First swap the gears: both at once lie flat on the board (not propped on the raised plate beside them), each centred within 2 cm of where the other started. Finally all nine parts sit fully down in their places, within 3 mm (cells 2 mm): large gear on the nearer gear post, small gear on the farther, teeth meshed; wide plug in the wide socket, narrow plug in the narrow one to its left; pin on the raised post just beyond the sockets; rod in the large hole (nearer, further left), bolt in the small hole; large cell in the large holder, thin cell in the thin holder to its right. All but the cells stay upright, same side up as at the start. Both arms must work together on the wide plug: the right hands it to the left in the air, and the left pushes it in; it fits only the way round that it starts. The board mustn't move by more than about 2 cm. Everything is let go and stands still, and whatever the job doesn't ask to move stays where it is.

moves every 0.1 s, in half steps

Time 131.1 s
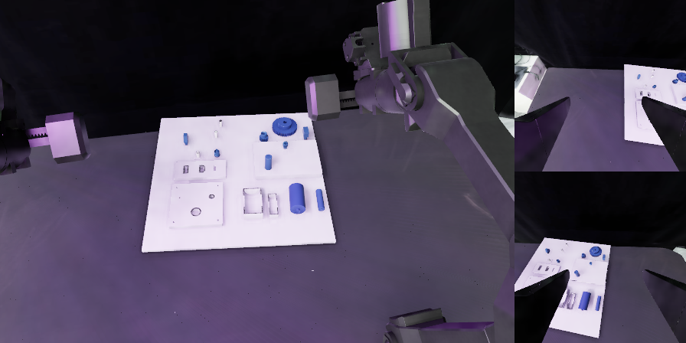C549 R537607384481563576598503522087 L417604356487562577598497519086

R497502506
R489508520496498499500
R479518541492498499500
R468530560490498498500
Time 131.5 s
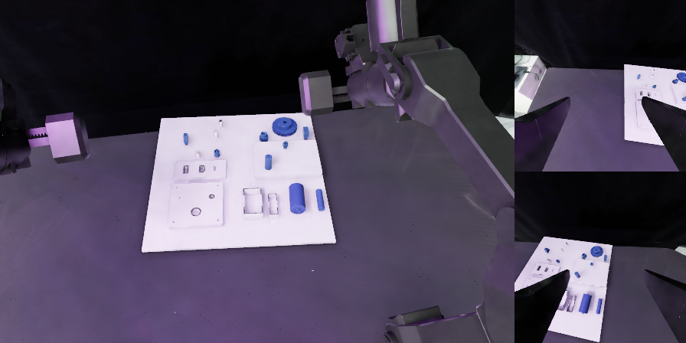C549 R534610390481565573597503523087 L417604356487562577598497519086

R459546576487498496500
R449562587485496495500
R441578592483496495500
R436594593483496495500
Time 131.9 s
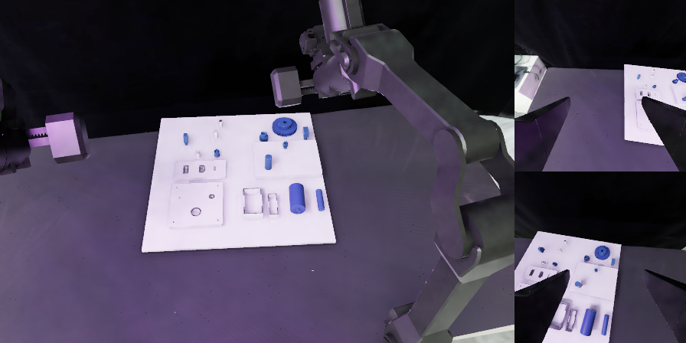C549 R523624407481574565597502525087 L417604356487562577598497519086

R435610589483496495500
R434620581483496495500
R434626568483496493500
R440626555485496493500
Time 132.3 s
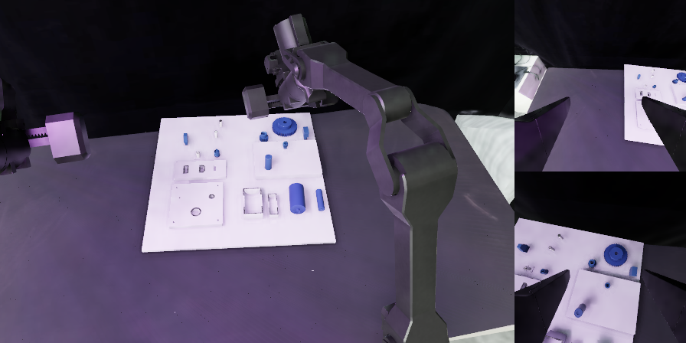C549 R512646420482581555596502528087 L417604356487562577598497519086

R447618542487496494500
R457602529489498494500
R468576521492498497500
R482546511
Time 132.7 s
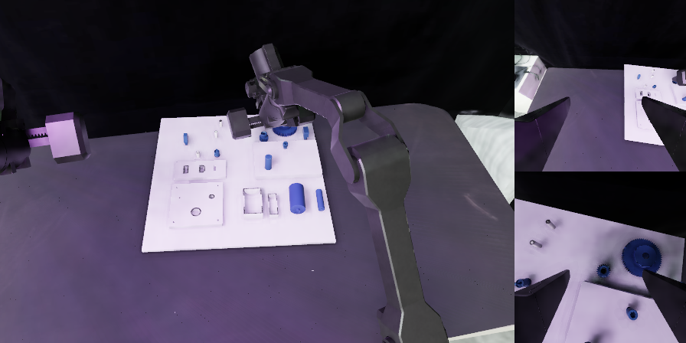C549 R503668426485586548595500530087 L417604356487562577598497519086

R493520505
hold
hold
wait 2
R498506500498500500495
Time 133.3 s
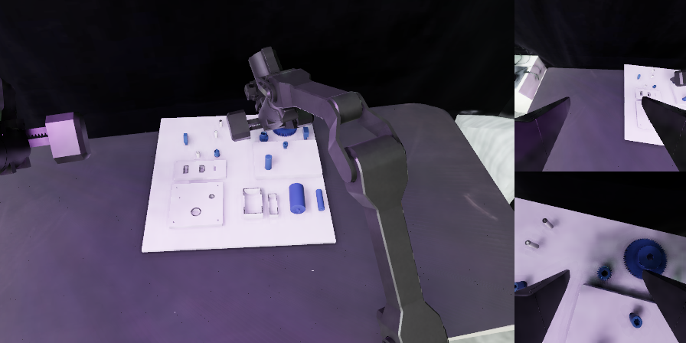C549 R503669427485586548595500530085 L417604356487562577598497519086

R496514501498500500495
R496520501500500500490
R498520502500500500490
R499514504500500500490
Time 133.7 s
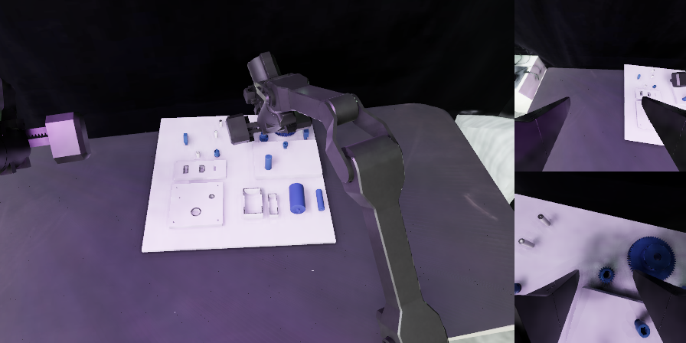C549 R502673427485587548595500530066 L417604356487562577598497519086

R500510502500500500490
R498504502500500500490
R500502500500500500490
R500500500500500500490
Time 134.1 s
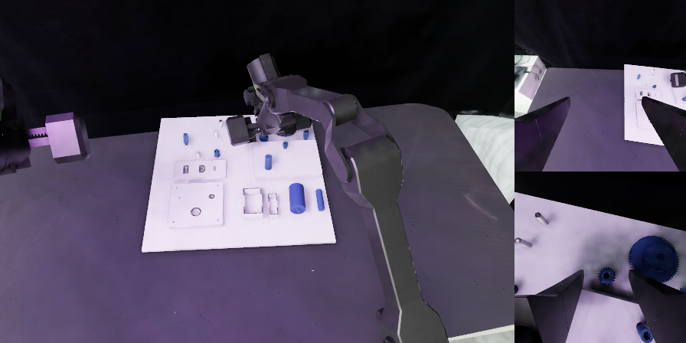C549 R502674428485587548596500530044 L417604356487562577598497519086

R500502498500500500495
R500500500500500500490
R498500500500498500490
R500500500500500500490
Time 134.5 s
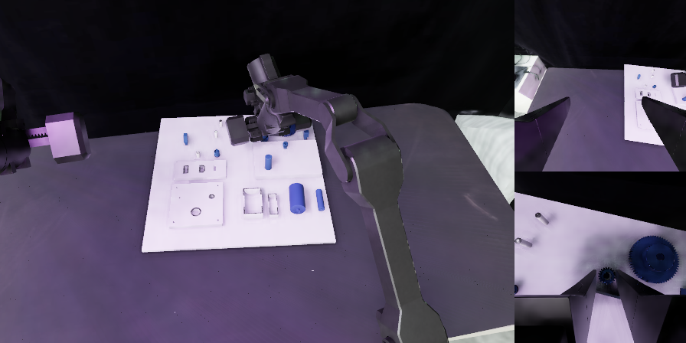C549 R502674428485587548595501530023 L417604356487562577598497519086

R500500500500500500490
R500500500500500500490
R500502498500500500493
R500500500500500500491
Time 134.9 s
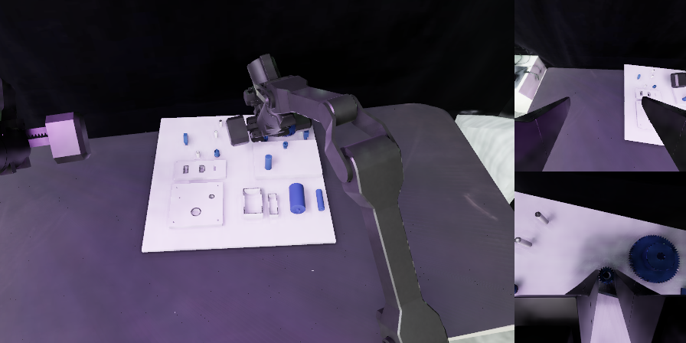C549 R502674427485586548595501530015 L417604356487562577598497519086

R500500500500500500492
R500500500500500500495
R500502500500500498495
R500500500500500500495
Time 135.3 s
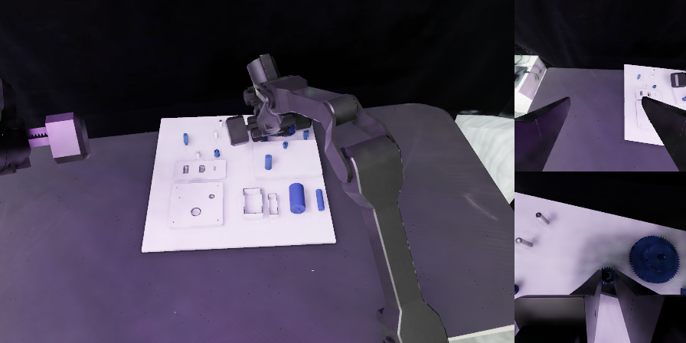C549 R502674428485587548595501530012 L417604356487562577598497519086

R500486500500500500505
R500478498
R500478502
R500478500
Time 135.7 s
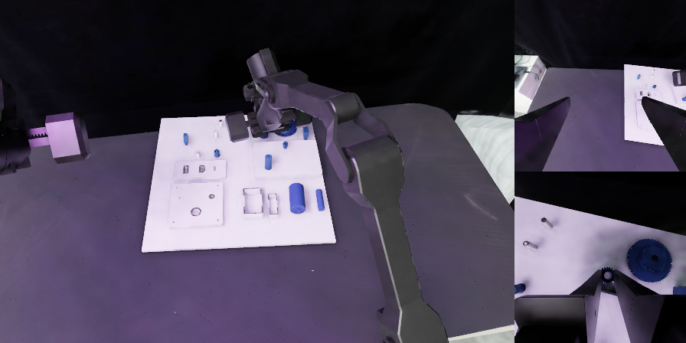C549 R502671427485587547595500530012 L417604356487562577598497519086

R500474500
R500478500
R500474500
R500472500
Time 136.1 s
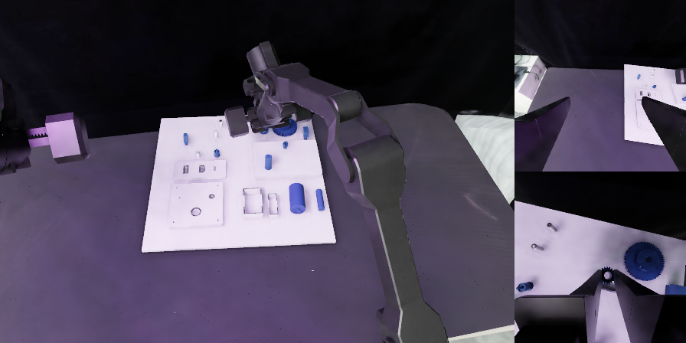C549 R502666427485587547595500530012 L417604356487562577598497519086

R500480500
R500492502
hold
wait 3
R529502523500504500500
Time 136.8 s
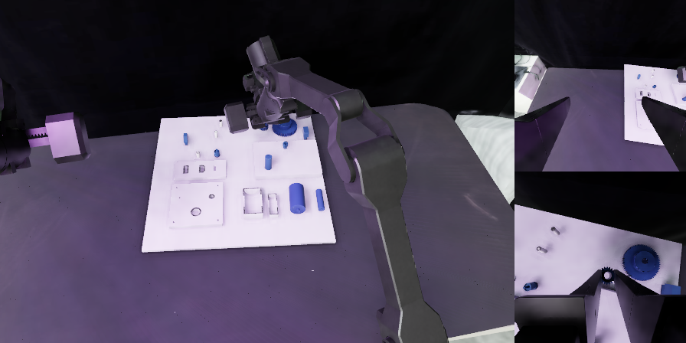C549 R502664428485587547595500530012 L417604356487562577598497519086

R594510570500512500500
R656518602500520500500
R644518584500518498500
R567508537502508500500
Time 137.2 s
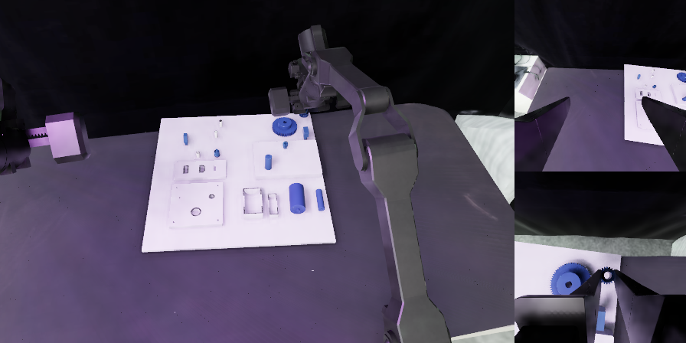C549 R528668443491587549598500518012 L417604356487562577598497519086

R509500508
R492500497
hold
hold
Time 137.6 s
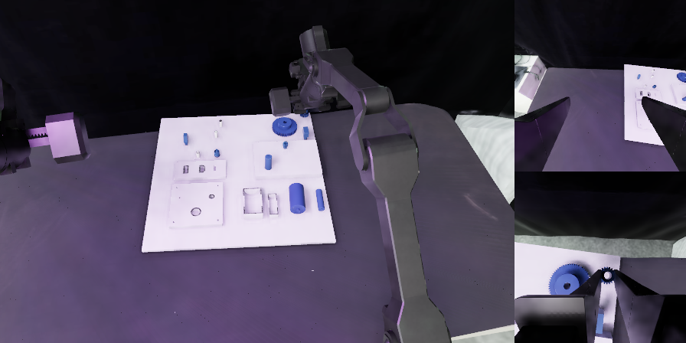C549 R527668443490587549598501519012 L417604356487562577598497519086

hold
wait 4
R498508500
R498516500
R500512502
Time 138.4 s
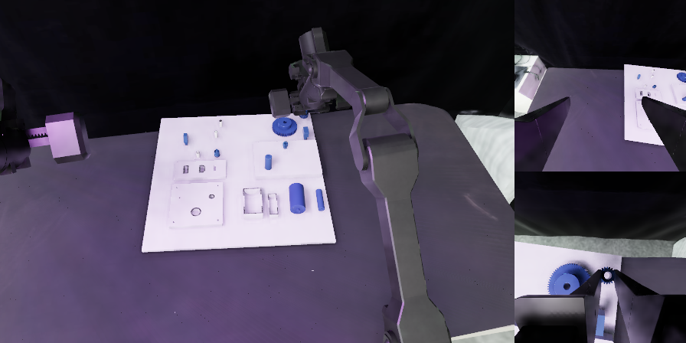C549 R527669443490586549598501519012 L417604356487562577598497519086

R502512502
R502512502
R500514500
R500516498
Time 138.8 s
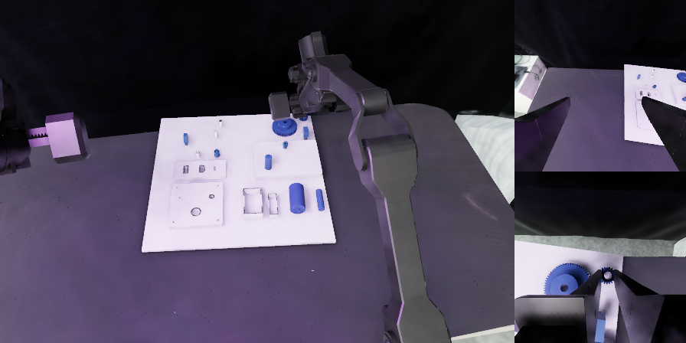C549 R527671443490586549598501519012 L417604356487562577598497519086

R500514500
R500512500
R500508500
R500506500
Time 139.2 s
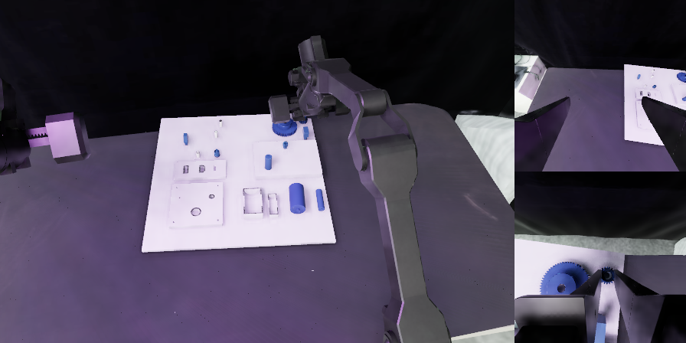C549 R527673443490586549598501519012 L417604356487562577598497519086

R500504502
R500504502498500500516
R500502500498500500516
R500500500500500500510
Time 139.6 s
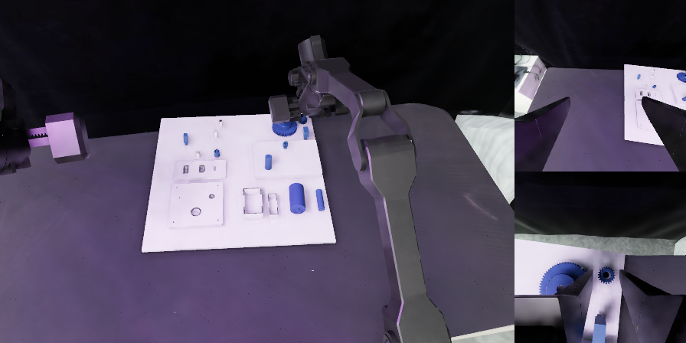C549 R527674443490587549598501519028 L417604356487562577598497519086

hold
hold
hold
hold
hold
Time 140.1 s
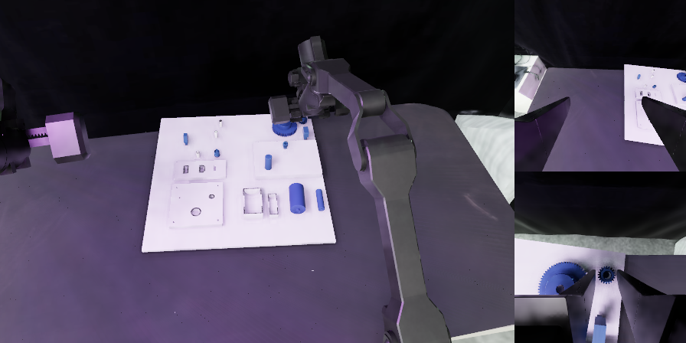C549 R527674443490587549598501519025 L417604356487562577598497519086

R500488500500500500527
R500476500500500500527
R500470500502500500514
R500482500
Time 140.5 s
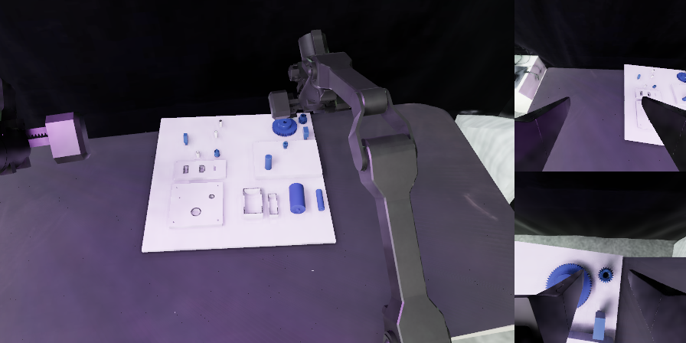C549 R527670443490587549598501519052 L417604356487562577598497519086

R500494500
hold
hold
R474500486
R430500458
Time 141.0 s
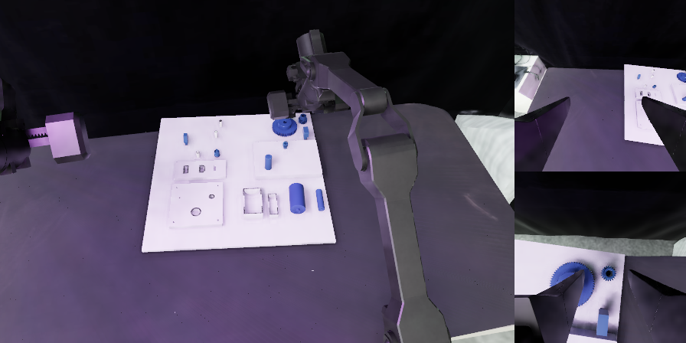C549 R524670441490587549598500519052 L417604356487562577598497519086

R417498448
R452496470
R493498493
R508500503
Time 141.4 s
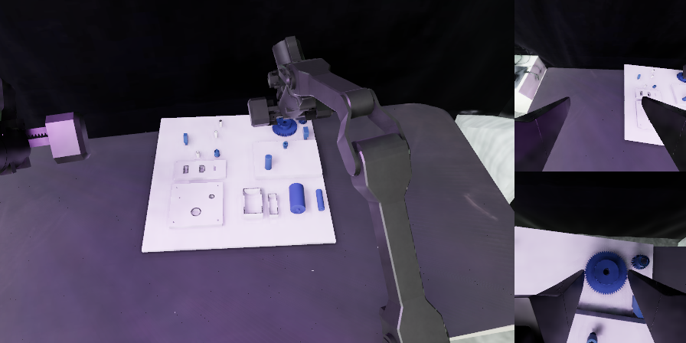C549 R515669436490587549598500519052 L417604356487562577598497519086

hold
hold
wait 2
R500508502
R499512504
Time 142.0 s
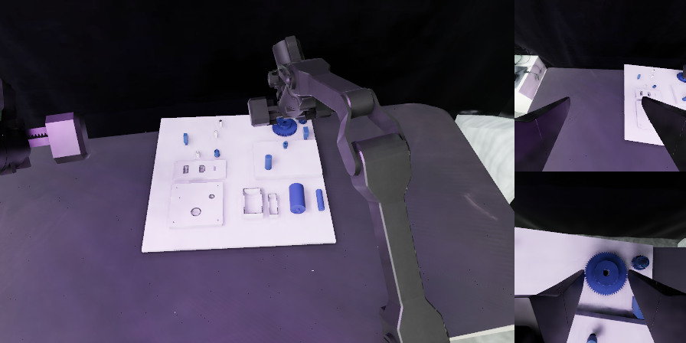C549 R515670437490586549598500519052 L417604356487562577598497519086

R500514502
R500512502498500500495
R500512502498500500495
R501510504
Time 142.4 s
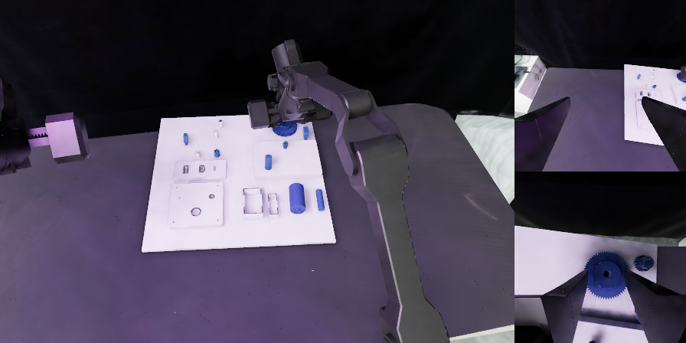C549 R515672437490587549598500519043 L417604356487562577598497519086

R502508502
R500508502
R500508502
R500504500500500500495
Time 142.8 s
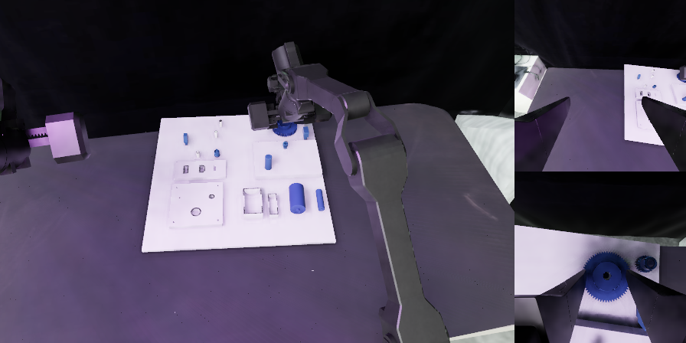C549 R515673437490587549598500519047 L417604356487562577598497519086

R500502500500500500495
R500502500500500500490
R500500500500500500490
R500500500500500500490
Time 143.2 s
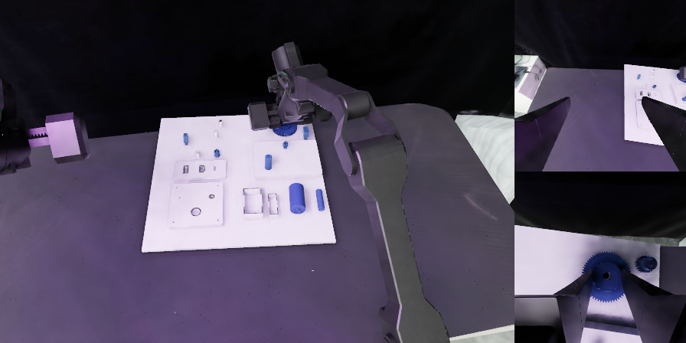C549 R515674437490587549598500519032 L417604356487562577598497519086

R500500500500500500490
R500500500500500500495
R500500500500500500490
R500500500500500500495
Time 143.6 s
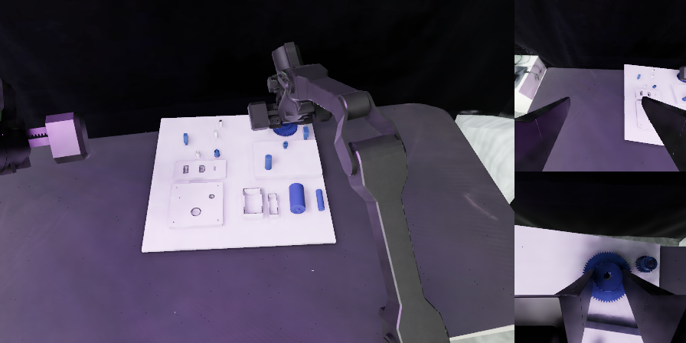C549 R515674437490587549598500519030 L417604356487562577598497519086

R500500500500500500495
R500490500500500500495
R500476500500500500505
R500480500
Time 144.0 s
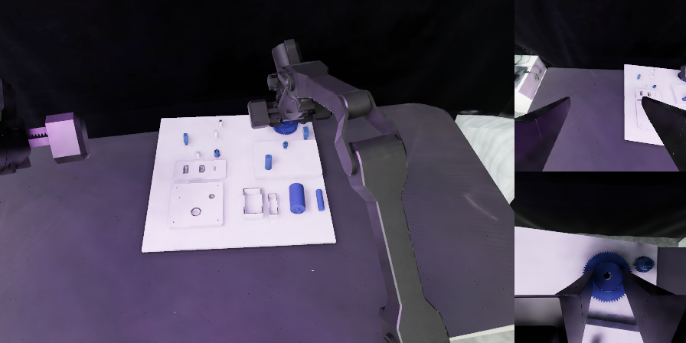C549 R515671437490587549598500519030 L417604356487562577598497519086

R500486500
hold
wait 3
R471502489
R419508463500498500500
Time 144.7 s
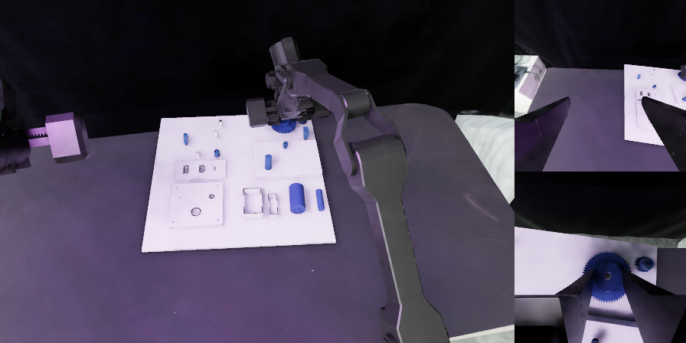C549 R512671436491587549598500519030 L417604356487562577598497519086

R402512452500496502500
R444508471
R491502494
R506498503
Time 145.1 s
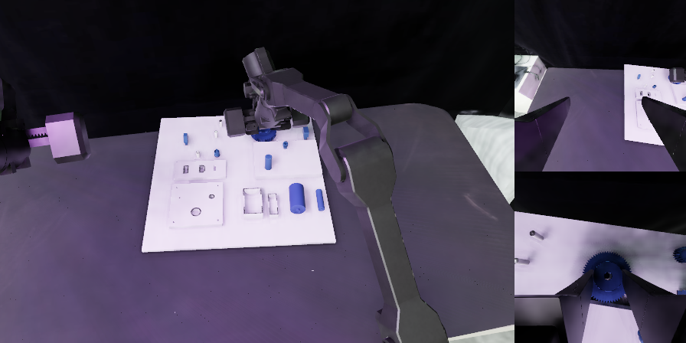C549 R502672431489587548598501520030 L417604356487562577598497519086

hold
hold
hold
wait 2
R500508500
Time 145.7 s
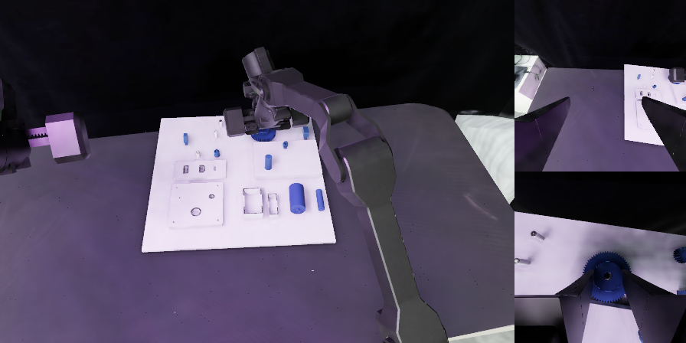C549 R502672431489587549598501520030 L417604356487562577598497519086

R502512500
R500512500
R500508500
R498506498
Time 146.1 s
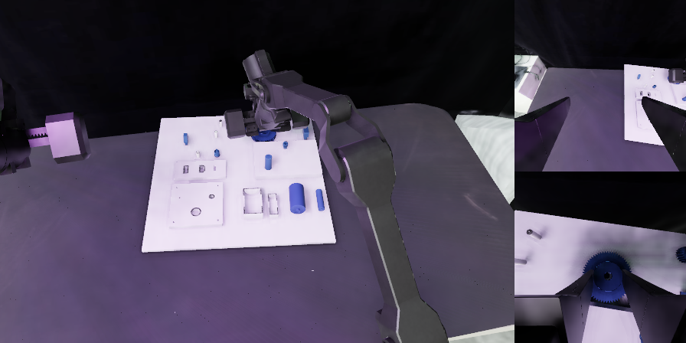C549 R502673431489587549598501520030 L417604356487562577598497519086

R500502500500500498516
R500502500500500498516
R500502500500500500510
hold
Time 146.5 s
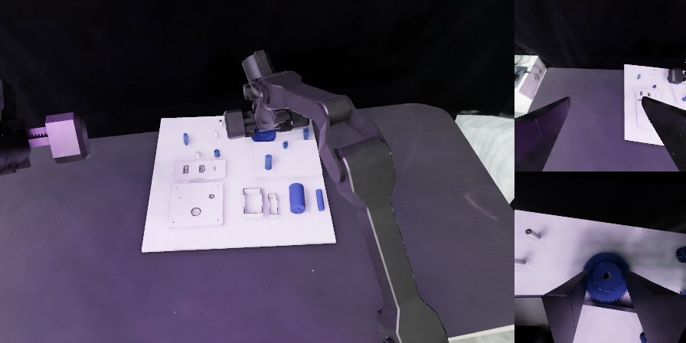C549 R502674431490587549598500520043 L417604356487562577598497519086

hold
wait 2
R500488500
R500478498
R500470500
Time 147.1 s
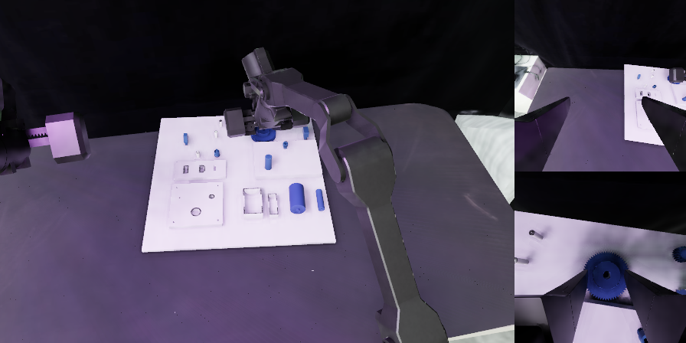C549 R502671431490587549598500520043 L417604356487562577598497519086

R500470500
R500484500
R500492500
hold
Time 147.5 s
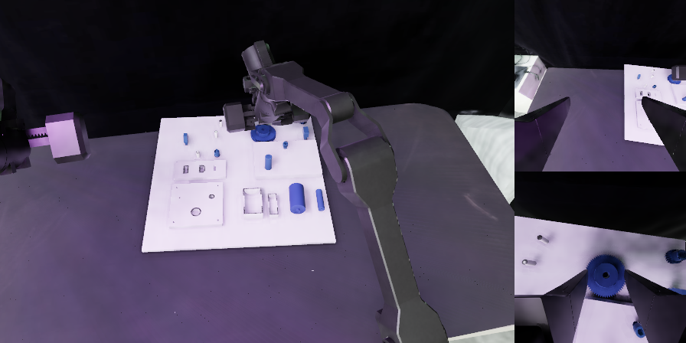C549 R502668431490587549598500520043 L417604356487562577598497519086

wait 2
R530502517
R597504552
R656502576500502500500
R642502562
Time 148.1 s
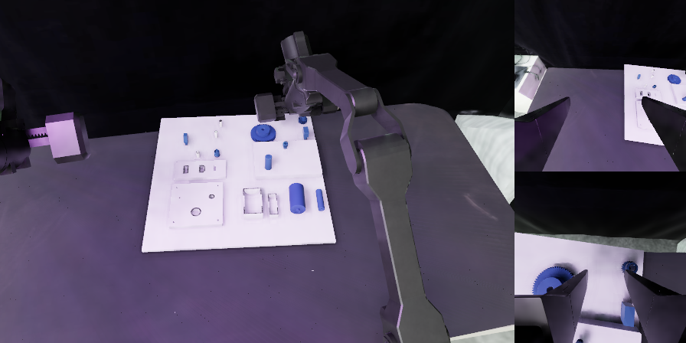C549 R523669441490587549598500519043 L417604356487562577598497519086

R567500525
R510498504
R492502499
hold
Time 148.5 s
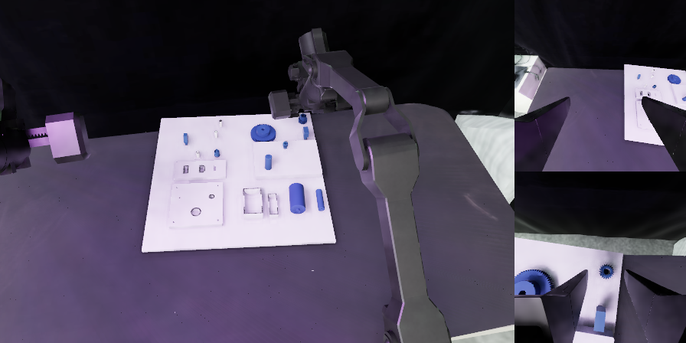C549 R527669442490587548598501520043 L417604356487562577598497519086

hold
hold
hold
R498508502500500498495
R499510504500500498495
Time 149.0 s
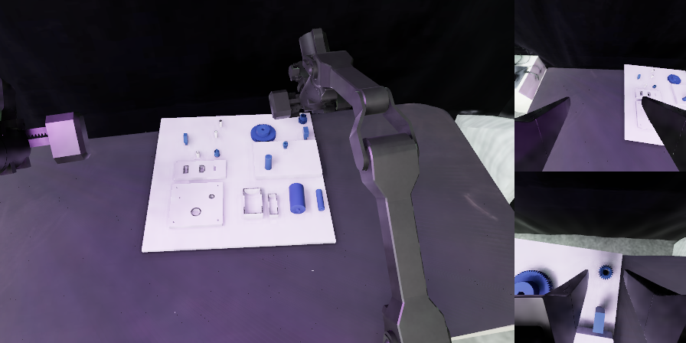C549 R527670443490587548598500520038 L417604356487562577598497519086

R499512504500500500492
R498506502
R498506502502500500490
R500510502
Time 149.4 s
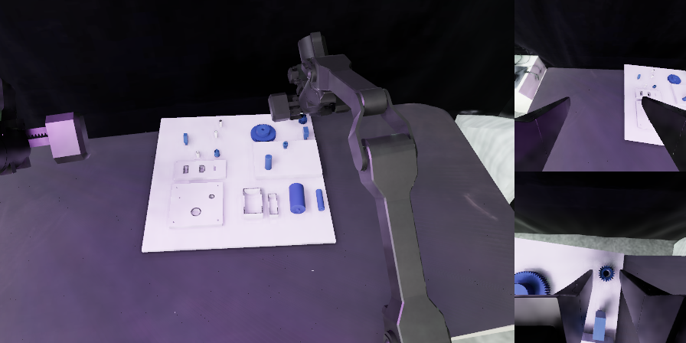C549 R527672443490587549598500520026 L417604356487562577598497519086

R499510504
R499506504500500500505
R499504504
R500506502
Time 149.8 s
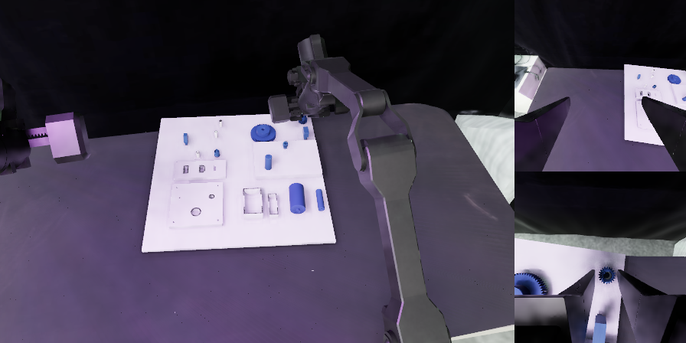C549 R527673443490587549598500520026 L417604356487562577598497519086

R500504500500500500495
R500502500500500500495
R500500500500500500490
R500500502500500500491
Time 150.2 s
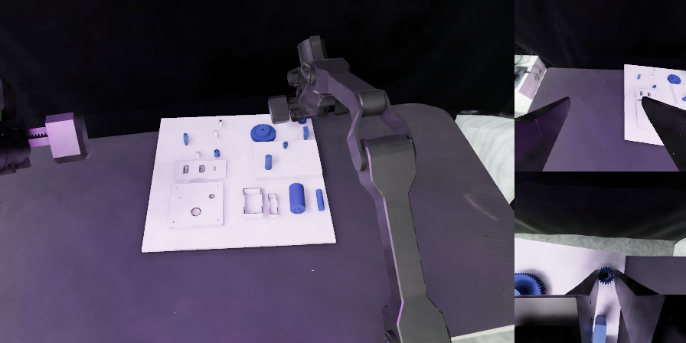C549 R527674443490587549598500520015 L417604356487562577598497519086

R500500500500500500492
R500498500500500500494
R500500500500500500495
R500500500500500500494
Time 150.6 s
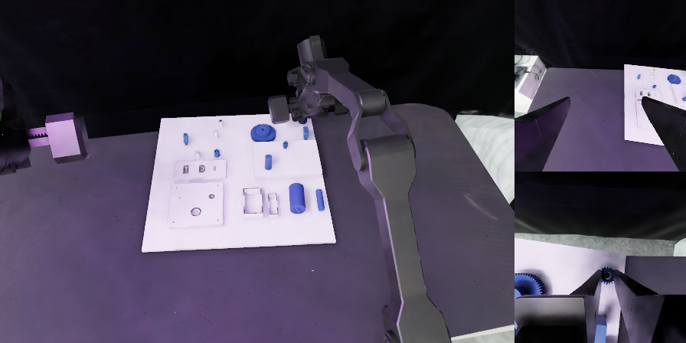C549 R527674443490587549598500520012 L417604356487562577598497519086

R500500500500500500505
hold
R500488500
R500476500
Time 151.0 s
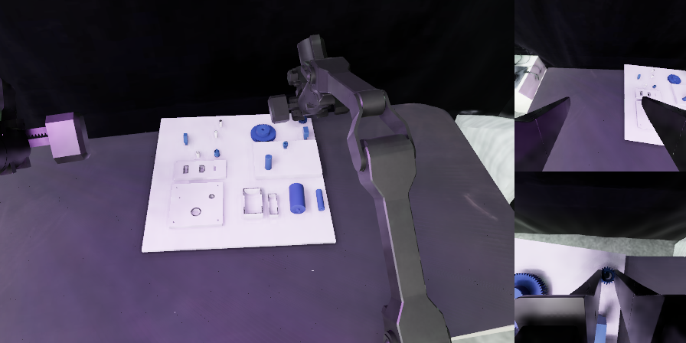C549 R527673443490587549598500520012 L417604356487562577598497519086

R500478500
R500488500
hold
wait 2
R476504488500496500500
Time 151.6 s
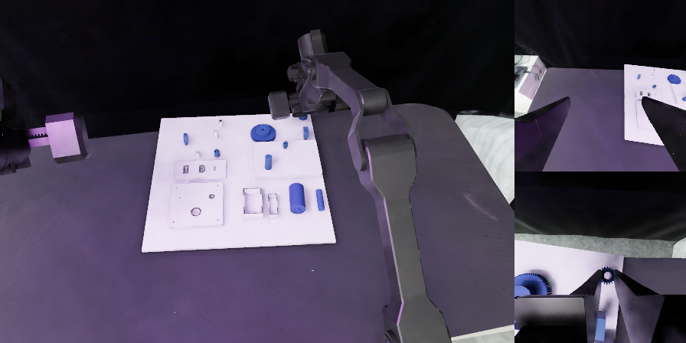C549 R526671443490587549598500520012 L417604356487562577598497519086

R429510464500486500500
R414512456500482500500
R452506474500490500500
R491500494
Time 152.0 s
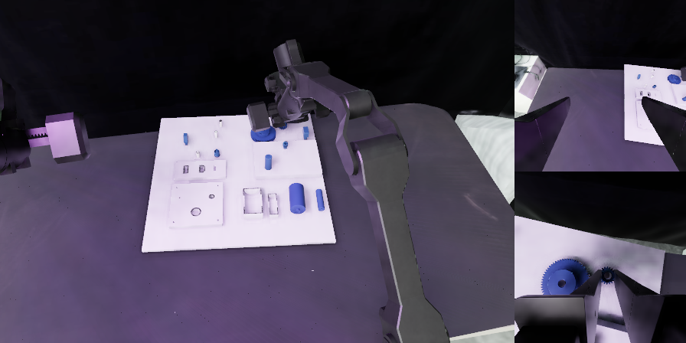C549 R514672437486587548596500529012 L417604356487562577598497519086

R504498501
hold
hold
hold
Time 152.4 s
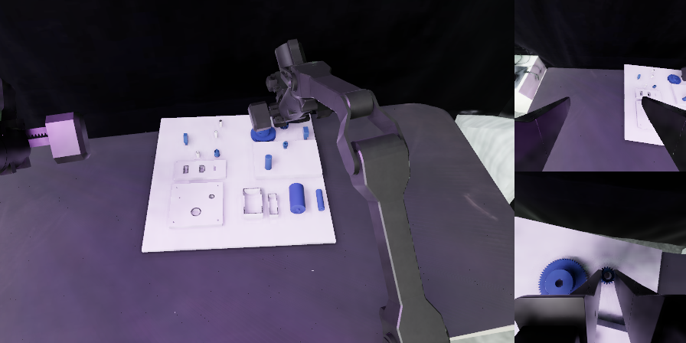C549 R515672437486587548596500528012 L417604356487562577598497519086

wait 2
R500504500
R502508502
R502508502
R502504502
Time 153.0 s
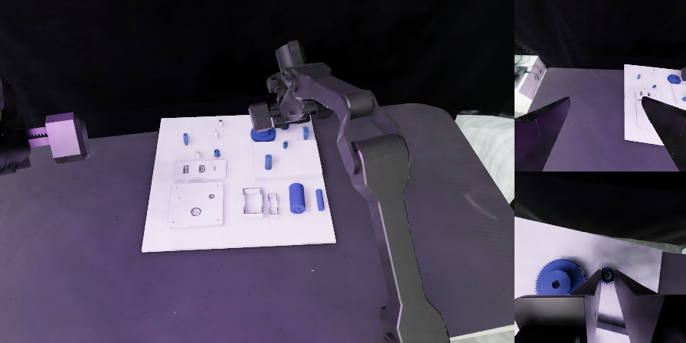C549 R515673437486587548596500528012 L417604356487562577598497519086

R500504500
R500504500500500500516
R500502500500500500516
R502500500500500500510
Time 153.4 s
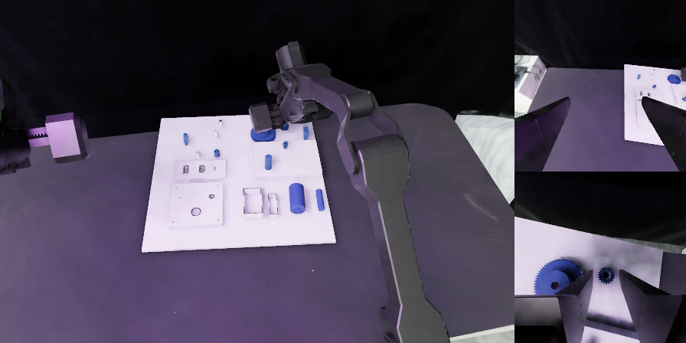C549 R515673438486587548596500528028 L417604356487562577598497519086

R502502498
hold
hold
hold
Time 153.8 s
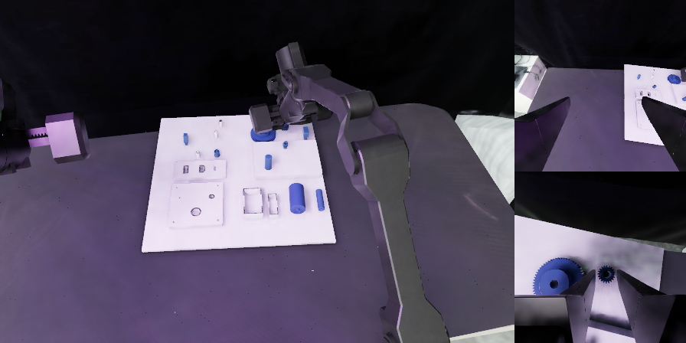C549 R515674437486587548596500528025 L417604356487562577598497519086

hold
R500486500500500500527
R498474500500500500527
R498472500500500500514
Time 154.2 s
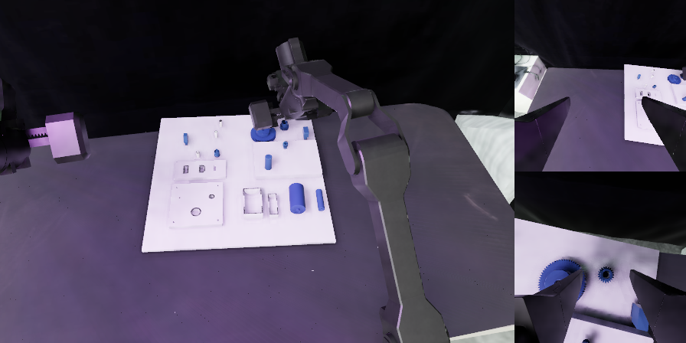C549 R515671437486587548596500528054 L417604356487562577598497519086

R500486500
hold
hold
hold
R492500497502500500500
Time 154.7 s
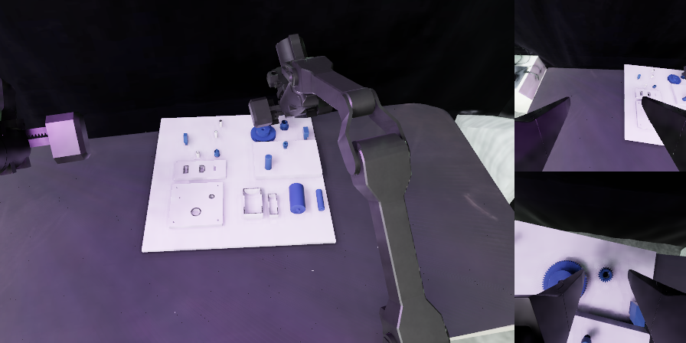C549 R515669437486587548596500528051 L417604356487562577598497519086

R471500489510498504500
R451502478517498505500
R438500468521498507500
R443498462521500507500
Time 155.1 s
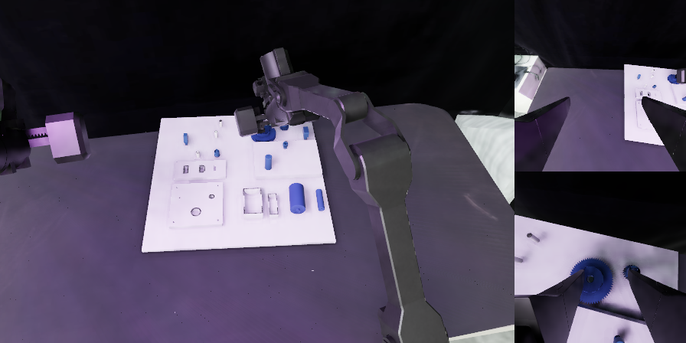C549 R505670432482580557596500529052 L417604356487562577598497519086

R464496472515500507500
R488500486506500503500
hold
hold
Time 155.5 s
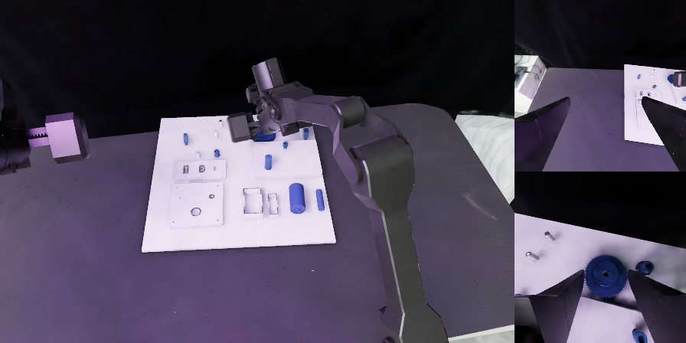C549 R502669430481577561596500529052 L417604356487562577598497519086

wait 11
R499508504
R499514508
R499512506
R499510504500500500495
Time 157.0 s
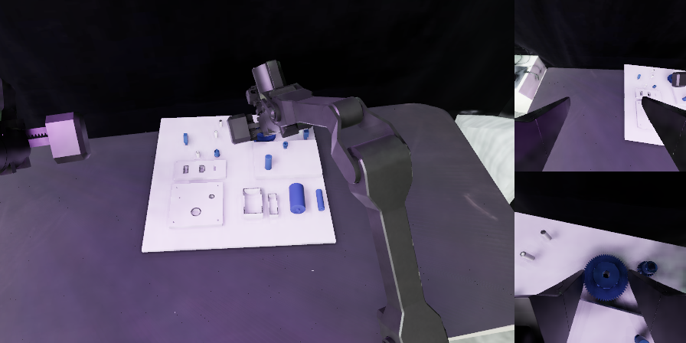C549 R502671431481577561596501529050 L417604356487562577598497519086

R499510506502500500495
R499510504
R500508502
R500506502
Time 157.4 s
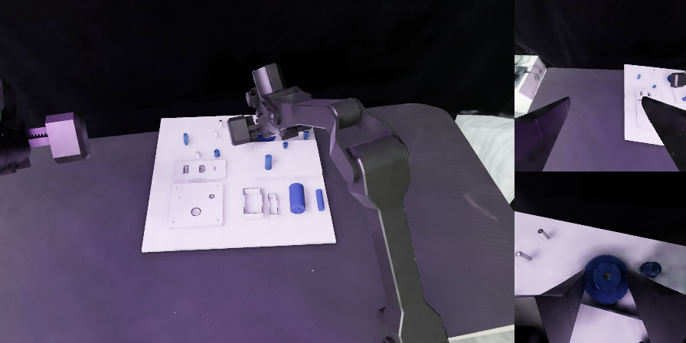C549 R502673431481577561596501529047 L417604356487562577598497519086

R500504502500500500495
R500502502500500500495
R500500502500500500490
R502500500500500500490
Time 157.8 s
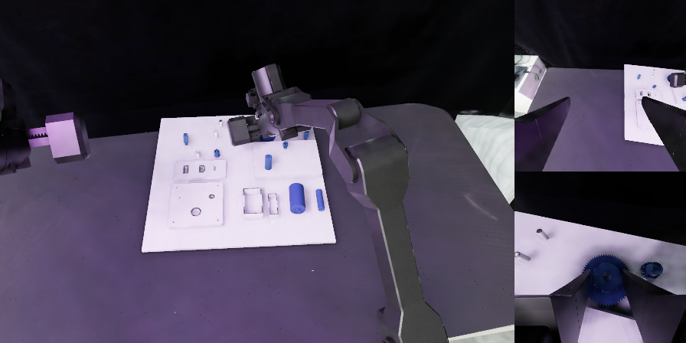C549 R502673431481577561596501529034 L417604356487562577598497519086

R500500500500500500490
R502502500498500498490
R502500500500500500495
R500500500500500500490
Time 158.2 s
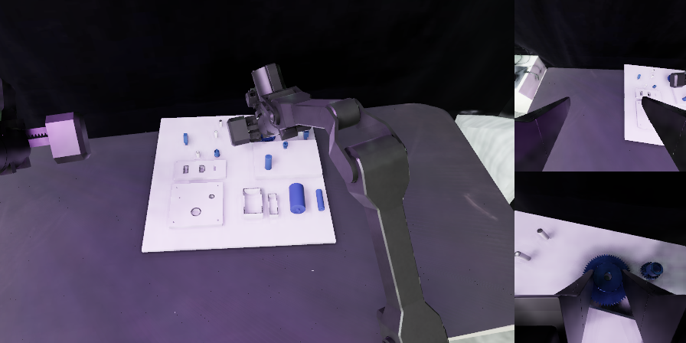C549 R502673431481577561596500529030 L417604356487562577598497519086

R500500500500500500495
R500498500500500500495
R500488500500500500495
R500476500500500500505
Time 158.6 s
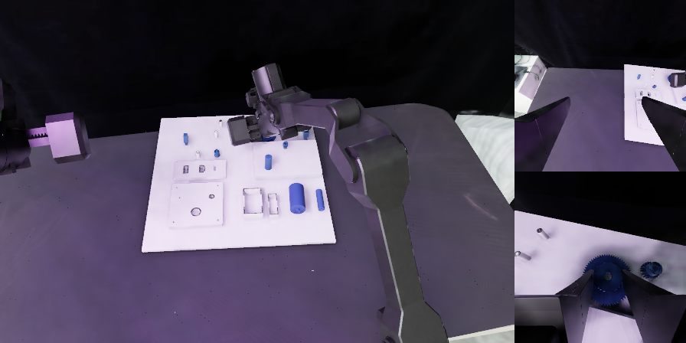C549 R502673431481577561596500529030 L417604356487562577598497519086

R500468500
R500468500
R500482500
R500494500
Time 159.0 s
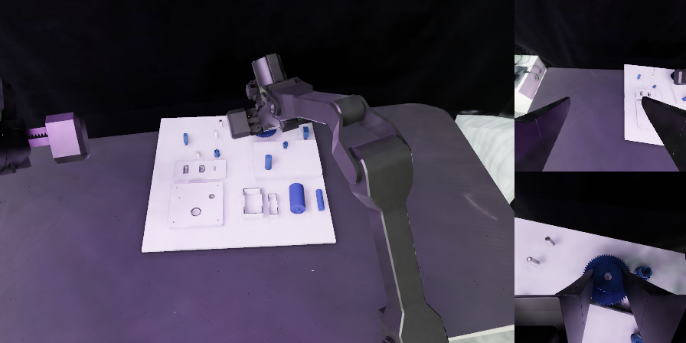C549 R502668431481577561596500529030 L417604356487562577598497519086

hold
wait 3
R488496502
R453494503500496500500
R413490502500492500500
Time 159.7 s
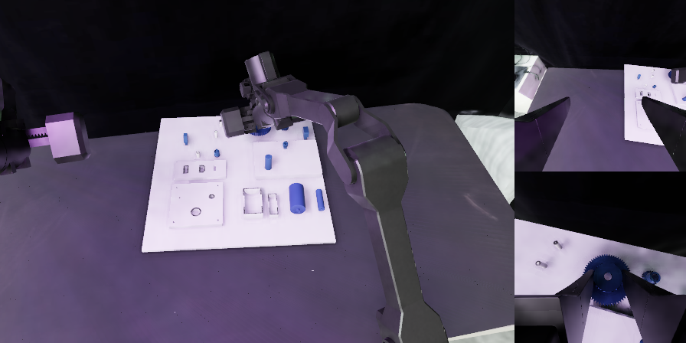C549 R496667432480577561595500531030 L417604356487562577598497519086

R385490498500490500500
R382490491500490500500
R399492486500492500500
R433496487
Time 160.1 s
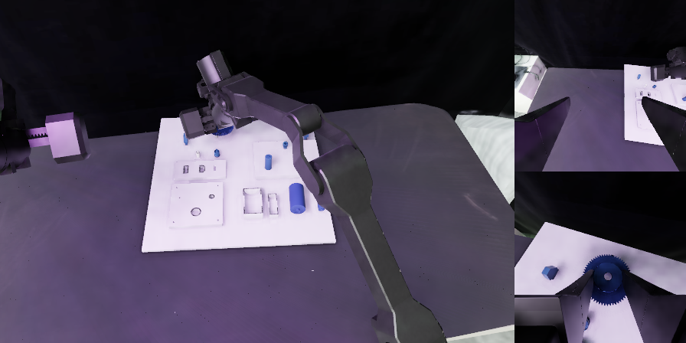C549 R474666430476577559593500537030 L417604356487562577598497519086

R474500496
hold
hold
hold
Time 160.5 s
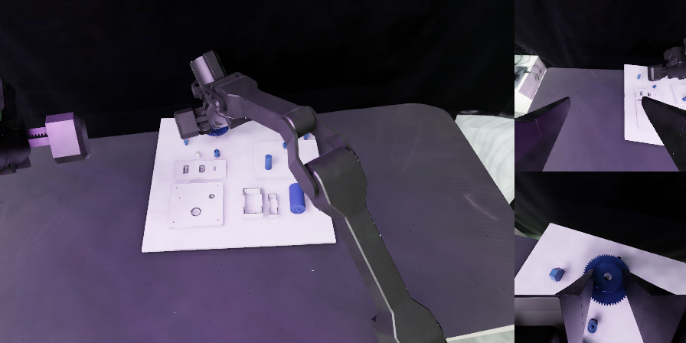C549 R473666430476577559593500537030 L417604356487562577598497519086

hold
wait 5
R500504500
R498508500
R500512498
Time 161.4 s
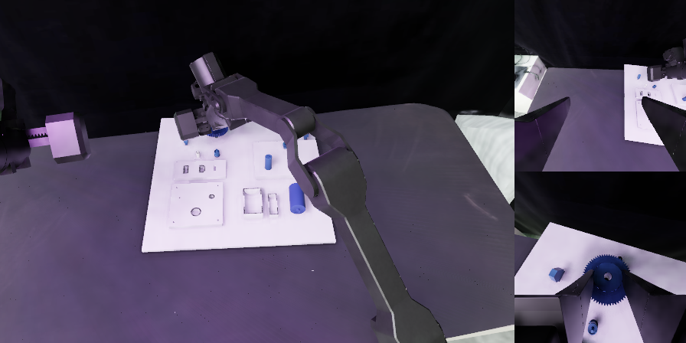C549 R473667430476577559593500537030 L417604356487562577598497519086

R500512498
R500512498
R500512500
R500510500
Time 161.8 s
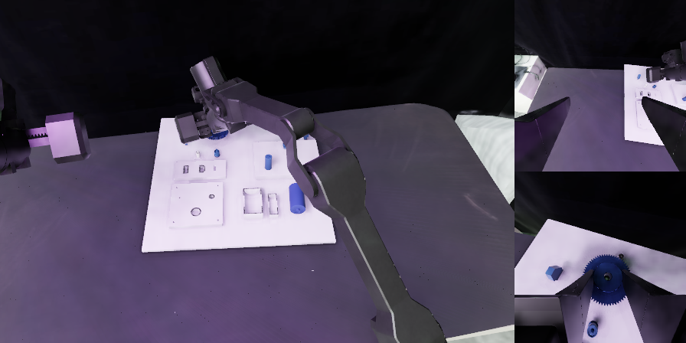C549 R473668430476577559593500537030 L417604356487562577598497519086

R500506500
R500510498
R500510498
R500510500
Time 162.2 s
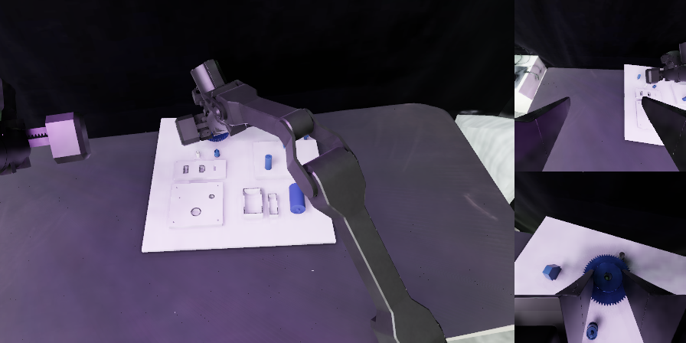C549 R473670430476577559593500537030 L417604356487562577598497519086

R500510500
R500510498
R500508500
R500510500
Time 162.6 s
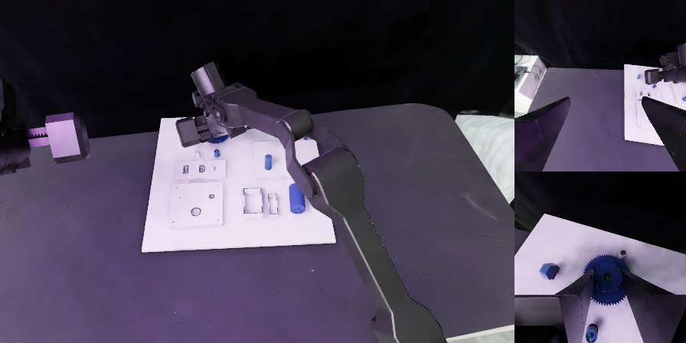C549 R473672430476577559593500537030 L417604356487562577598497519086

R500508500
R500510500
R500512500
R500508500
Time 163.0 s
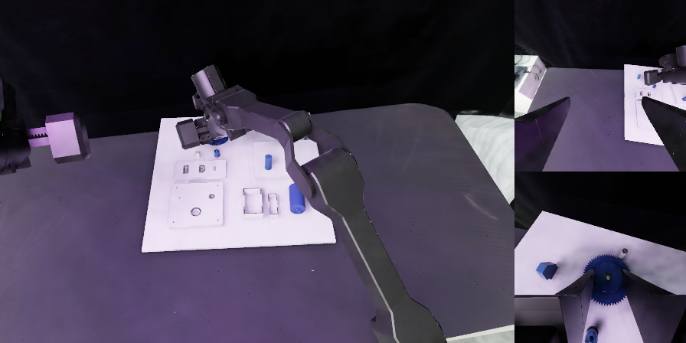C549 R473673430476577559593500537030 L417604356487562577598497519086

R500504498
R500504498
R500504498
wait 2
R500502500500500500516
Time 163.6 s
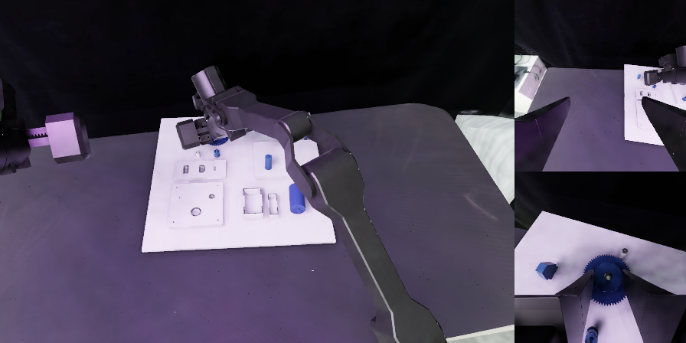C549 R473673430476577560593500537030 L417604356487562577598497519086

R502502500500500500516
R500502498500500500510
hold
hold
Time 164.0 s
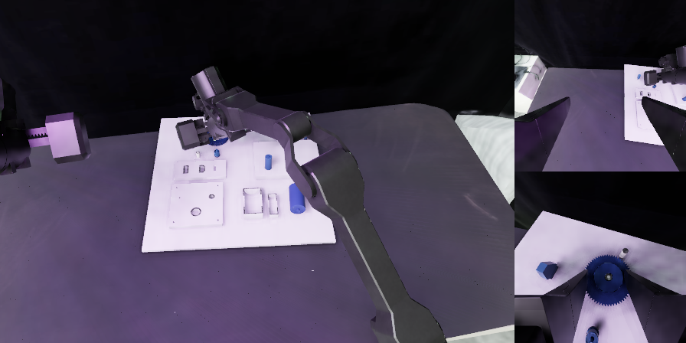C549 R473673430476577560593500537043 L417604356487562577598497519086

hold
hold
R498490500
R500478500
R500470500
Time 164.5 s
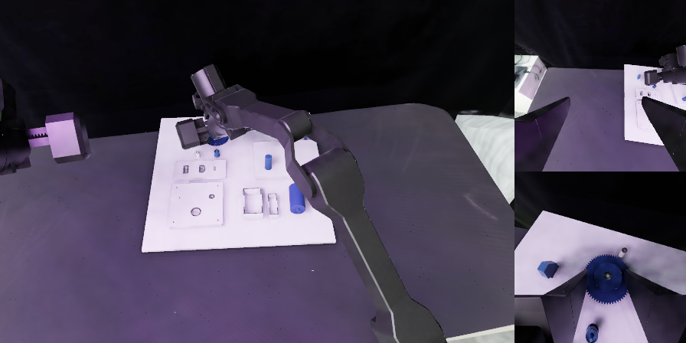C549 R473672429477577559593500537043 L417604356487562577598497519086

R500466502
R500478502
R500490502
R498496500
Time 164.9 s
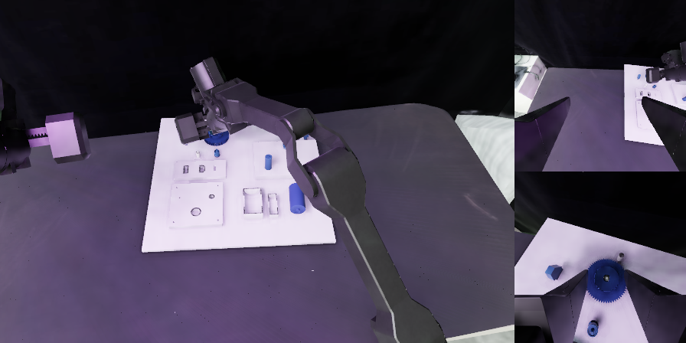C549 R473669430476577559593500537043 L417604356487562577598497519086

R498496500
R500496500
R500494502
R500496502
R498496500
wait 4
R512500504
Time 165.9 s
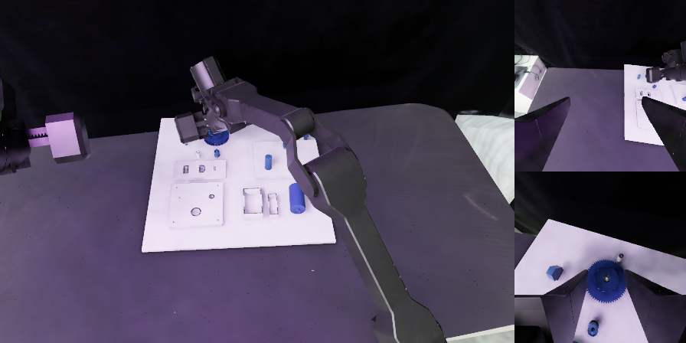C549 R473668430476577560593500537043 L417604356487562577598497519086

R542502515502508500500
R581504525504516503500
R615504529506522503500
R634504526508524503500
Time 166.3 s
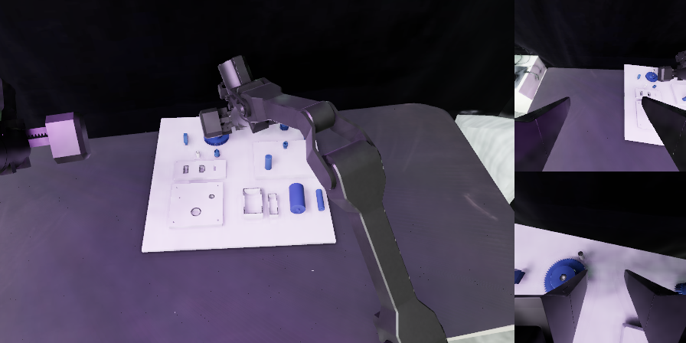C549 R490669434482575564596500526043 L417604356487562577598497519086

R639504516508524501500
R627504506508522501500
R604504499506520501500
R563504496504512501500
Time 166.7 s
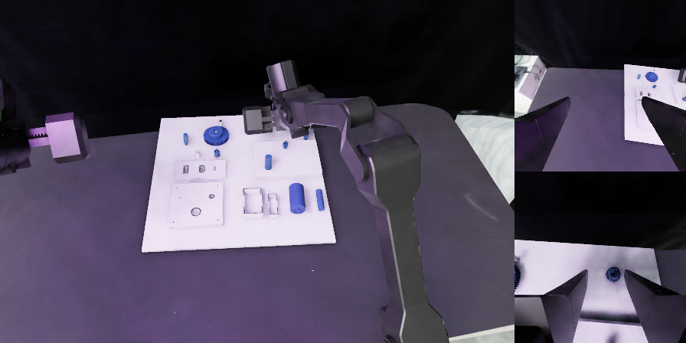C549 R514669435492571570599500512043 L417604356487562577598497519086

R525502496
R505502497
hold
hold
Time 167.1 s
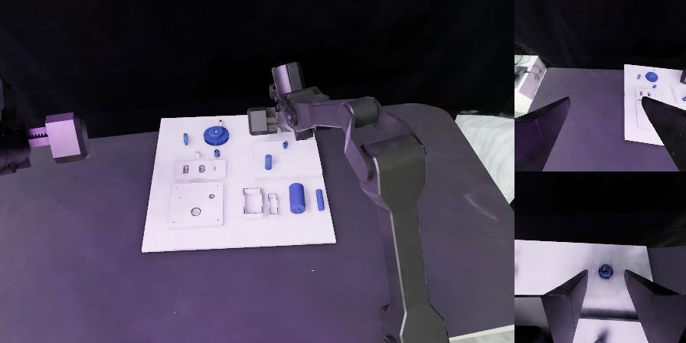C549 R515669435492571570599500511043 L417604356487562577598497519086

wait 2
R499504504500500500495
R499508508500500500495
R499506508500500500492
R501508506500500500493
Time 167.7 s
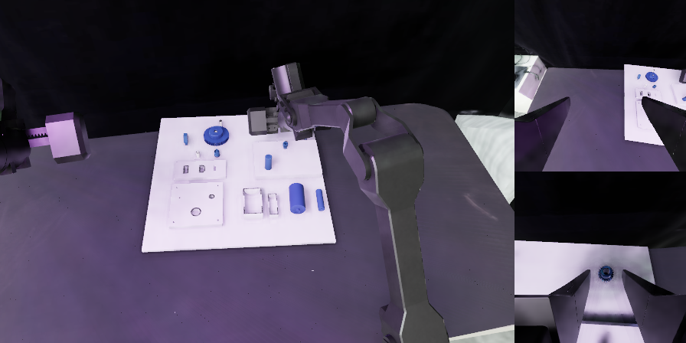C549 R515670436492571570599500511037 L417604356487562577598497519086

R499510506500500500490
R501510506
R499506504
R499506504
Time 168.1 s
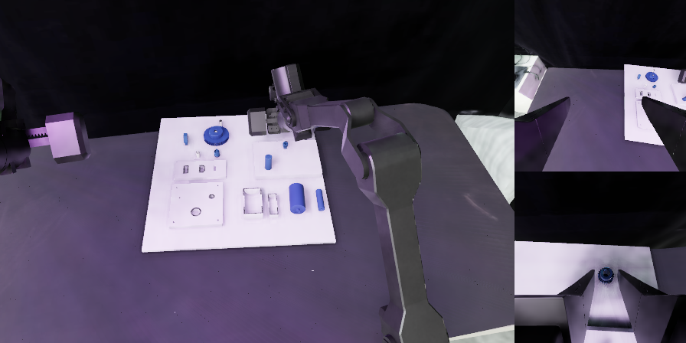C549 R515672437492571570599500510027 L417604356487562577598497519086

R499506506
R501508506
R501508506
R499508504
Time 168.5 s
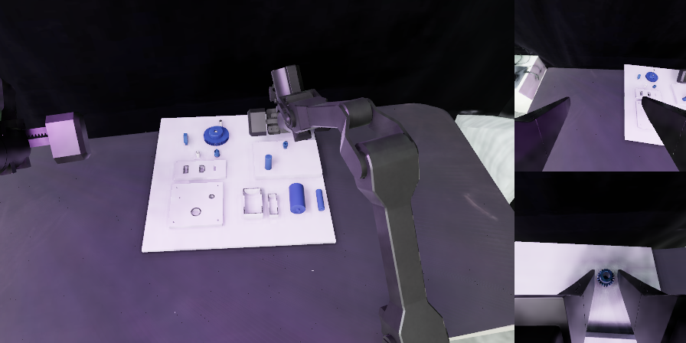C549 R515673438493571570599500510027 L417604356487562577598497519086

R499504504500500500495
R500500502500500500495
R500500500500500500490
R500500500500500500491
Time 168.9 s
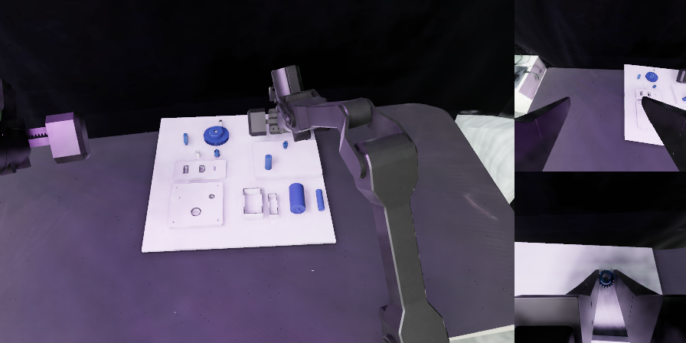C549 R515673438493571570599500510015 L417604356487562577598497519086

R500502500498500500492
R500500500500500500494
R500500500500500500495
R500502500500498500495
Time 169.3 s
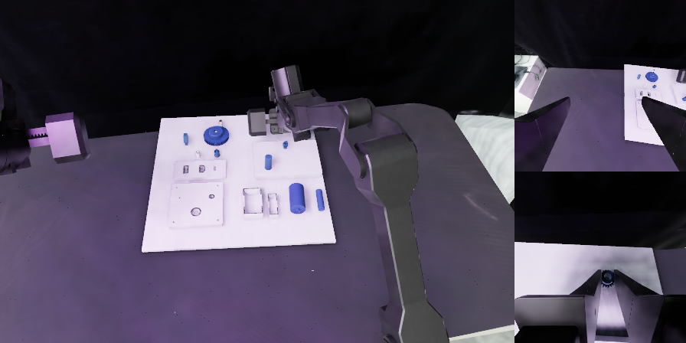C549 R515673438492571570599500510012 L417604356487562577598497519086

R500502500500500500495
R500502500500500500495
R500492500500500500505
R500484498
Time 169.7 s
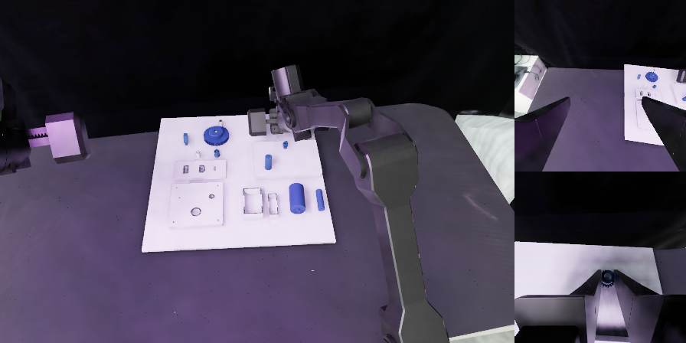C549 R515673438492571570599500511012 L417604356487562577598497519086

R500486500
R502492502
hold
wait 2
R487498504500496500500
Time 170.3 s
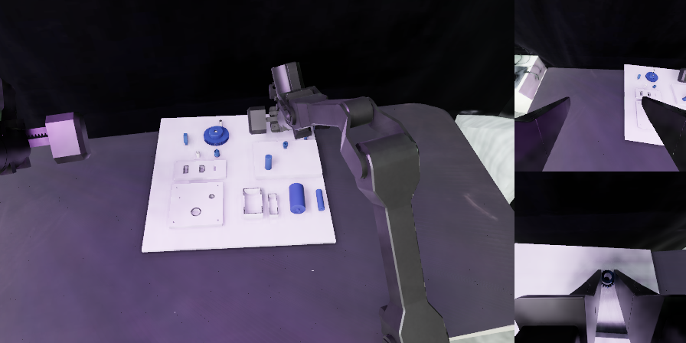C549 R515672438492571570599500511012 L417604356487562577598497519086

R458494509500486500500
R421488514500474500500
R386482514500464500500
R371482507500458500500
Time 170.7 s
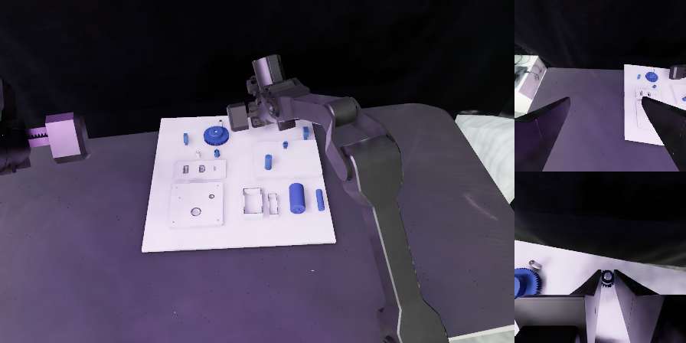C549 R498669441479571567596501529012 L417604356487562577598497519086

R368480501500456500500
R380484491500460498500
R405488487502468498500
R441492490502480500500
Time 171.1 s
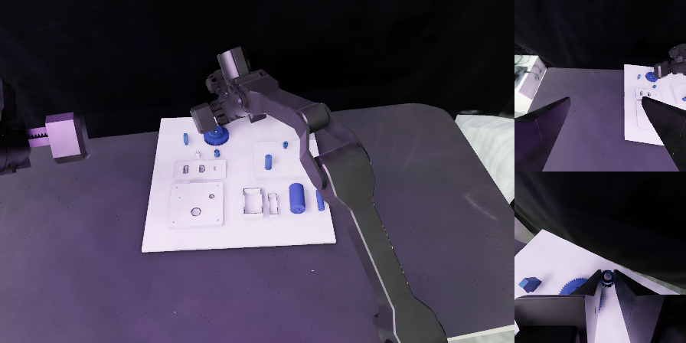C549 R476667440463571560585500552012 L417604356487562577598497519086

R476496496500492500500
hold
hold
hold
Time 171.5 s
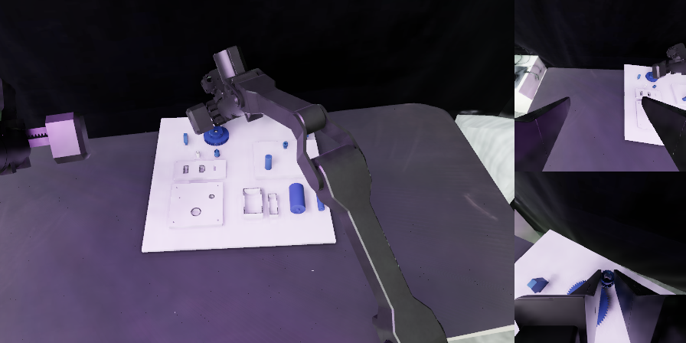C549 R475667439462571559584500554012 L417604356487562577598497519086

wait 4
R500504500
R500506502
R500512500
R500514500
R500510500
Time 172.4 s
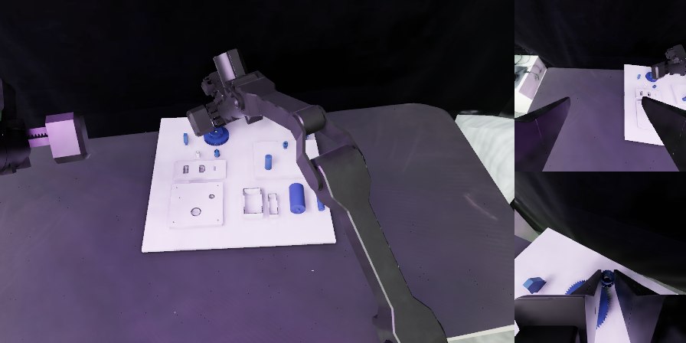C549 R474668440462571559584500554012 L417604356487562577598497519086

R500508500
R500510500
R500510500
R502510500
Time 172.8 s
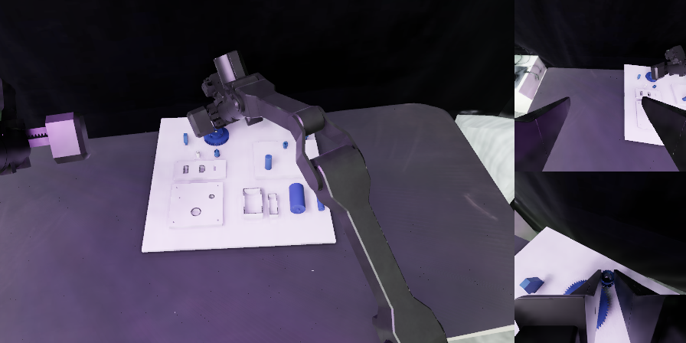C549 R475669440462571559584500554012 L417604356487562577598497519086

R500512498
R500512498
R500516500
R500518500
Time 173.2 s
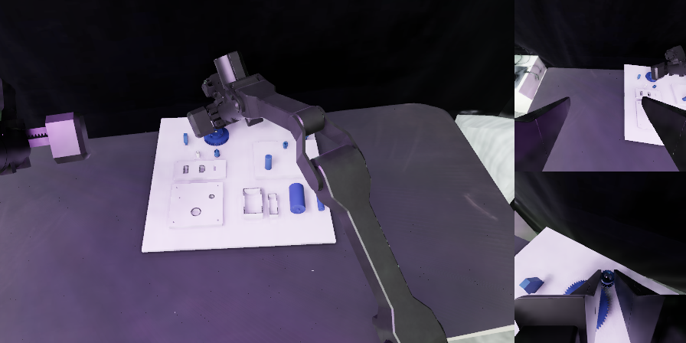C549 R475669440461570560584500554012 L417604356487562577598497519086

R502518500
R500520498
R502524498
R502524498
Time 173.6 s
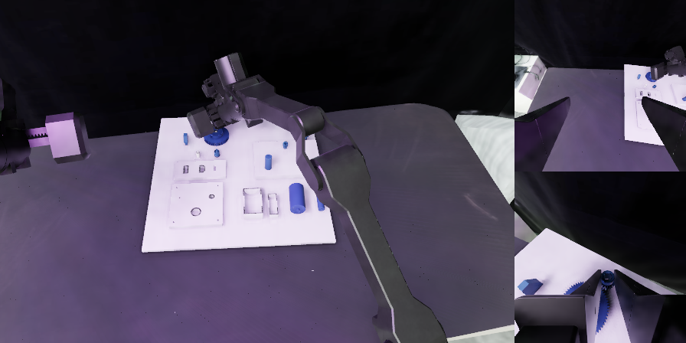C549 R474670440461570560584500554012 L417604356487562577598497519086

R502520498
R502520498
R502508498
R502508498
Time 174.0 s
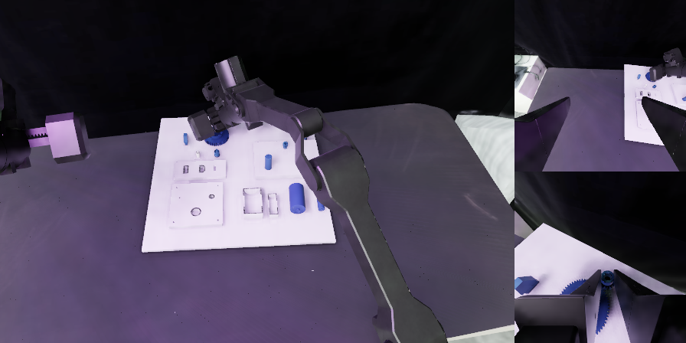C549 R474672440461570560584500554012 L417604356487562577598497519086

R502508498
R500508498
R502506498
R500504498
R500504498
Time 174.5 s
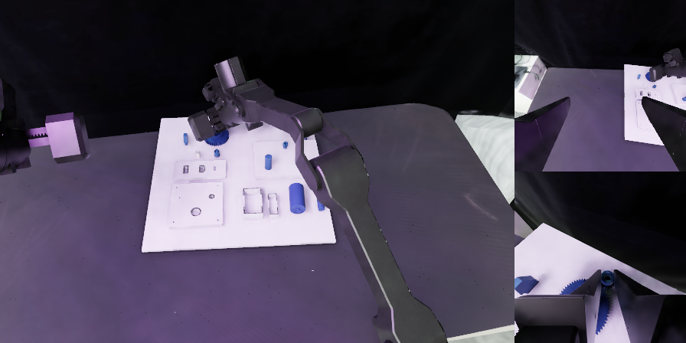C549 R474672440461570560584500554012 L417604356487562577598497519086

hold
R500504498
hold
R498496500
R502492500
R502490498
R502490498
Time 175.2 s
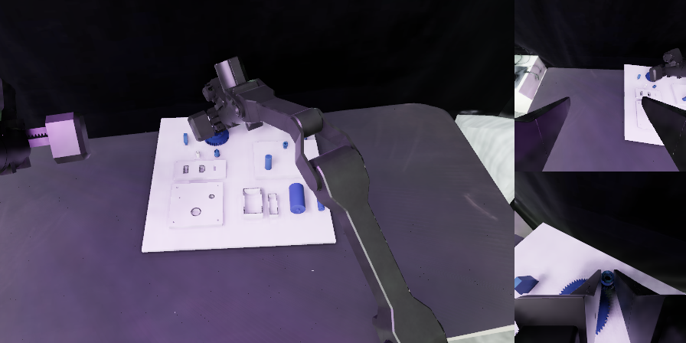C549 R474672440461570560584500554012 L417604356487562577598497519086

R500492498500498500500
R498490500502492500500
R500494502502502502500
R500496502500514502500
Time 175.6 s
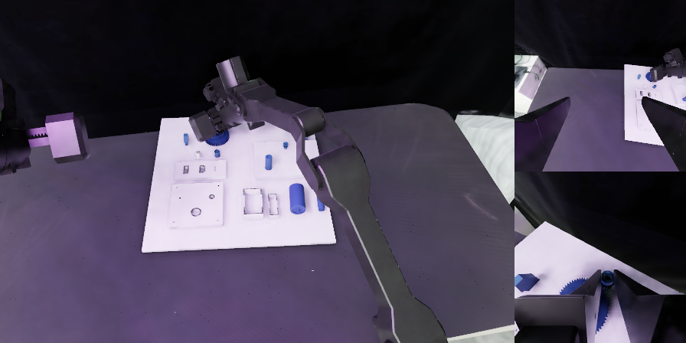C549 R475672440460570559583500556012 L417604356487562577598497519086

R500498500500506500500
R500500500502490500500
R500500500502492500500
R500500502500502500500
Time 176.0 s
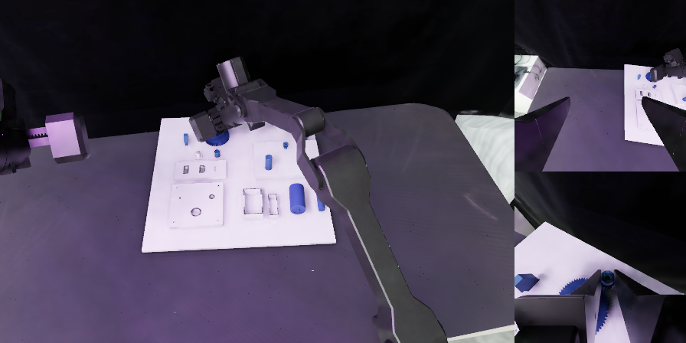C549 R475672440460570559583500555012 L417604356487562577598497519086

R498502500
R500502500
hold
hold
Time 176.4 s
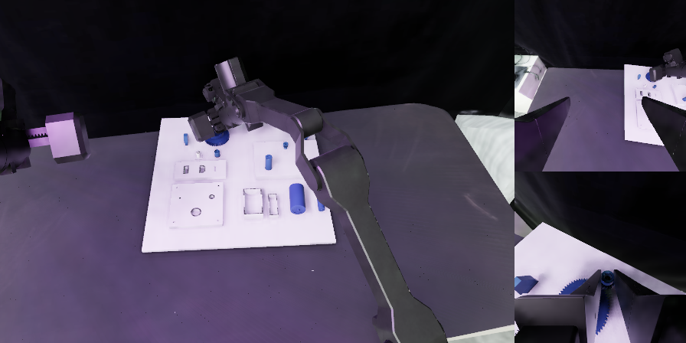C549 R475672440462570560584500554012 L417604356487562577598497519086

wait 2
R500498500
R500494500
R500494502500500500516
R500498500500500500516
R500496500500500500511
R496494499
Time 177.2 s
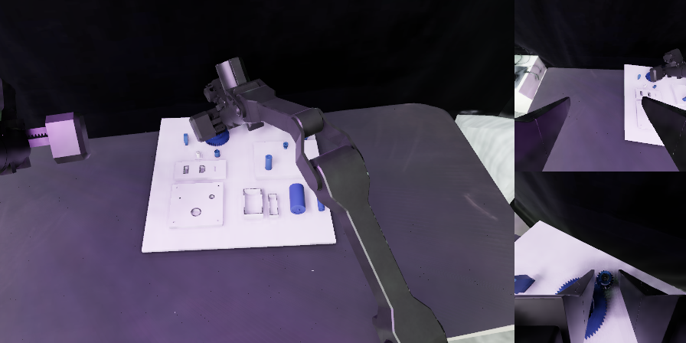C549 R475673440463571560585500553027 L417604356487562577598497519086

R498496500
R498494500
R498496500
R498488500
R500478500
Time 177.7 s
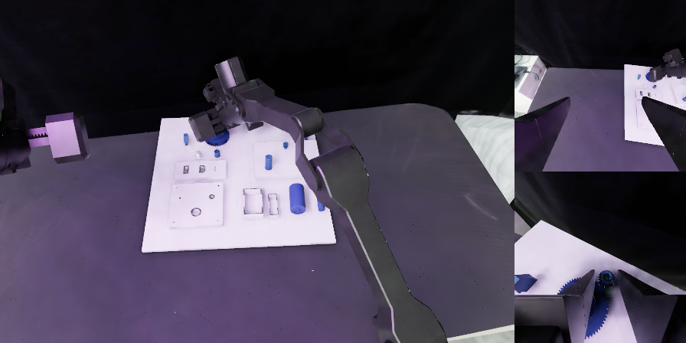C549 R475673440463571559584500554027 L417604356487562577598497519086

R500472500500500500508
R502468502502502502508
R503476505
R504490503
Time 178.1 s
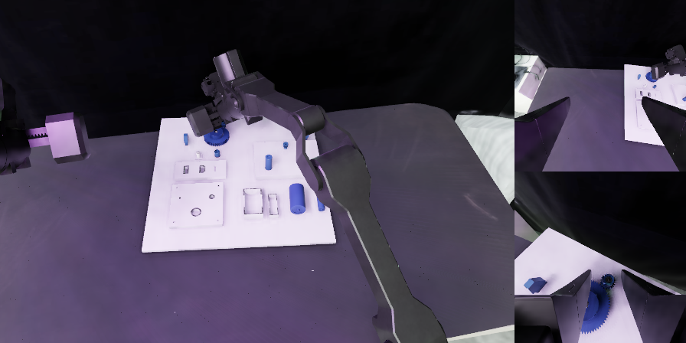C549 R474668439462571559584501554035 L417604356487562577598497519086

R504496503
R504496503
R503494505
R503494505
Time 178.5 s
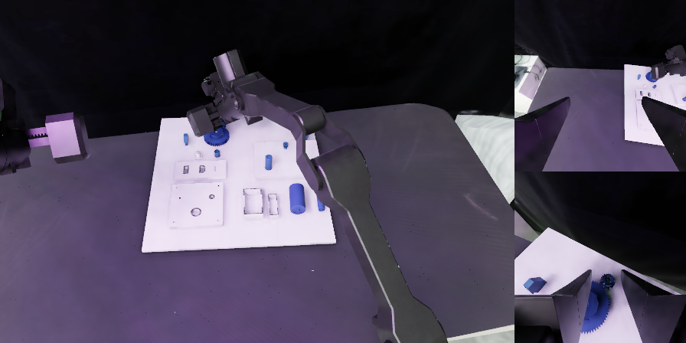C549 R475668439462571559584501554034 L417604356487562577598497519086

R502496502
hold
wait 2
R505500495498500498500
R517502482491500494500
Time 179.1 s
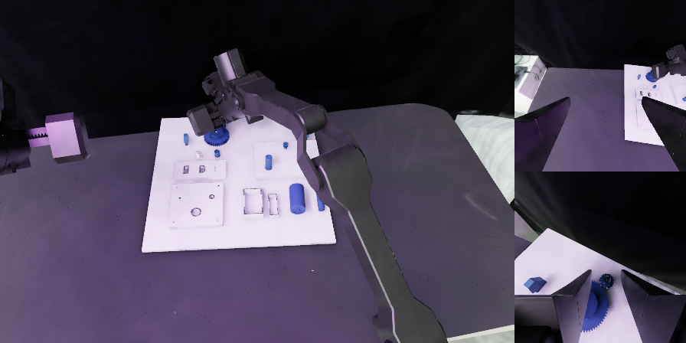C549 R475668439463572558585501553034 L417604356487562577598497519086

R534504465482504489500
R551504447474506486500
R560504429468506483500
R571502414463508480500
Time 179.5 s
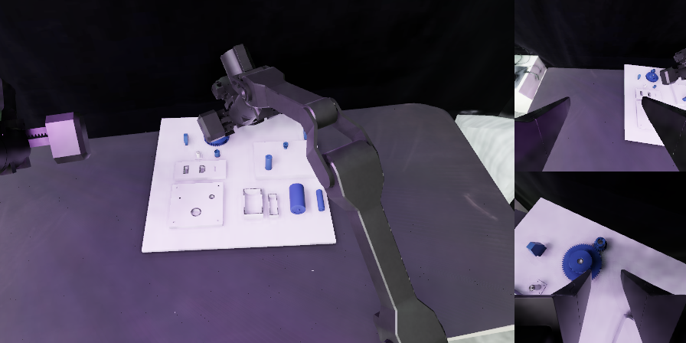C549 R485668427472585545586502550034 L417604356487562577598497519086

R576496405461508477500
R575490401463508478500
R572486406467506480500
R562484415470506483500
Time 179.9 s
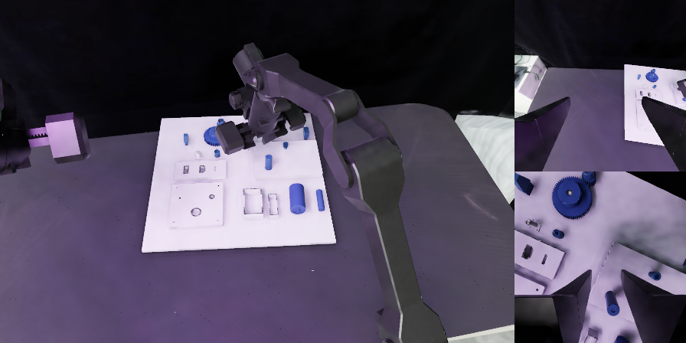C549 R498665410486596526589501546034 L417604356487562577598497519086

R549486433478504486500
R529492458487504492500
R513498484494502497500
R505500497
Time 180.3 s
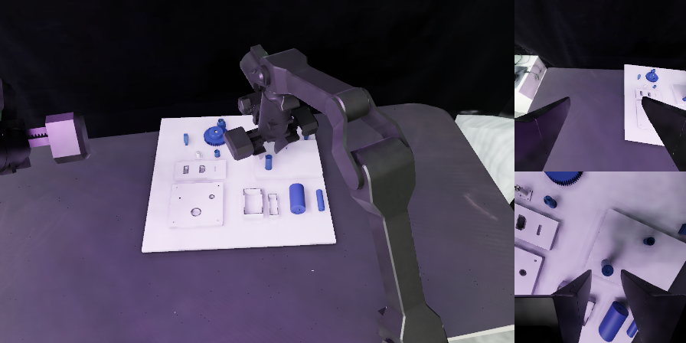C549 R505663401492598516590500543034 L417604356487562577598497519086

hold
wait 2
R500508500
R500516502
R500520502500500500495
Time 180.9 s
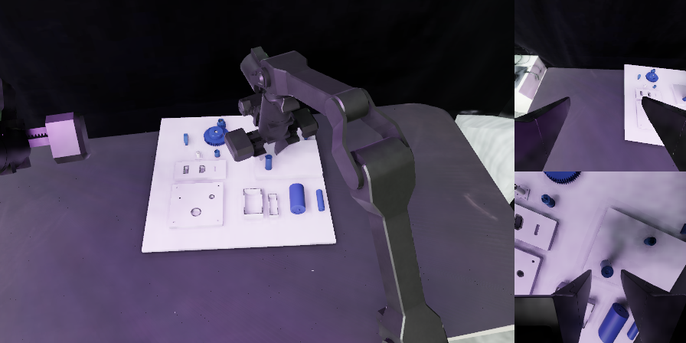C549 R505664401492598516590500543033 L417604356487562577598497519086

R500520502498500500495
R500520502
R500516502
R500512502
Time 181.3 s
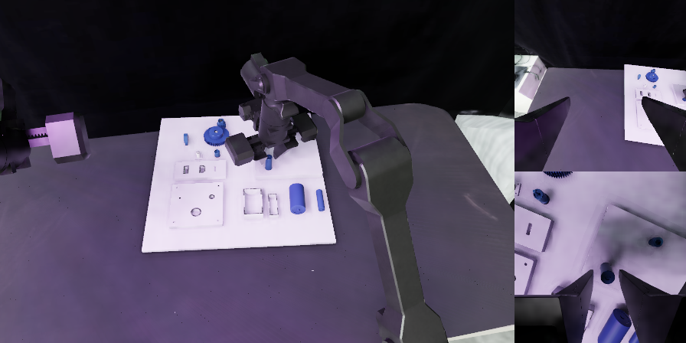C549 R505667401493599515590500543030 L417604356487562577598497519086

R500510502
R498506502502500500495
R500502500500500500495
R500502498500500498490
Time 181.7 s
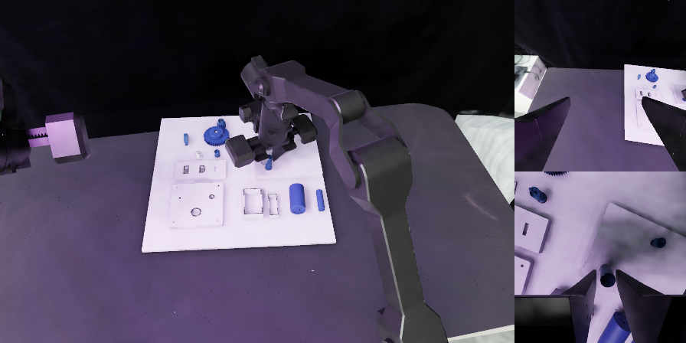C549 R505669401493599515590500543020 L417604356487562577598497519086

R500498500500500500490
R500500500500500500491
R500500500500500500493
R500500500500500500495
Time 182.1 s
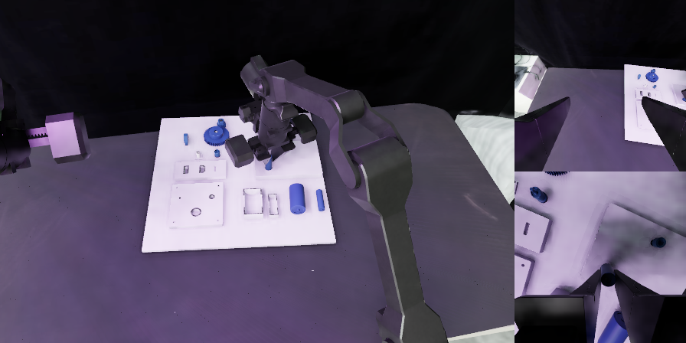C549 R505669401493599515590500544012 L417604356487562577598497519086

R500500500500500500494
R500500500500500500495
R500500500500500500495
R500488500500500500505
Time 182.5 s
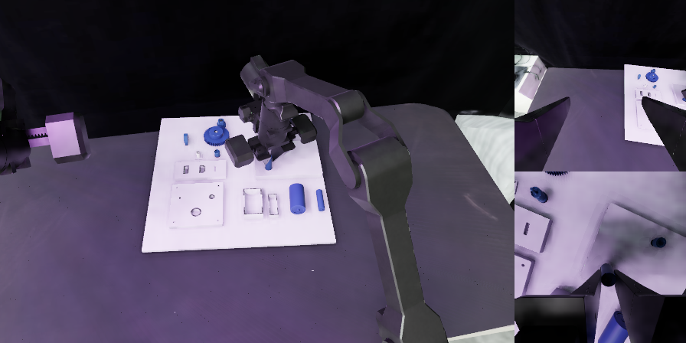C549 R505668401493599515590500544012 L417604356487562577598497519086

R500476500
R500474500
R500472500
R500472498
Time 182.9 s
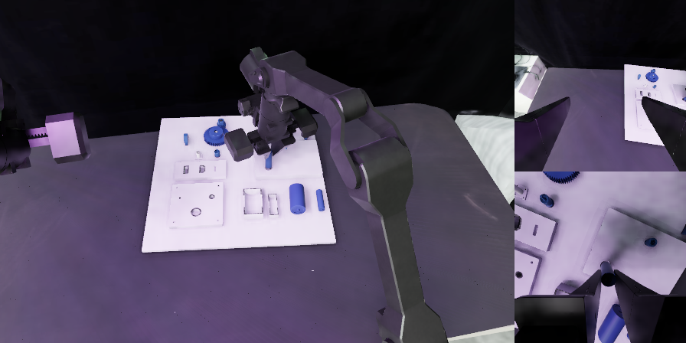C549 R505664401493599515590500544012 L417604356487562577598497519086

R500474500
R500486500
R500496500
hold
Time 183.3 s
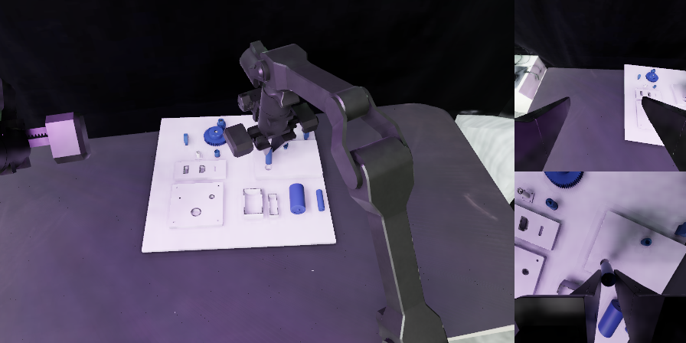C549 R505661401493599515590500544012 L417604356487562577598497519086

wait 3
R481502491
R433506463500498500500
R377514423498494500500
R343518392498492502500
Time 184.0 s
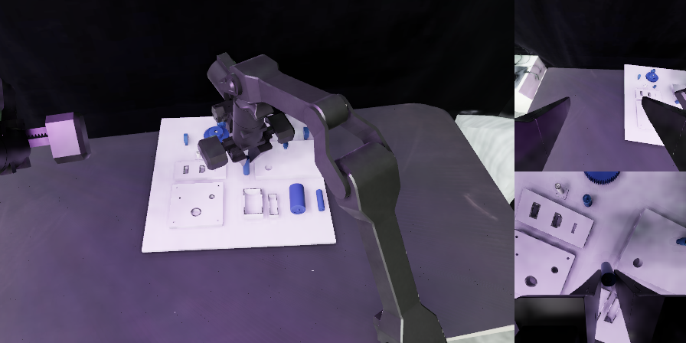C549 R489662391492599515589500546012 L417604356487562577598497519086

R348518374500494502500
R377516381500494500500
R424510419
R469504467
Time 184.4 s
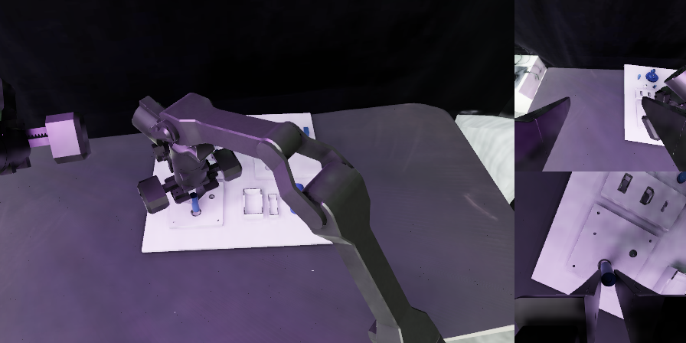C549 R467665372492599514587500549012 L417604356487562577598497519086

R497502495
hold
hold
hold
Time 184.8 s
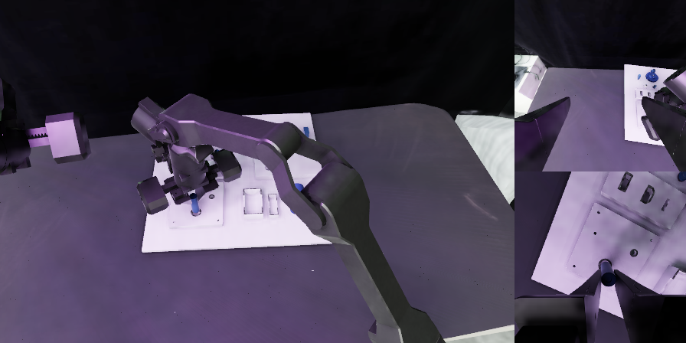C549 R467665372492599514587500549012 L417604356487562577598497519086

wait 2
R500504500
R500508500
R500510500
R498508500
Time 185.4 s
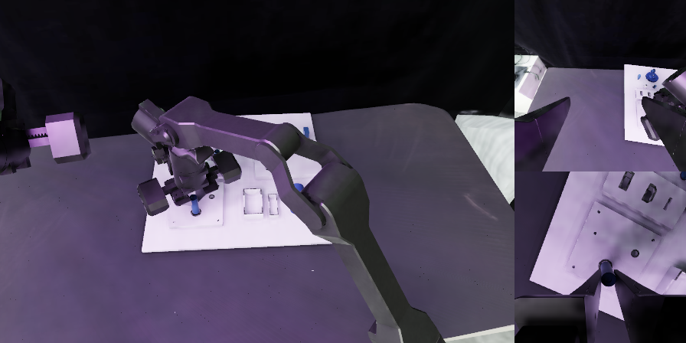C549 R467666372492599515587500549012 L417604356487562577598497519086

R500510500
R500510500
R500506500
hold
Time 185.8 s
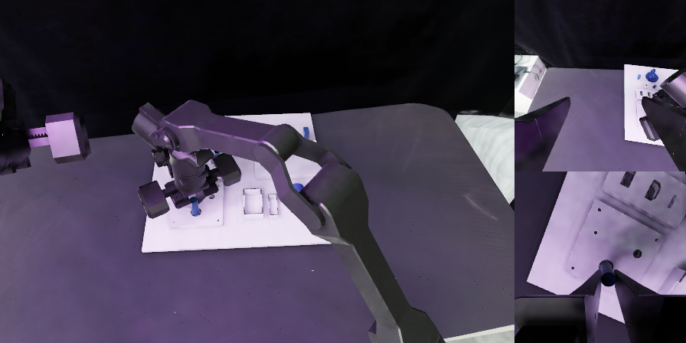C549 R467668371492599515587500549012 L417604356487562577598497519086

hold
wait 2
R500504500
R498508500
R498504500
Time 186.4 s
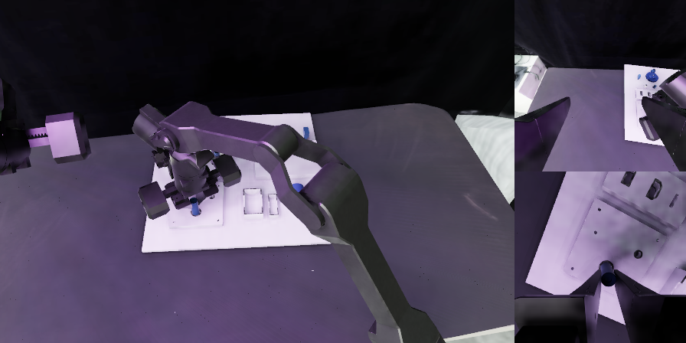C549 R467669371492599515587500549012 L417604356487562577598497519086

hold
R500500500500500502516
R500500500500500502516
R500502498500500500511
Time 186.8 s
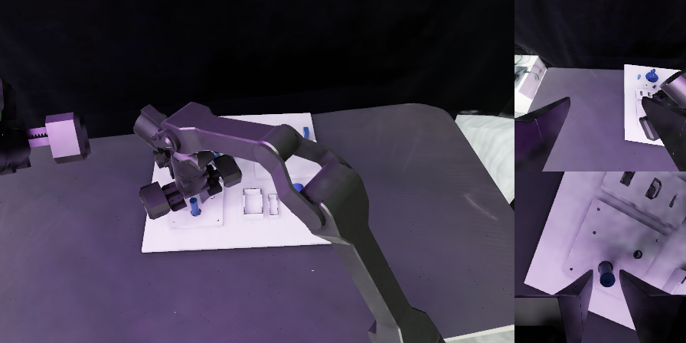C549 R467669372492599515587500549028 L417604356487562577598497519086

hold
hold
hold
hold
R502490500
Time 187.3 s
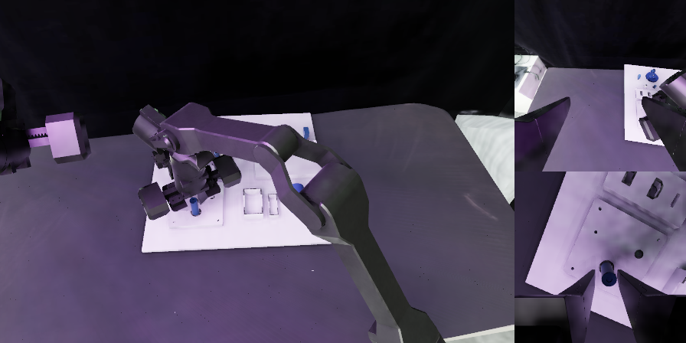C549 R467669371492599515587500549026 L417604356487562577598497519086

R502478500
R500472500
R500470500500500500505
R500470498500500500505
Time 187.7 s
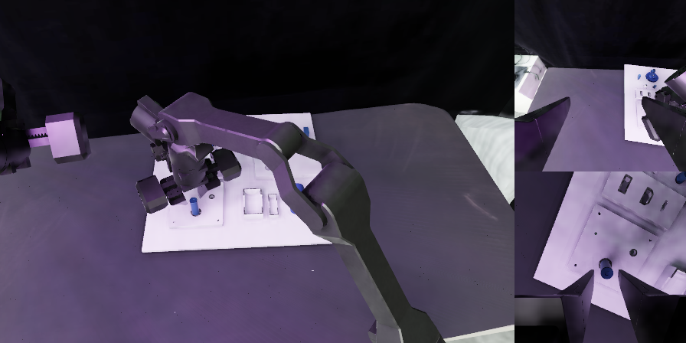C549 R467663371492599515587500549029 L417604356487562577598497519086

R500472498
R500484500
R500494502
hold
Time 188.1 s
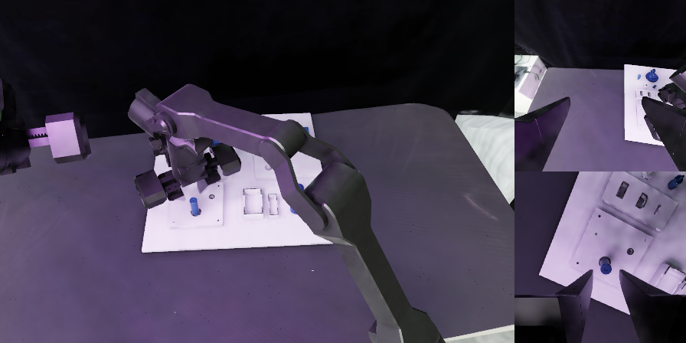C549 R467660371492599515587500549031 L417604356487562577598497519086

hold
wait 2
R510504514
R536506554502506502500
R572512605504510503500
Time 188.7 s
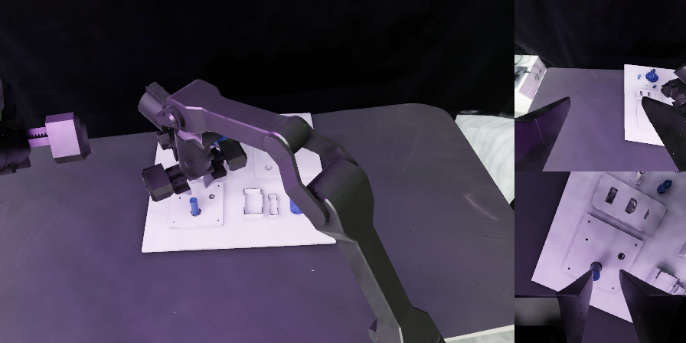C549 R472661378491598516589501546031 L417604356487562577598497519086

R609520641506514503500
R637522652508516503500
R657520645510516502500
R656520623508514501500
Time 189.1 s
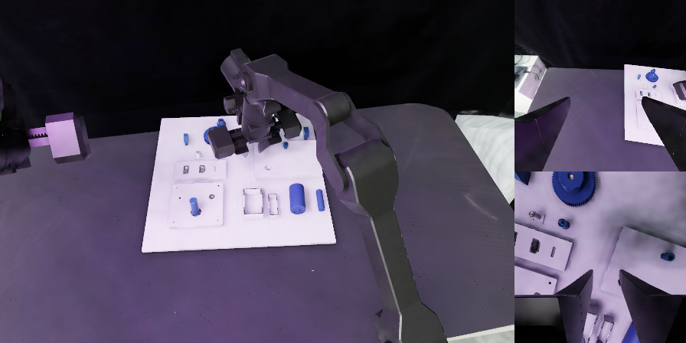C549 R496665404491597521593500537031 L417604356487562577598497519086

R635516591506512501500
R587510553504508501500
R535502520
R503500505
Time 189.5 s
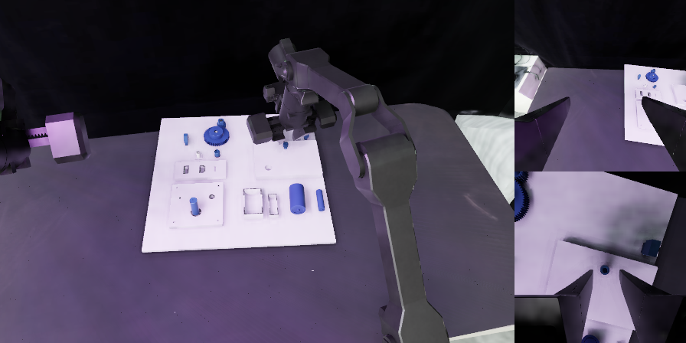C549 R516668416492597524595500531031 L417604356487562577598497519086

hold
hold
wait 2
R500508502
R500516502
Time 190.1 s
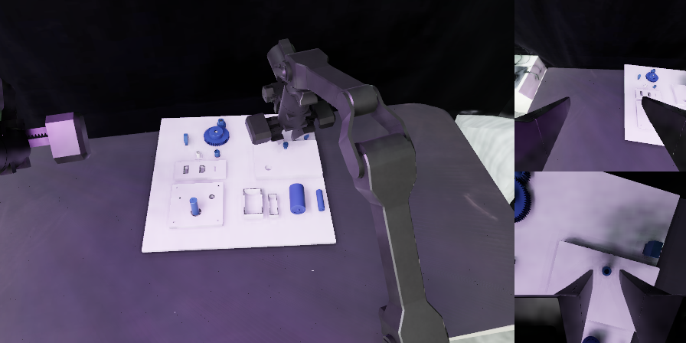C549 R515668416492597524595500532031 L417604356487562577598497519086

R498520502500500500495
R498522502500500500495
R500514502
R500510500
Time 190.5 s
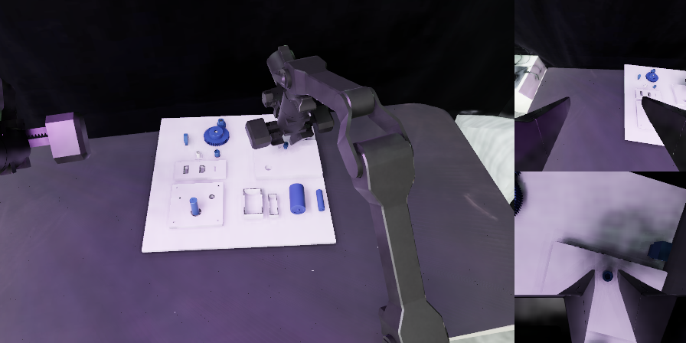C549 R515672417492597524595500532026 L417604356487562577598497519086

R502506498500500500490
R500504500500500500495
R500500500500500500492
R500500500500500500491
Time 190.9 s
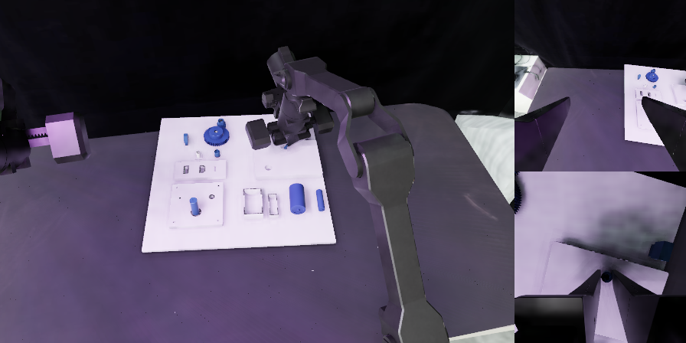C549 R515672417492597525595500532013 L417604356487562577598497519086

R500502500500498500494
R500502500500500500495
R500502498498500500495
R500500498498500500495
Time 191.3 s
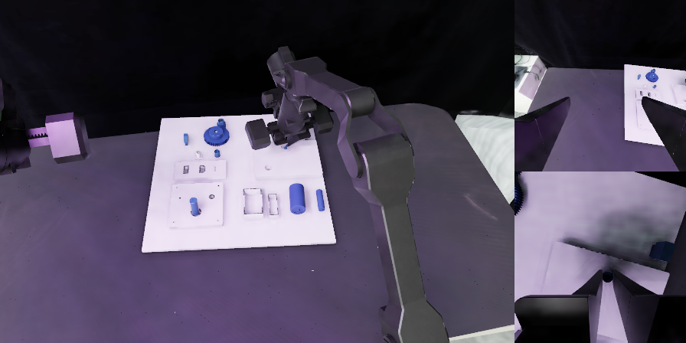C549 R515672417491597524595500532009 L417604356487562577598497519086

R500488500500500500505
R500476500
R500472500
R500472498
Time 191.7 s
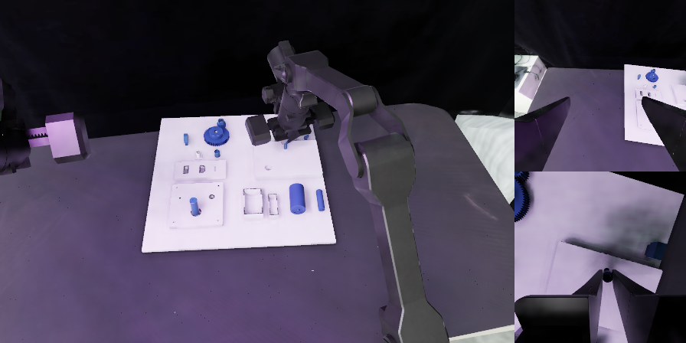C549 R515668417492597524595500532009 L417604356487562577598497519086

R498470498
R498472500
R500484500
R500496500
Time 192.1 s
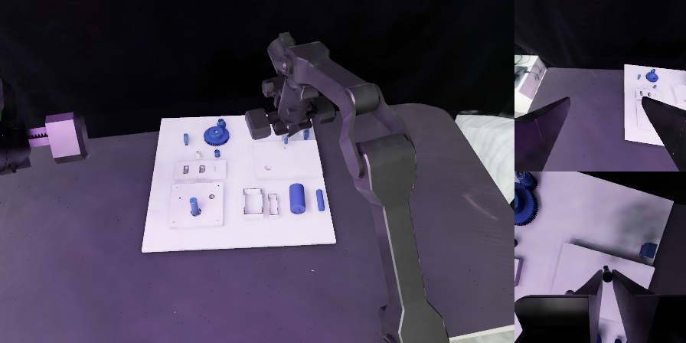C549 R515664417492597524595500532009 L417604356487562577598497519086

hold
hold
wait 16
R478502488500496500500
R424506457500488500500
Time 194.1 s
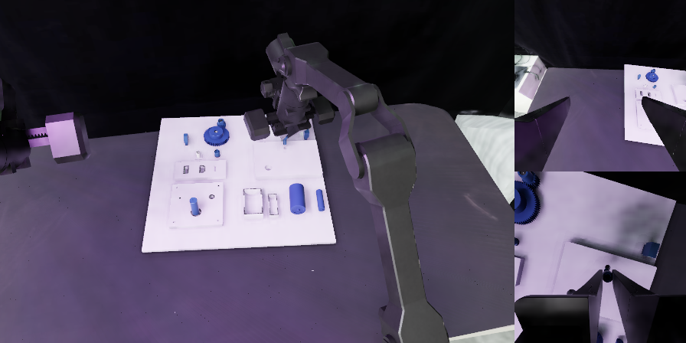C549 R514665416491597524595500532009 L417604356487562577598497519086

R362514411500478500500
R331520369498472500500
R338520352498472500500
R370516361500476500500
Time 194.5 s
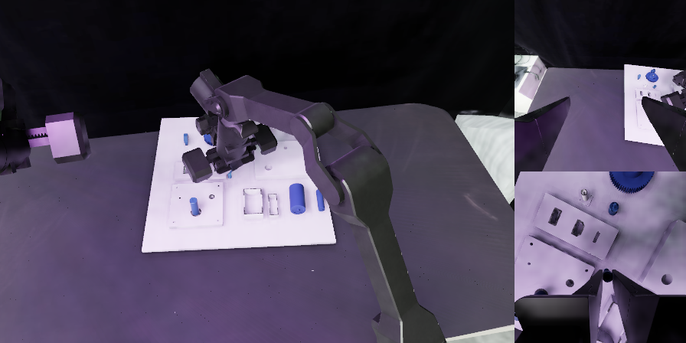C549 R484667393488597521587500549009 L417604356487562577598497519086

R424512405500484500500
R472504461500494500500
R497500493
hold
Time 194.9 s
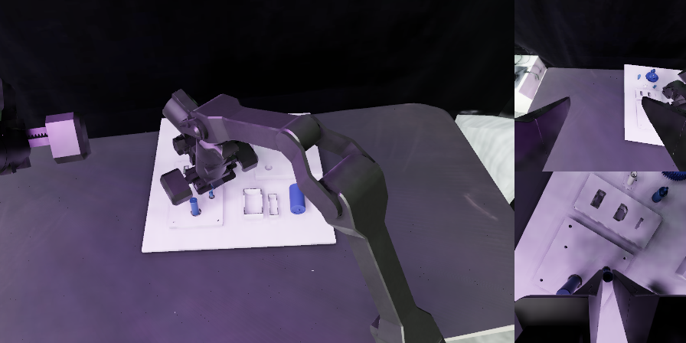C549 R474669382486597521584500555009 L417604356487562577598497519086

hold
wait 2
R500504500
R500508498
R500508500
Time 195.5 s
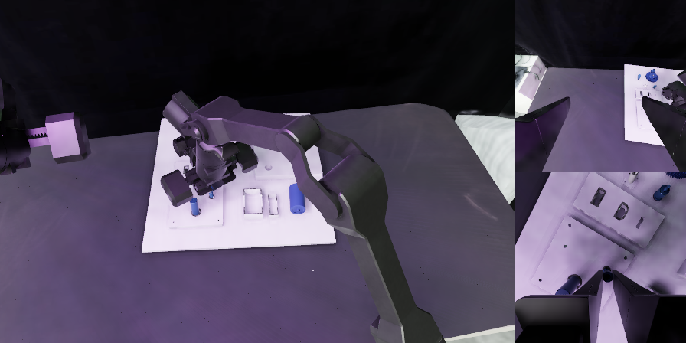C549 R474669382486597521584500555009 L417604356487562577598497519086

R500508500
R500510500
R500510500
R500506500
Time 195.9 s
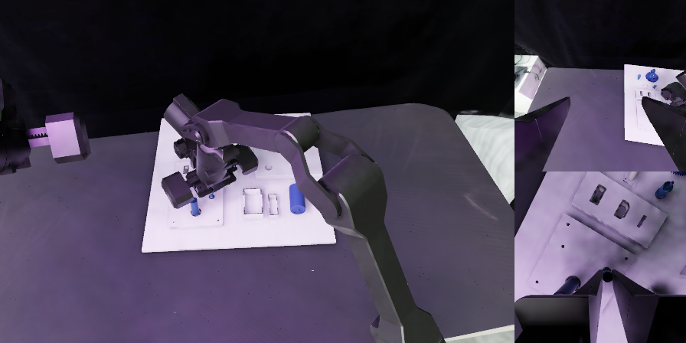C549 R474671382486597521584500555009 L417604356487562577598497519086

hold
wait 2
R500506500
R500512500
R500510500
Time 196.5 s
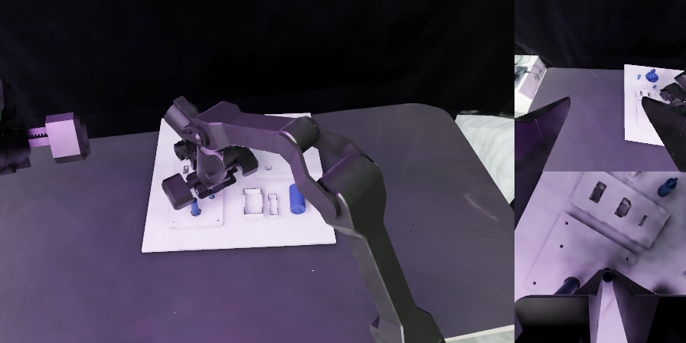C549 R474672382486597521584500555009 L417604356487562577598497519086

R500504500
R500502500500500500516
R500500500500500500516
R500502500500500500511
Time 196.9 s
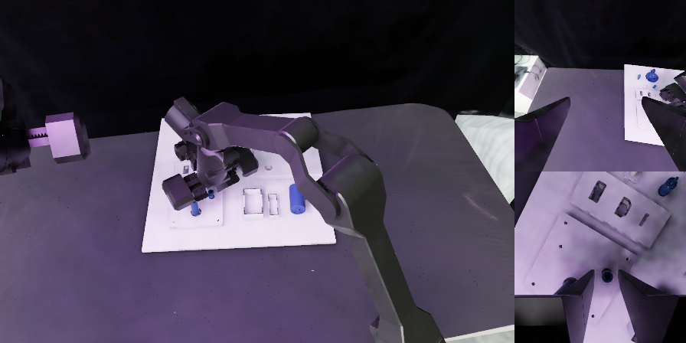C549 R474672382486597521584500555028 L417604356487562577598497519086

hold
hold
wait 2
R500490498
R500476498
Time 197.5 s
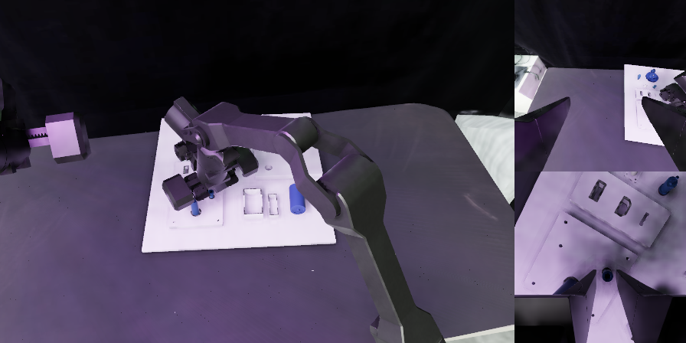C549 R474672382486597521584500555023 L417604356487562577598497519086

R500478500
R500476502502500500529
R500472500500500500529
R500478500500500500516
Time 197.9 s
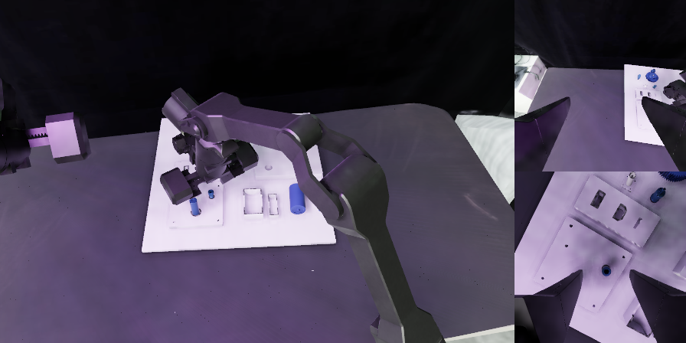C549 R474667382486597521584500555054 L417604356487562577598497519086

R500490502
hold
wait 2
R527500506496508499500
R601502514485532495500
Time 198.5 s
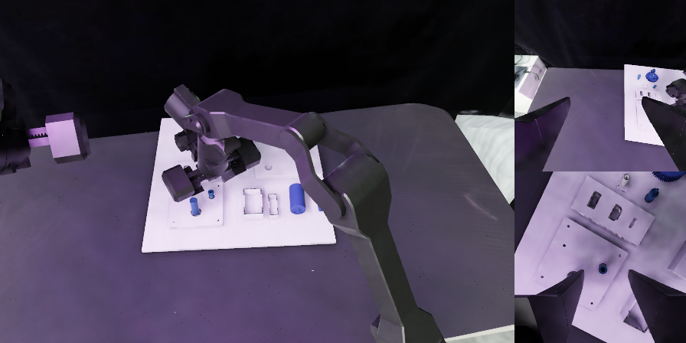C549 R479666382488597520586500551052 L417604356487562577598497519086

R680502513473560490500
R716502494465576488500
R697500473467572491500
R629500468479550495500
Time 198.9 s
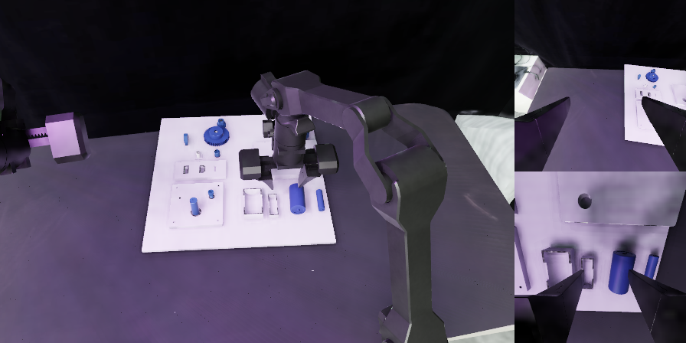C549 R514666381500600503600500509052 L417604356487562577598497519086

R552498482490522498500
R509500495
hold
hold
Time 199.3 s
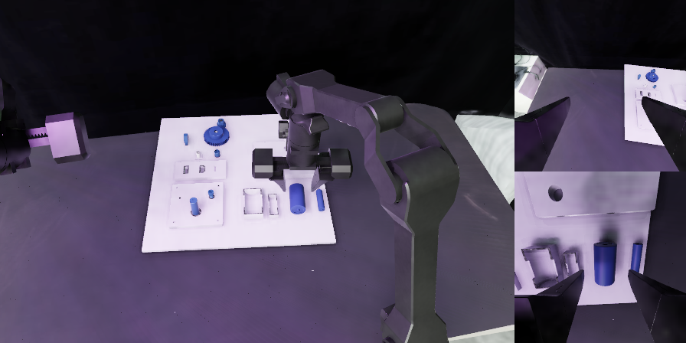C549 R520665379500600499600500499052 L417604356487562577598497519086

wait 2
R498508500
R498516500
R498514498
R500514498500500500495
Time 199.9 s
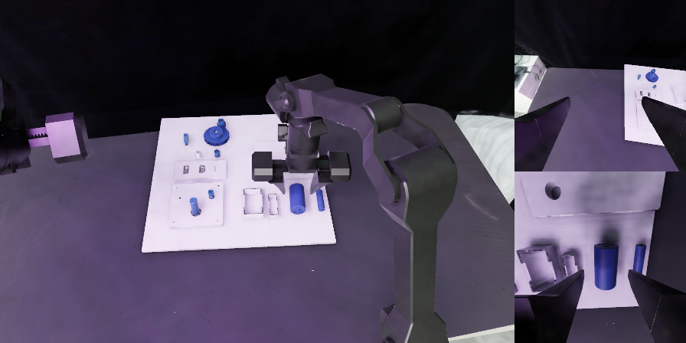C549 R520668379500600499600500500050 L417604356487562577598497519086

R500516498500500500495
R500514500
R500512500
R500512500
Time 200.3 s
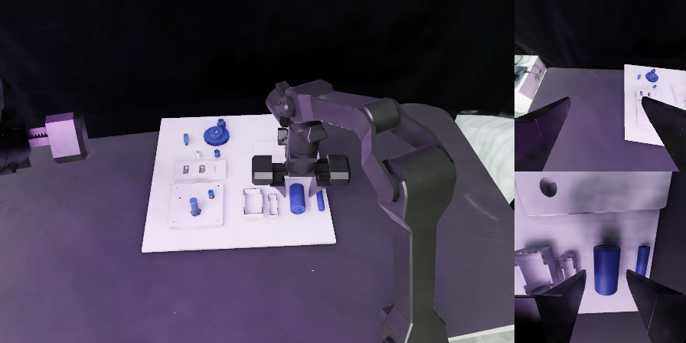C549 R520670379500600499600500500048 L417604356487562577598497519086

R500512500
R500510498
R500510500
R500506500500500500495
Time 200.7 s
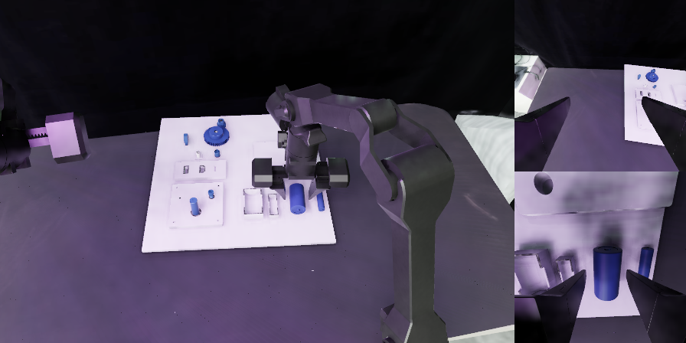C549 R520672379500600499600500500045 L417604356487562577598497519086

R500502498500500500495
R500500498500500500490
R500500500500500500490
R500500500500500500490
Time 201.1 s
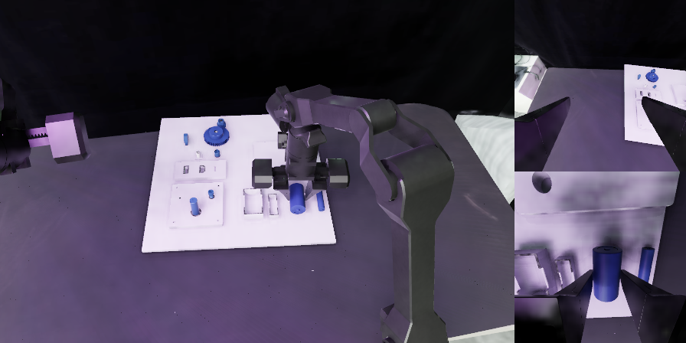C549 R520672378500600499600500500031 L417604356487562577598497519086

R500498500500500500490
R500500498500500500495
R500500500500500500490
R500500500500500500495
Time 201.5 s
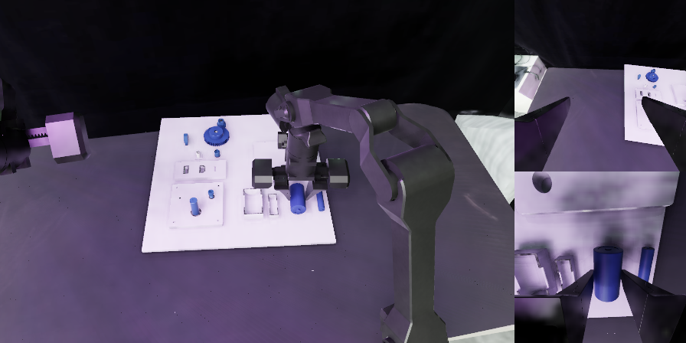C549 R520672378500600499600500500029 L417604356487562577598497519086

R500500502500500500495
R500492500500500500495
R500482498500500500505
R500476500
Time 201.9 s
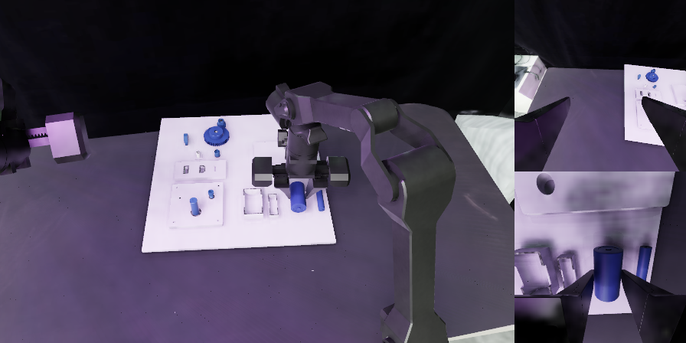C549 R520670378500600499600500500029 L417604356487562577598497519086

R500476500
R500486502
R500494500
hold
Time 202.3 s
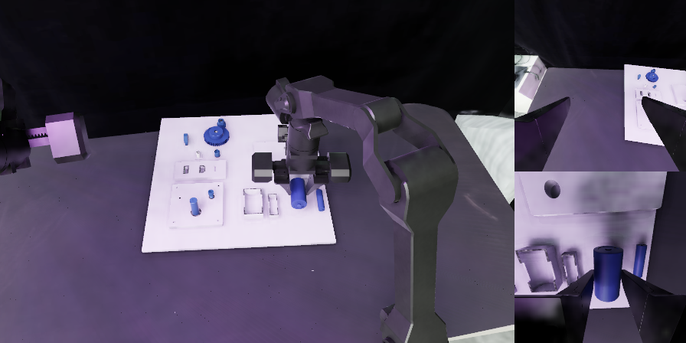C549 R520668378500600499600500500029 L417604356487562577598497519086

hold
R471496501
R407490499500494500500
R356486489500490500500
R373488481500490500500
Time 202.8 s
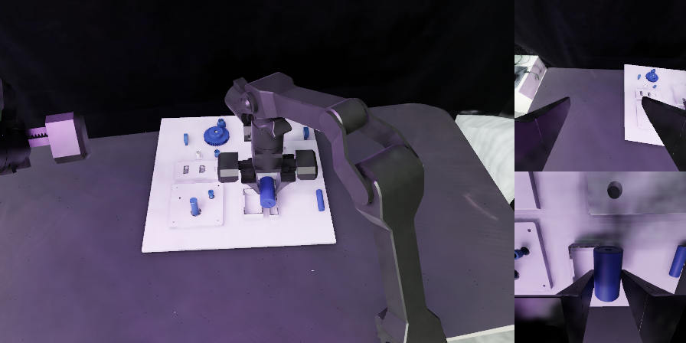C549 R501666377500600499600500505029 L417604356487562577598497519086

R441494488
R490500500
R504502503
hold
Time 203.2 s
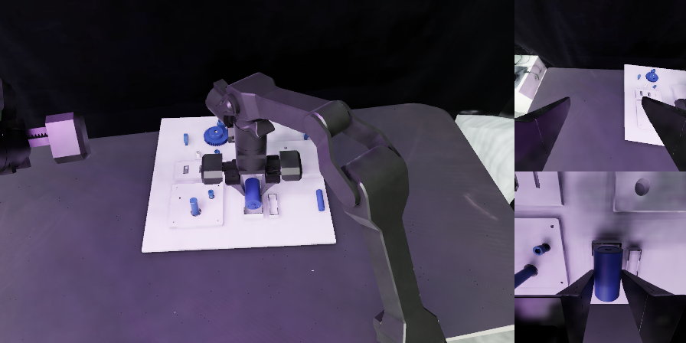C549 R496666377500600499600500505029 L417604356487562577598497519086

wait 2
R500504500
R498508498
R500510498
R500510498
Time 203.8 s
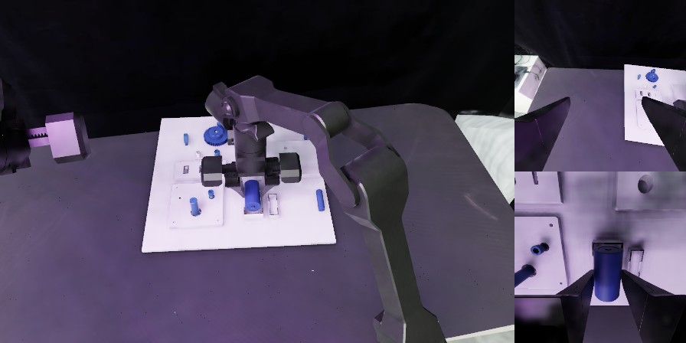C549 R496667376500600499600500506029 L417604356487562577598497519086

R500506500
R502508500
R500508500
R502508500
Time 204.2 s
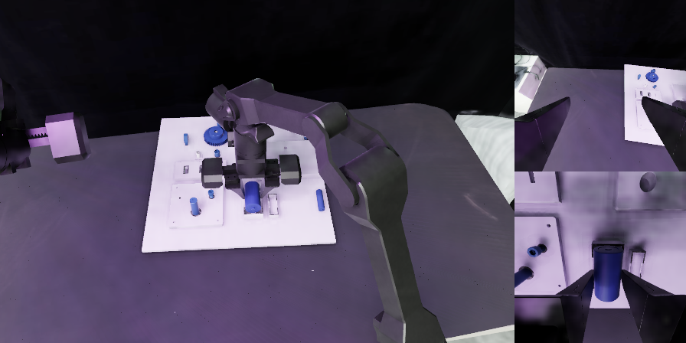C549 R496668376500600499600500506029 L417604356487562577598497519086

R502508500
R502510500
R500506500
R500508498
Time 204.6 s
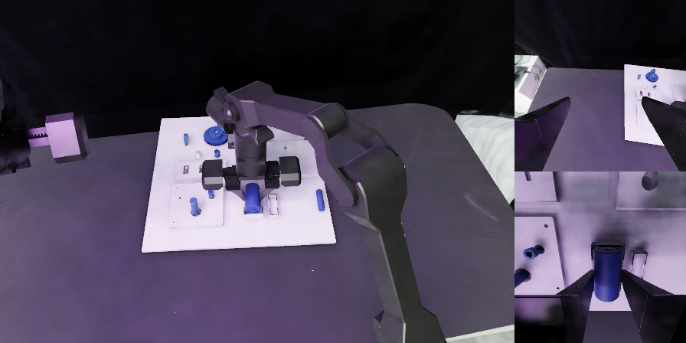C549 R496670376500600499600500506029 L417604356487562577598497519086

R500508500
R502508500
R502508500
R500510498
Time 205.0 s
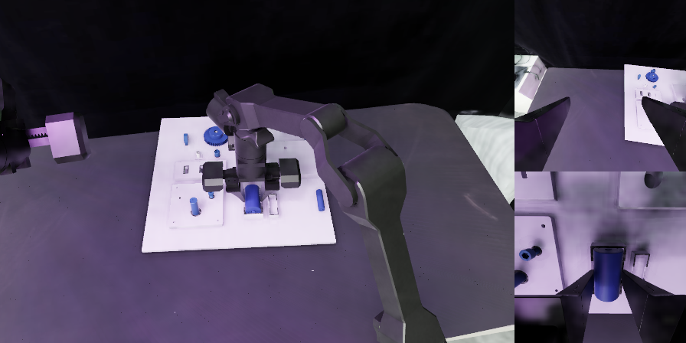C549 R496671376500600499600500506029 L417604356487562577598497519086

R500508498
hold
hold
hold
hold
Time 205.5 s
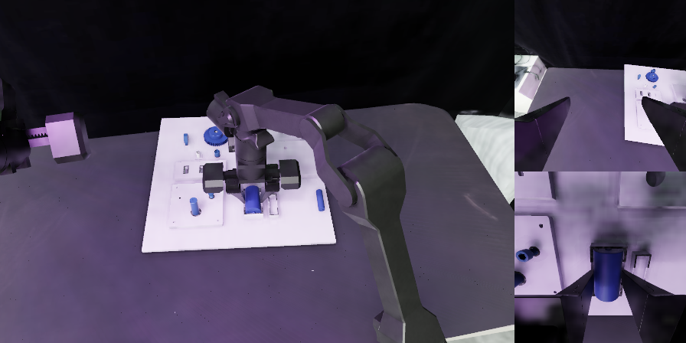C549 R496672376500600499600500506029 L417604356487562577598497519086

R502500500500502500517
R500500500502502500517
R500500500500500500511
hold
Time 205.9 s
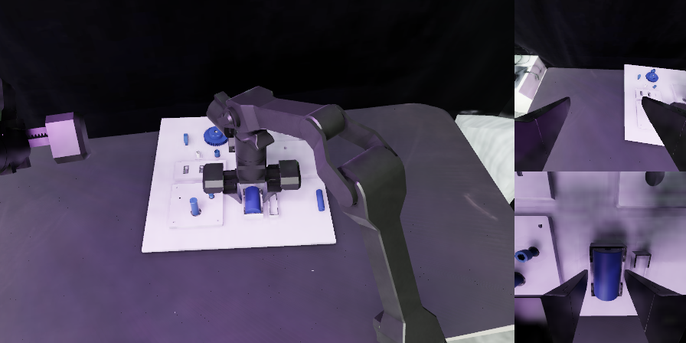C549 R496672376501600500600499505043 L417604356487562577598497519086

hold
hold
hold
R500490500
R500476500
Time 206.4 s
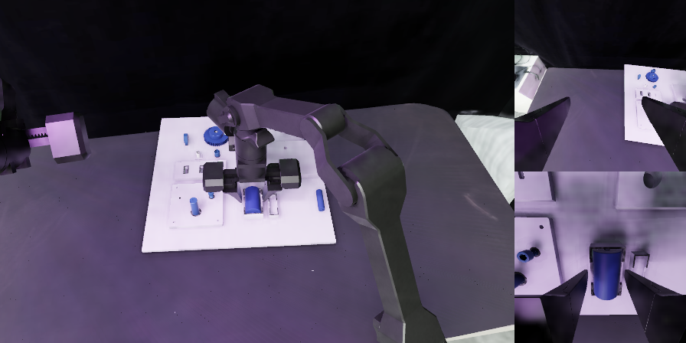C549 R497671376501600499600499505044 L417604356487562577598497519086

R500468500
R500480500
R500482500
R500476498
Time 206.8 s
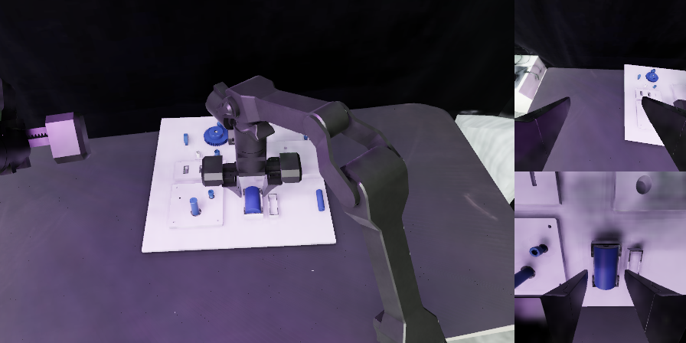C549 R497666376501600499600499505044 L417604356487562577598497519086

R500470500
R500480500
R500492502
hold
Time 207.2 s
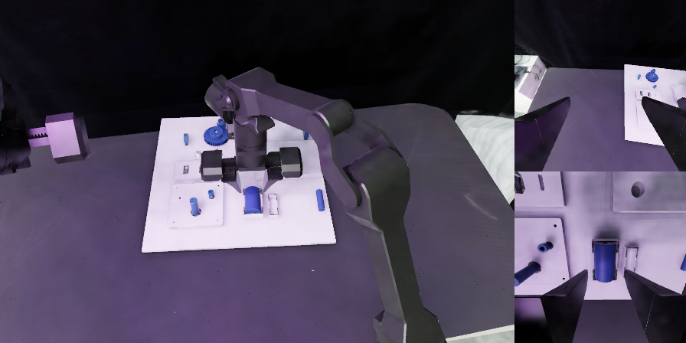C549 R497663376501600499600499505044 L417604356487562577598497519086

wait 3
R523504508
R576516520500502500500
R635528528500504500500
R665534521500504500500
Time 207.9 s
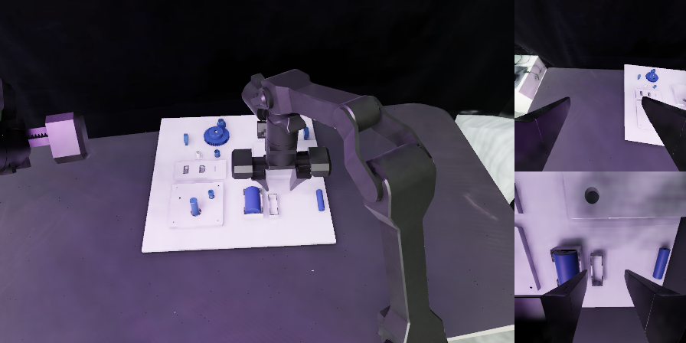C549 R510666379500600499600500503044 L417604356487562577598497519086

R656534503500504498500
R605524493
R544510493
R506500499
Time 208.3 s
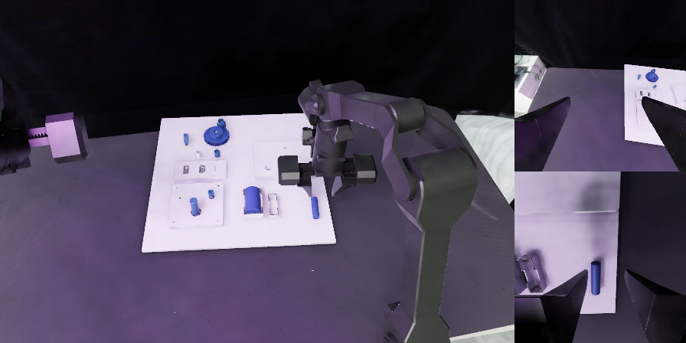C549 R532670379501600499600499502044 L417604356487562577598497519086

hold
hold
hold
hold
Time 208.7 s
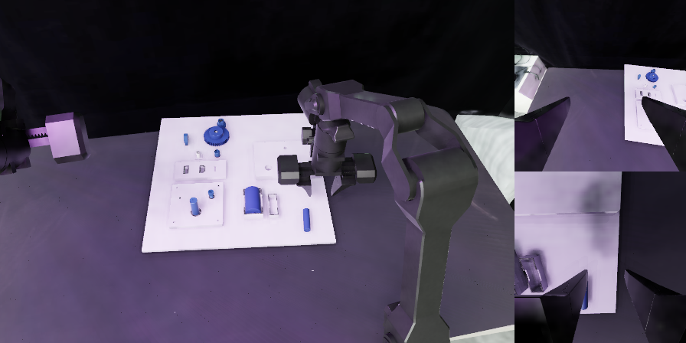C549 R532670379501600500600499502044 L417604356487562577598497519086

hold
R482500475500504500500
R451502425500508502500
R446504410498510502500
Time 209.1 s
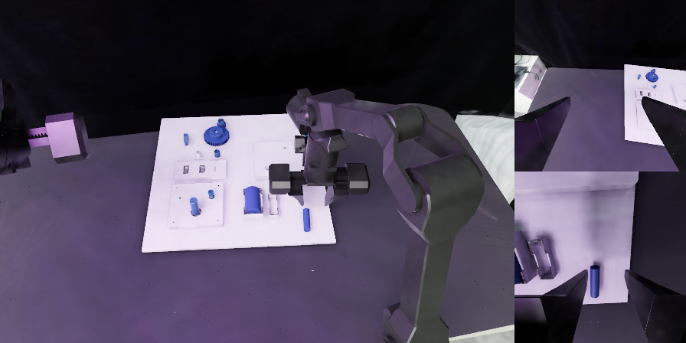C549 R526670371500600499600500499044 L417604356487562577598497519086

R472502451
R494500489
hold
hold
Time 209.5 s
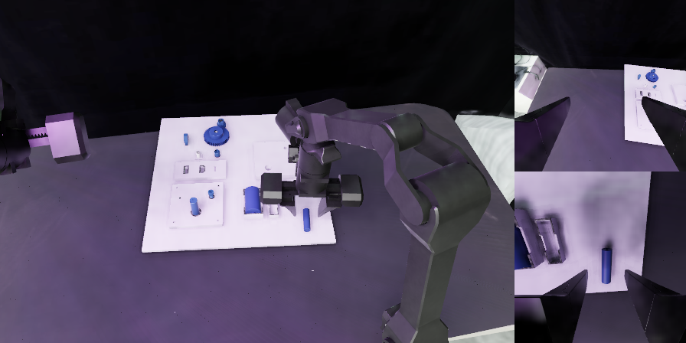C549 R524670367500600499600500497044 L417604356487562577598497519086

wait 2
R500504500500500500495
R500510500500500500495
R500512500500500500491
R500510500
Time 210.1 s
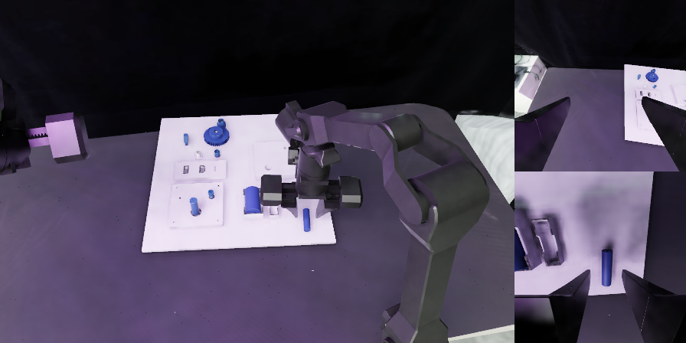C549 R524672367500600499600500497037 L417604356487562577598497519086

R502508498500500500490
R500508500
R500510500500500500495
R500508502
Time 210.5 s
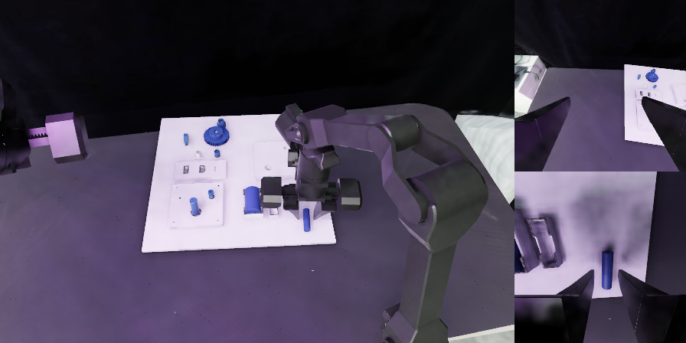C549 R524673367500600499600500497026 L417604356487562577598497519086

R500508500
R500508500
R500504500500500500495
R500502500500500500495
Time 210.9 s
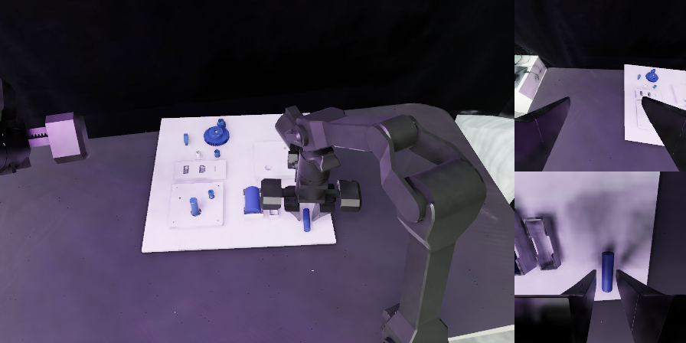C549 R524675367500600499600500497019 L417604356487562577598497519086

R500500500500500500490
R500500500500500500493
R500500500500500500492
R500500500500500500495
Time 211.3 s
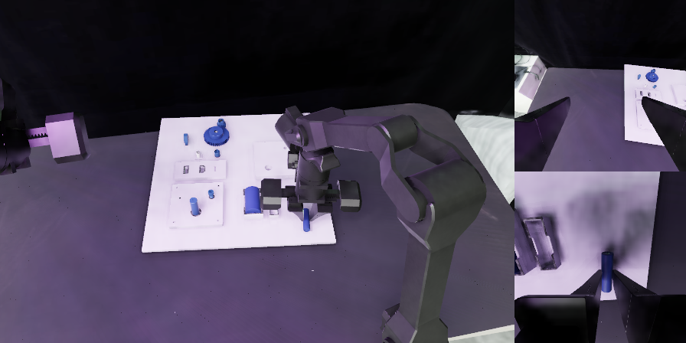C549 R524675367500600499600500497011 L417604356487562577598497519086

R500500500500500500495
R500500500500500500495
R500492500500500500505
R500484498
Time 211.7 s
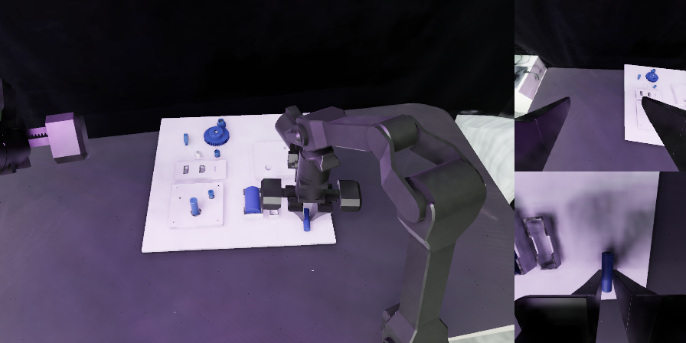C549 R524674367500600499600500497010 L417604356487562577598497519086

R500488500
R500494502
hold
hold
R491496509
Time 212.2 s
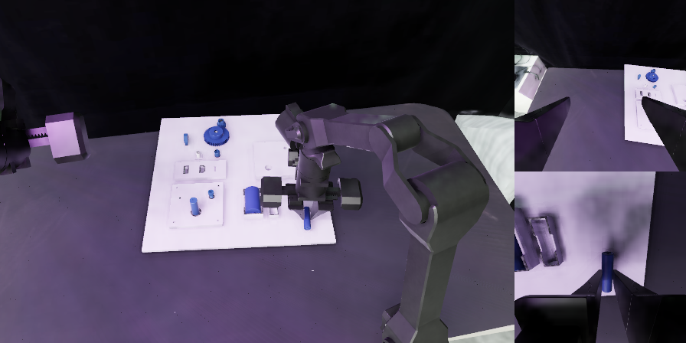C549 R524672367500600499600500497010 L417604356487562577598497519086

R466490523500496500500
R437486536500490500500
R420484542500488500500
R425488536500490500500
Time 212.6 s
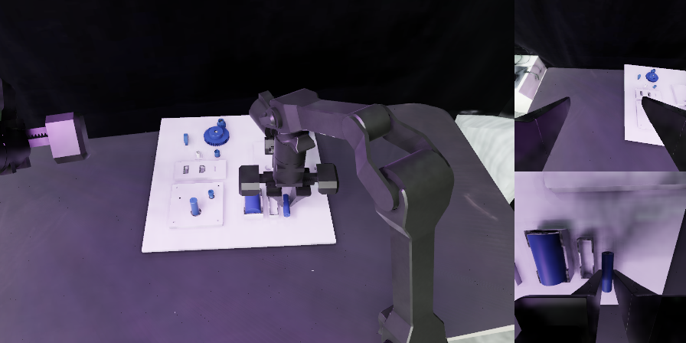C549 R512670374500600499600500503010 L417604356487562577598497519086

R447492524502494500500
R478498509
R495500503
hold
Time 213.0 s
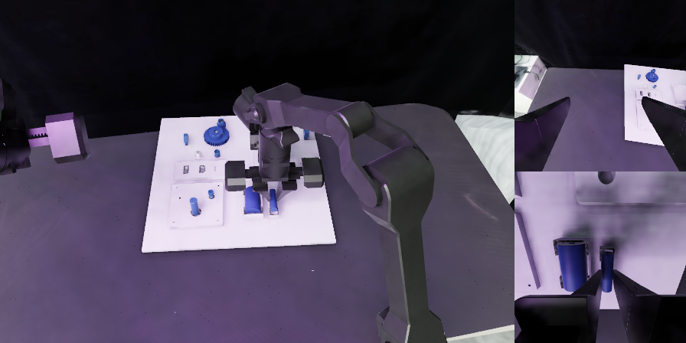C549 R507670376500600500600500505010 L417604356487562577598497519086

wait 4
R500502500
R500506500
R500508500
R500510498
R500508500
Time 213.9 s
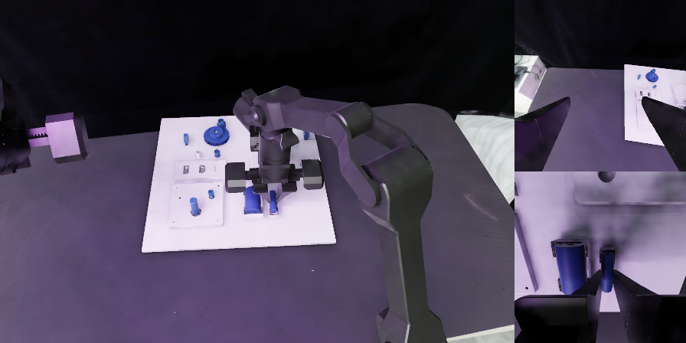C549 R507671376500600500600500505010 L417604356487562577598497519086

R500508500
R500510500
R500508500
R500506500
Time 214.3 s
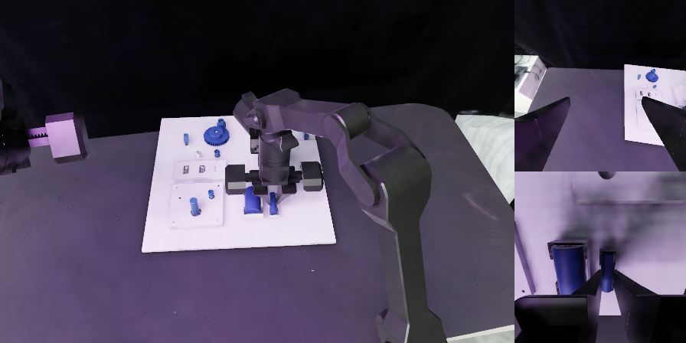C549 R507673376500600500600500505010 L417604356487562577598497519086

R500508500
R502508500
R502504500
hold
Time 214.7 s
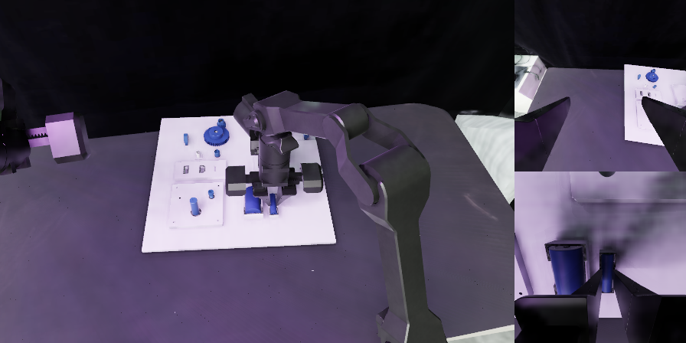C549 R507674376500600500600500505010 L417604356487562577598497519086

hold
hold
R500500500500498500517
R500500500500498500517
R500500500500500500511
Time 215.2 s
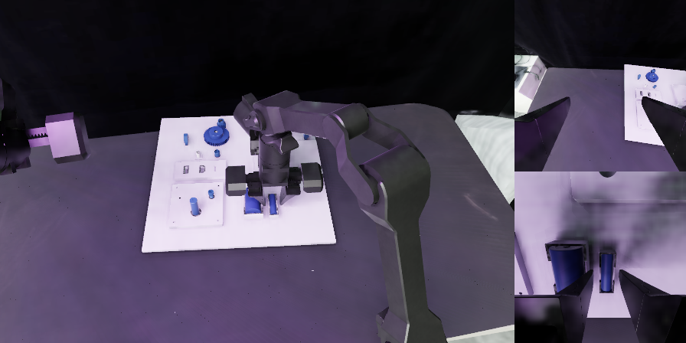C549 R507674376500600500600500505027 L417604356487562577598497519086

hold
hold
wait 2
R500488500
R500476498
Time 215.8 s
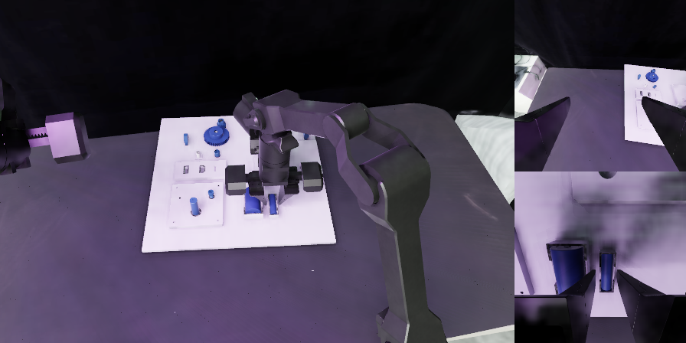C549 R507673376500600500600500505025 L417604356487562577598497519086

R500472498
R500470498498500500506
R500470500500500500506
R500472500
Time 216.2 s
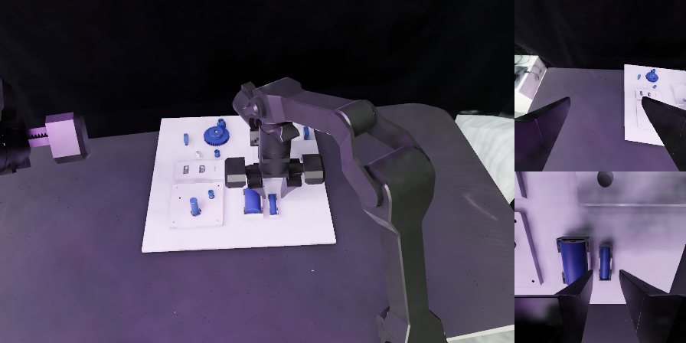C549 R507667376500600499600500505031 L417604356487562577598497519086

R500486500
R500494500
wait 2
R500500502
R502504512510498502500
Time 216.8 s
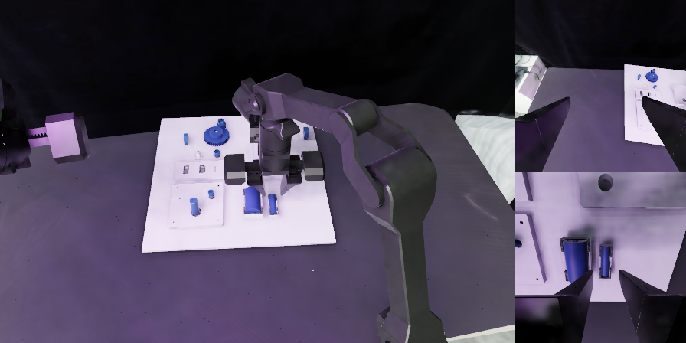C549 R507665376500600500600500505031 L417604356487562577598497519086

R506506525520498503500
R508508536526498502500
R509504542532498503500
R515502547538500504500
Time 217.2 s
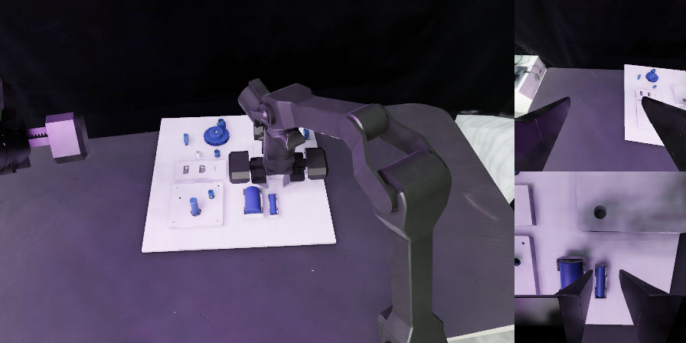C549 R508667382498599516600501507031 L417604356487562577598497519086

R517498547540500502500
R517492543540500502500
R520488538540502502500
R519486531536502502500
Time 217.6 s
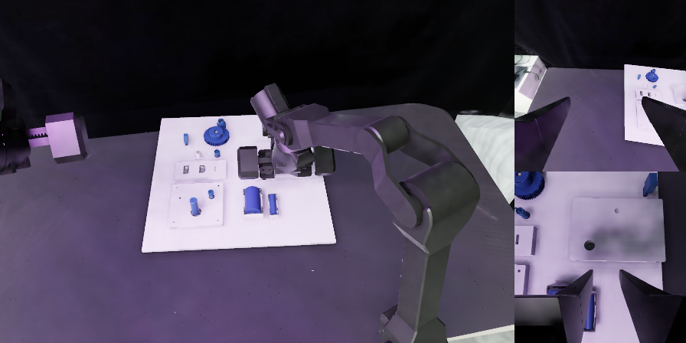C549 R512666391496590543600501507031 L417604356487562577598497519086

R518484525530504501500
R516486517522502502500
R511492508514502500500
R504498503
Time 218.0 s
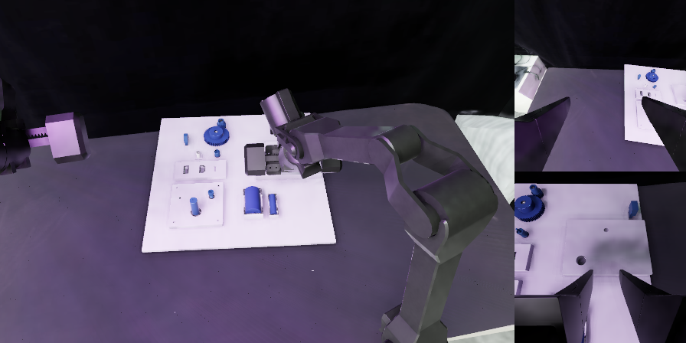C549 R515663395497581558600500505031 L417604356487562577598497519086

hold
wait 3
R500502502
R498504510504500503500
R498506522508500503500
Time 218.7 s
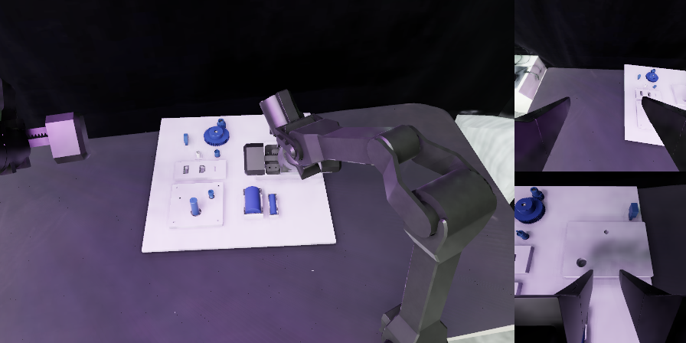C549 R515663396497581559600500505031 L417604356487562577598497519086

R500508535514498502500
R501512541518498503500
R505512545520498503500
R508514548522500504500
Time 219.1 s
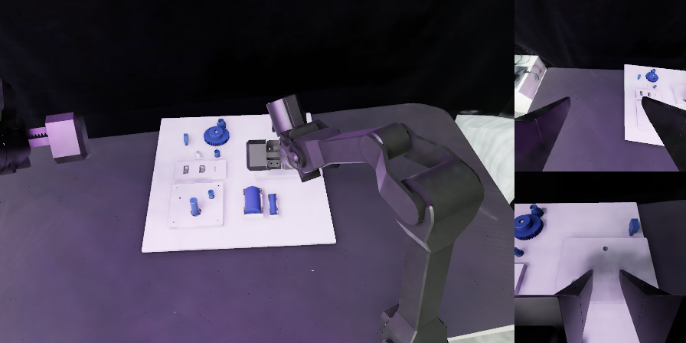C549 R516666405494572569600503506031 L417604356487562577598497519086

R510510550526500504500
R514510551528500504500
R519506548528500503500
R521502544528500501500
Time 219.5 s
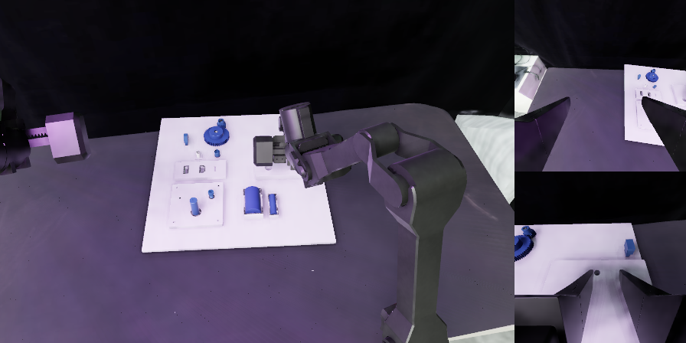C549 R519668415493558581600504506031 L417604356487562577598497519086

R522500538528500501500
R525498532526502500500
R526496527524502500500
R525496520522502500500
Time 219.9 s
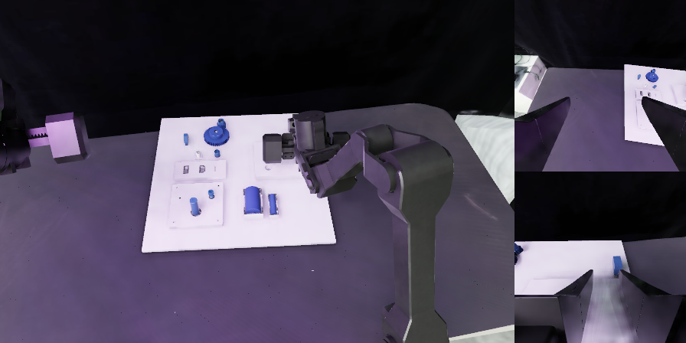C549 R524668421494542591600503506031 L417604356487562577598497519086

R522496514521502497500
R519494509516502499500
R515496507512502498500
R510498504506500499500
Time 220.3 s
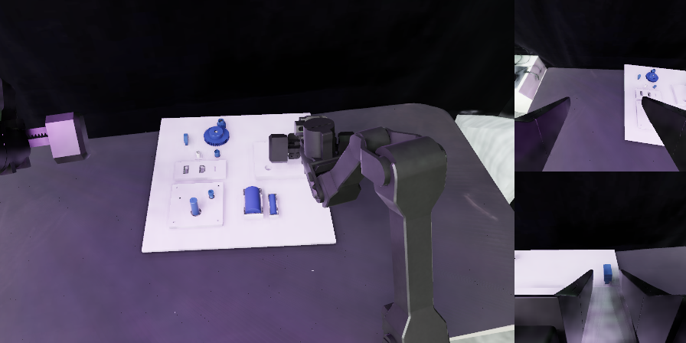C549 R527667423495532595600501505031 L417604356487562577598497519086

R504500501
hold
hold
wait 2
R499506506
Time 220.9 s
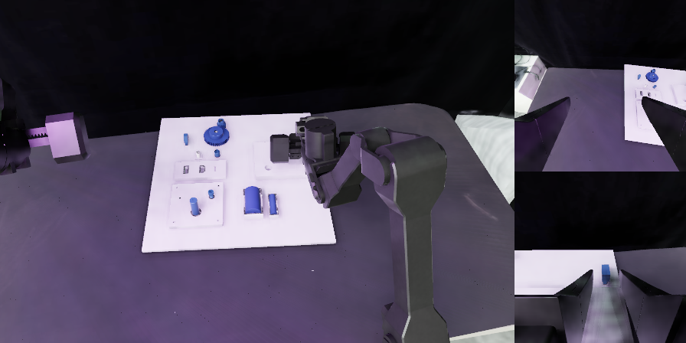C549 R528667423495532595600501505031 L417604356487562577598497519086

R502512511
R498514512500498500495
R500512512500498500495
R499506508
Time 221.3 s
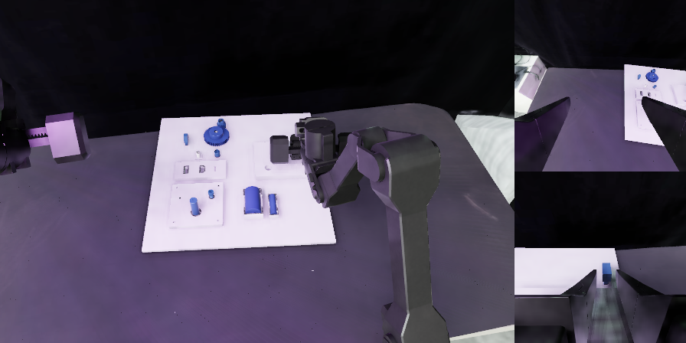C549 R528670425494532594600501506022 L417604356487562577598497519086

R499506508
R498508510
R501506508
R499504506
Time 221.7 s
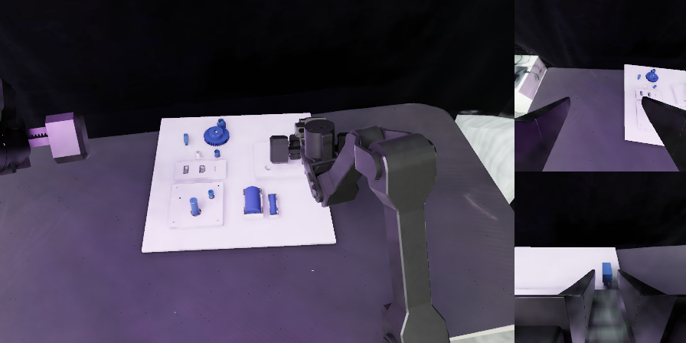C549 R528671427494532594600501506026 L417604356487562577598497519086

R499504504
R499502504502500500495
R500500502502500500495
R500500500500500500490
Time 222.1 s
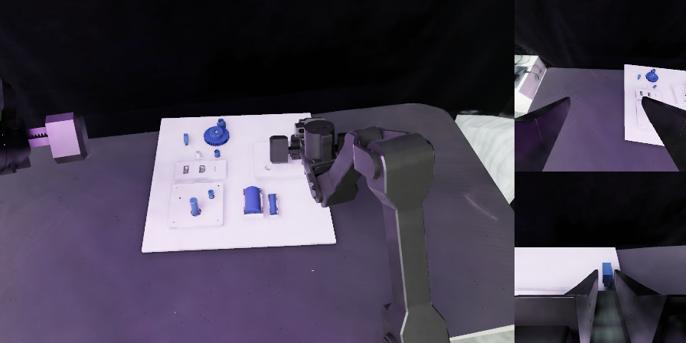C549 R528671427494532595600501506019 L417604356487562577598497519086

R500500500500500500491
R500500500500500500493
R500500500500500500495
R500500500500500500495
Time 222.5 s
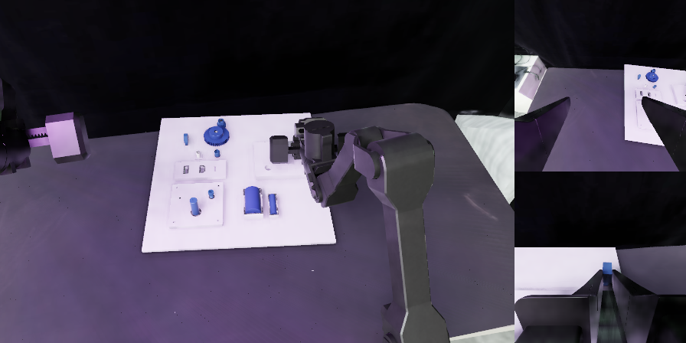C549 R528671427494532595600501506008 L417604356487562577598497519086

R500500500500500500495
R500500500500500500495
R500500500500500500495
R500488500500500500505
R500476500
R500470500
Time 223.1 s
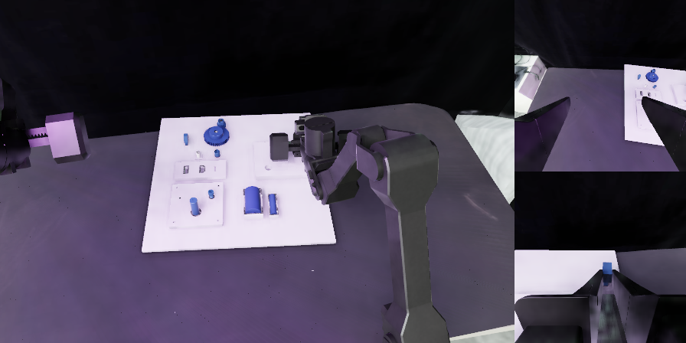C549 R528669427494532595600501506008 L417604356487562577598497519086

R500470500
R500482500
R500494500
hold
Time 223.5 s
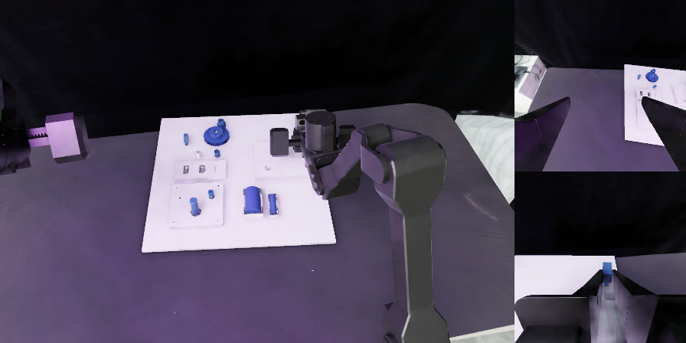C549 R528666427494532595600501506008 L417604356487562577598497519086

hold
R481498495500496500500
R425492476500484500500
R358488449500470500500
R309482416500460500500
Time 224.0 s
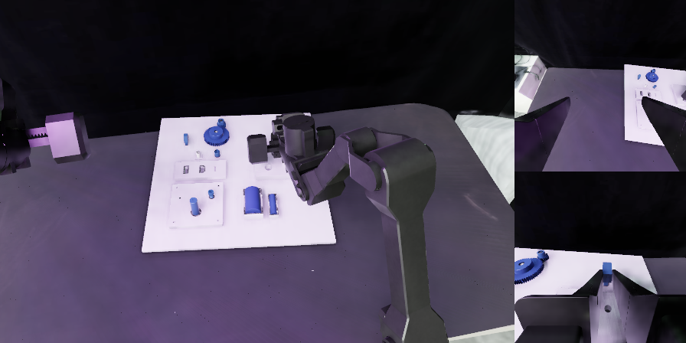C549 R508664420480532593598501520008 L417604356487562577598497519086

R291478387500454500500
R297478366500452500500
R324482360500456500500
R368486377500464500500
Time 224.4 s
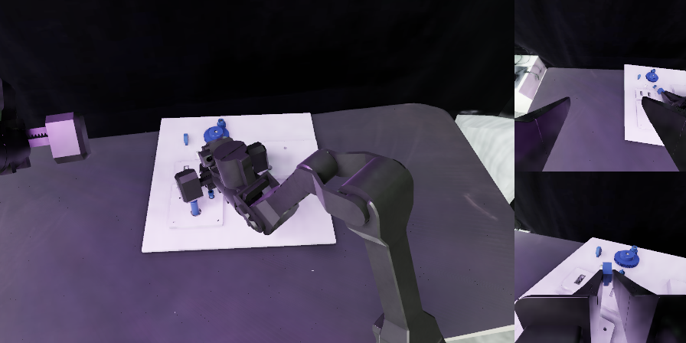C549 R470660395452532582586500550008 L417604356487562577598497519086

R422490418500478500500
R473496467500492500500
R497500495
hold
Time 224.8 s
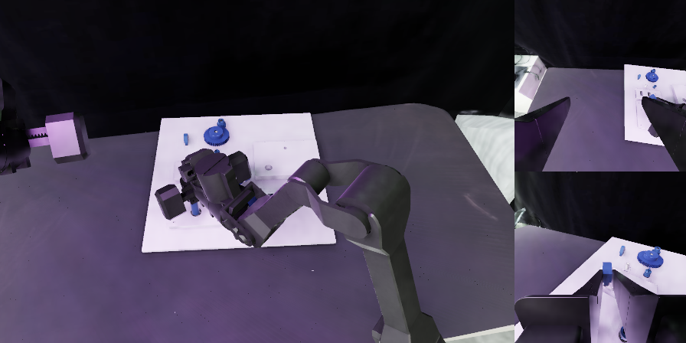C549 R464659388447532579583500556008 L417604356487562577598497519086

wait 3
L501502504
L506506515495498495500
L511512530489496490500
L521518544486494486500
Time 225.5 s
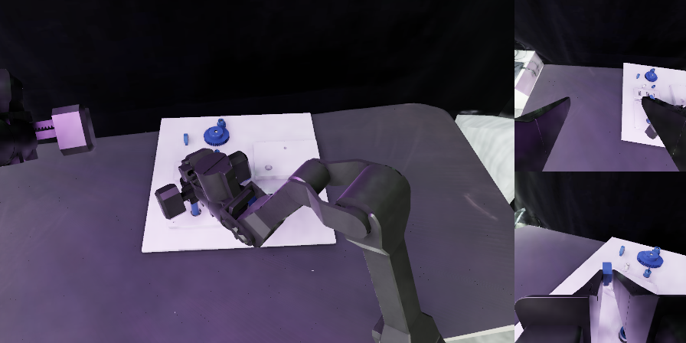C549 R464659388447532579583500556008 L418605360488566574598495521086

L527528557482492483500
L536536567481488483500
L545548574476486484500
L555558576474486486500
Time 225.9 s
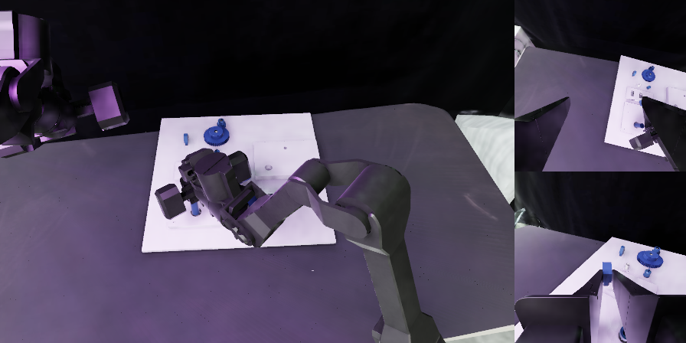C549 R464659388447532579583500556008 L425612372490576564595488529086

L563568573472484485500
L570578570473484490500
L575584563475482492500
L576590555476484496500
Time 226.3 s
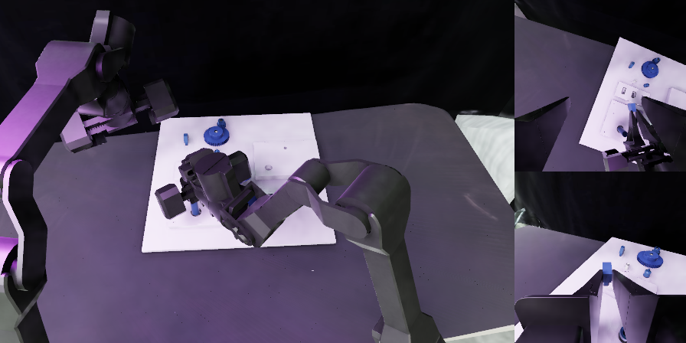C549 R464659388447532579583500556008 L440630387489588545590489543086

L574588544478484498500
L570586532480486501500
L561578522484486501500
L552566515487490504500
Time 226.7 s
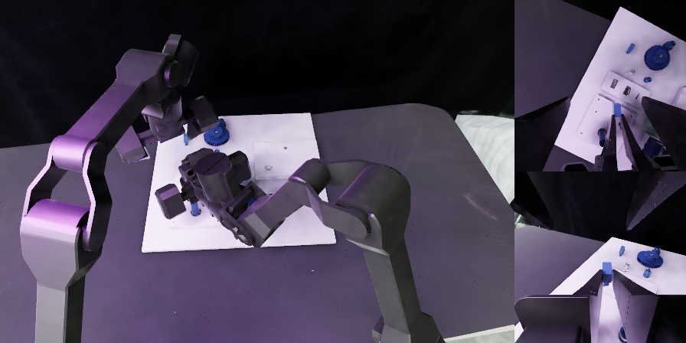C549 R464659388447532579583500556008 L454647393484593532585497552086

L537550510491492503500
L521530505496494501500
L508510501
hold
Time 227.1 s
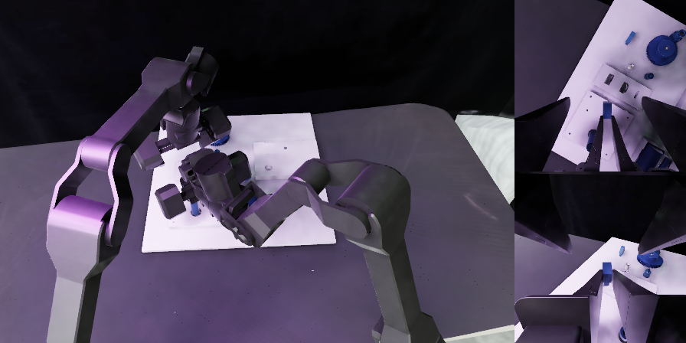C549 R464659388447532579583500556008 L458652394482594529584499555086

hold
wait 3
L500506500500500500495
L502508500500500500495
L502510498500502500490
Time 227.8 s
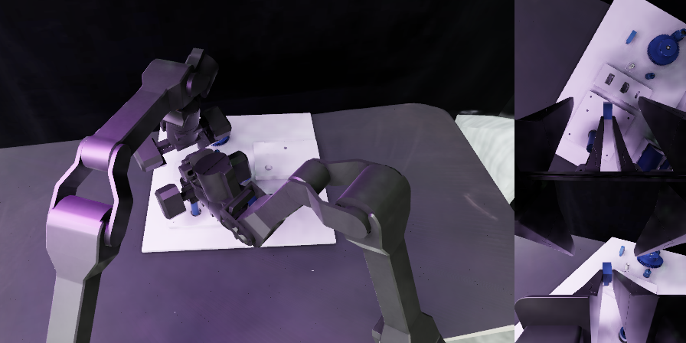C549 R464659388447532579583500556008 L458653393482594529584499555077

L504506499500502500490
L502506500500500500490
L504506501500500498490
L504508499500502498490
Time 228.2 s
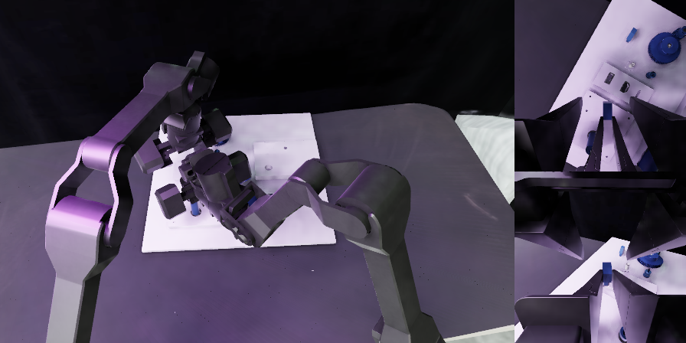C549 R464659388447532579583500556008 L458654393482594529584499555057

L502508498500502500490
L504506501502502500490
L502506500502500500495
L502506498500500498492
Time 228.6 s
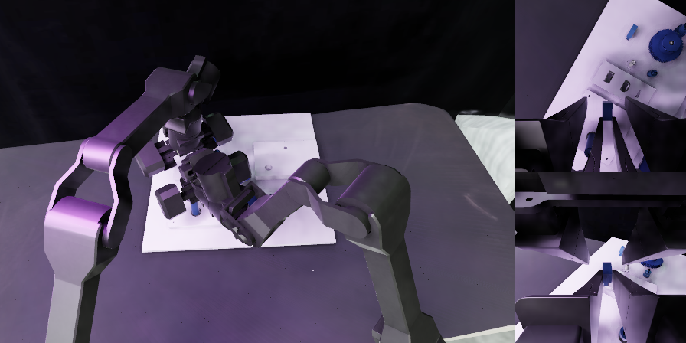C549 R464659388447532579583500556008 L459656393482594529584499554045

L502508498500500498490
L502508498500500500493
L502508498
L502502500500500500490
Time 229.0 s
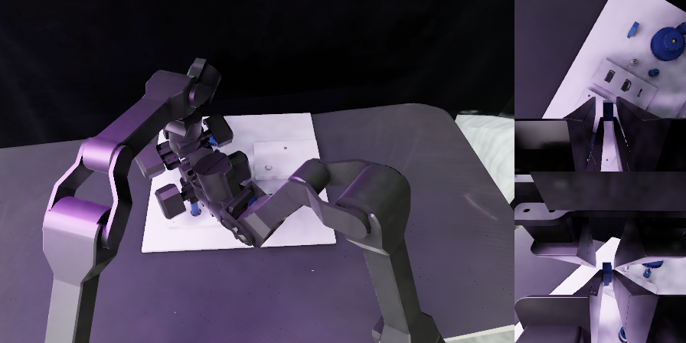C549 R464659388447532579583500556008 L459657393483594529584499554026

L502502500500502500490
L502500502500502500490
L502502500500500500494
L500500500500500500492
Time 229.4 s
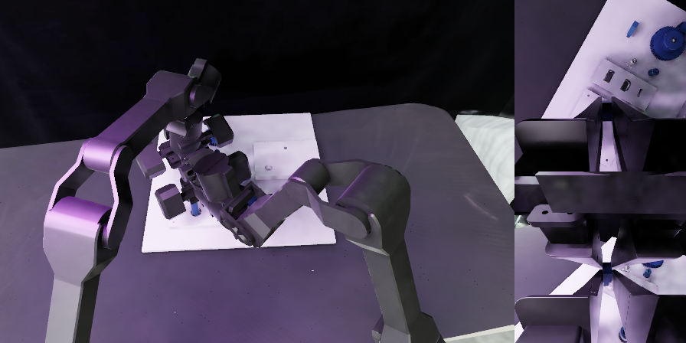C549 R464659388447532579583500556008 L459657393483594529584499554010

L500500500500500500495
L502500500500500500495
L502500500500500498495
L500500500500500500495
L500502498500500500505
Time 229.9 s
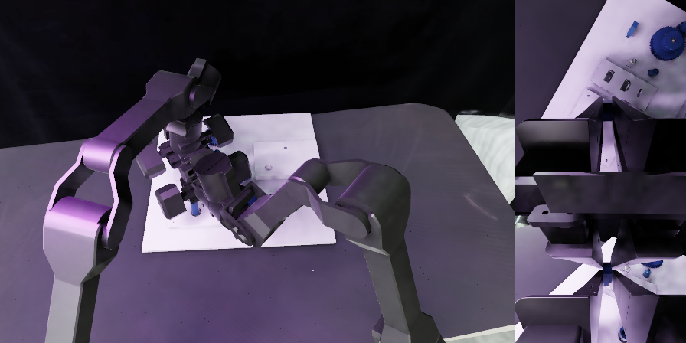C549 R464659388447532579583500556008 L459657393483594529584498554009

hold
hold
hold
hold
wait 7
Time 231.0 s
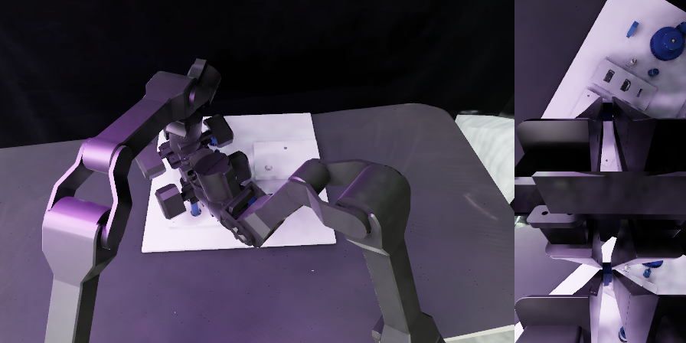C549 R464659388447532579583500556008 L459658393483594530584498554009

R498498500500500500522
R500500498500500500522
R500500500500500500514
hold
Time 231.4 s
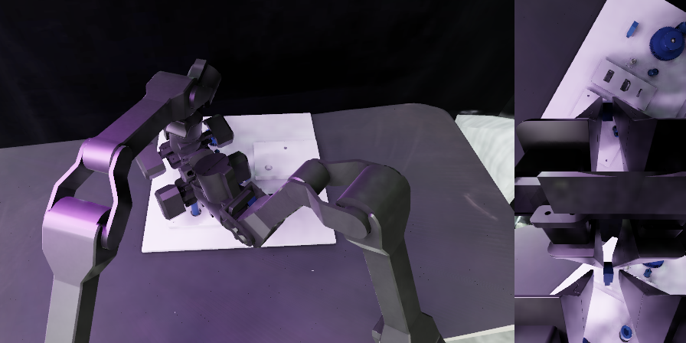C549 R463659388447532579583500556029 L459658393483594530584498554009

hold
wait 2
R503500494
R506498491
R508496491
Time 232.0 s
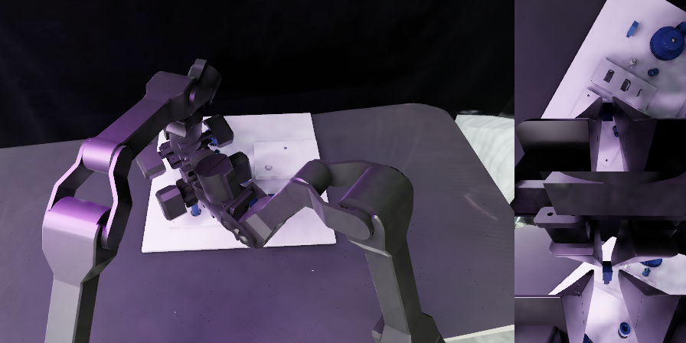C549 R464659387447532579583500556029 L459658393483594530584498554009

R506498491
R506498491
R506498491
R503498492
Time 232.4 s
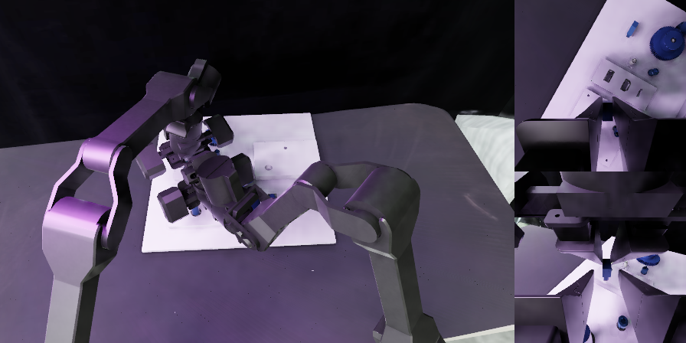C549 R465658386447532579583500556029 L459658393483594530584498554009

R505498495
R505498495
R505498493
R503498492
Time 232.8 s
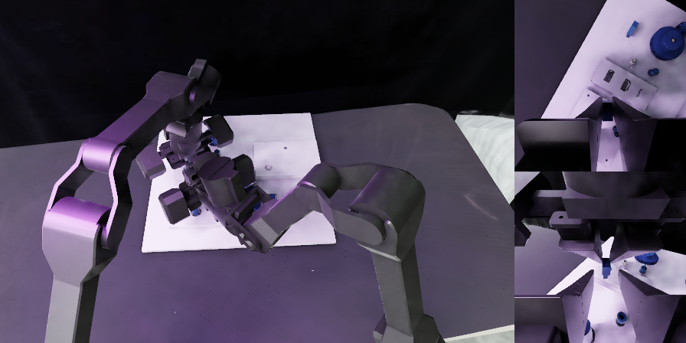C549 R466657385447532579583500556029 L459658393483594530584498554009

R506500491
R506500491
R505496493
R505498495
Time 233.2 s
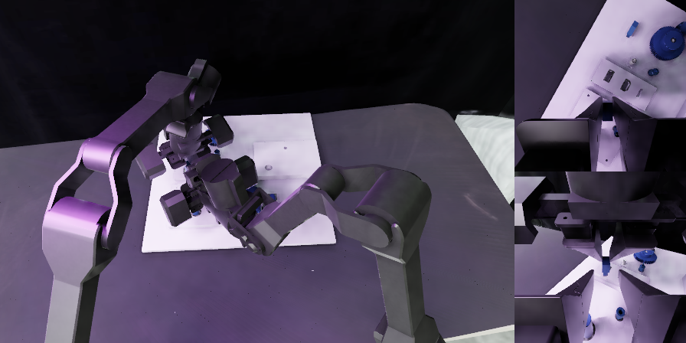C549 R467657383447532579583500556029 L459658393483594530584498554009

hold
hold
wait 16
R502498500
R511494506498502500500
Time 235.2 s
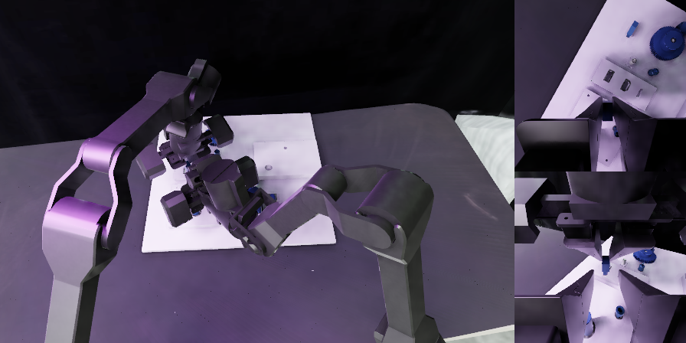C549 R468656383447532579583500555029 L459658393483594530584498554008

R524488512496504497500
R538482516495504493500
R550478518493506493500
R562474518491508491500
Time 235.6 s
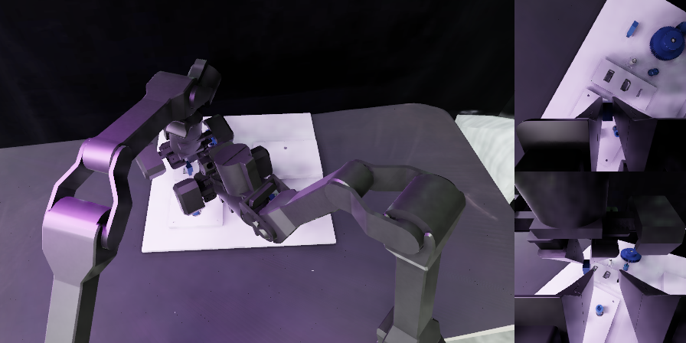C549 R476652386452537580586500552029 L459658393483594530584498554008

R574472516489510490500
R583468513489510490500
R592468507489512490500
R598468498487512490500
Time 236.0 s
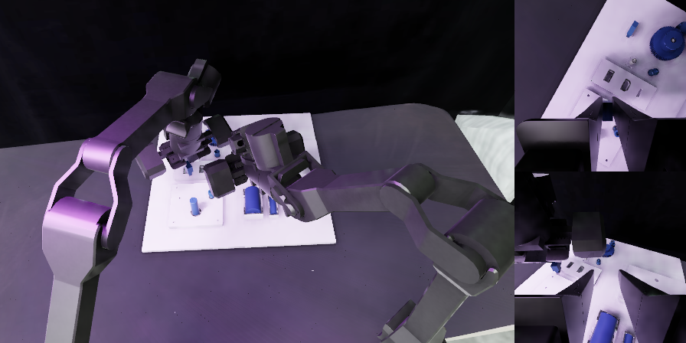C549 R493646388461545580589498545029 L459658393483594530584498554008

R603472488485512490500
R607476479483512491500
R606478469483512491500
R602482458483514493500
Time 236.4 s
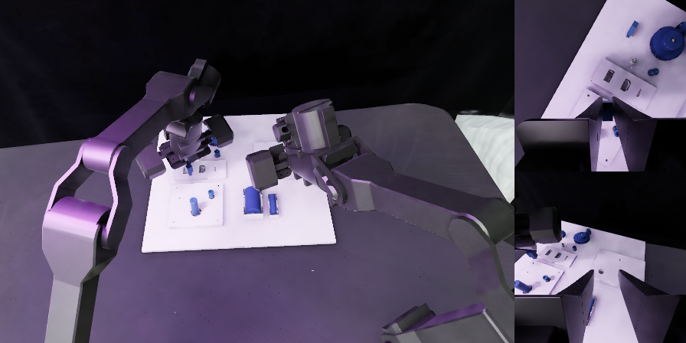C549 R514640383471556578593497537029 L459658393483594530584498554008

R597484451485514493500
R590490444485512495500
R583494440484512497500
R571498439484510497500
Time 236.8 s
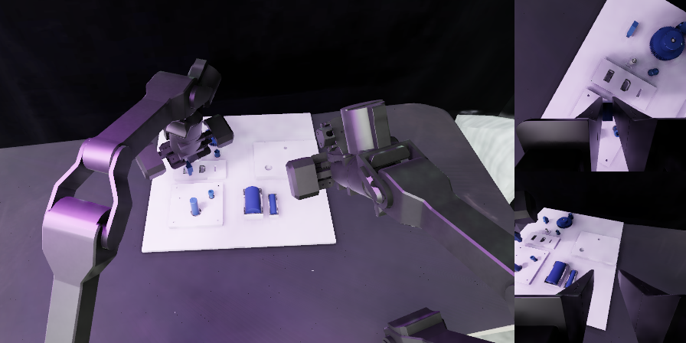C549 R532637372480565573596498528029 L459658393483594530584498554008

R561500439486510498500
R552502442488510500500
R541504448490508500500
R531504456492506501500
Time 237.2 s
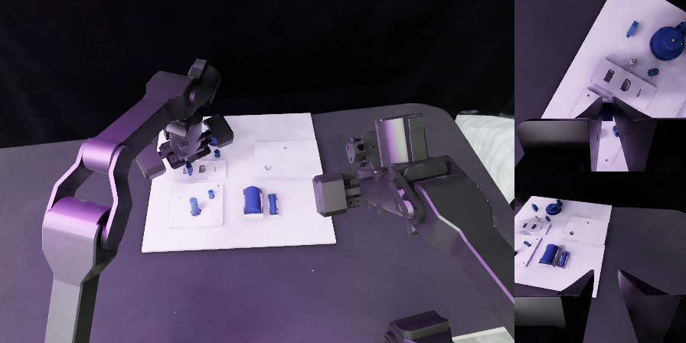C549 R541637362484570570598500522029 L459658393483594530584498554008

R522504467494504499500
R511502482
R503502492
hold
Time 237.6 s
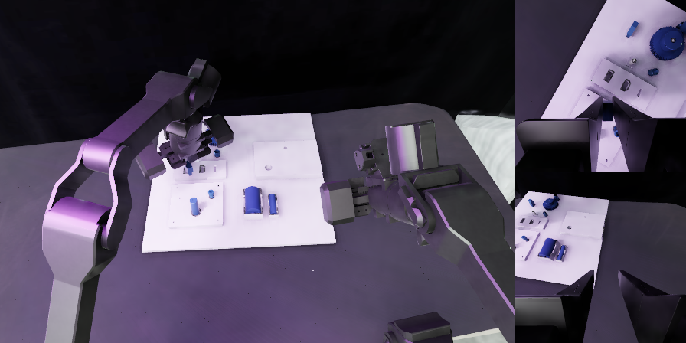C549 R544638358486572568598500520029 L459658393483594530584498554008

hold
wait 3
L501500504500504500500
L506508513498516500500
L512516524498528502500
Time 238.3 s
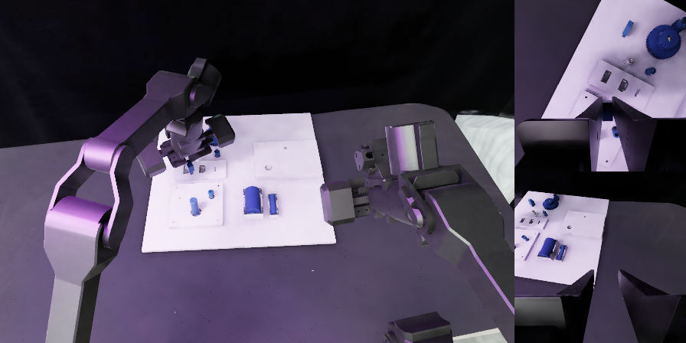C549 R544638358486572568598500520029 L460658394484594530586498551008

L517524535500540502500
L518528539500546502500
L520528542502548502500
L518524537502544502500
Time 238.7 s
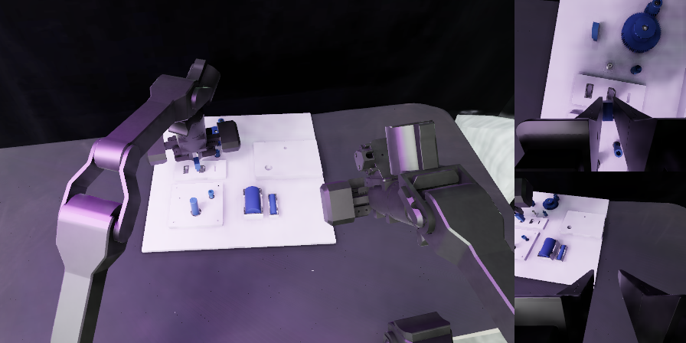C549 R544638358486572568598500520029 L463664402494594533598499520008

L514522529502536502500
L509514518502524500500
L505506509502508500500
hold
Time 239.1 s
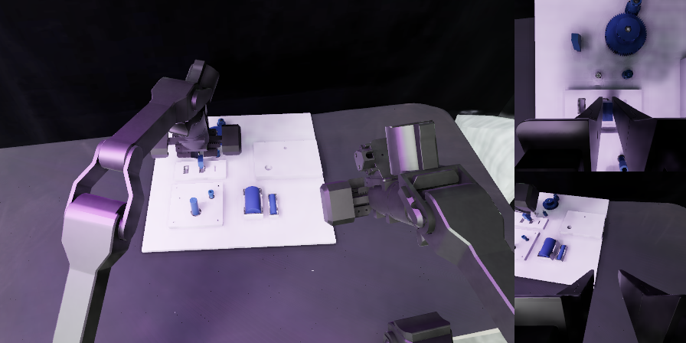C549 R544638358486572568598500520029 L465666406499594535600499506008

hold
hold
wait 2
L500506500
L498508500
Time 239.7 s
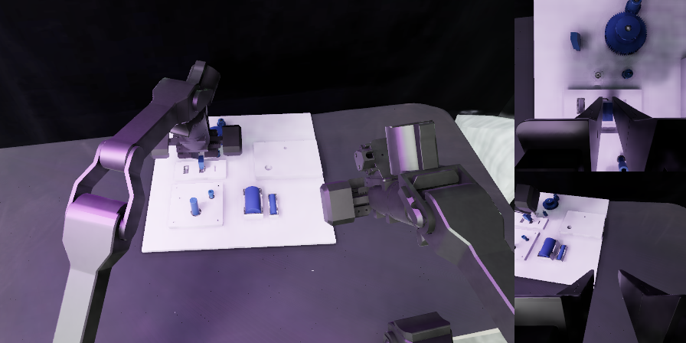C549 R544638358486572568598500520029 L465666406499594535600499506008

L498508498
L500506500
L500506500
L500504500
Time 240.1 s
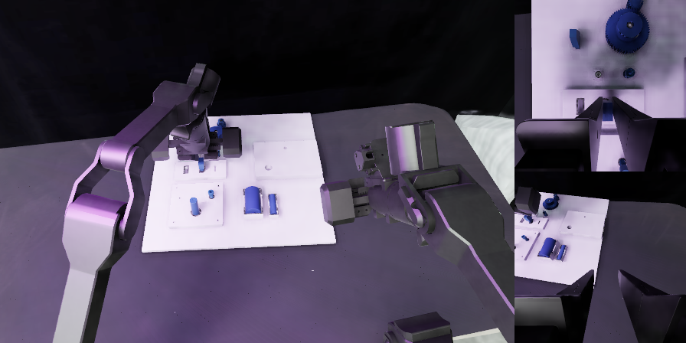C549 R544638358486572568598500520029 L465668406499594534600499506008

L500508500
L500508500
L500506500
hold
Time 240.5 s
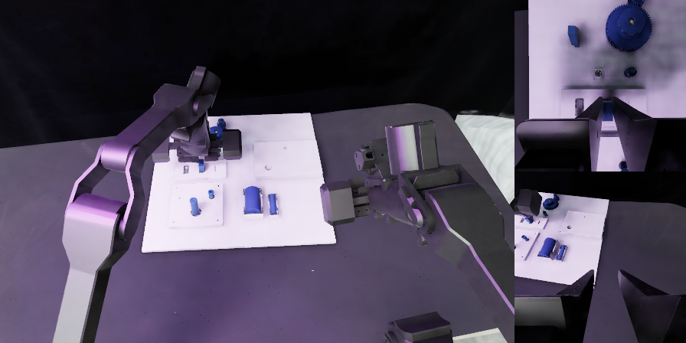C549 R544638358486572568598500520029 L465669406499594535600499506008

hold
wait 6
L500506500
L500508500
L500508500
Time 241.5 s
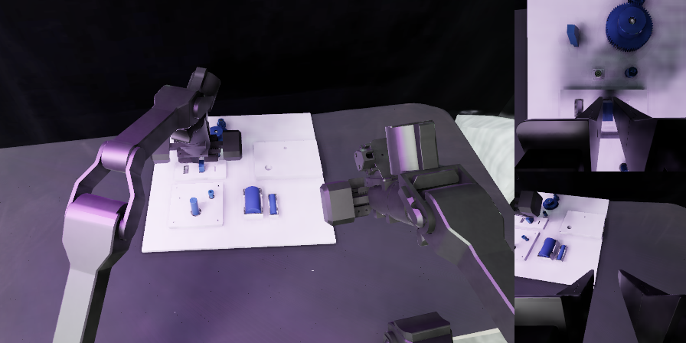C549 R544638358486572568598500520029 L465670406499594535600499506008

L500508500
L500508500
L500506500
L500504500
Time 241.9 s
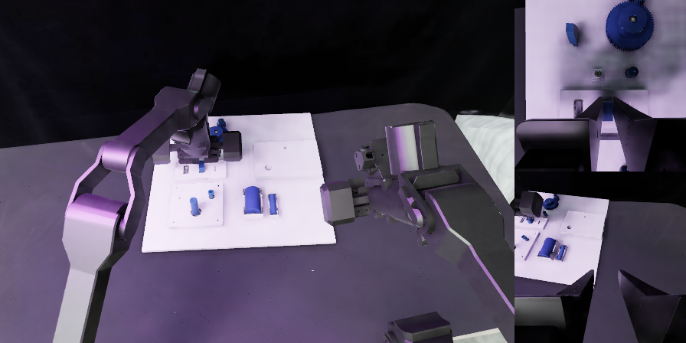C549 R544638358486572568598500520029 L465670406499594535600499506008

L500504498
hold
L500504498
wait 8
L498500502500500500516
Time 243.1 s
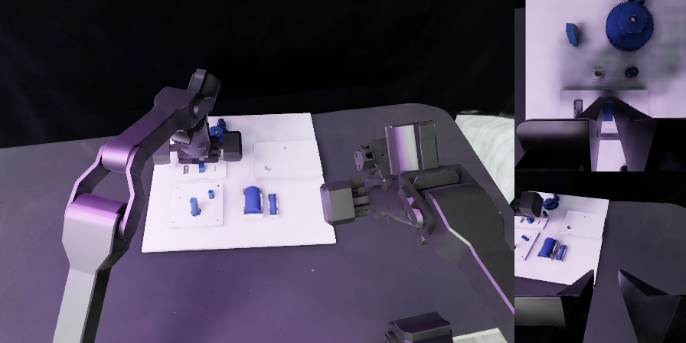C549 R544638358486572568598500520029 L465671406499594535600499506011

L500500500500502500516
L500500500500500500511
L500494502
L500494502
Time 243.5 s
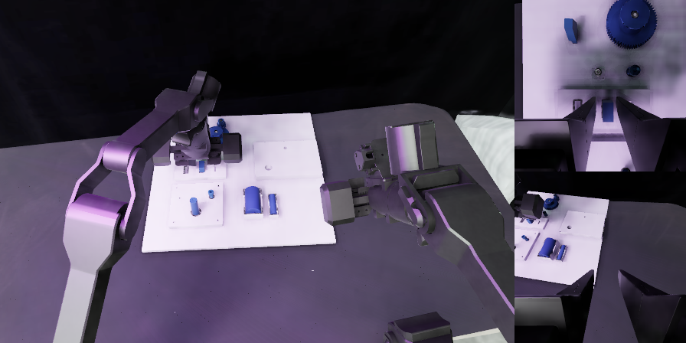C549 R544638358486572568598500520029 L465672405499594534600499506024

L500496502
hold
L500486500500500500508
L500476500500500500508
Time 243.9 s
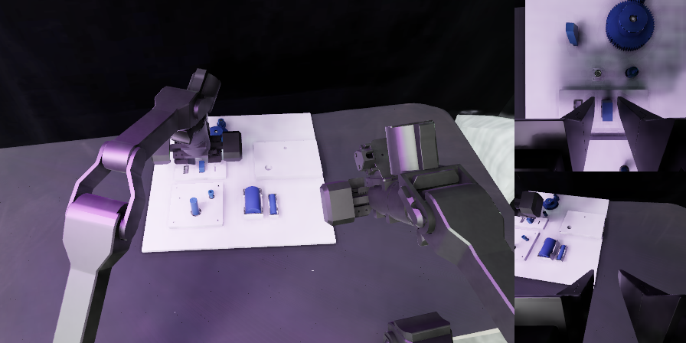C549 R544638358486572568598500520029 L465670406499594535600499506030

L500474498
L500486500
hold
hold
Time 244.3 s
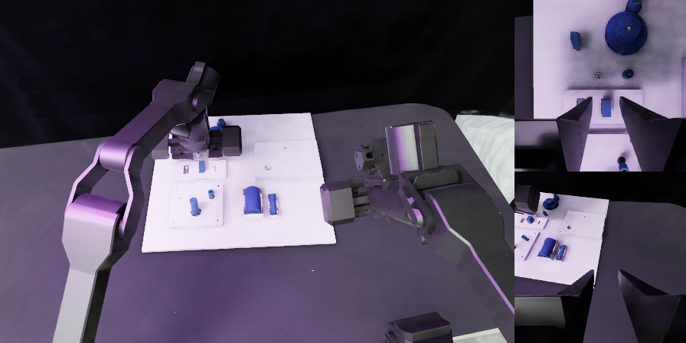C549 R544638358486572568598500520029 L465667406499594535600499506032

hold
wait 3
L508502511506510499500
L531500535520528499500
L548496554532542501500
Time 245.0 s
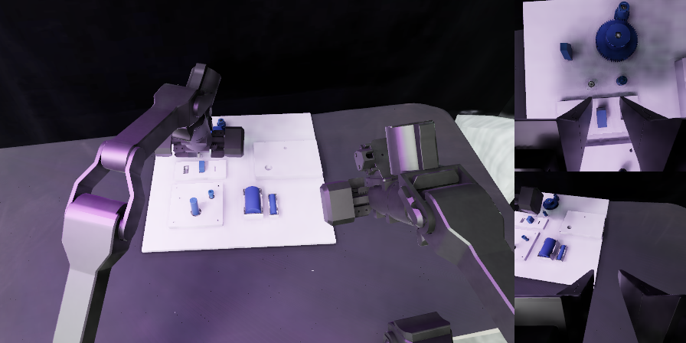C549 R544638358486572568598500520029 L467668408502592539600499499032

L543494546530538501500
L521494522516518501500
L505496505
hold
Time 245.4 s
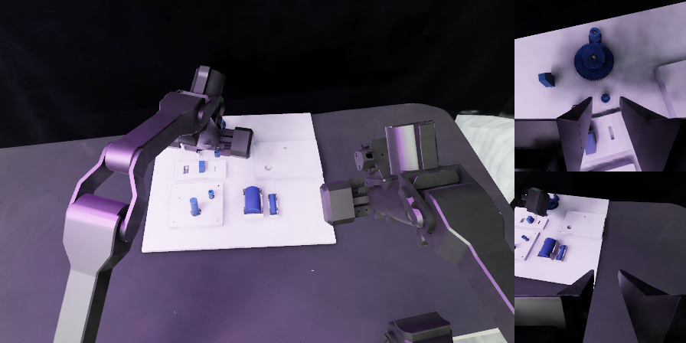C549 R544638358486572568598500520029 L473667414510586550598500481032

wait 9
L500508502
L502512502
L499512504
L502512502500500500495
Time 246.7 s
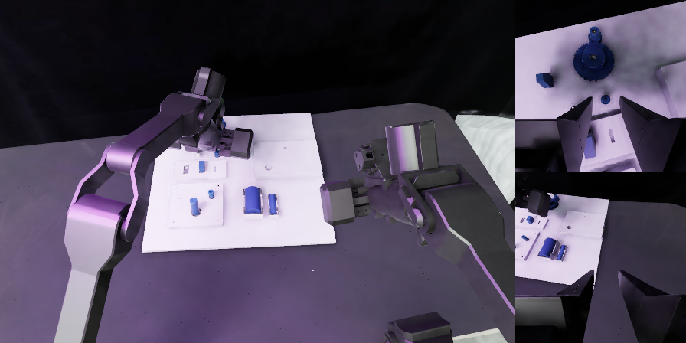C549 R544638358486572568598500520029 L473669415510586550598500482030

L502512502500500500495
L502512502
L500508502
L500508502
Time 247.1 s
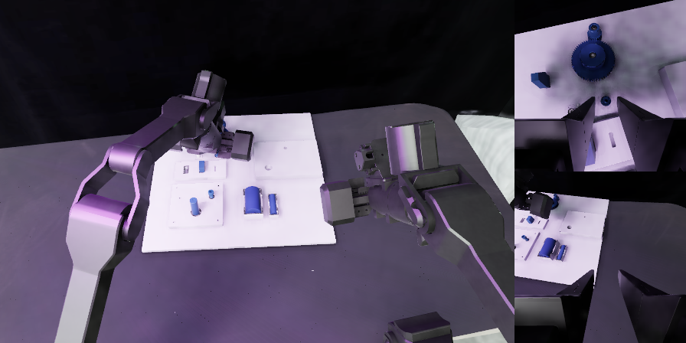C549 R544638358486572568598500520029 L473670415510586550598500482026

L500510502
L500510502
L500508502
L500508502
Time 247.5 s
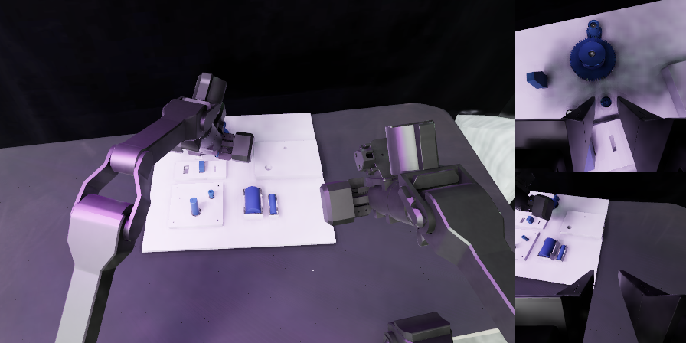C549 R544638358486572568598500520029 L473672415510586550598500482026

L500508502
L502506502500500500495
L502504500498500500495
L500502500500500500490
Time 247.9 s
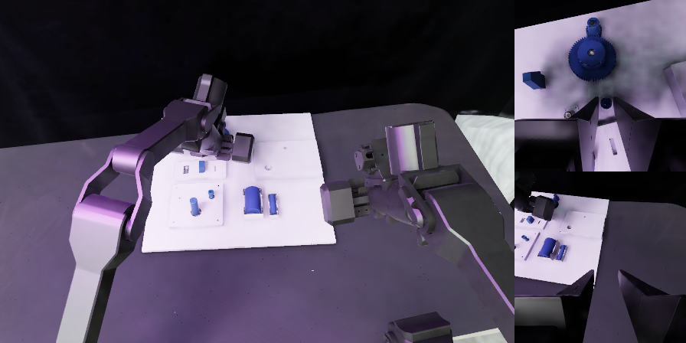C549 R544638358486572568598500520029 L473673416510586550598500482017

L500500500500500500492
L498500500500500500491
L500500500500500500495
L500502498500500500495
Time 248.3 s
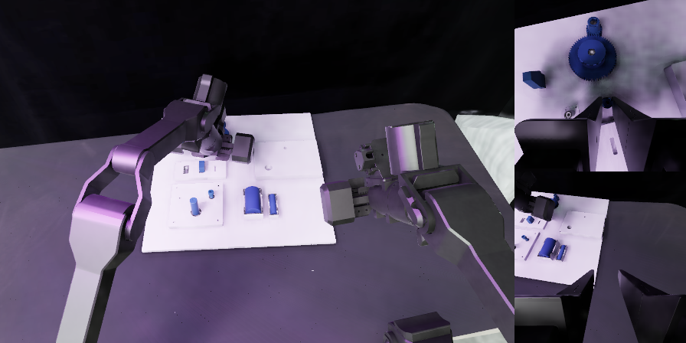C549 R544638358486572568598500520029 L473673415510586550598500482009

L498498500500500500495
L500500500500500500495
L502498500500500500495
L500492500500500500505
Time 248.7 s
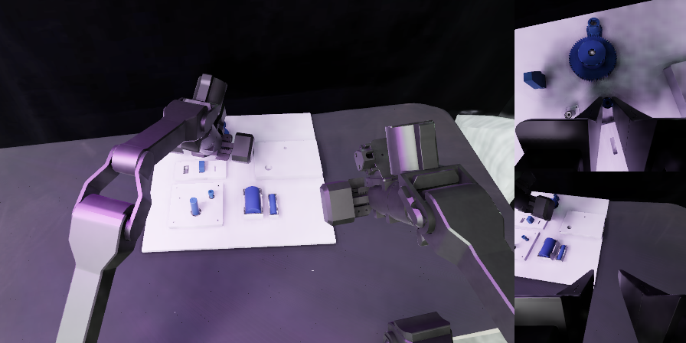C549 R544638358486572568598500520029 L473673416510586550598500482009

L500484500
L500488500
L500494500
hold
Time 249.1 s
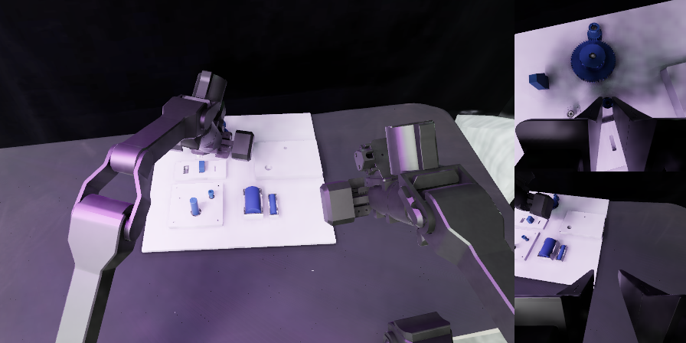C549 R544638358486572568598500520029 L473671416510586550598500482009

hold
L478490498
L434474493500504500500
L418468491
L452480494
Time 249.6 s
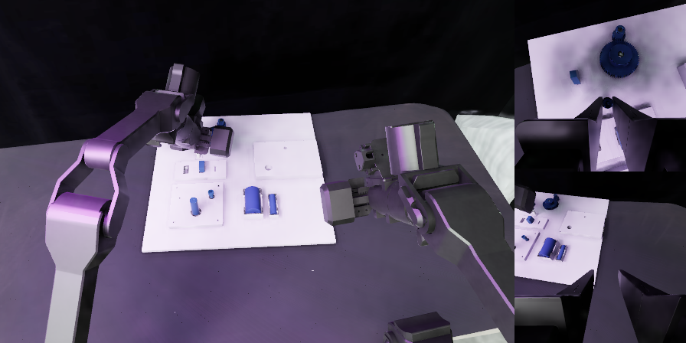C549 R544638358486572568598500520029 L463667415511586550598499480009

L492496497
L504502499
hold
hold
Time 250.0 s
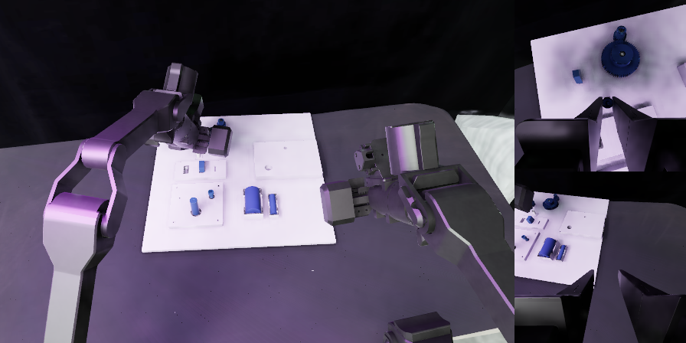C549 R544638358486572568598500520029 L462666414511586550598500480009

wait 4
L502504500
L500508500
L500506500
L500508500
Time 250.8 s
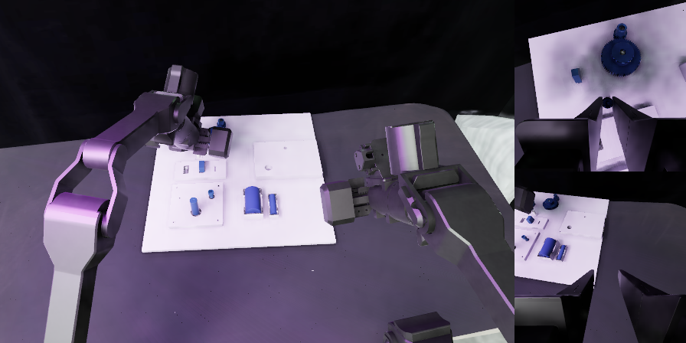C549 R544638358486572568598500520029 L462667414511586550598499480009

L500508500
L500508500
L500508500
L500508500
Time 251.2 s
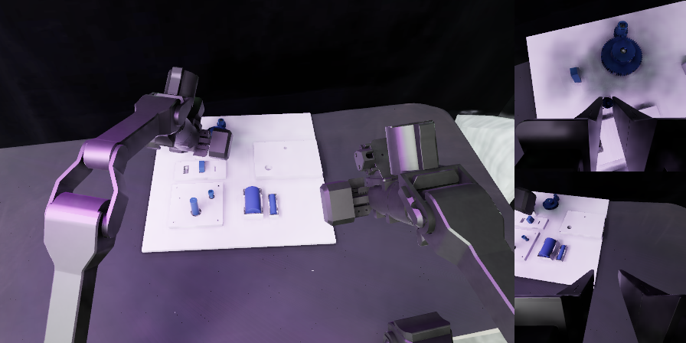C549 R544638358486572568598500520029 L462669414511586550598499480009

L500508500
L500508498
L500504500
L500506500
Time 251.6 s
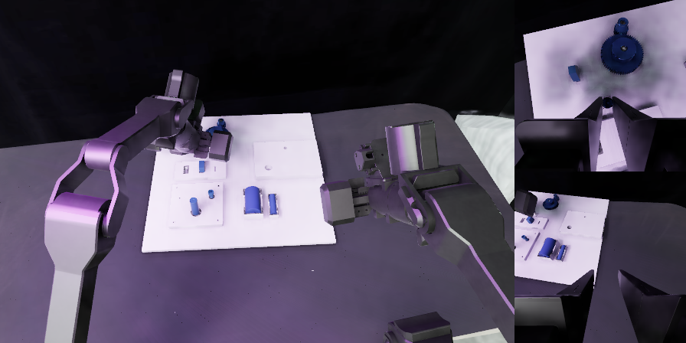C549 R544638358486572568598500520029 L462670414511586550598499480009

hold
hold
L500502500500500502516
L500502500500500500516
L500500500500500500511
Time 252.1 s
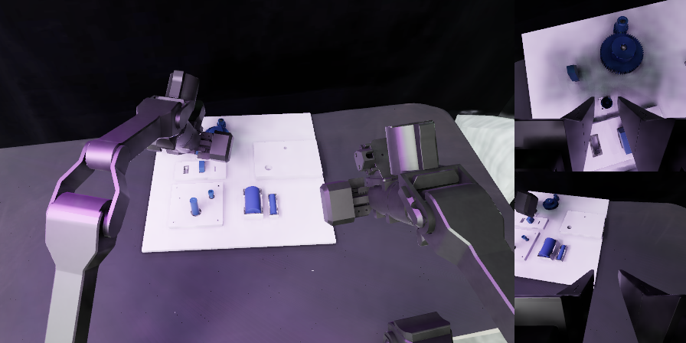C549 R544638358486572568598500520029 L462670414511586550598500480026

hold
hold
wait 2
L500488500
L500478500
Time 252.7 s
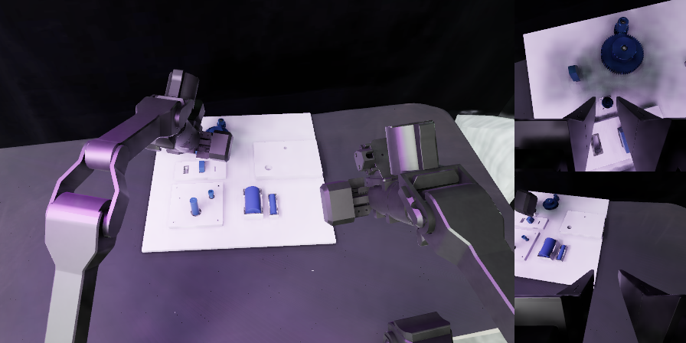C549 R544638358486572568598500520029 L462669414511586550598500480024

L500472500
L500470500
L500484498
L500494500
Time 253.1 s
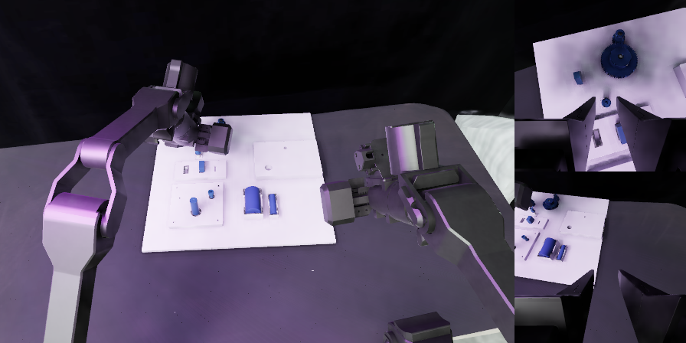C549 R544638358486572568598500520029 L462665414511586550598500480024

hold
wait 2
L482504521506488499500
L450504561521468497500
L438502571523462496500
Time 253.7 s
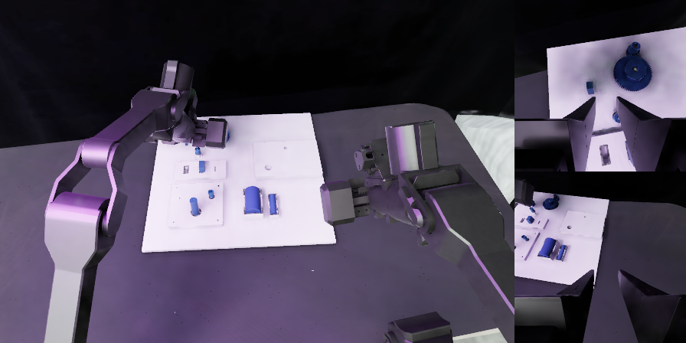C549 R544638358486572568598500520029 L457665421504582558600500493024

L461500540514478498500
L492500509504494501500
L504500499
hold
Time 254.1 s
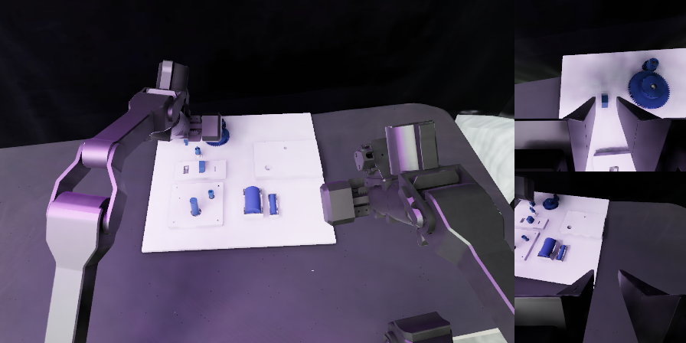C549 R544638358486572568598500520029 L454666424501579561600500499024

hold
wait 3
L502506502
L499514504
L499518506
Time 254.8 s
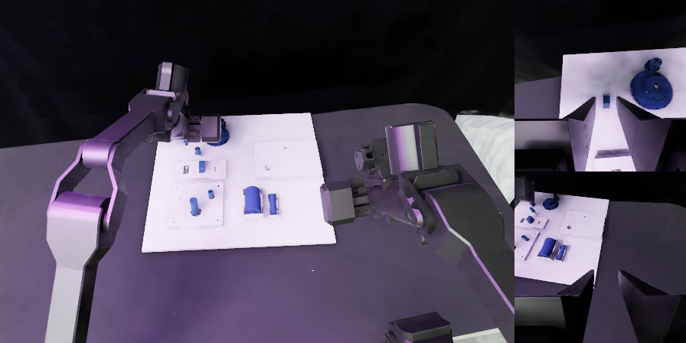C549 R544638358486572568598500520029 L454667424501579561600500499024

L499520506
L499516506
L499514506
L499510504
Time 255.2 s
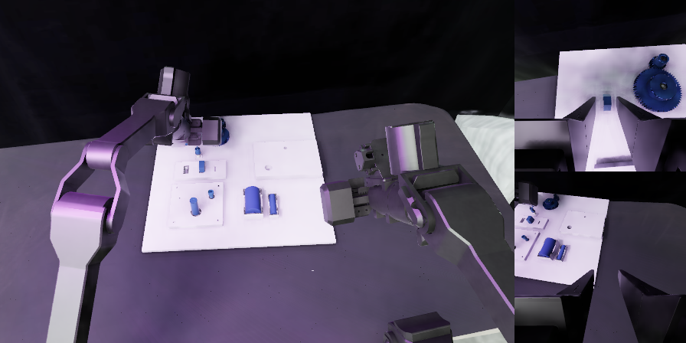C549 R544638358486572568598500520029 L454670425501579561600500499024

L502510502
L502504502500502500495
L500502502500502500495
L500502500500500500490
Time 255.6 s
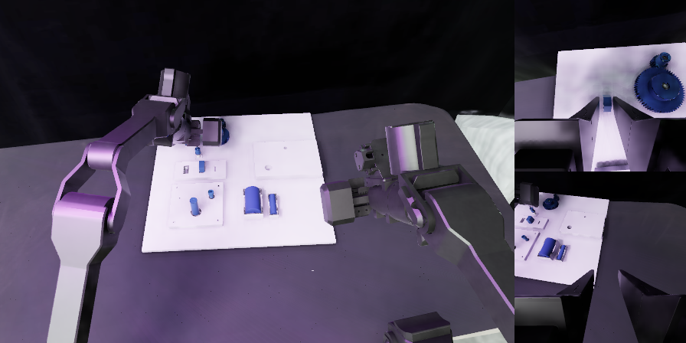C549 R544638358486572568598500520029 L454671426501579561600500498016

L500500502500500498492
L500500500500500498495
L500500500500500500495
L498502500500500500495
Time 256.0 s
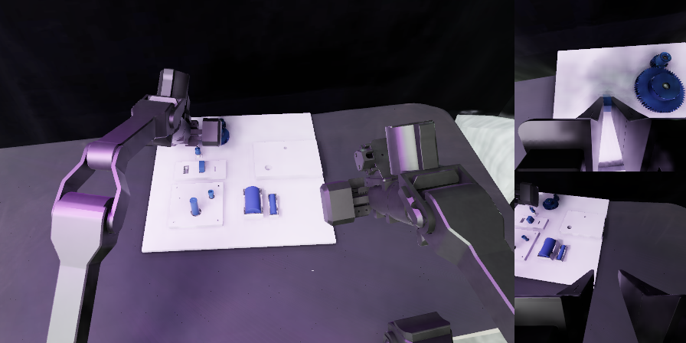C549 R544638358486572568598500520029 L454671426501579561600500498007

L500498502500500500495
L500500500500500500495
L502500500500500500495
L500490498500500500505
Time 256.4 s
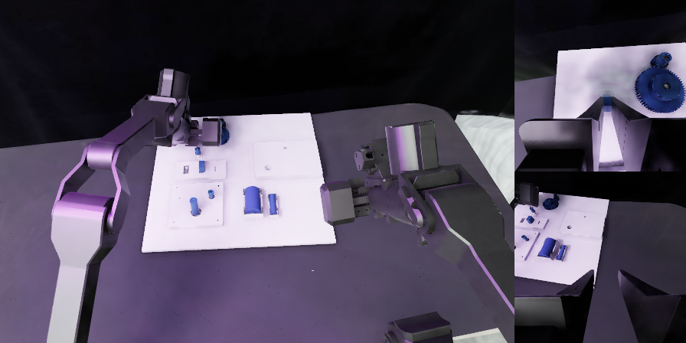C549 R544638358486572568598500520029 L454671426501579561600500498006

L500474500
L500478500
L500476500
L500476498
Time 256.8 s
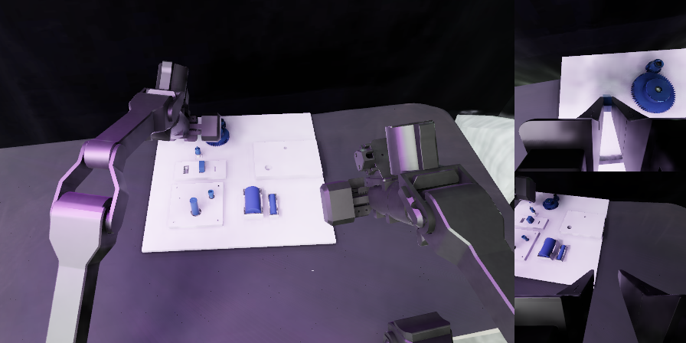C549 R544638358486572568598500520029 L454666426501579561600500498006

L500478500
L500488500
hold
hold
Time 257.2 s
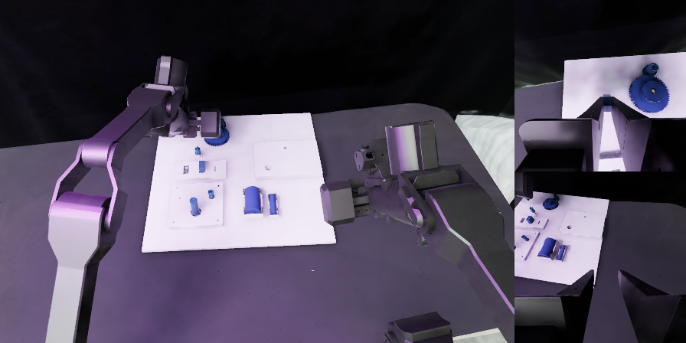C549 R544638358486572568598500520029 L454664426501579561600500498006

hold
hold
L501500496
L504502487
L509504471498498500500
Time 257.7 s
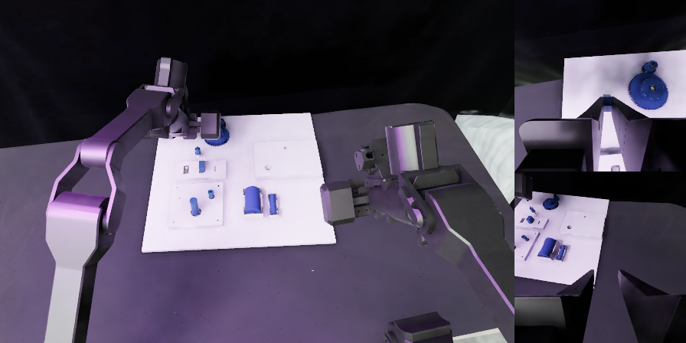C549 R544638358486572568598500520029 L454664424501579561600500498006

L511508455498496500500
L512510441498494502500
L509512433
L505514430498496500500
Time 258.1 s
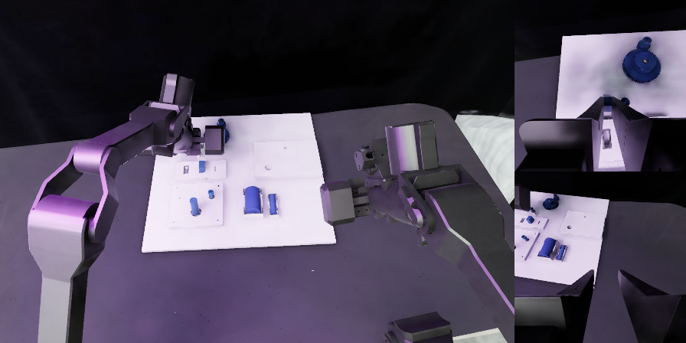C549 R544638358486572568598500520029 L456666412499580560600500501006

L505512434
L503512446500496500500
L501508466
L500504486
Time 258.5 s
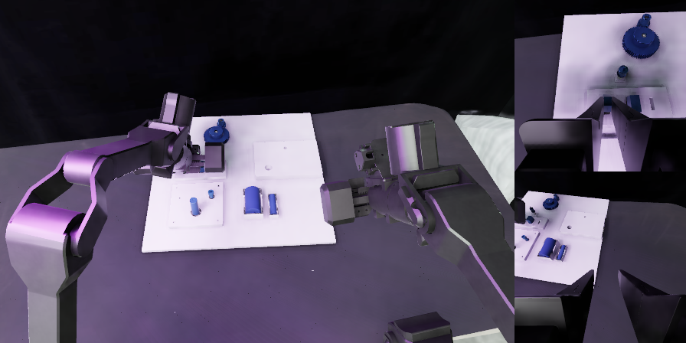C549 R544638358486572568598500520029 L457668402498580560600500503006

L501498496
hold
hold
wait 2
L498504500
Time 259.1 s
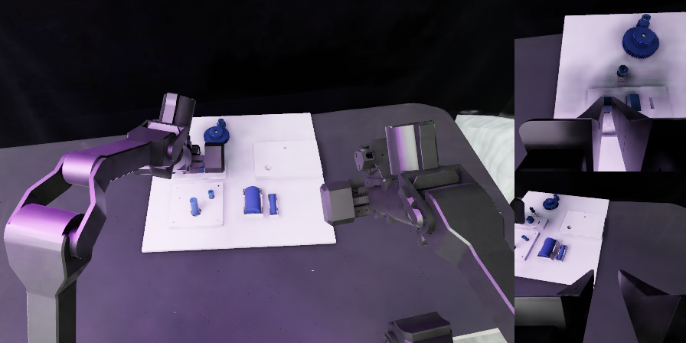C549 R544638358486572568598500520029 L457667402498580560600500503006

L498508500
L498506500
L500506500
L500510500
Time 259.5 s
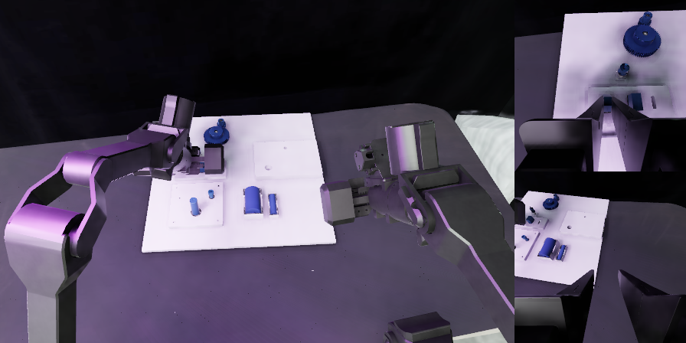C549 R544638358486572568598500520029 L456669402498580560600500503006

L500508500
L500506500
L500508500
L500508500
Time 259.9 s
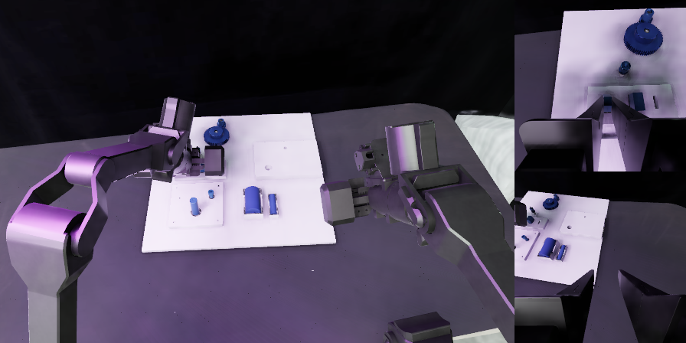C549 R544638358486572568598500520029 L456670402498580560600500503006

L500504500
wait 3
L500506500
L500510500
L500512500
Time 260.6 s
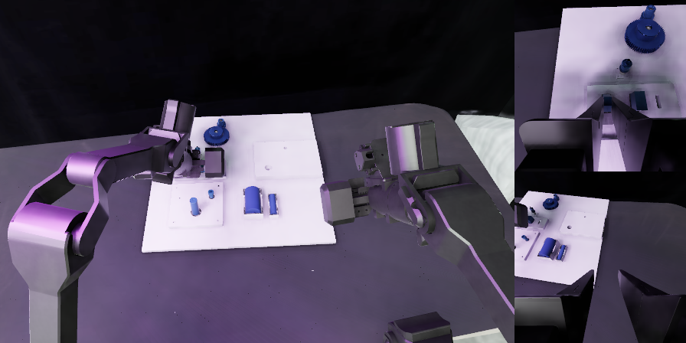C549 R544638358486572568598500520029 L456671402498580560600500503006

L500508500
hold
L500502500500500500515
L500502500500500500515
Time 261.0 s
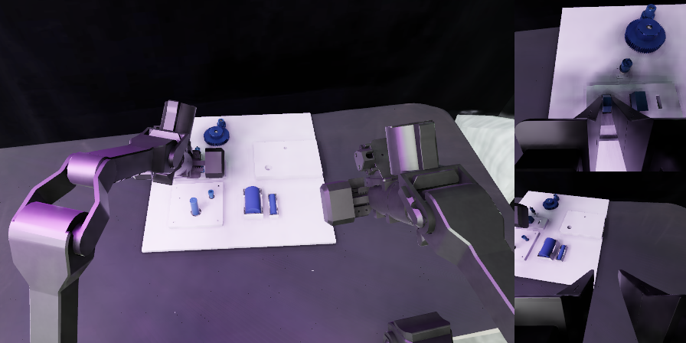C549 R544638358486572568598500520029 L456671402498580560600500503016

L500502500500500500511
hold
hold
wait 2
L500494498
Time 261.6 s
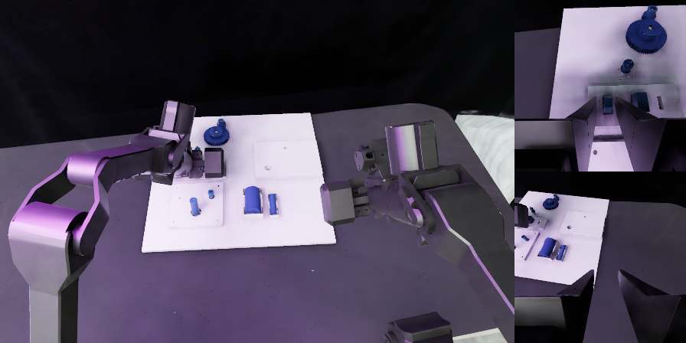C549 R544638358486572568598500520029 L456671402497580561600500504021

L500480500
L500474500
L502470502
L502478502
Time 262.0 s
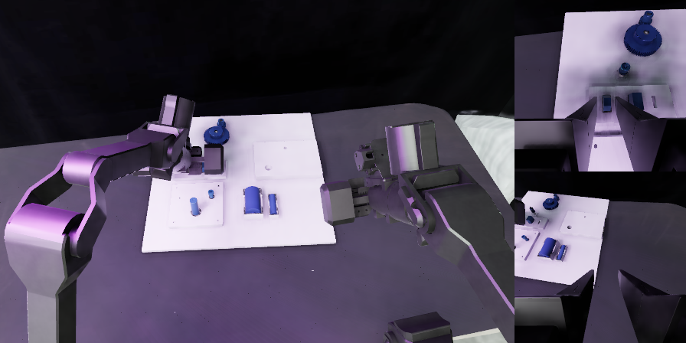C549 R544638358486572568598500520029 L456668402498580560600500503021

L500488502
L500494502
L500496502
L500496502
L500496502
hold
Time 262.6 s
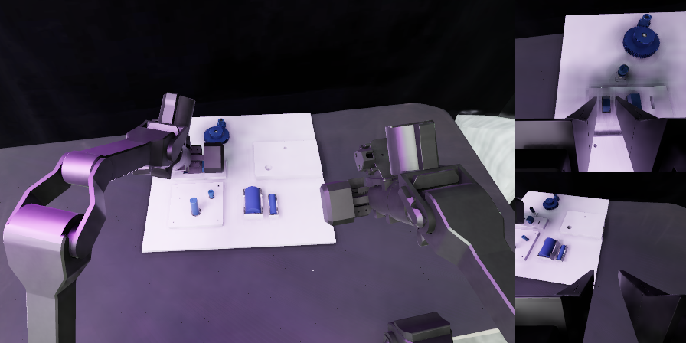C549 R544638358486572568598500520029 L456667402498580560600500503021

hold
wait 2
L496496497
L487482490
L473466479500498500500
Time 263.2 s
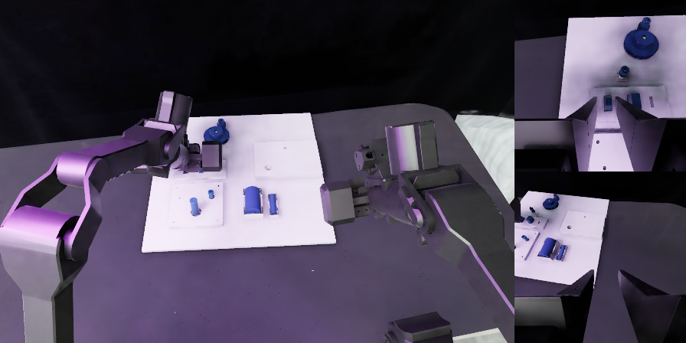C549 R544638358486572568598500520029 L455665401498580560600500504021

L459452465500496500500
L449440453502494500500
L443430440504494499500
L437428427
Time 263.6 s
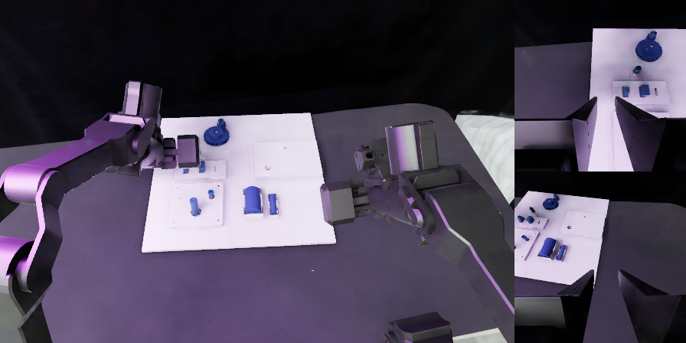C549 R544638358486572568598500520029 L444651391496578562600500508021

L435428412502494500500
L437432403504494501500
L440442393504494501500
L441452387504494501500
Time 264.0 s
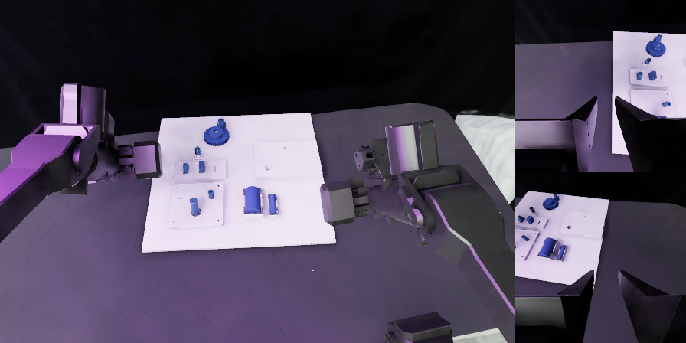C549 R544638358486572568598500520029 L431638372493577564599499512021

L450464384504494501500
L458476386504492501500
L465486389504492501500
L474496397506494501500
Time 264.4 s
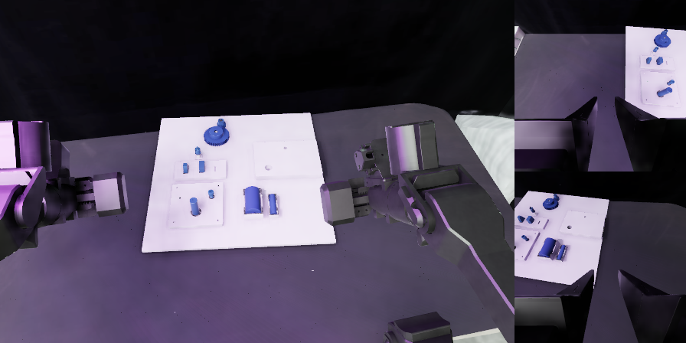C549 R544638358486572568598500520029 L423632349489574566599499517021

L481506408504496501500
L485512420504496503500
L489514433504496503500
L495514446
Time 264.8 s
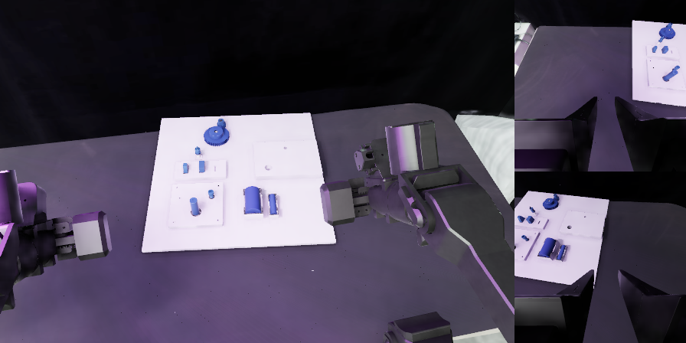C549 R544638358486572568598500520029 L420634334486572568598500520021

L496512463502498500500
L499510480
L499504492
hold
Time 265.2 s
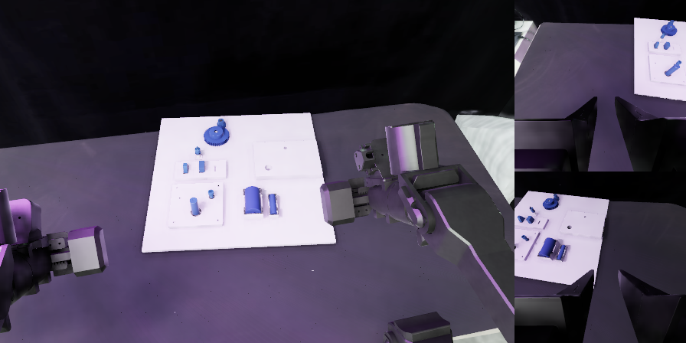C549 R544638358486572568598500520029 L420635330486572568598500521021

hold
hold
hold
hold
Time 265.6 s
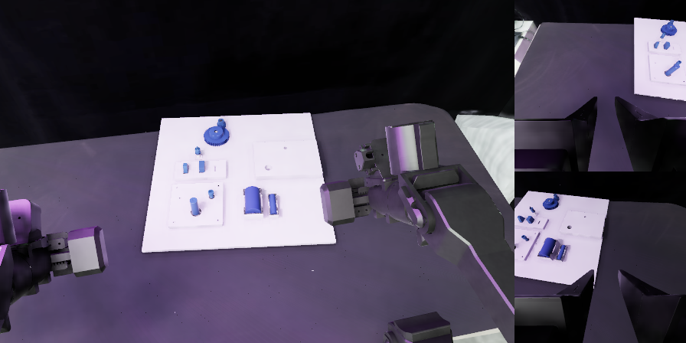C549 R544638358486572568598500520029 L420635330486572568598500520021

hold
hold
hold
hold
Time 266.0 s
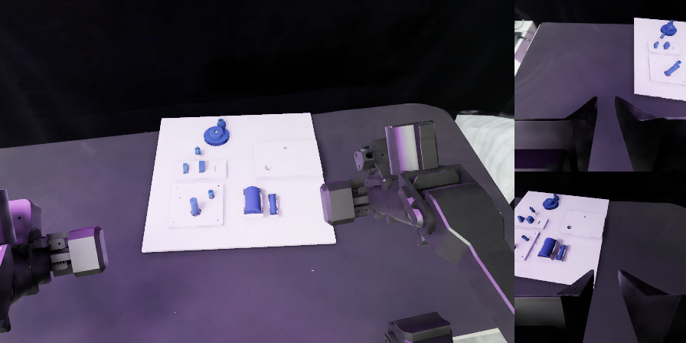C549 R544638358486572568598500520029 L420635330486572568598500520021

hold
hold
hold
hold
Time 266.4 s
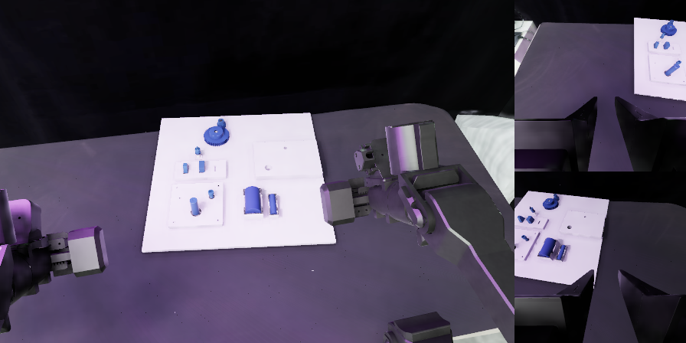C549 R544638358486572568598500520029 L420635330486572568598500520021

done
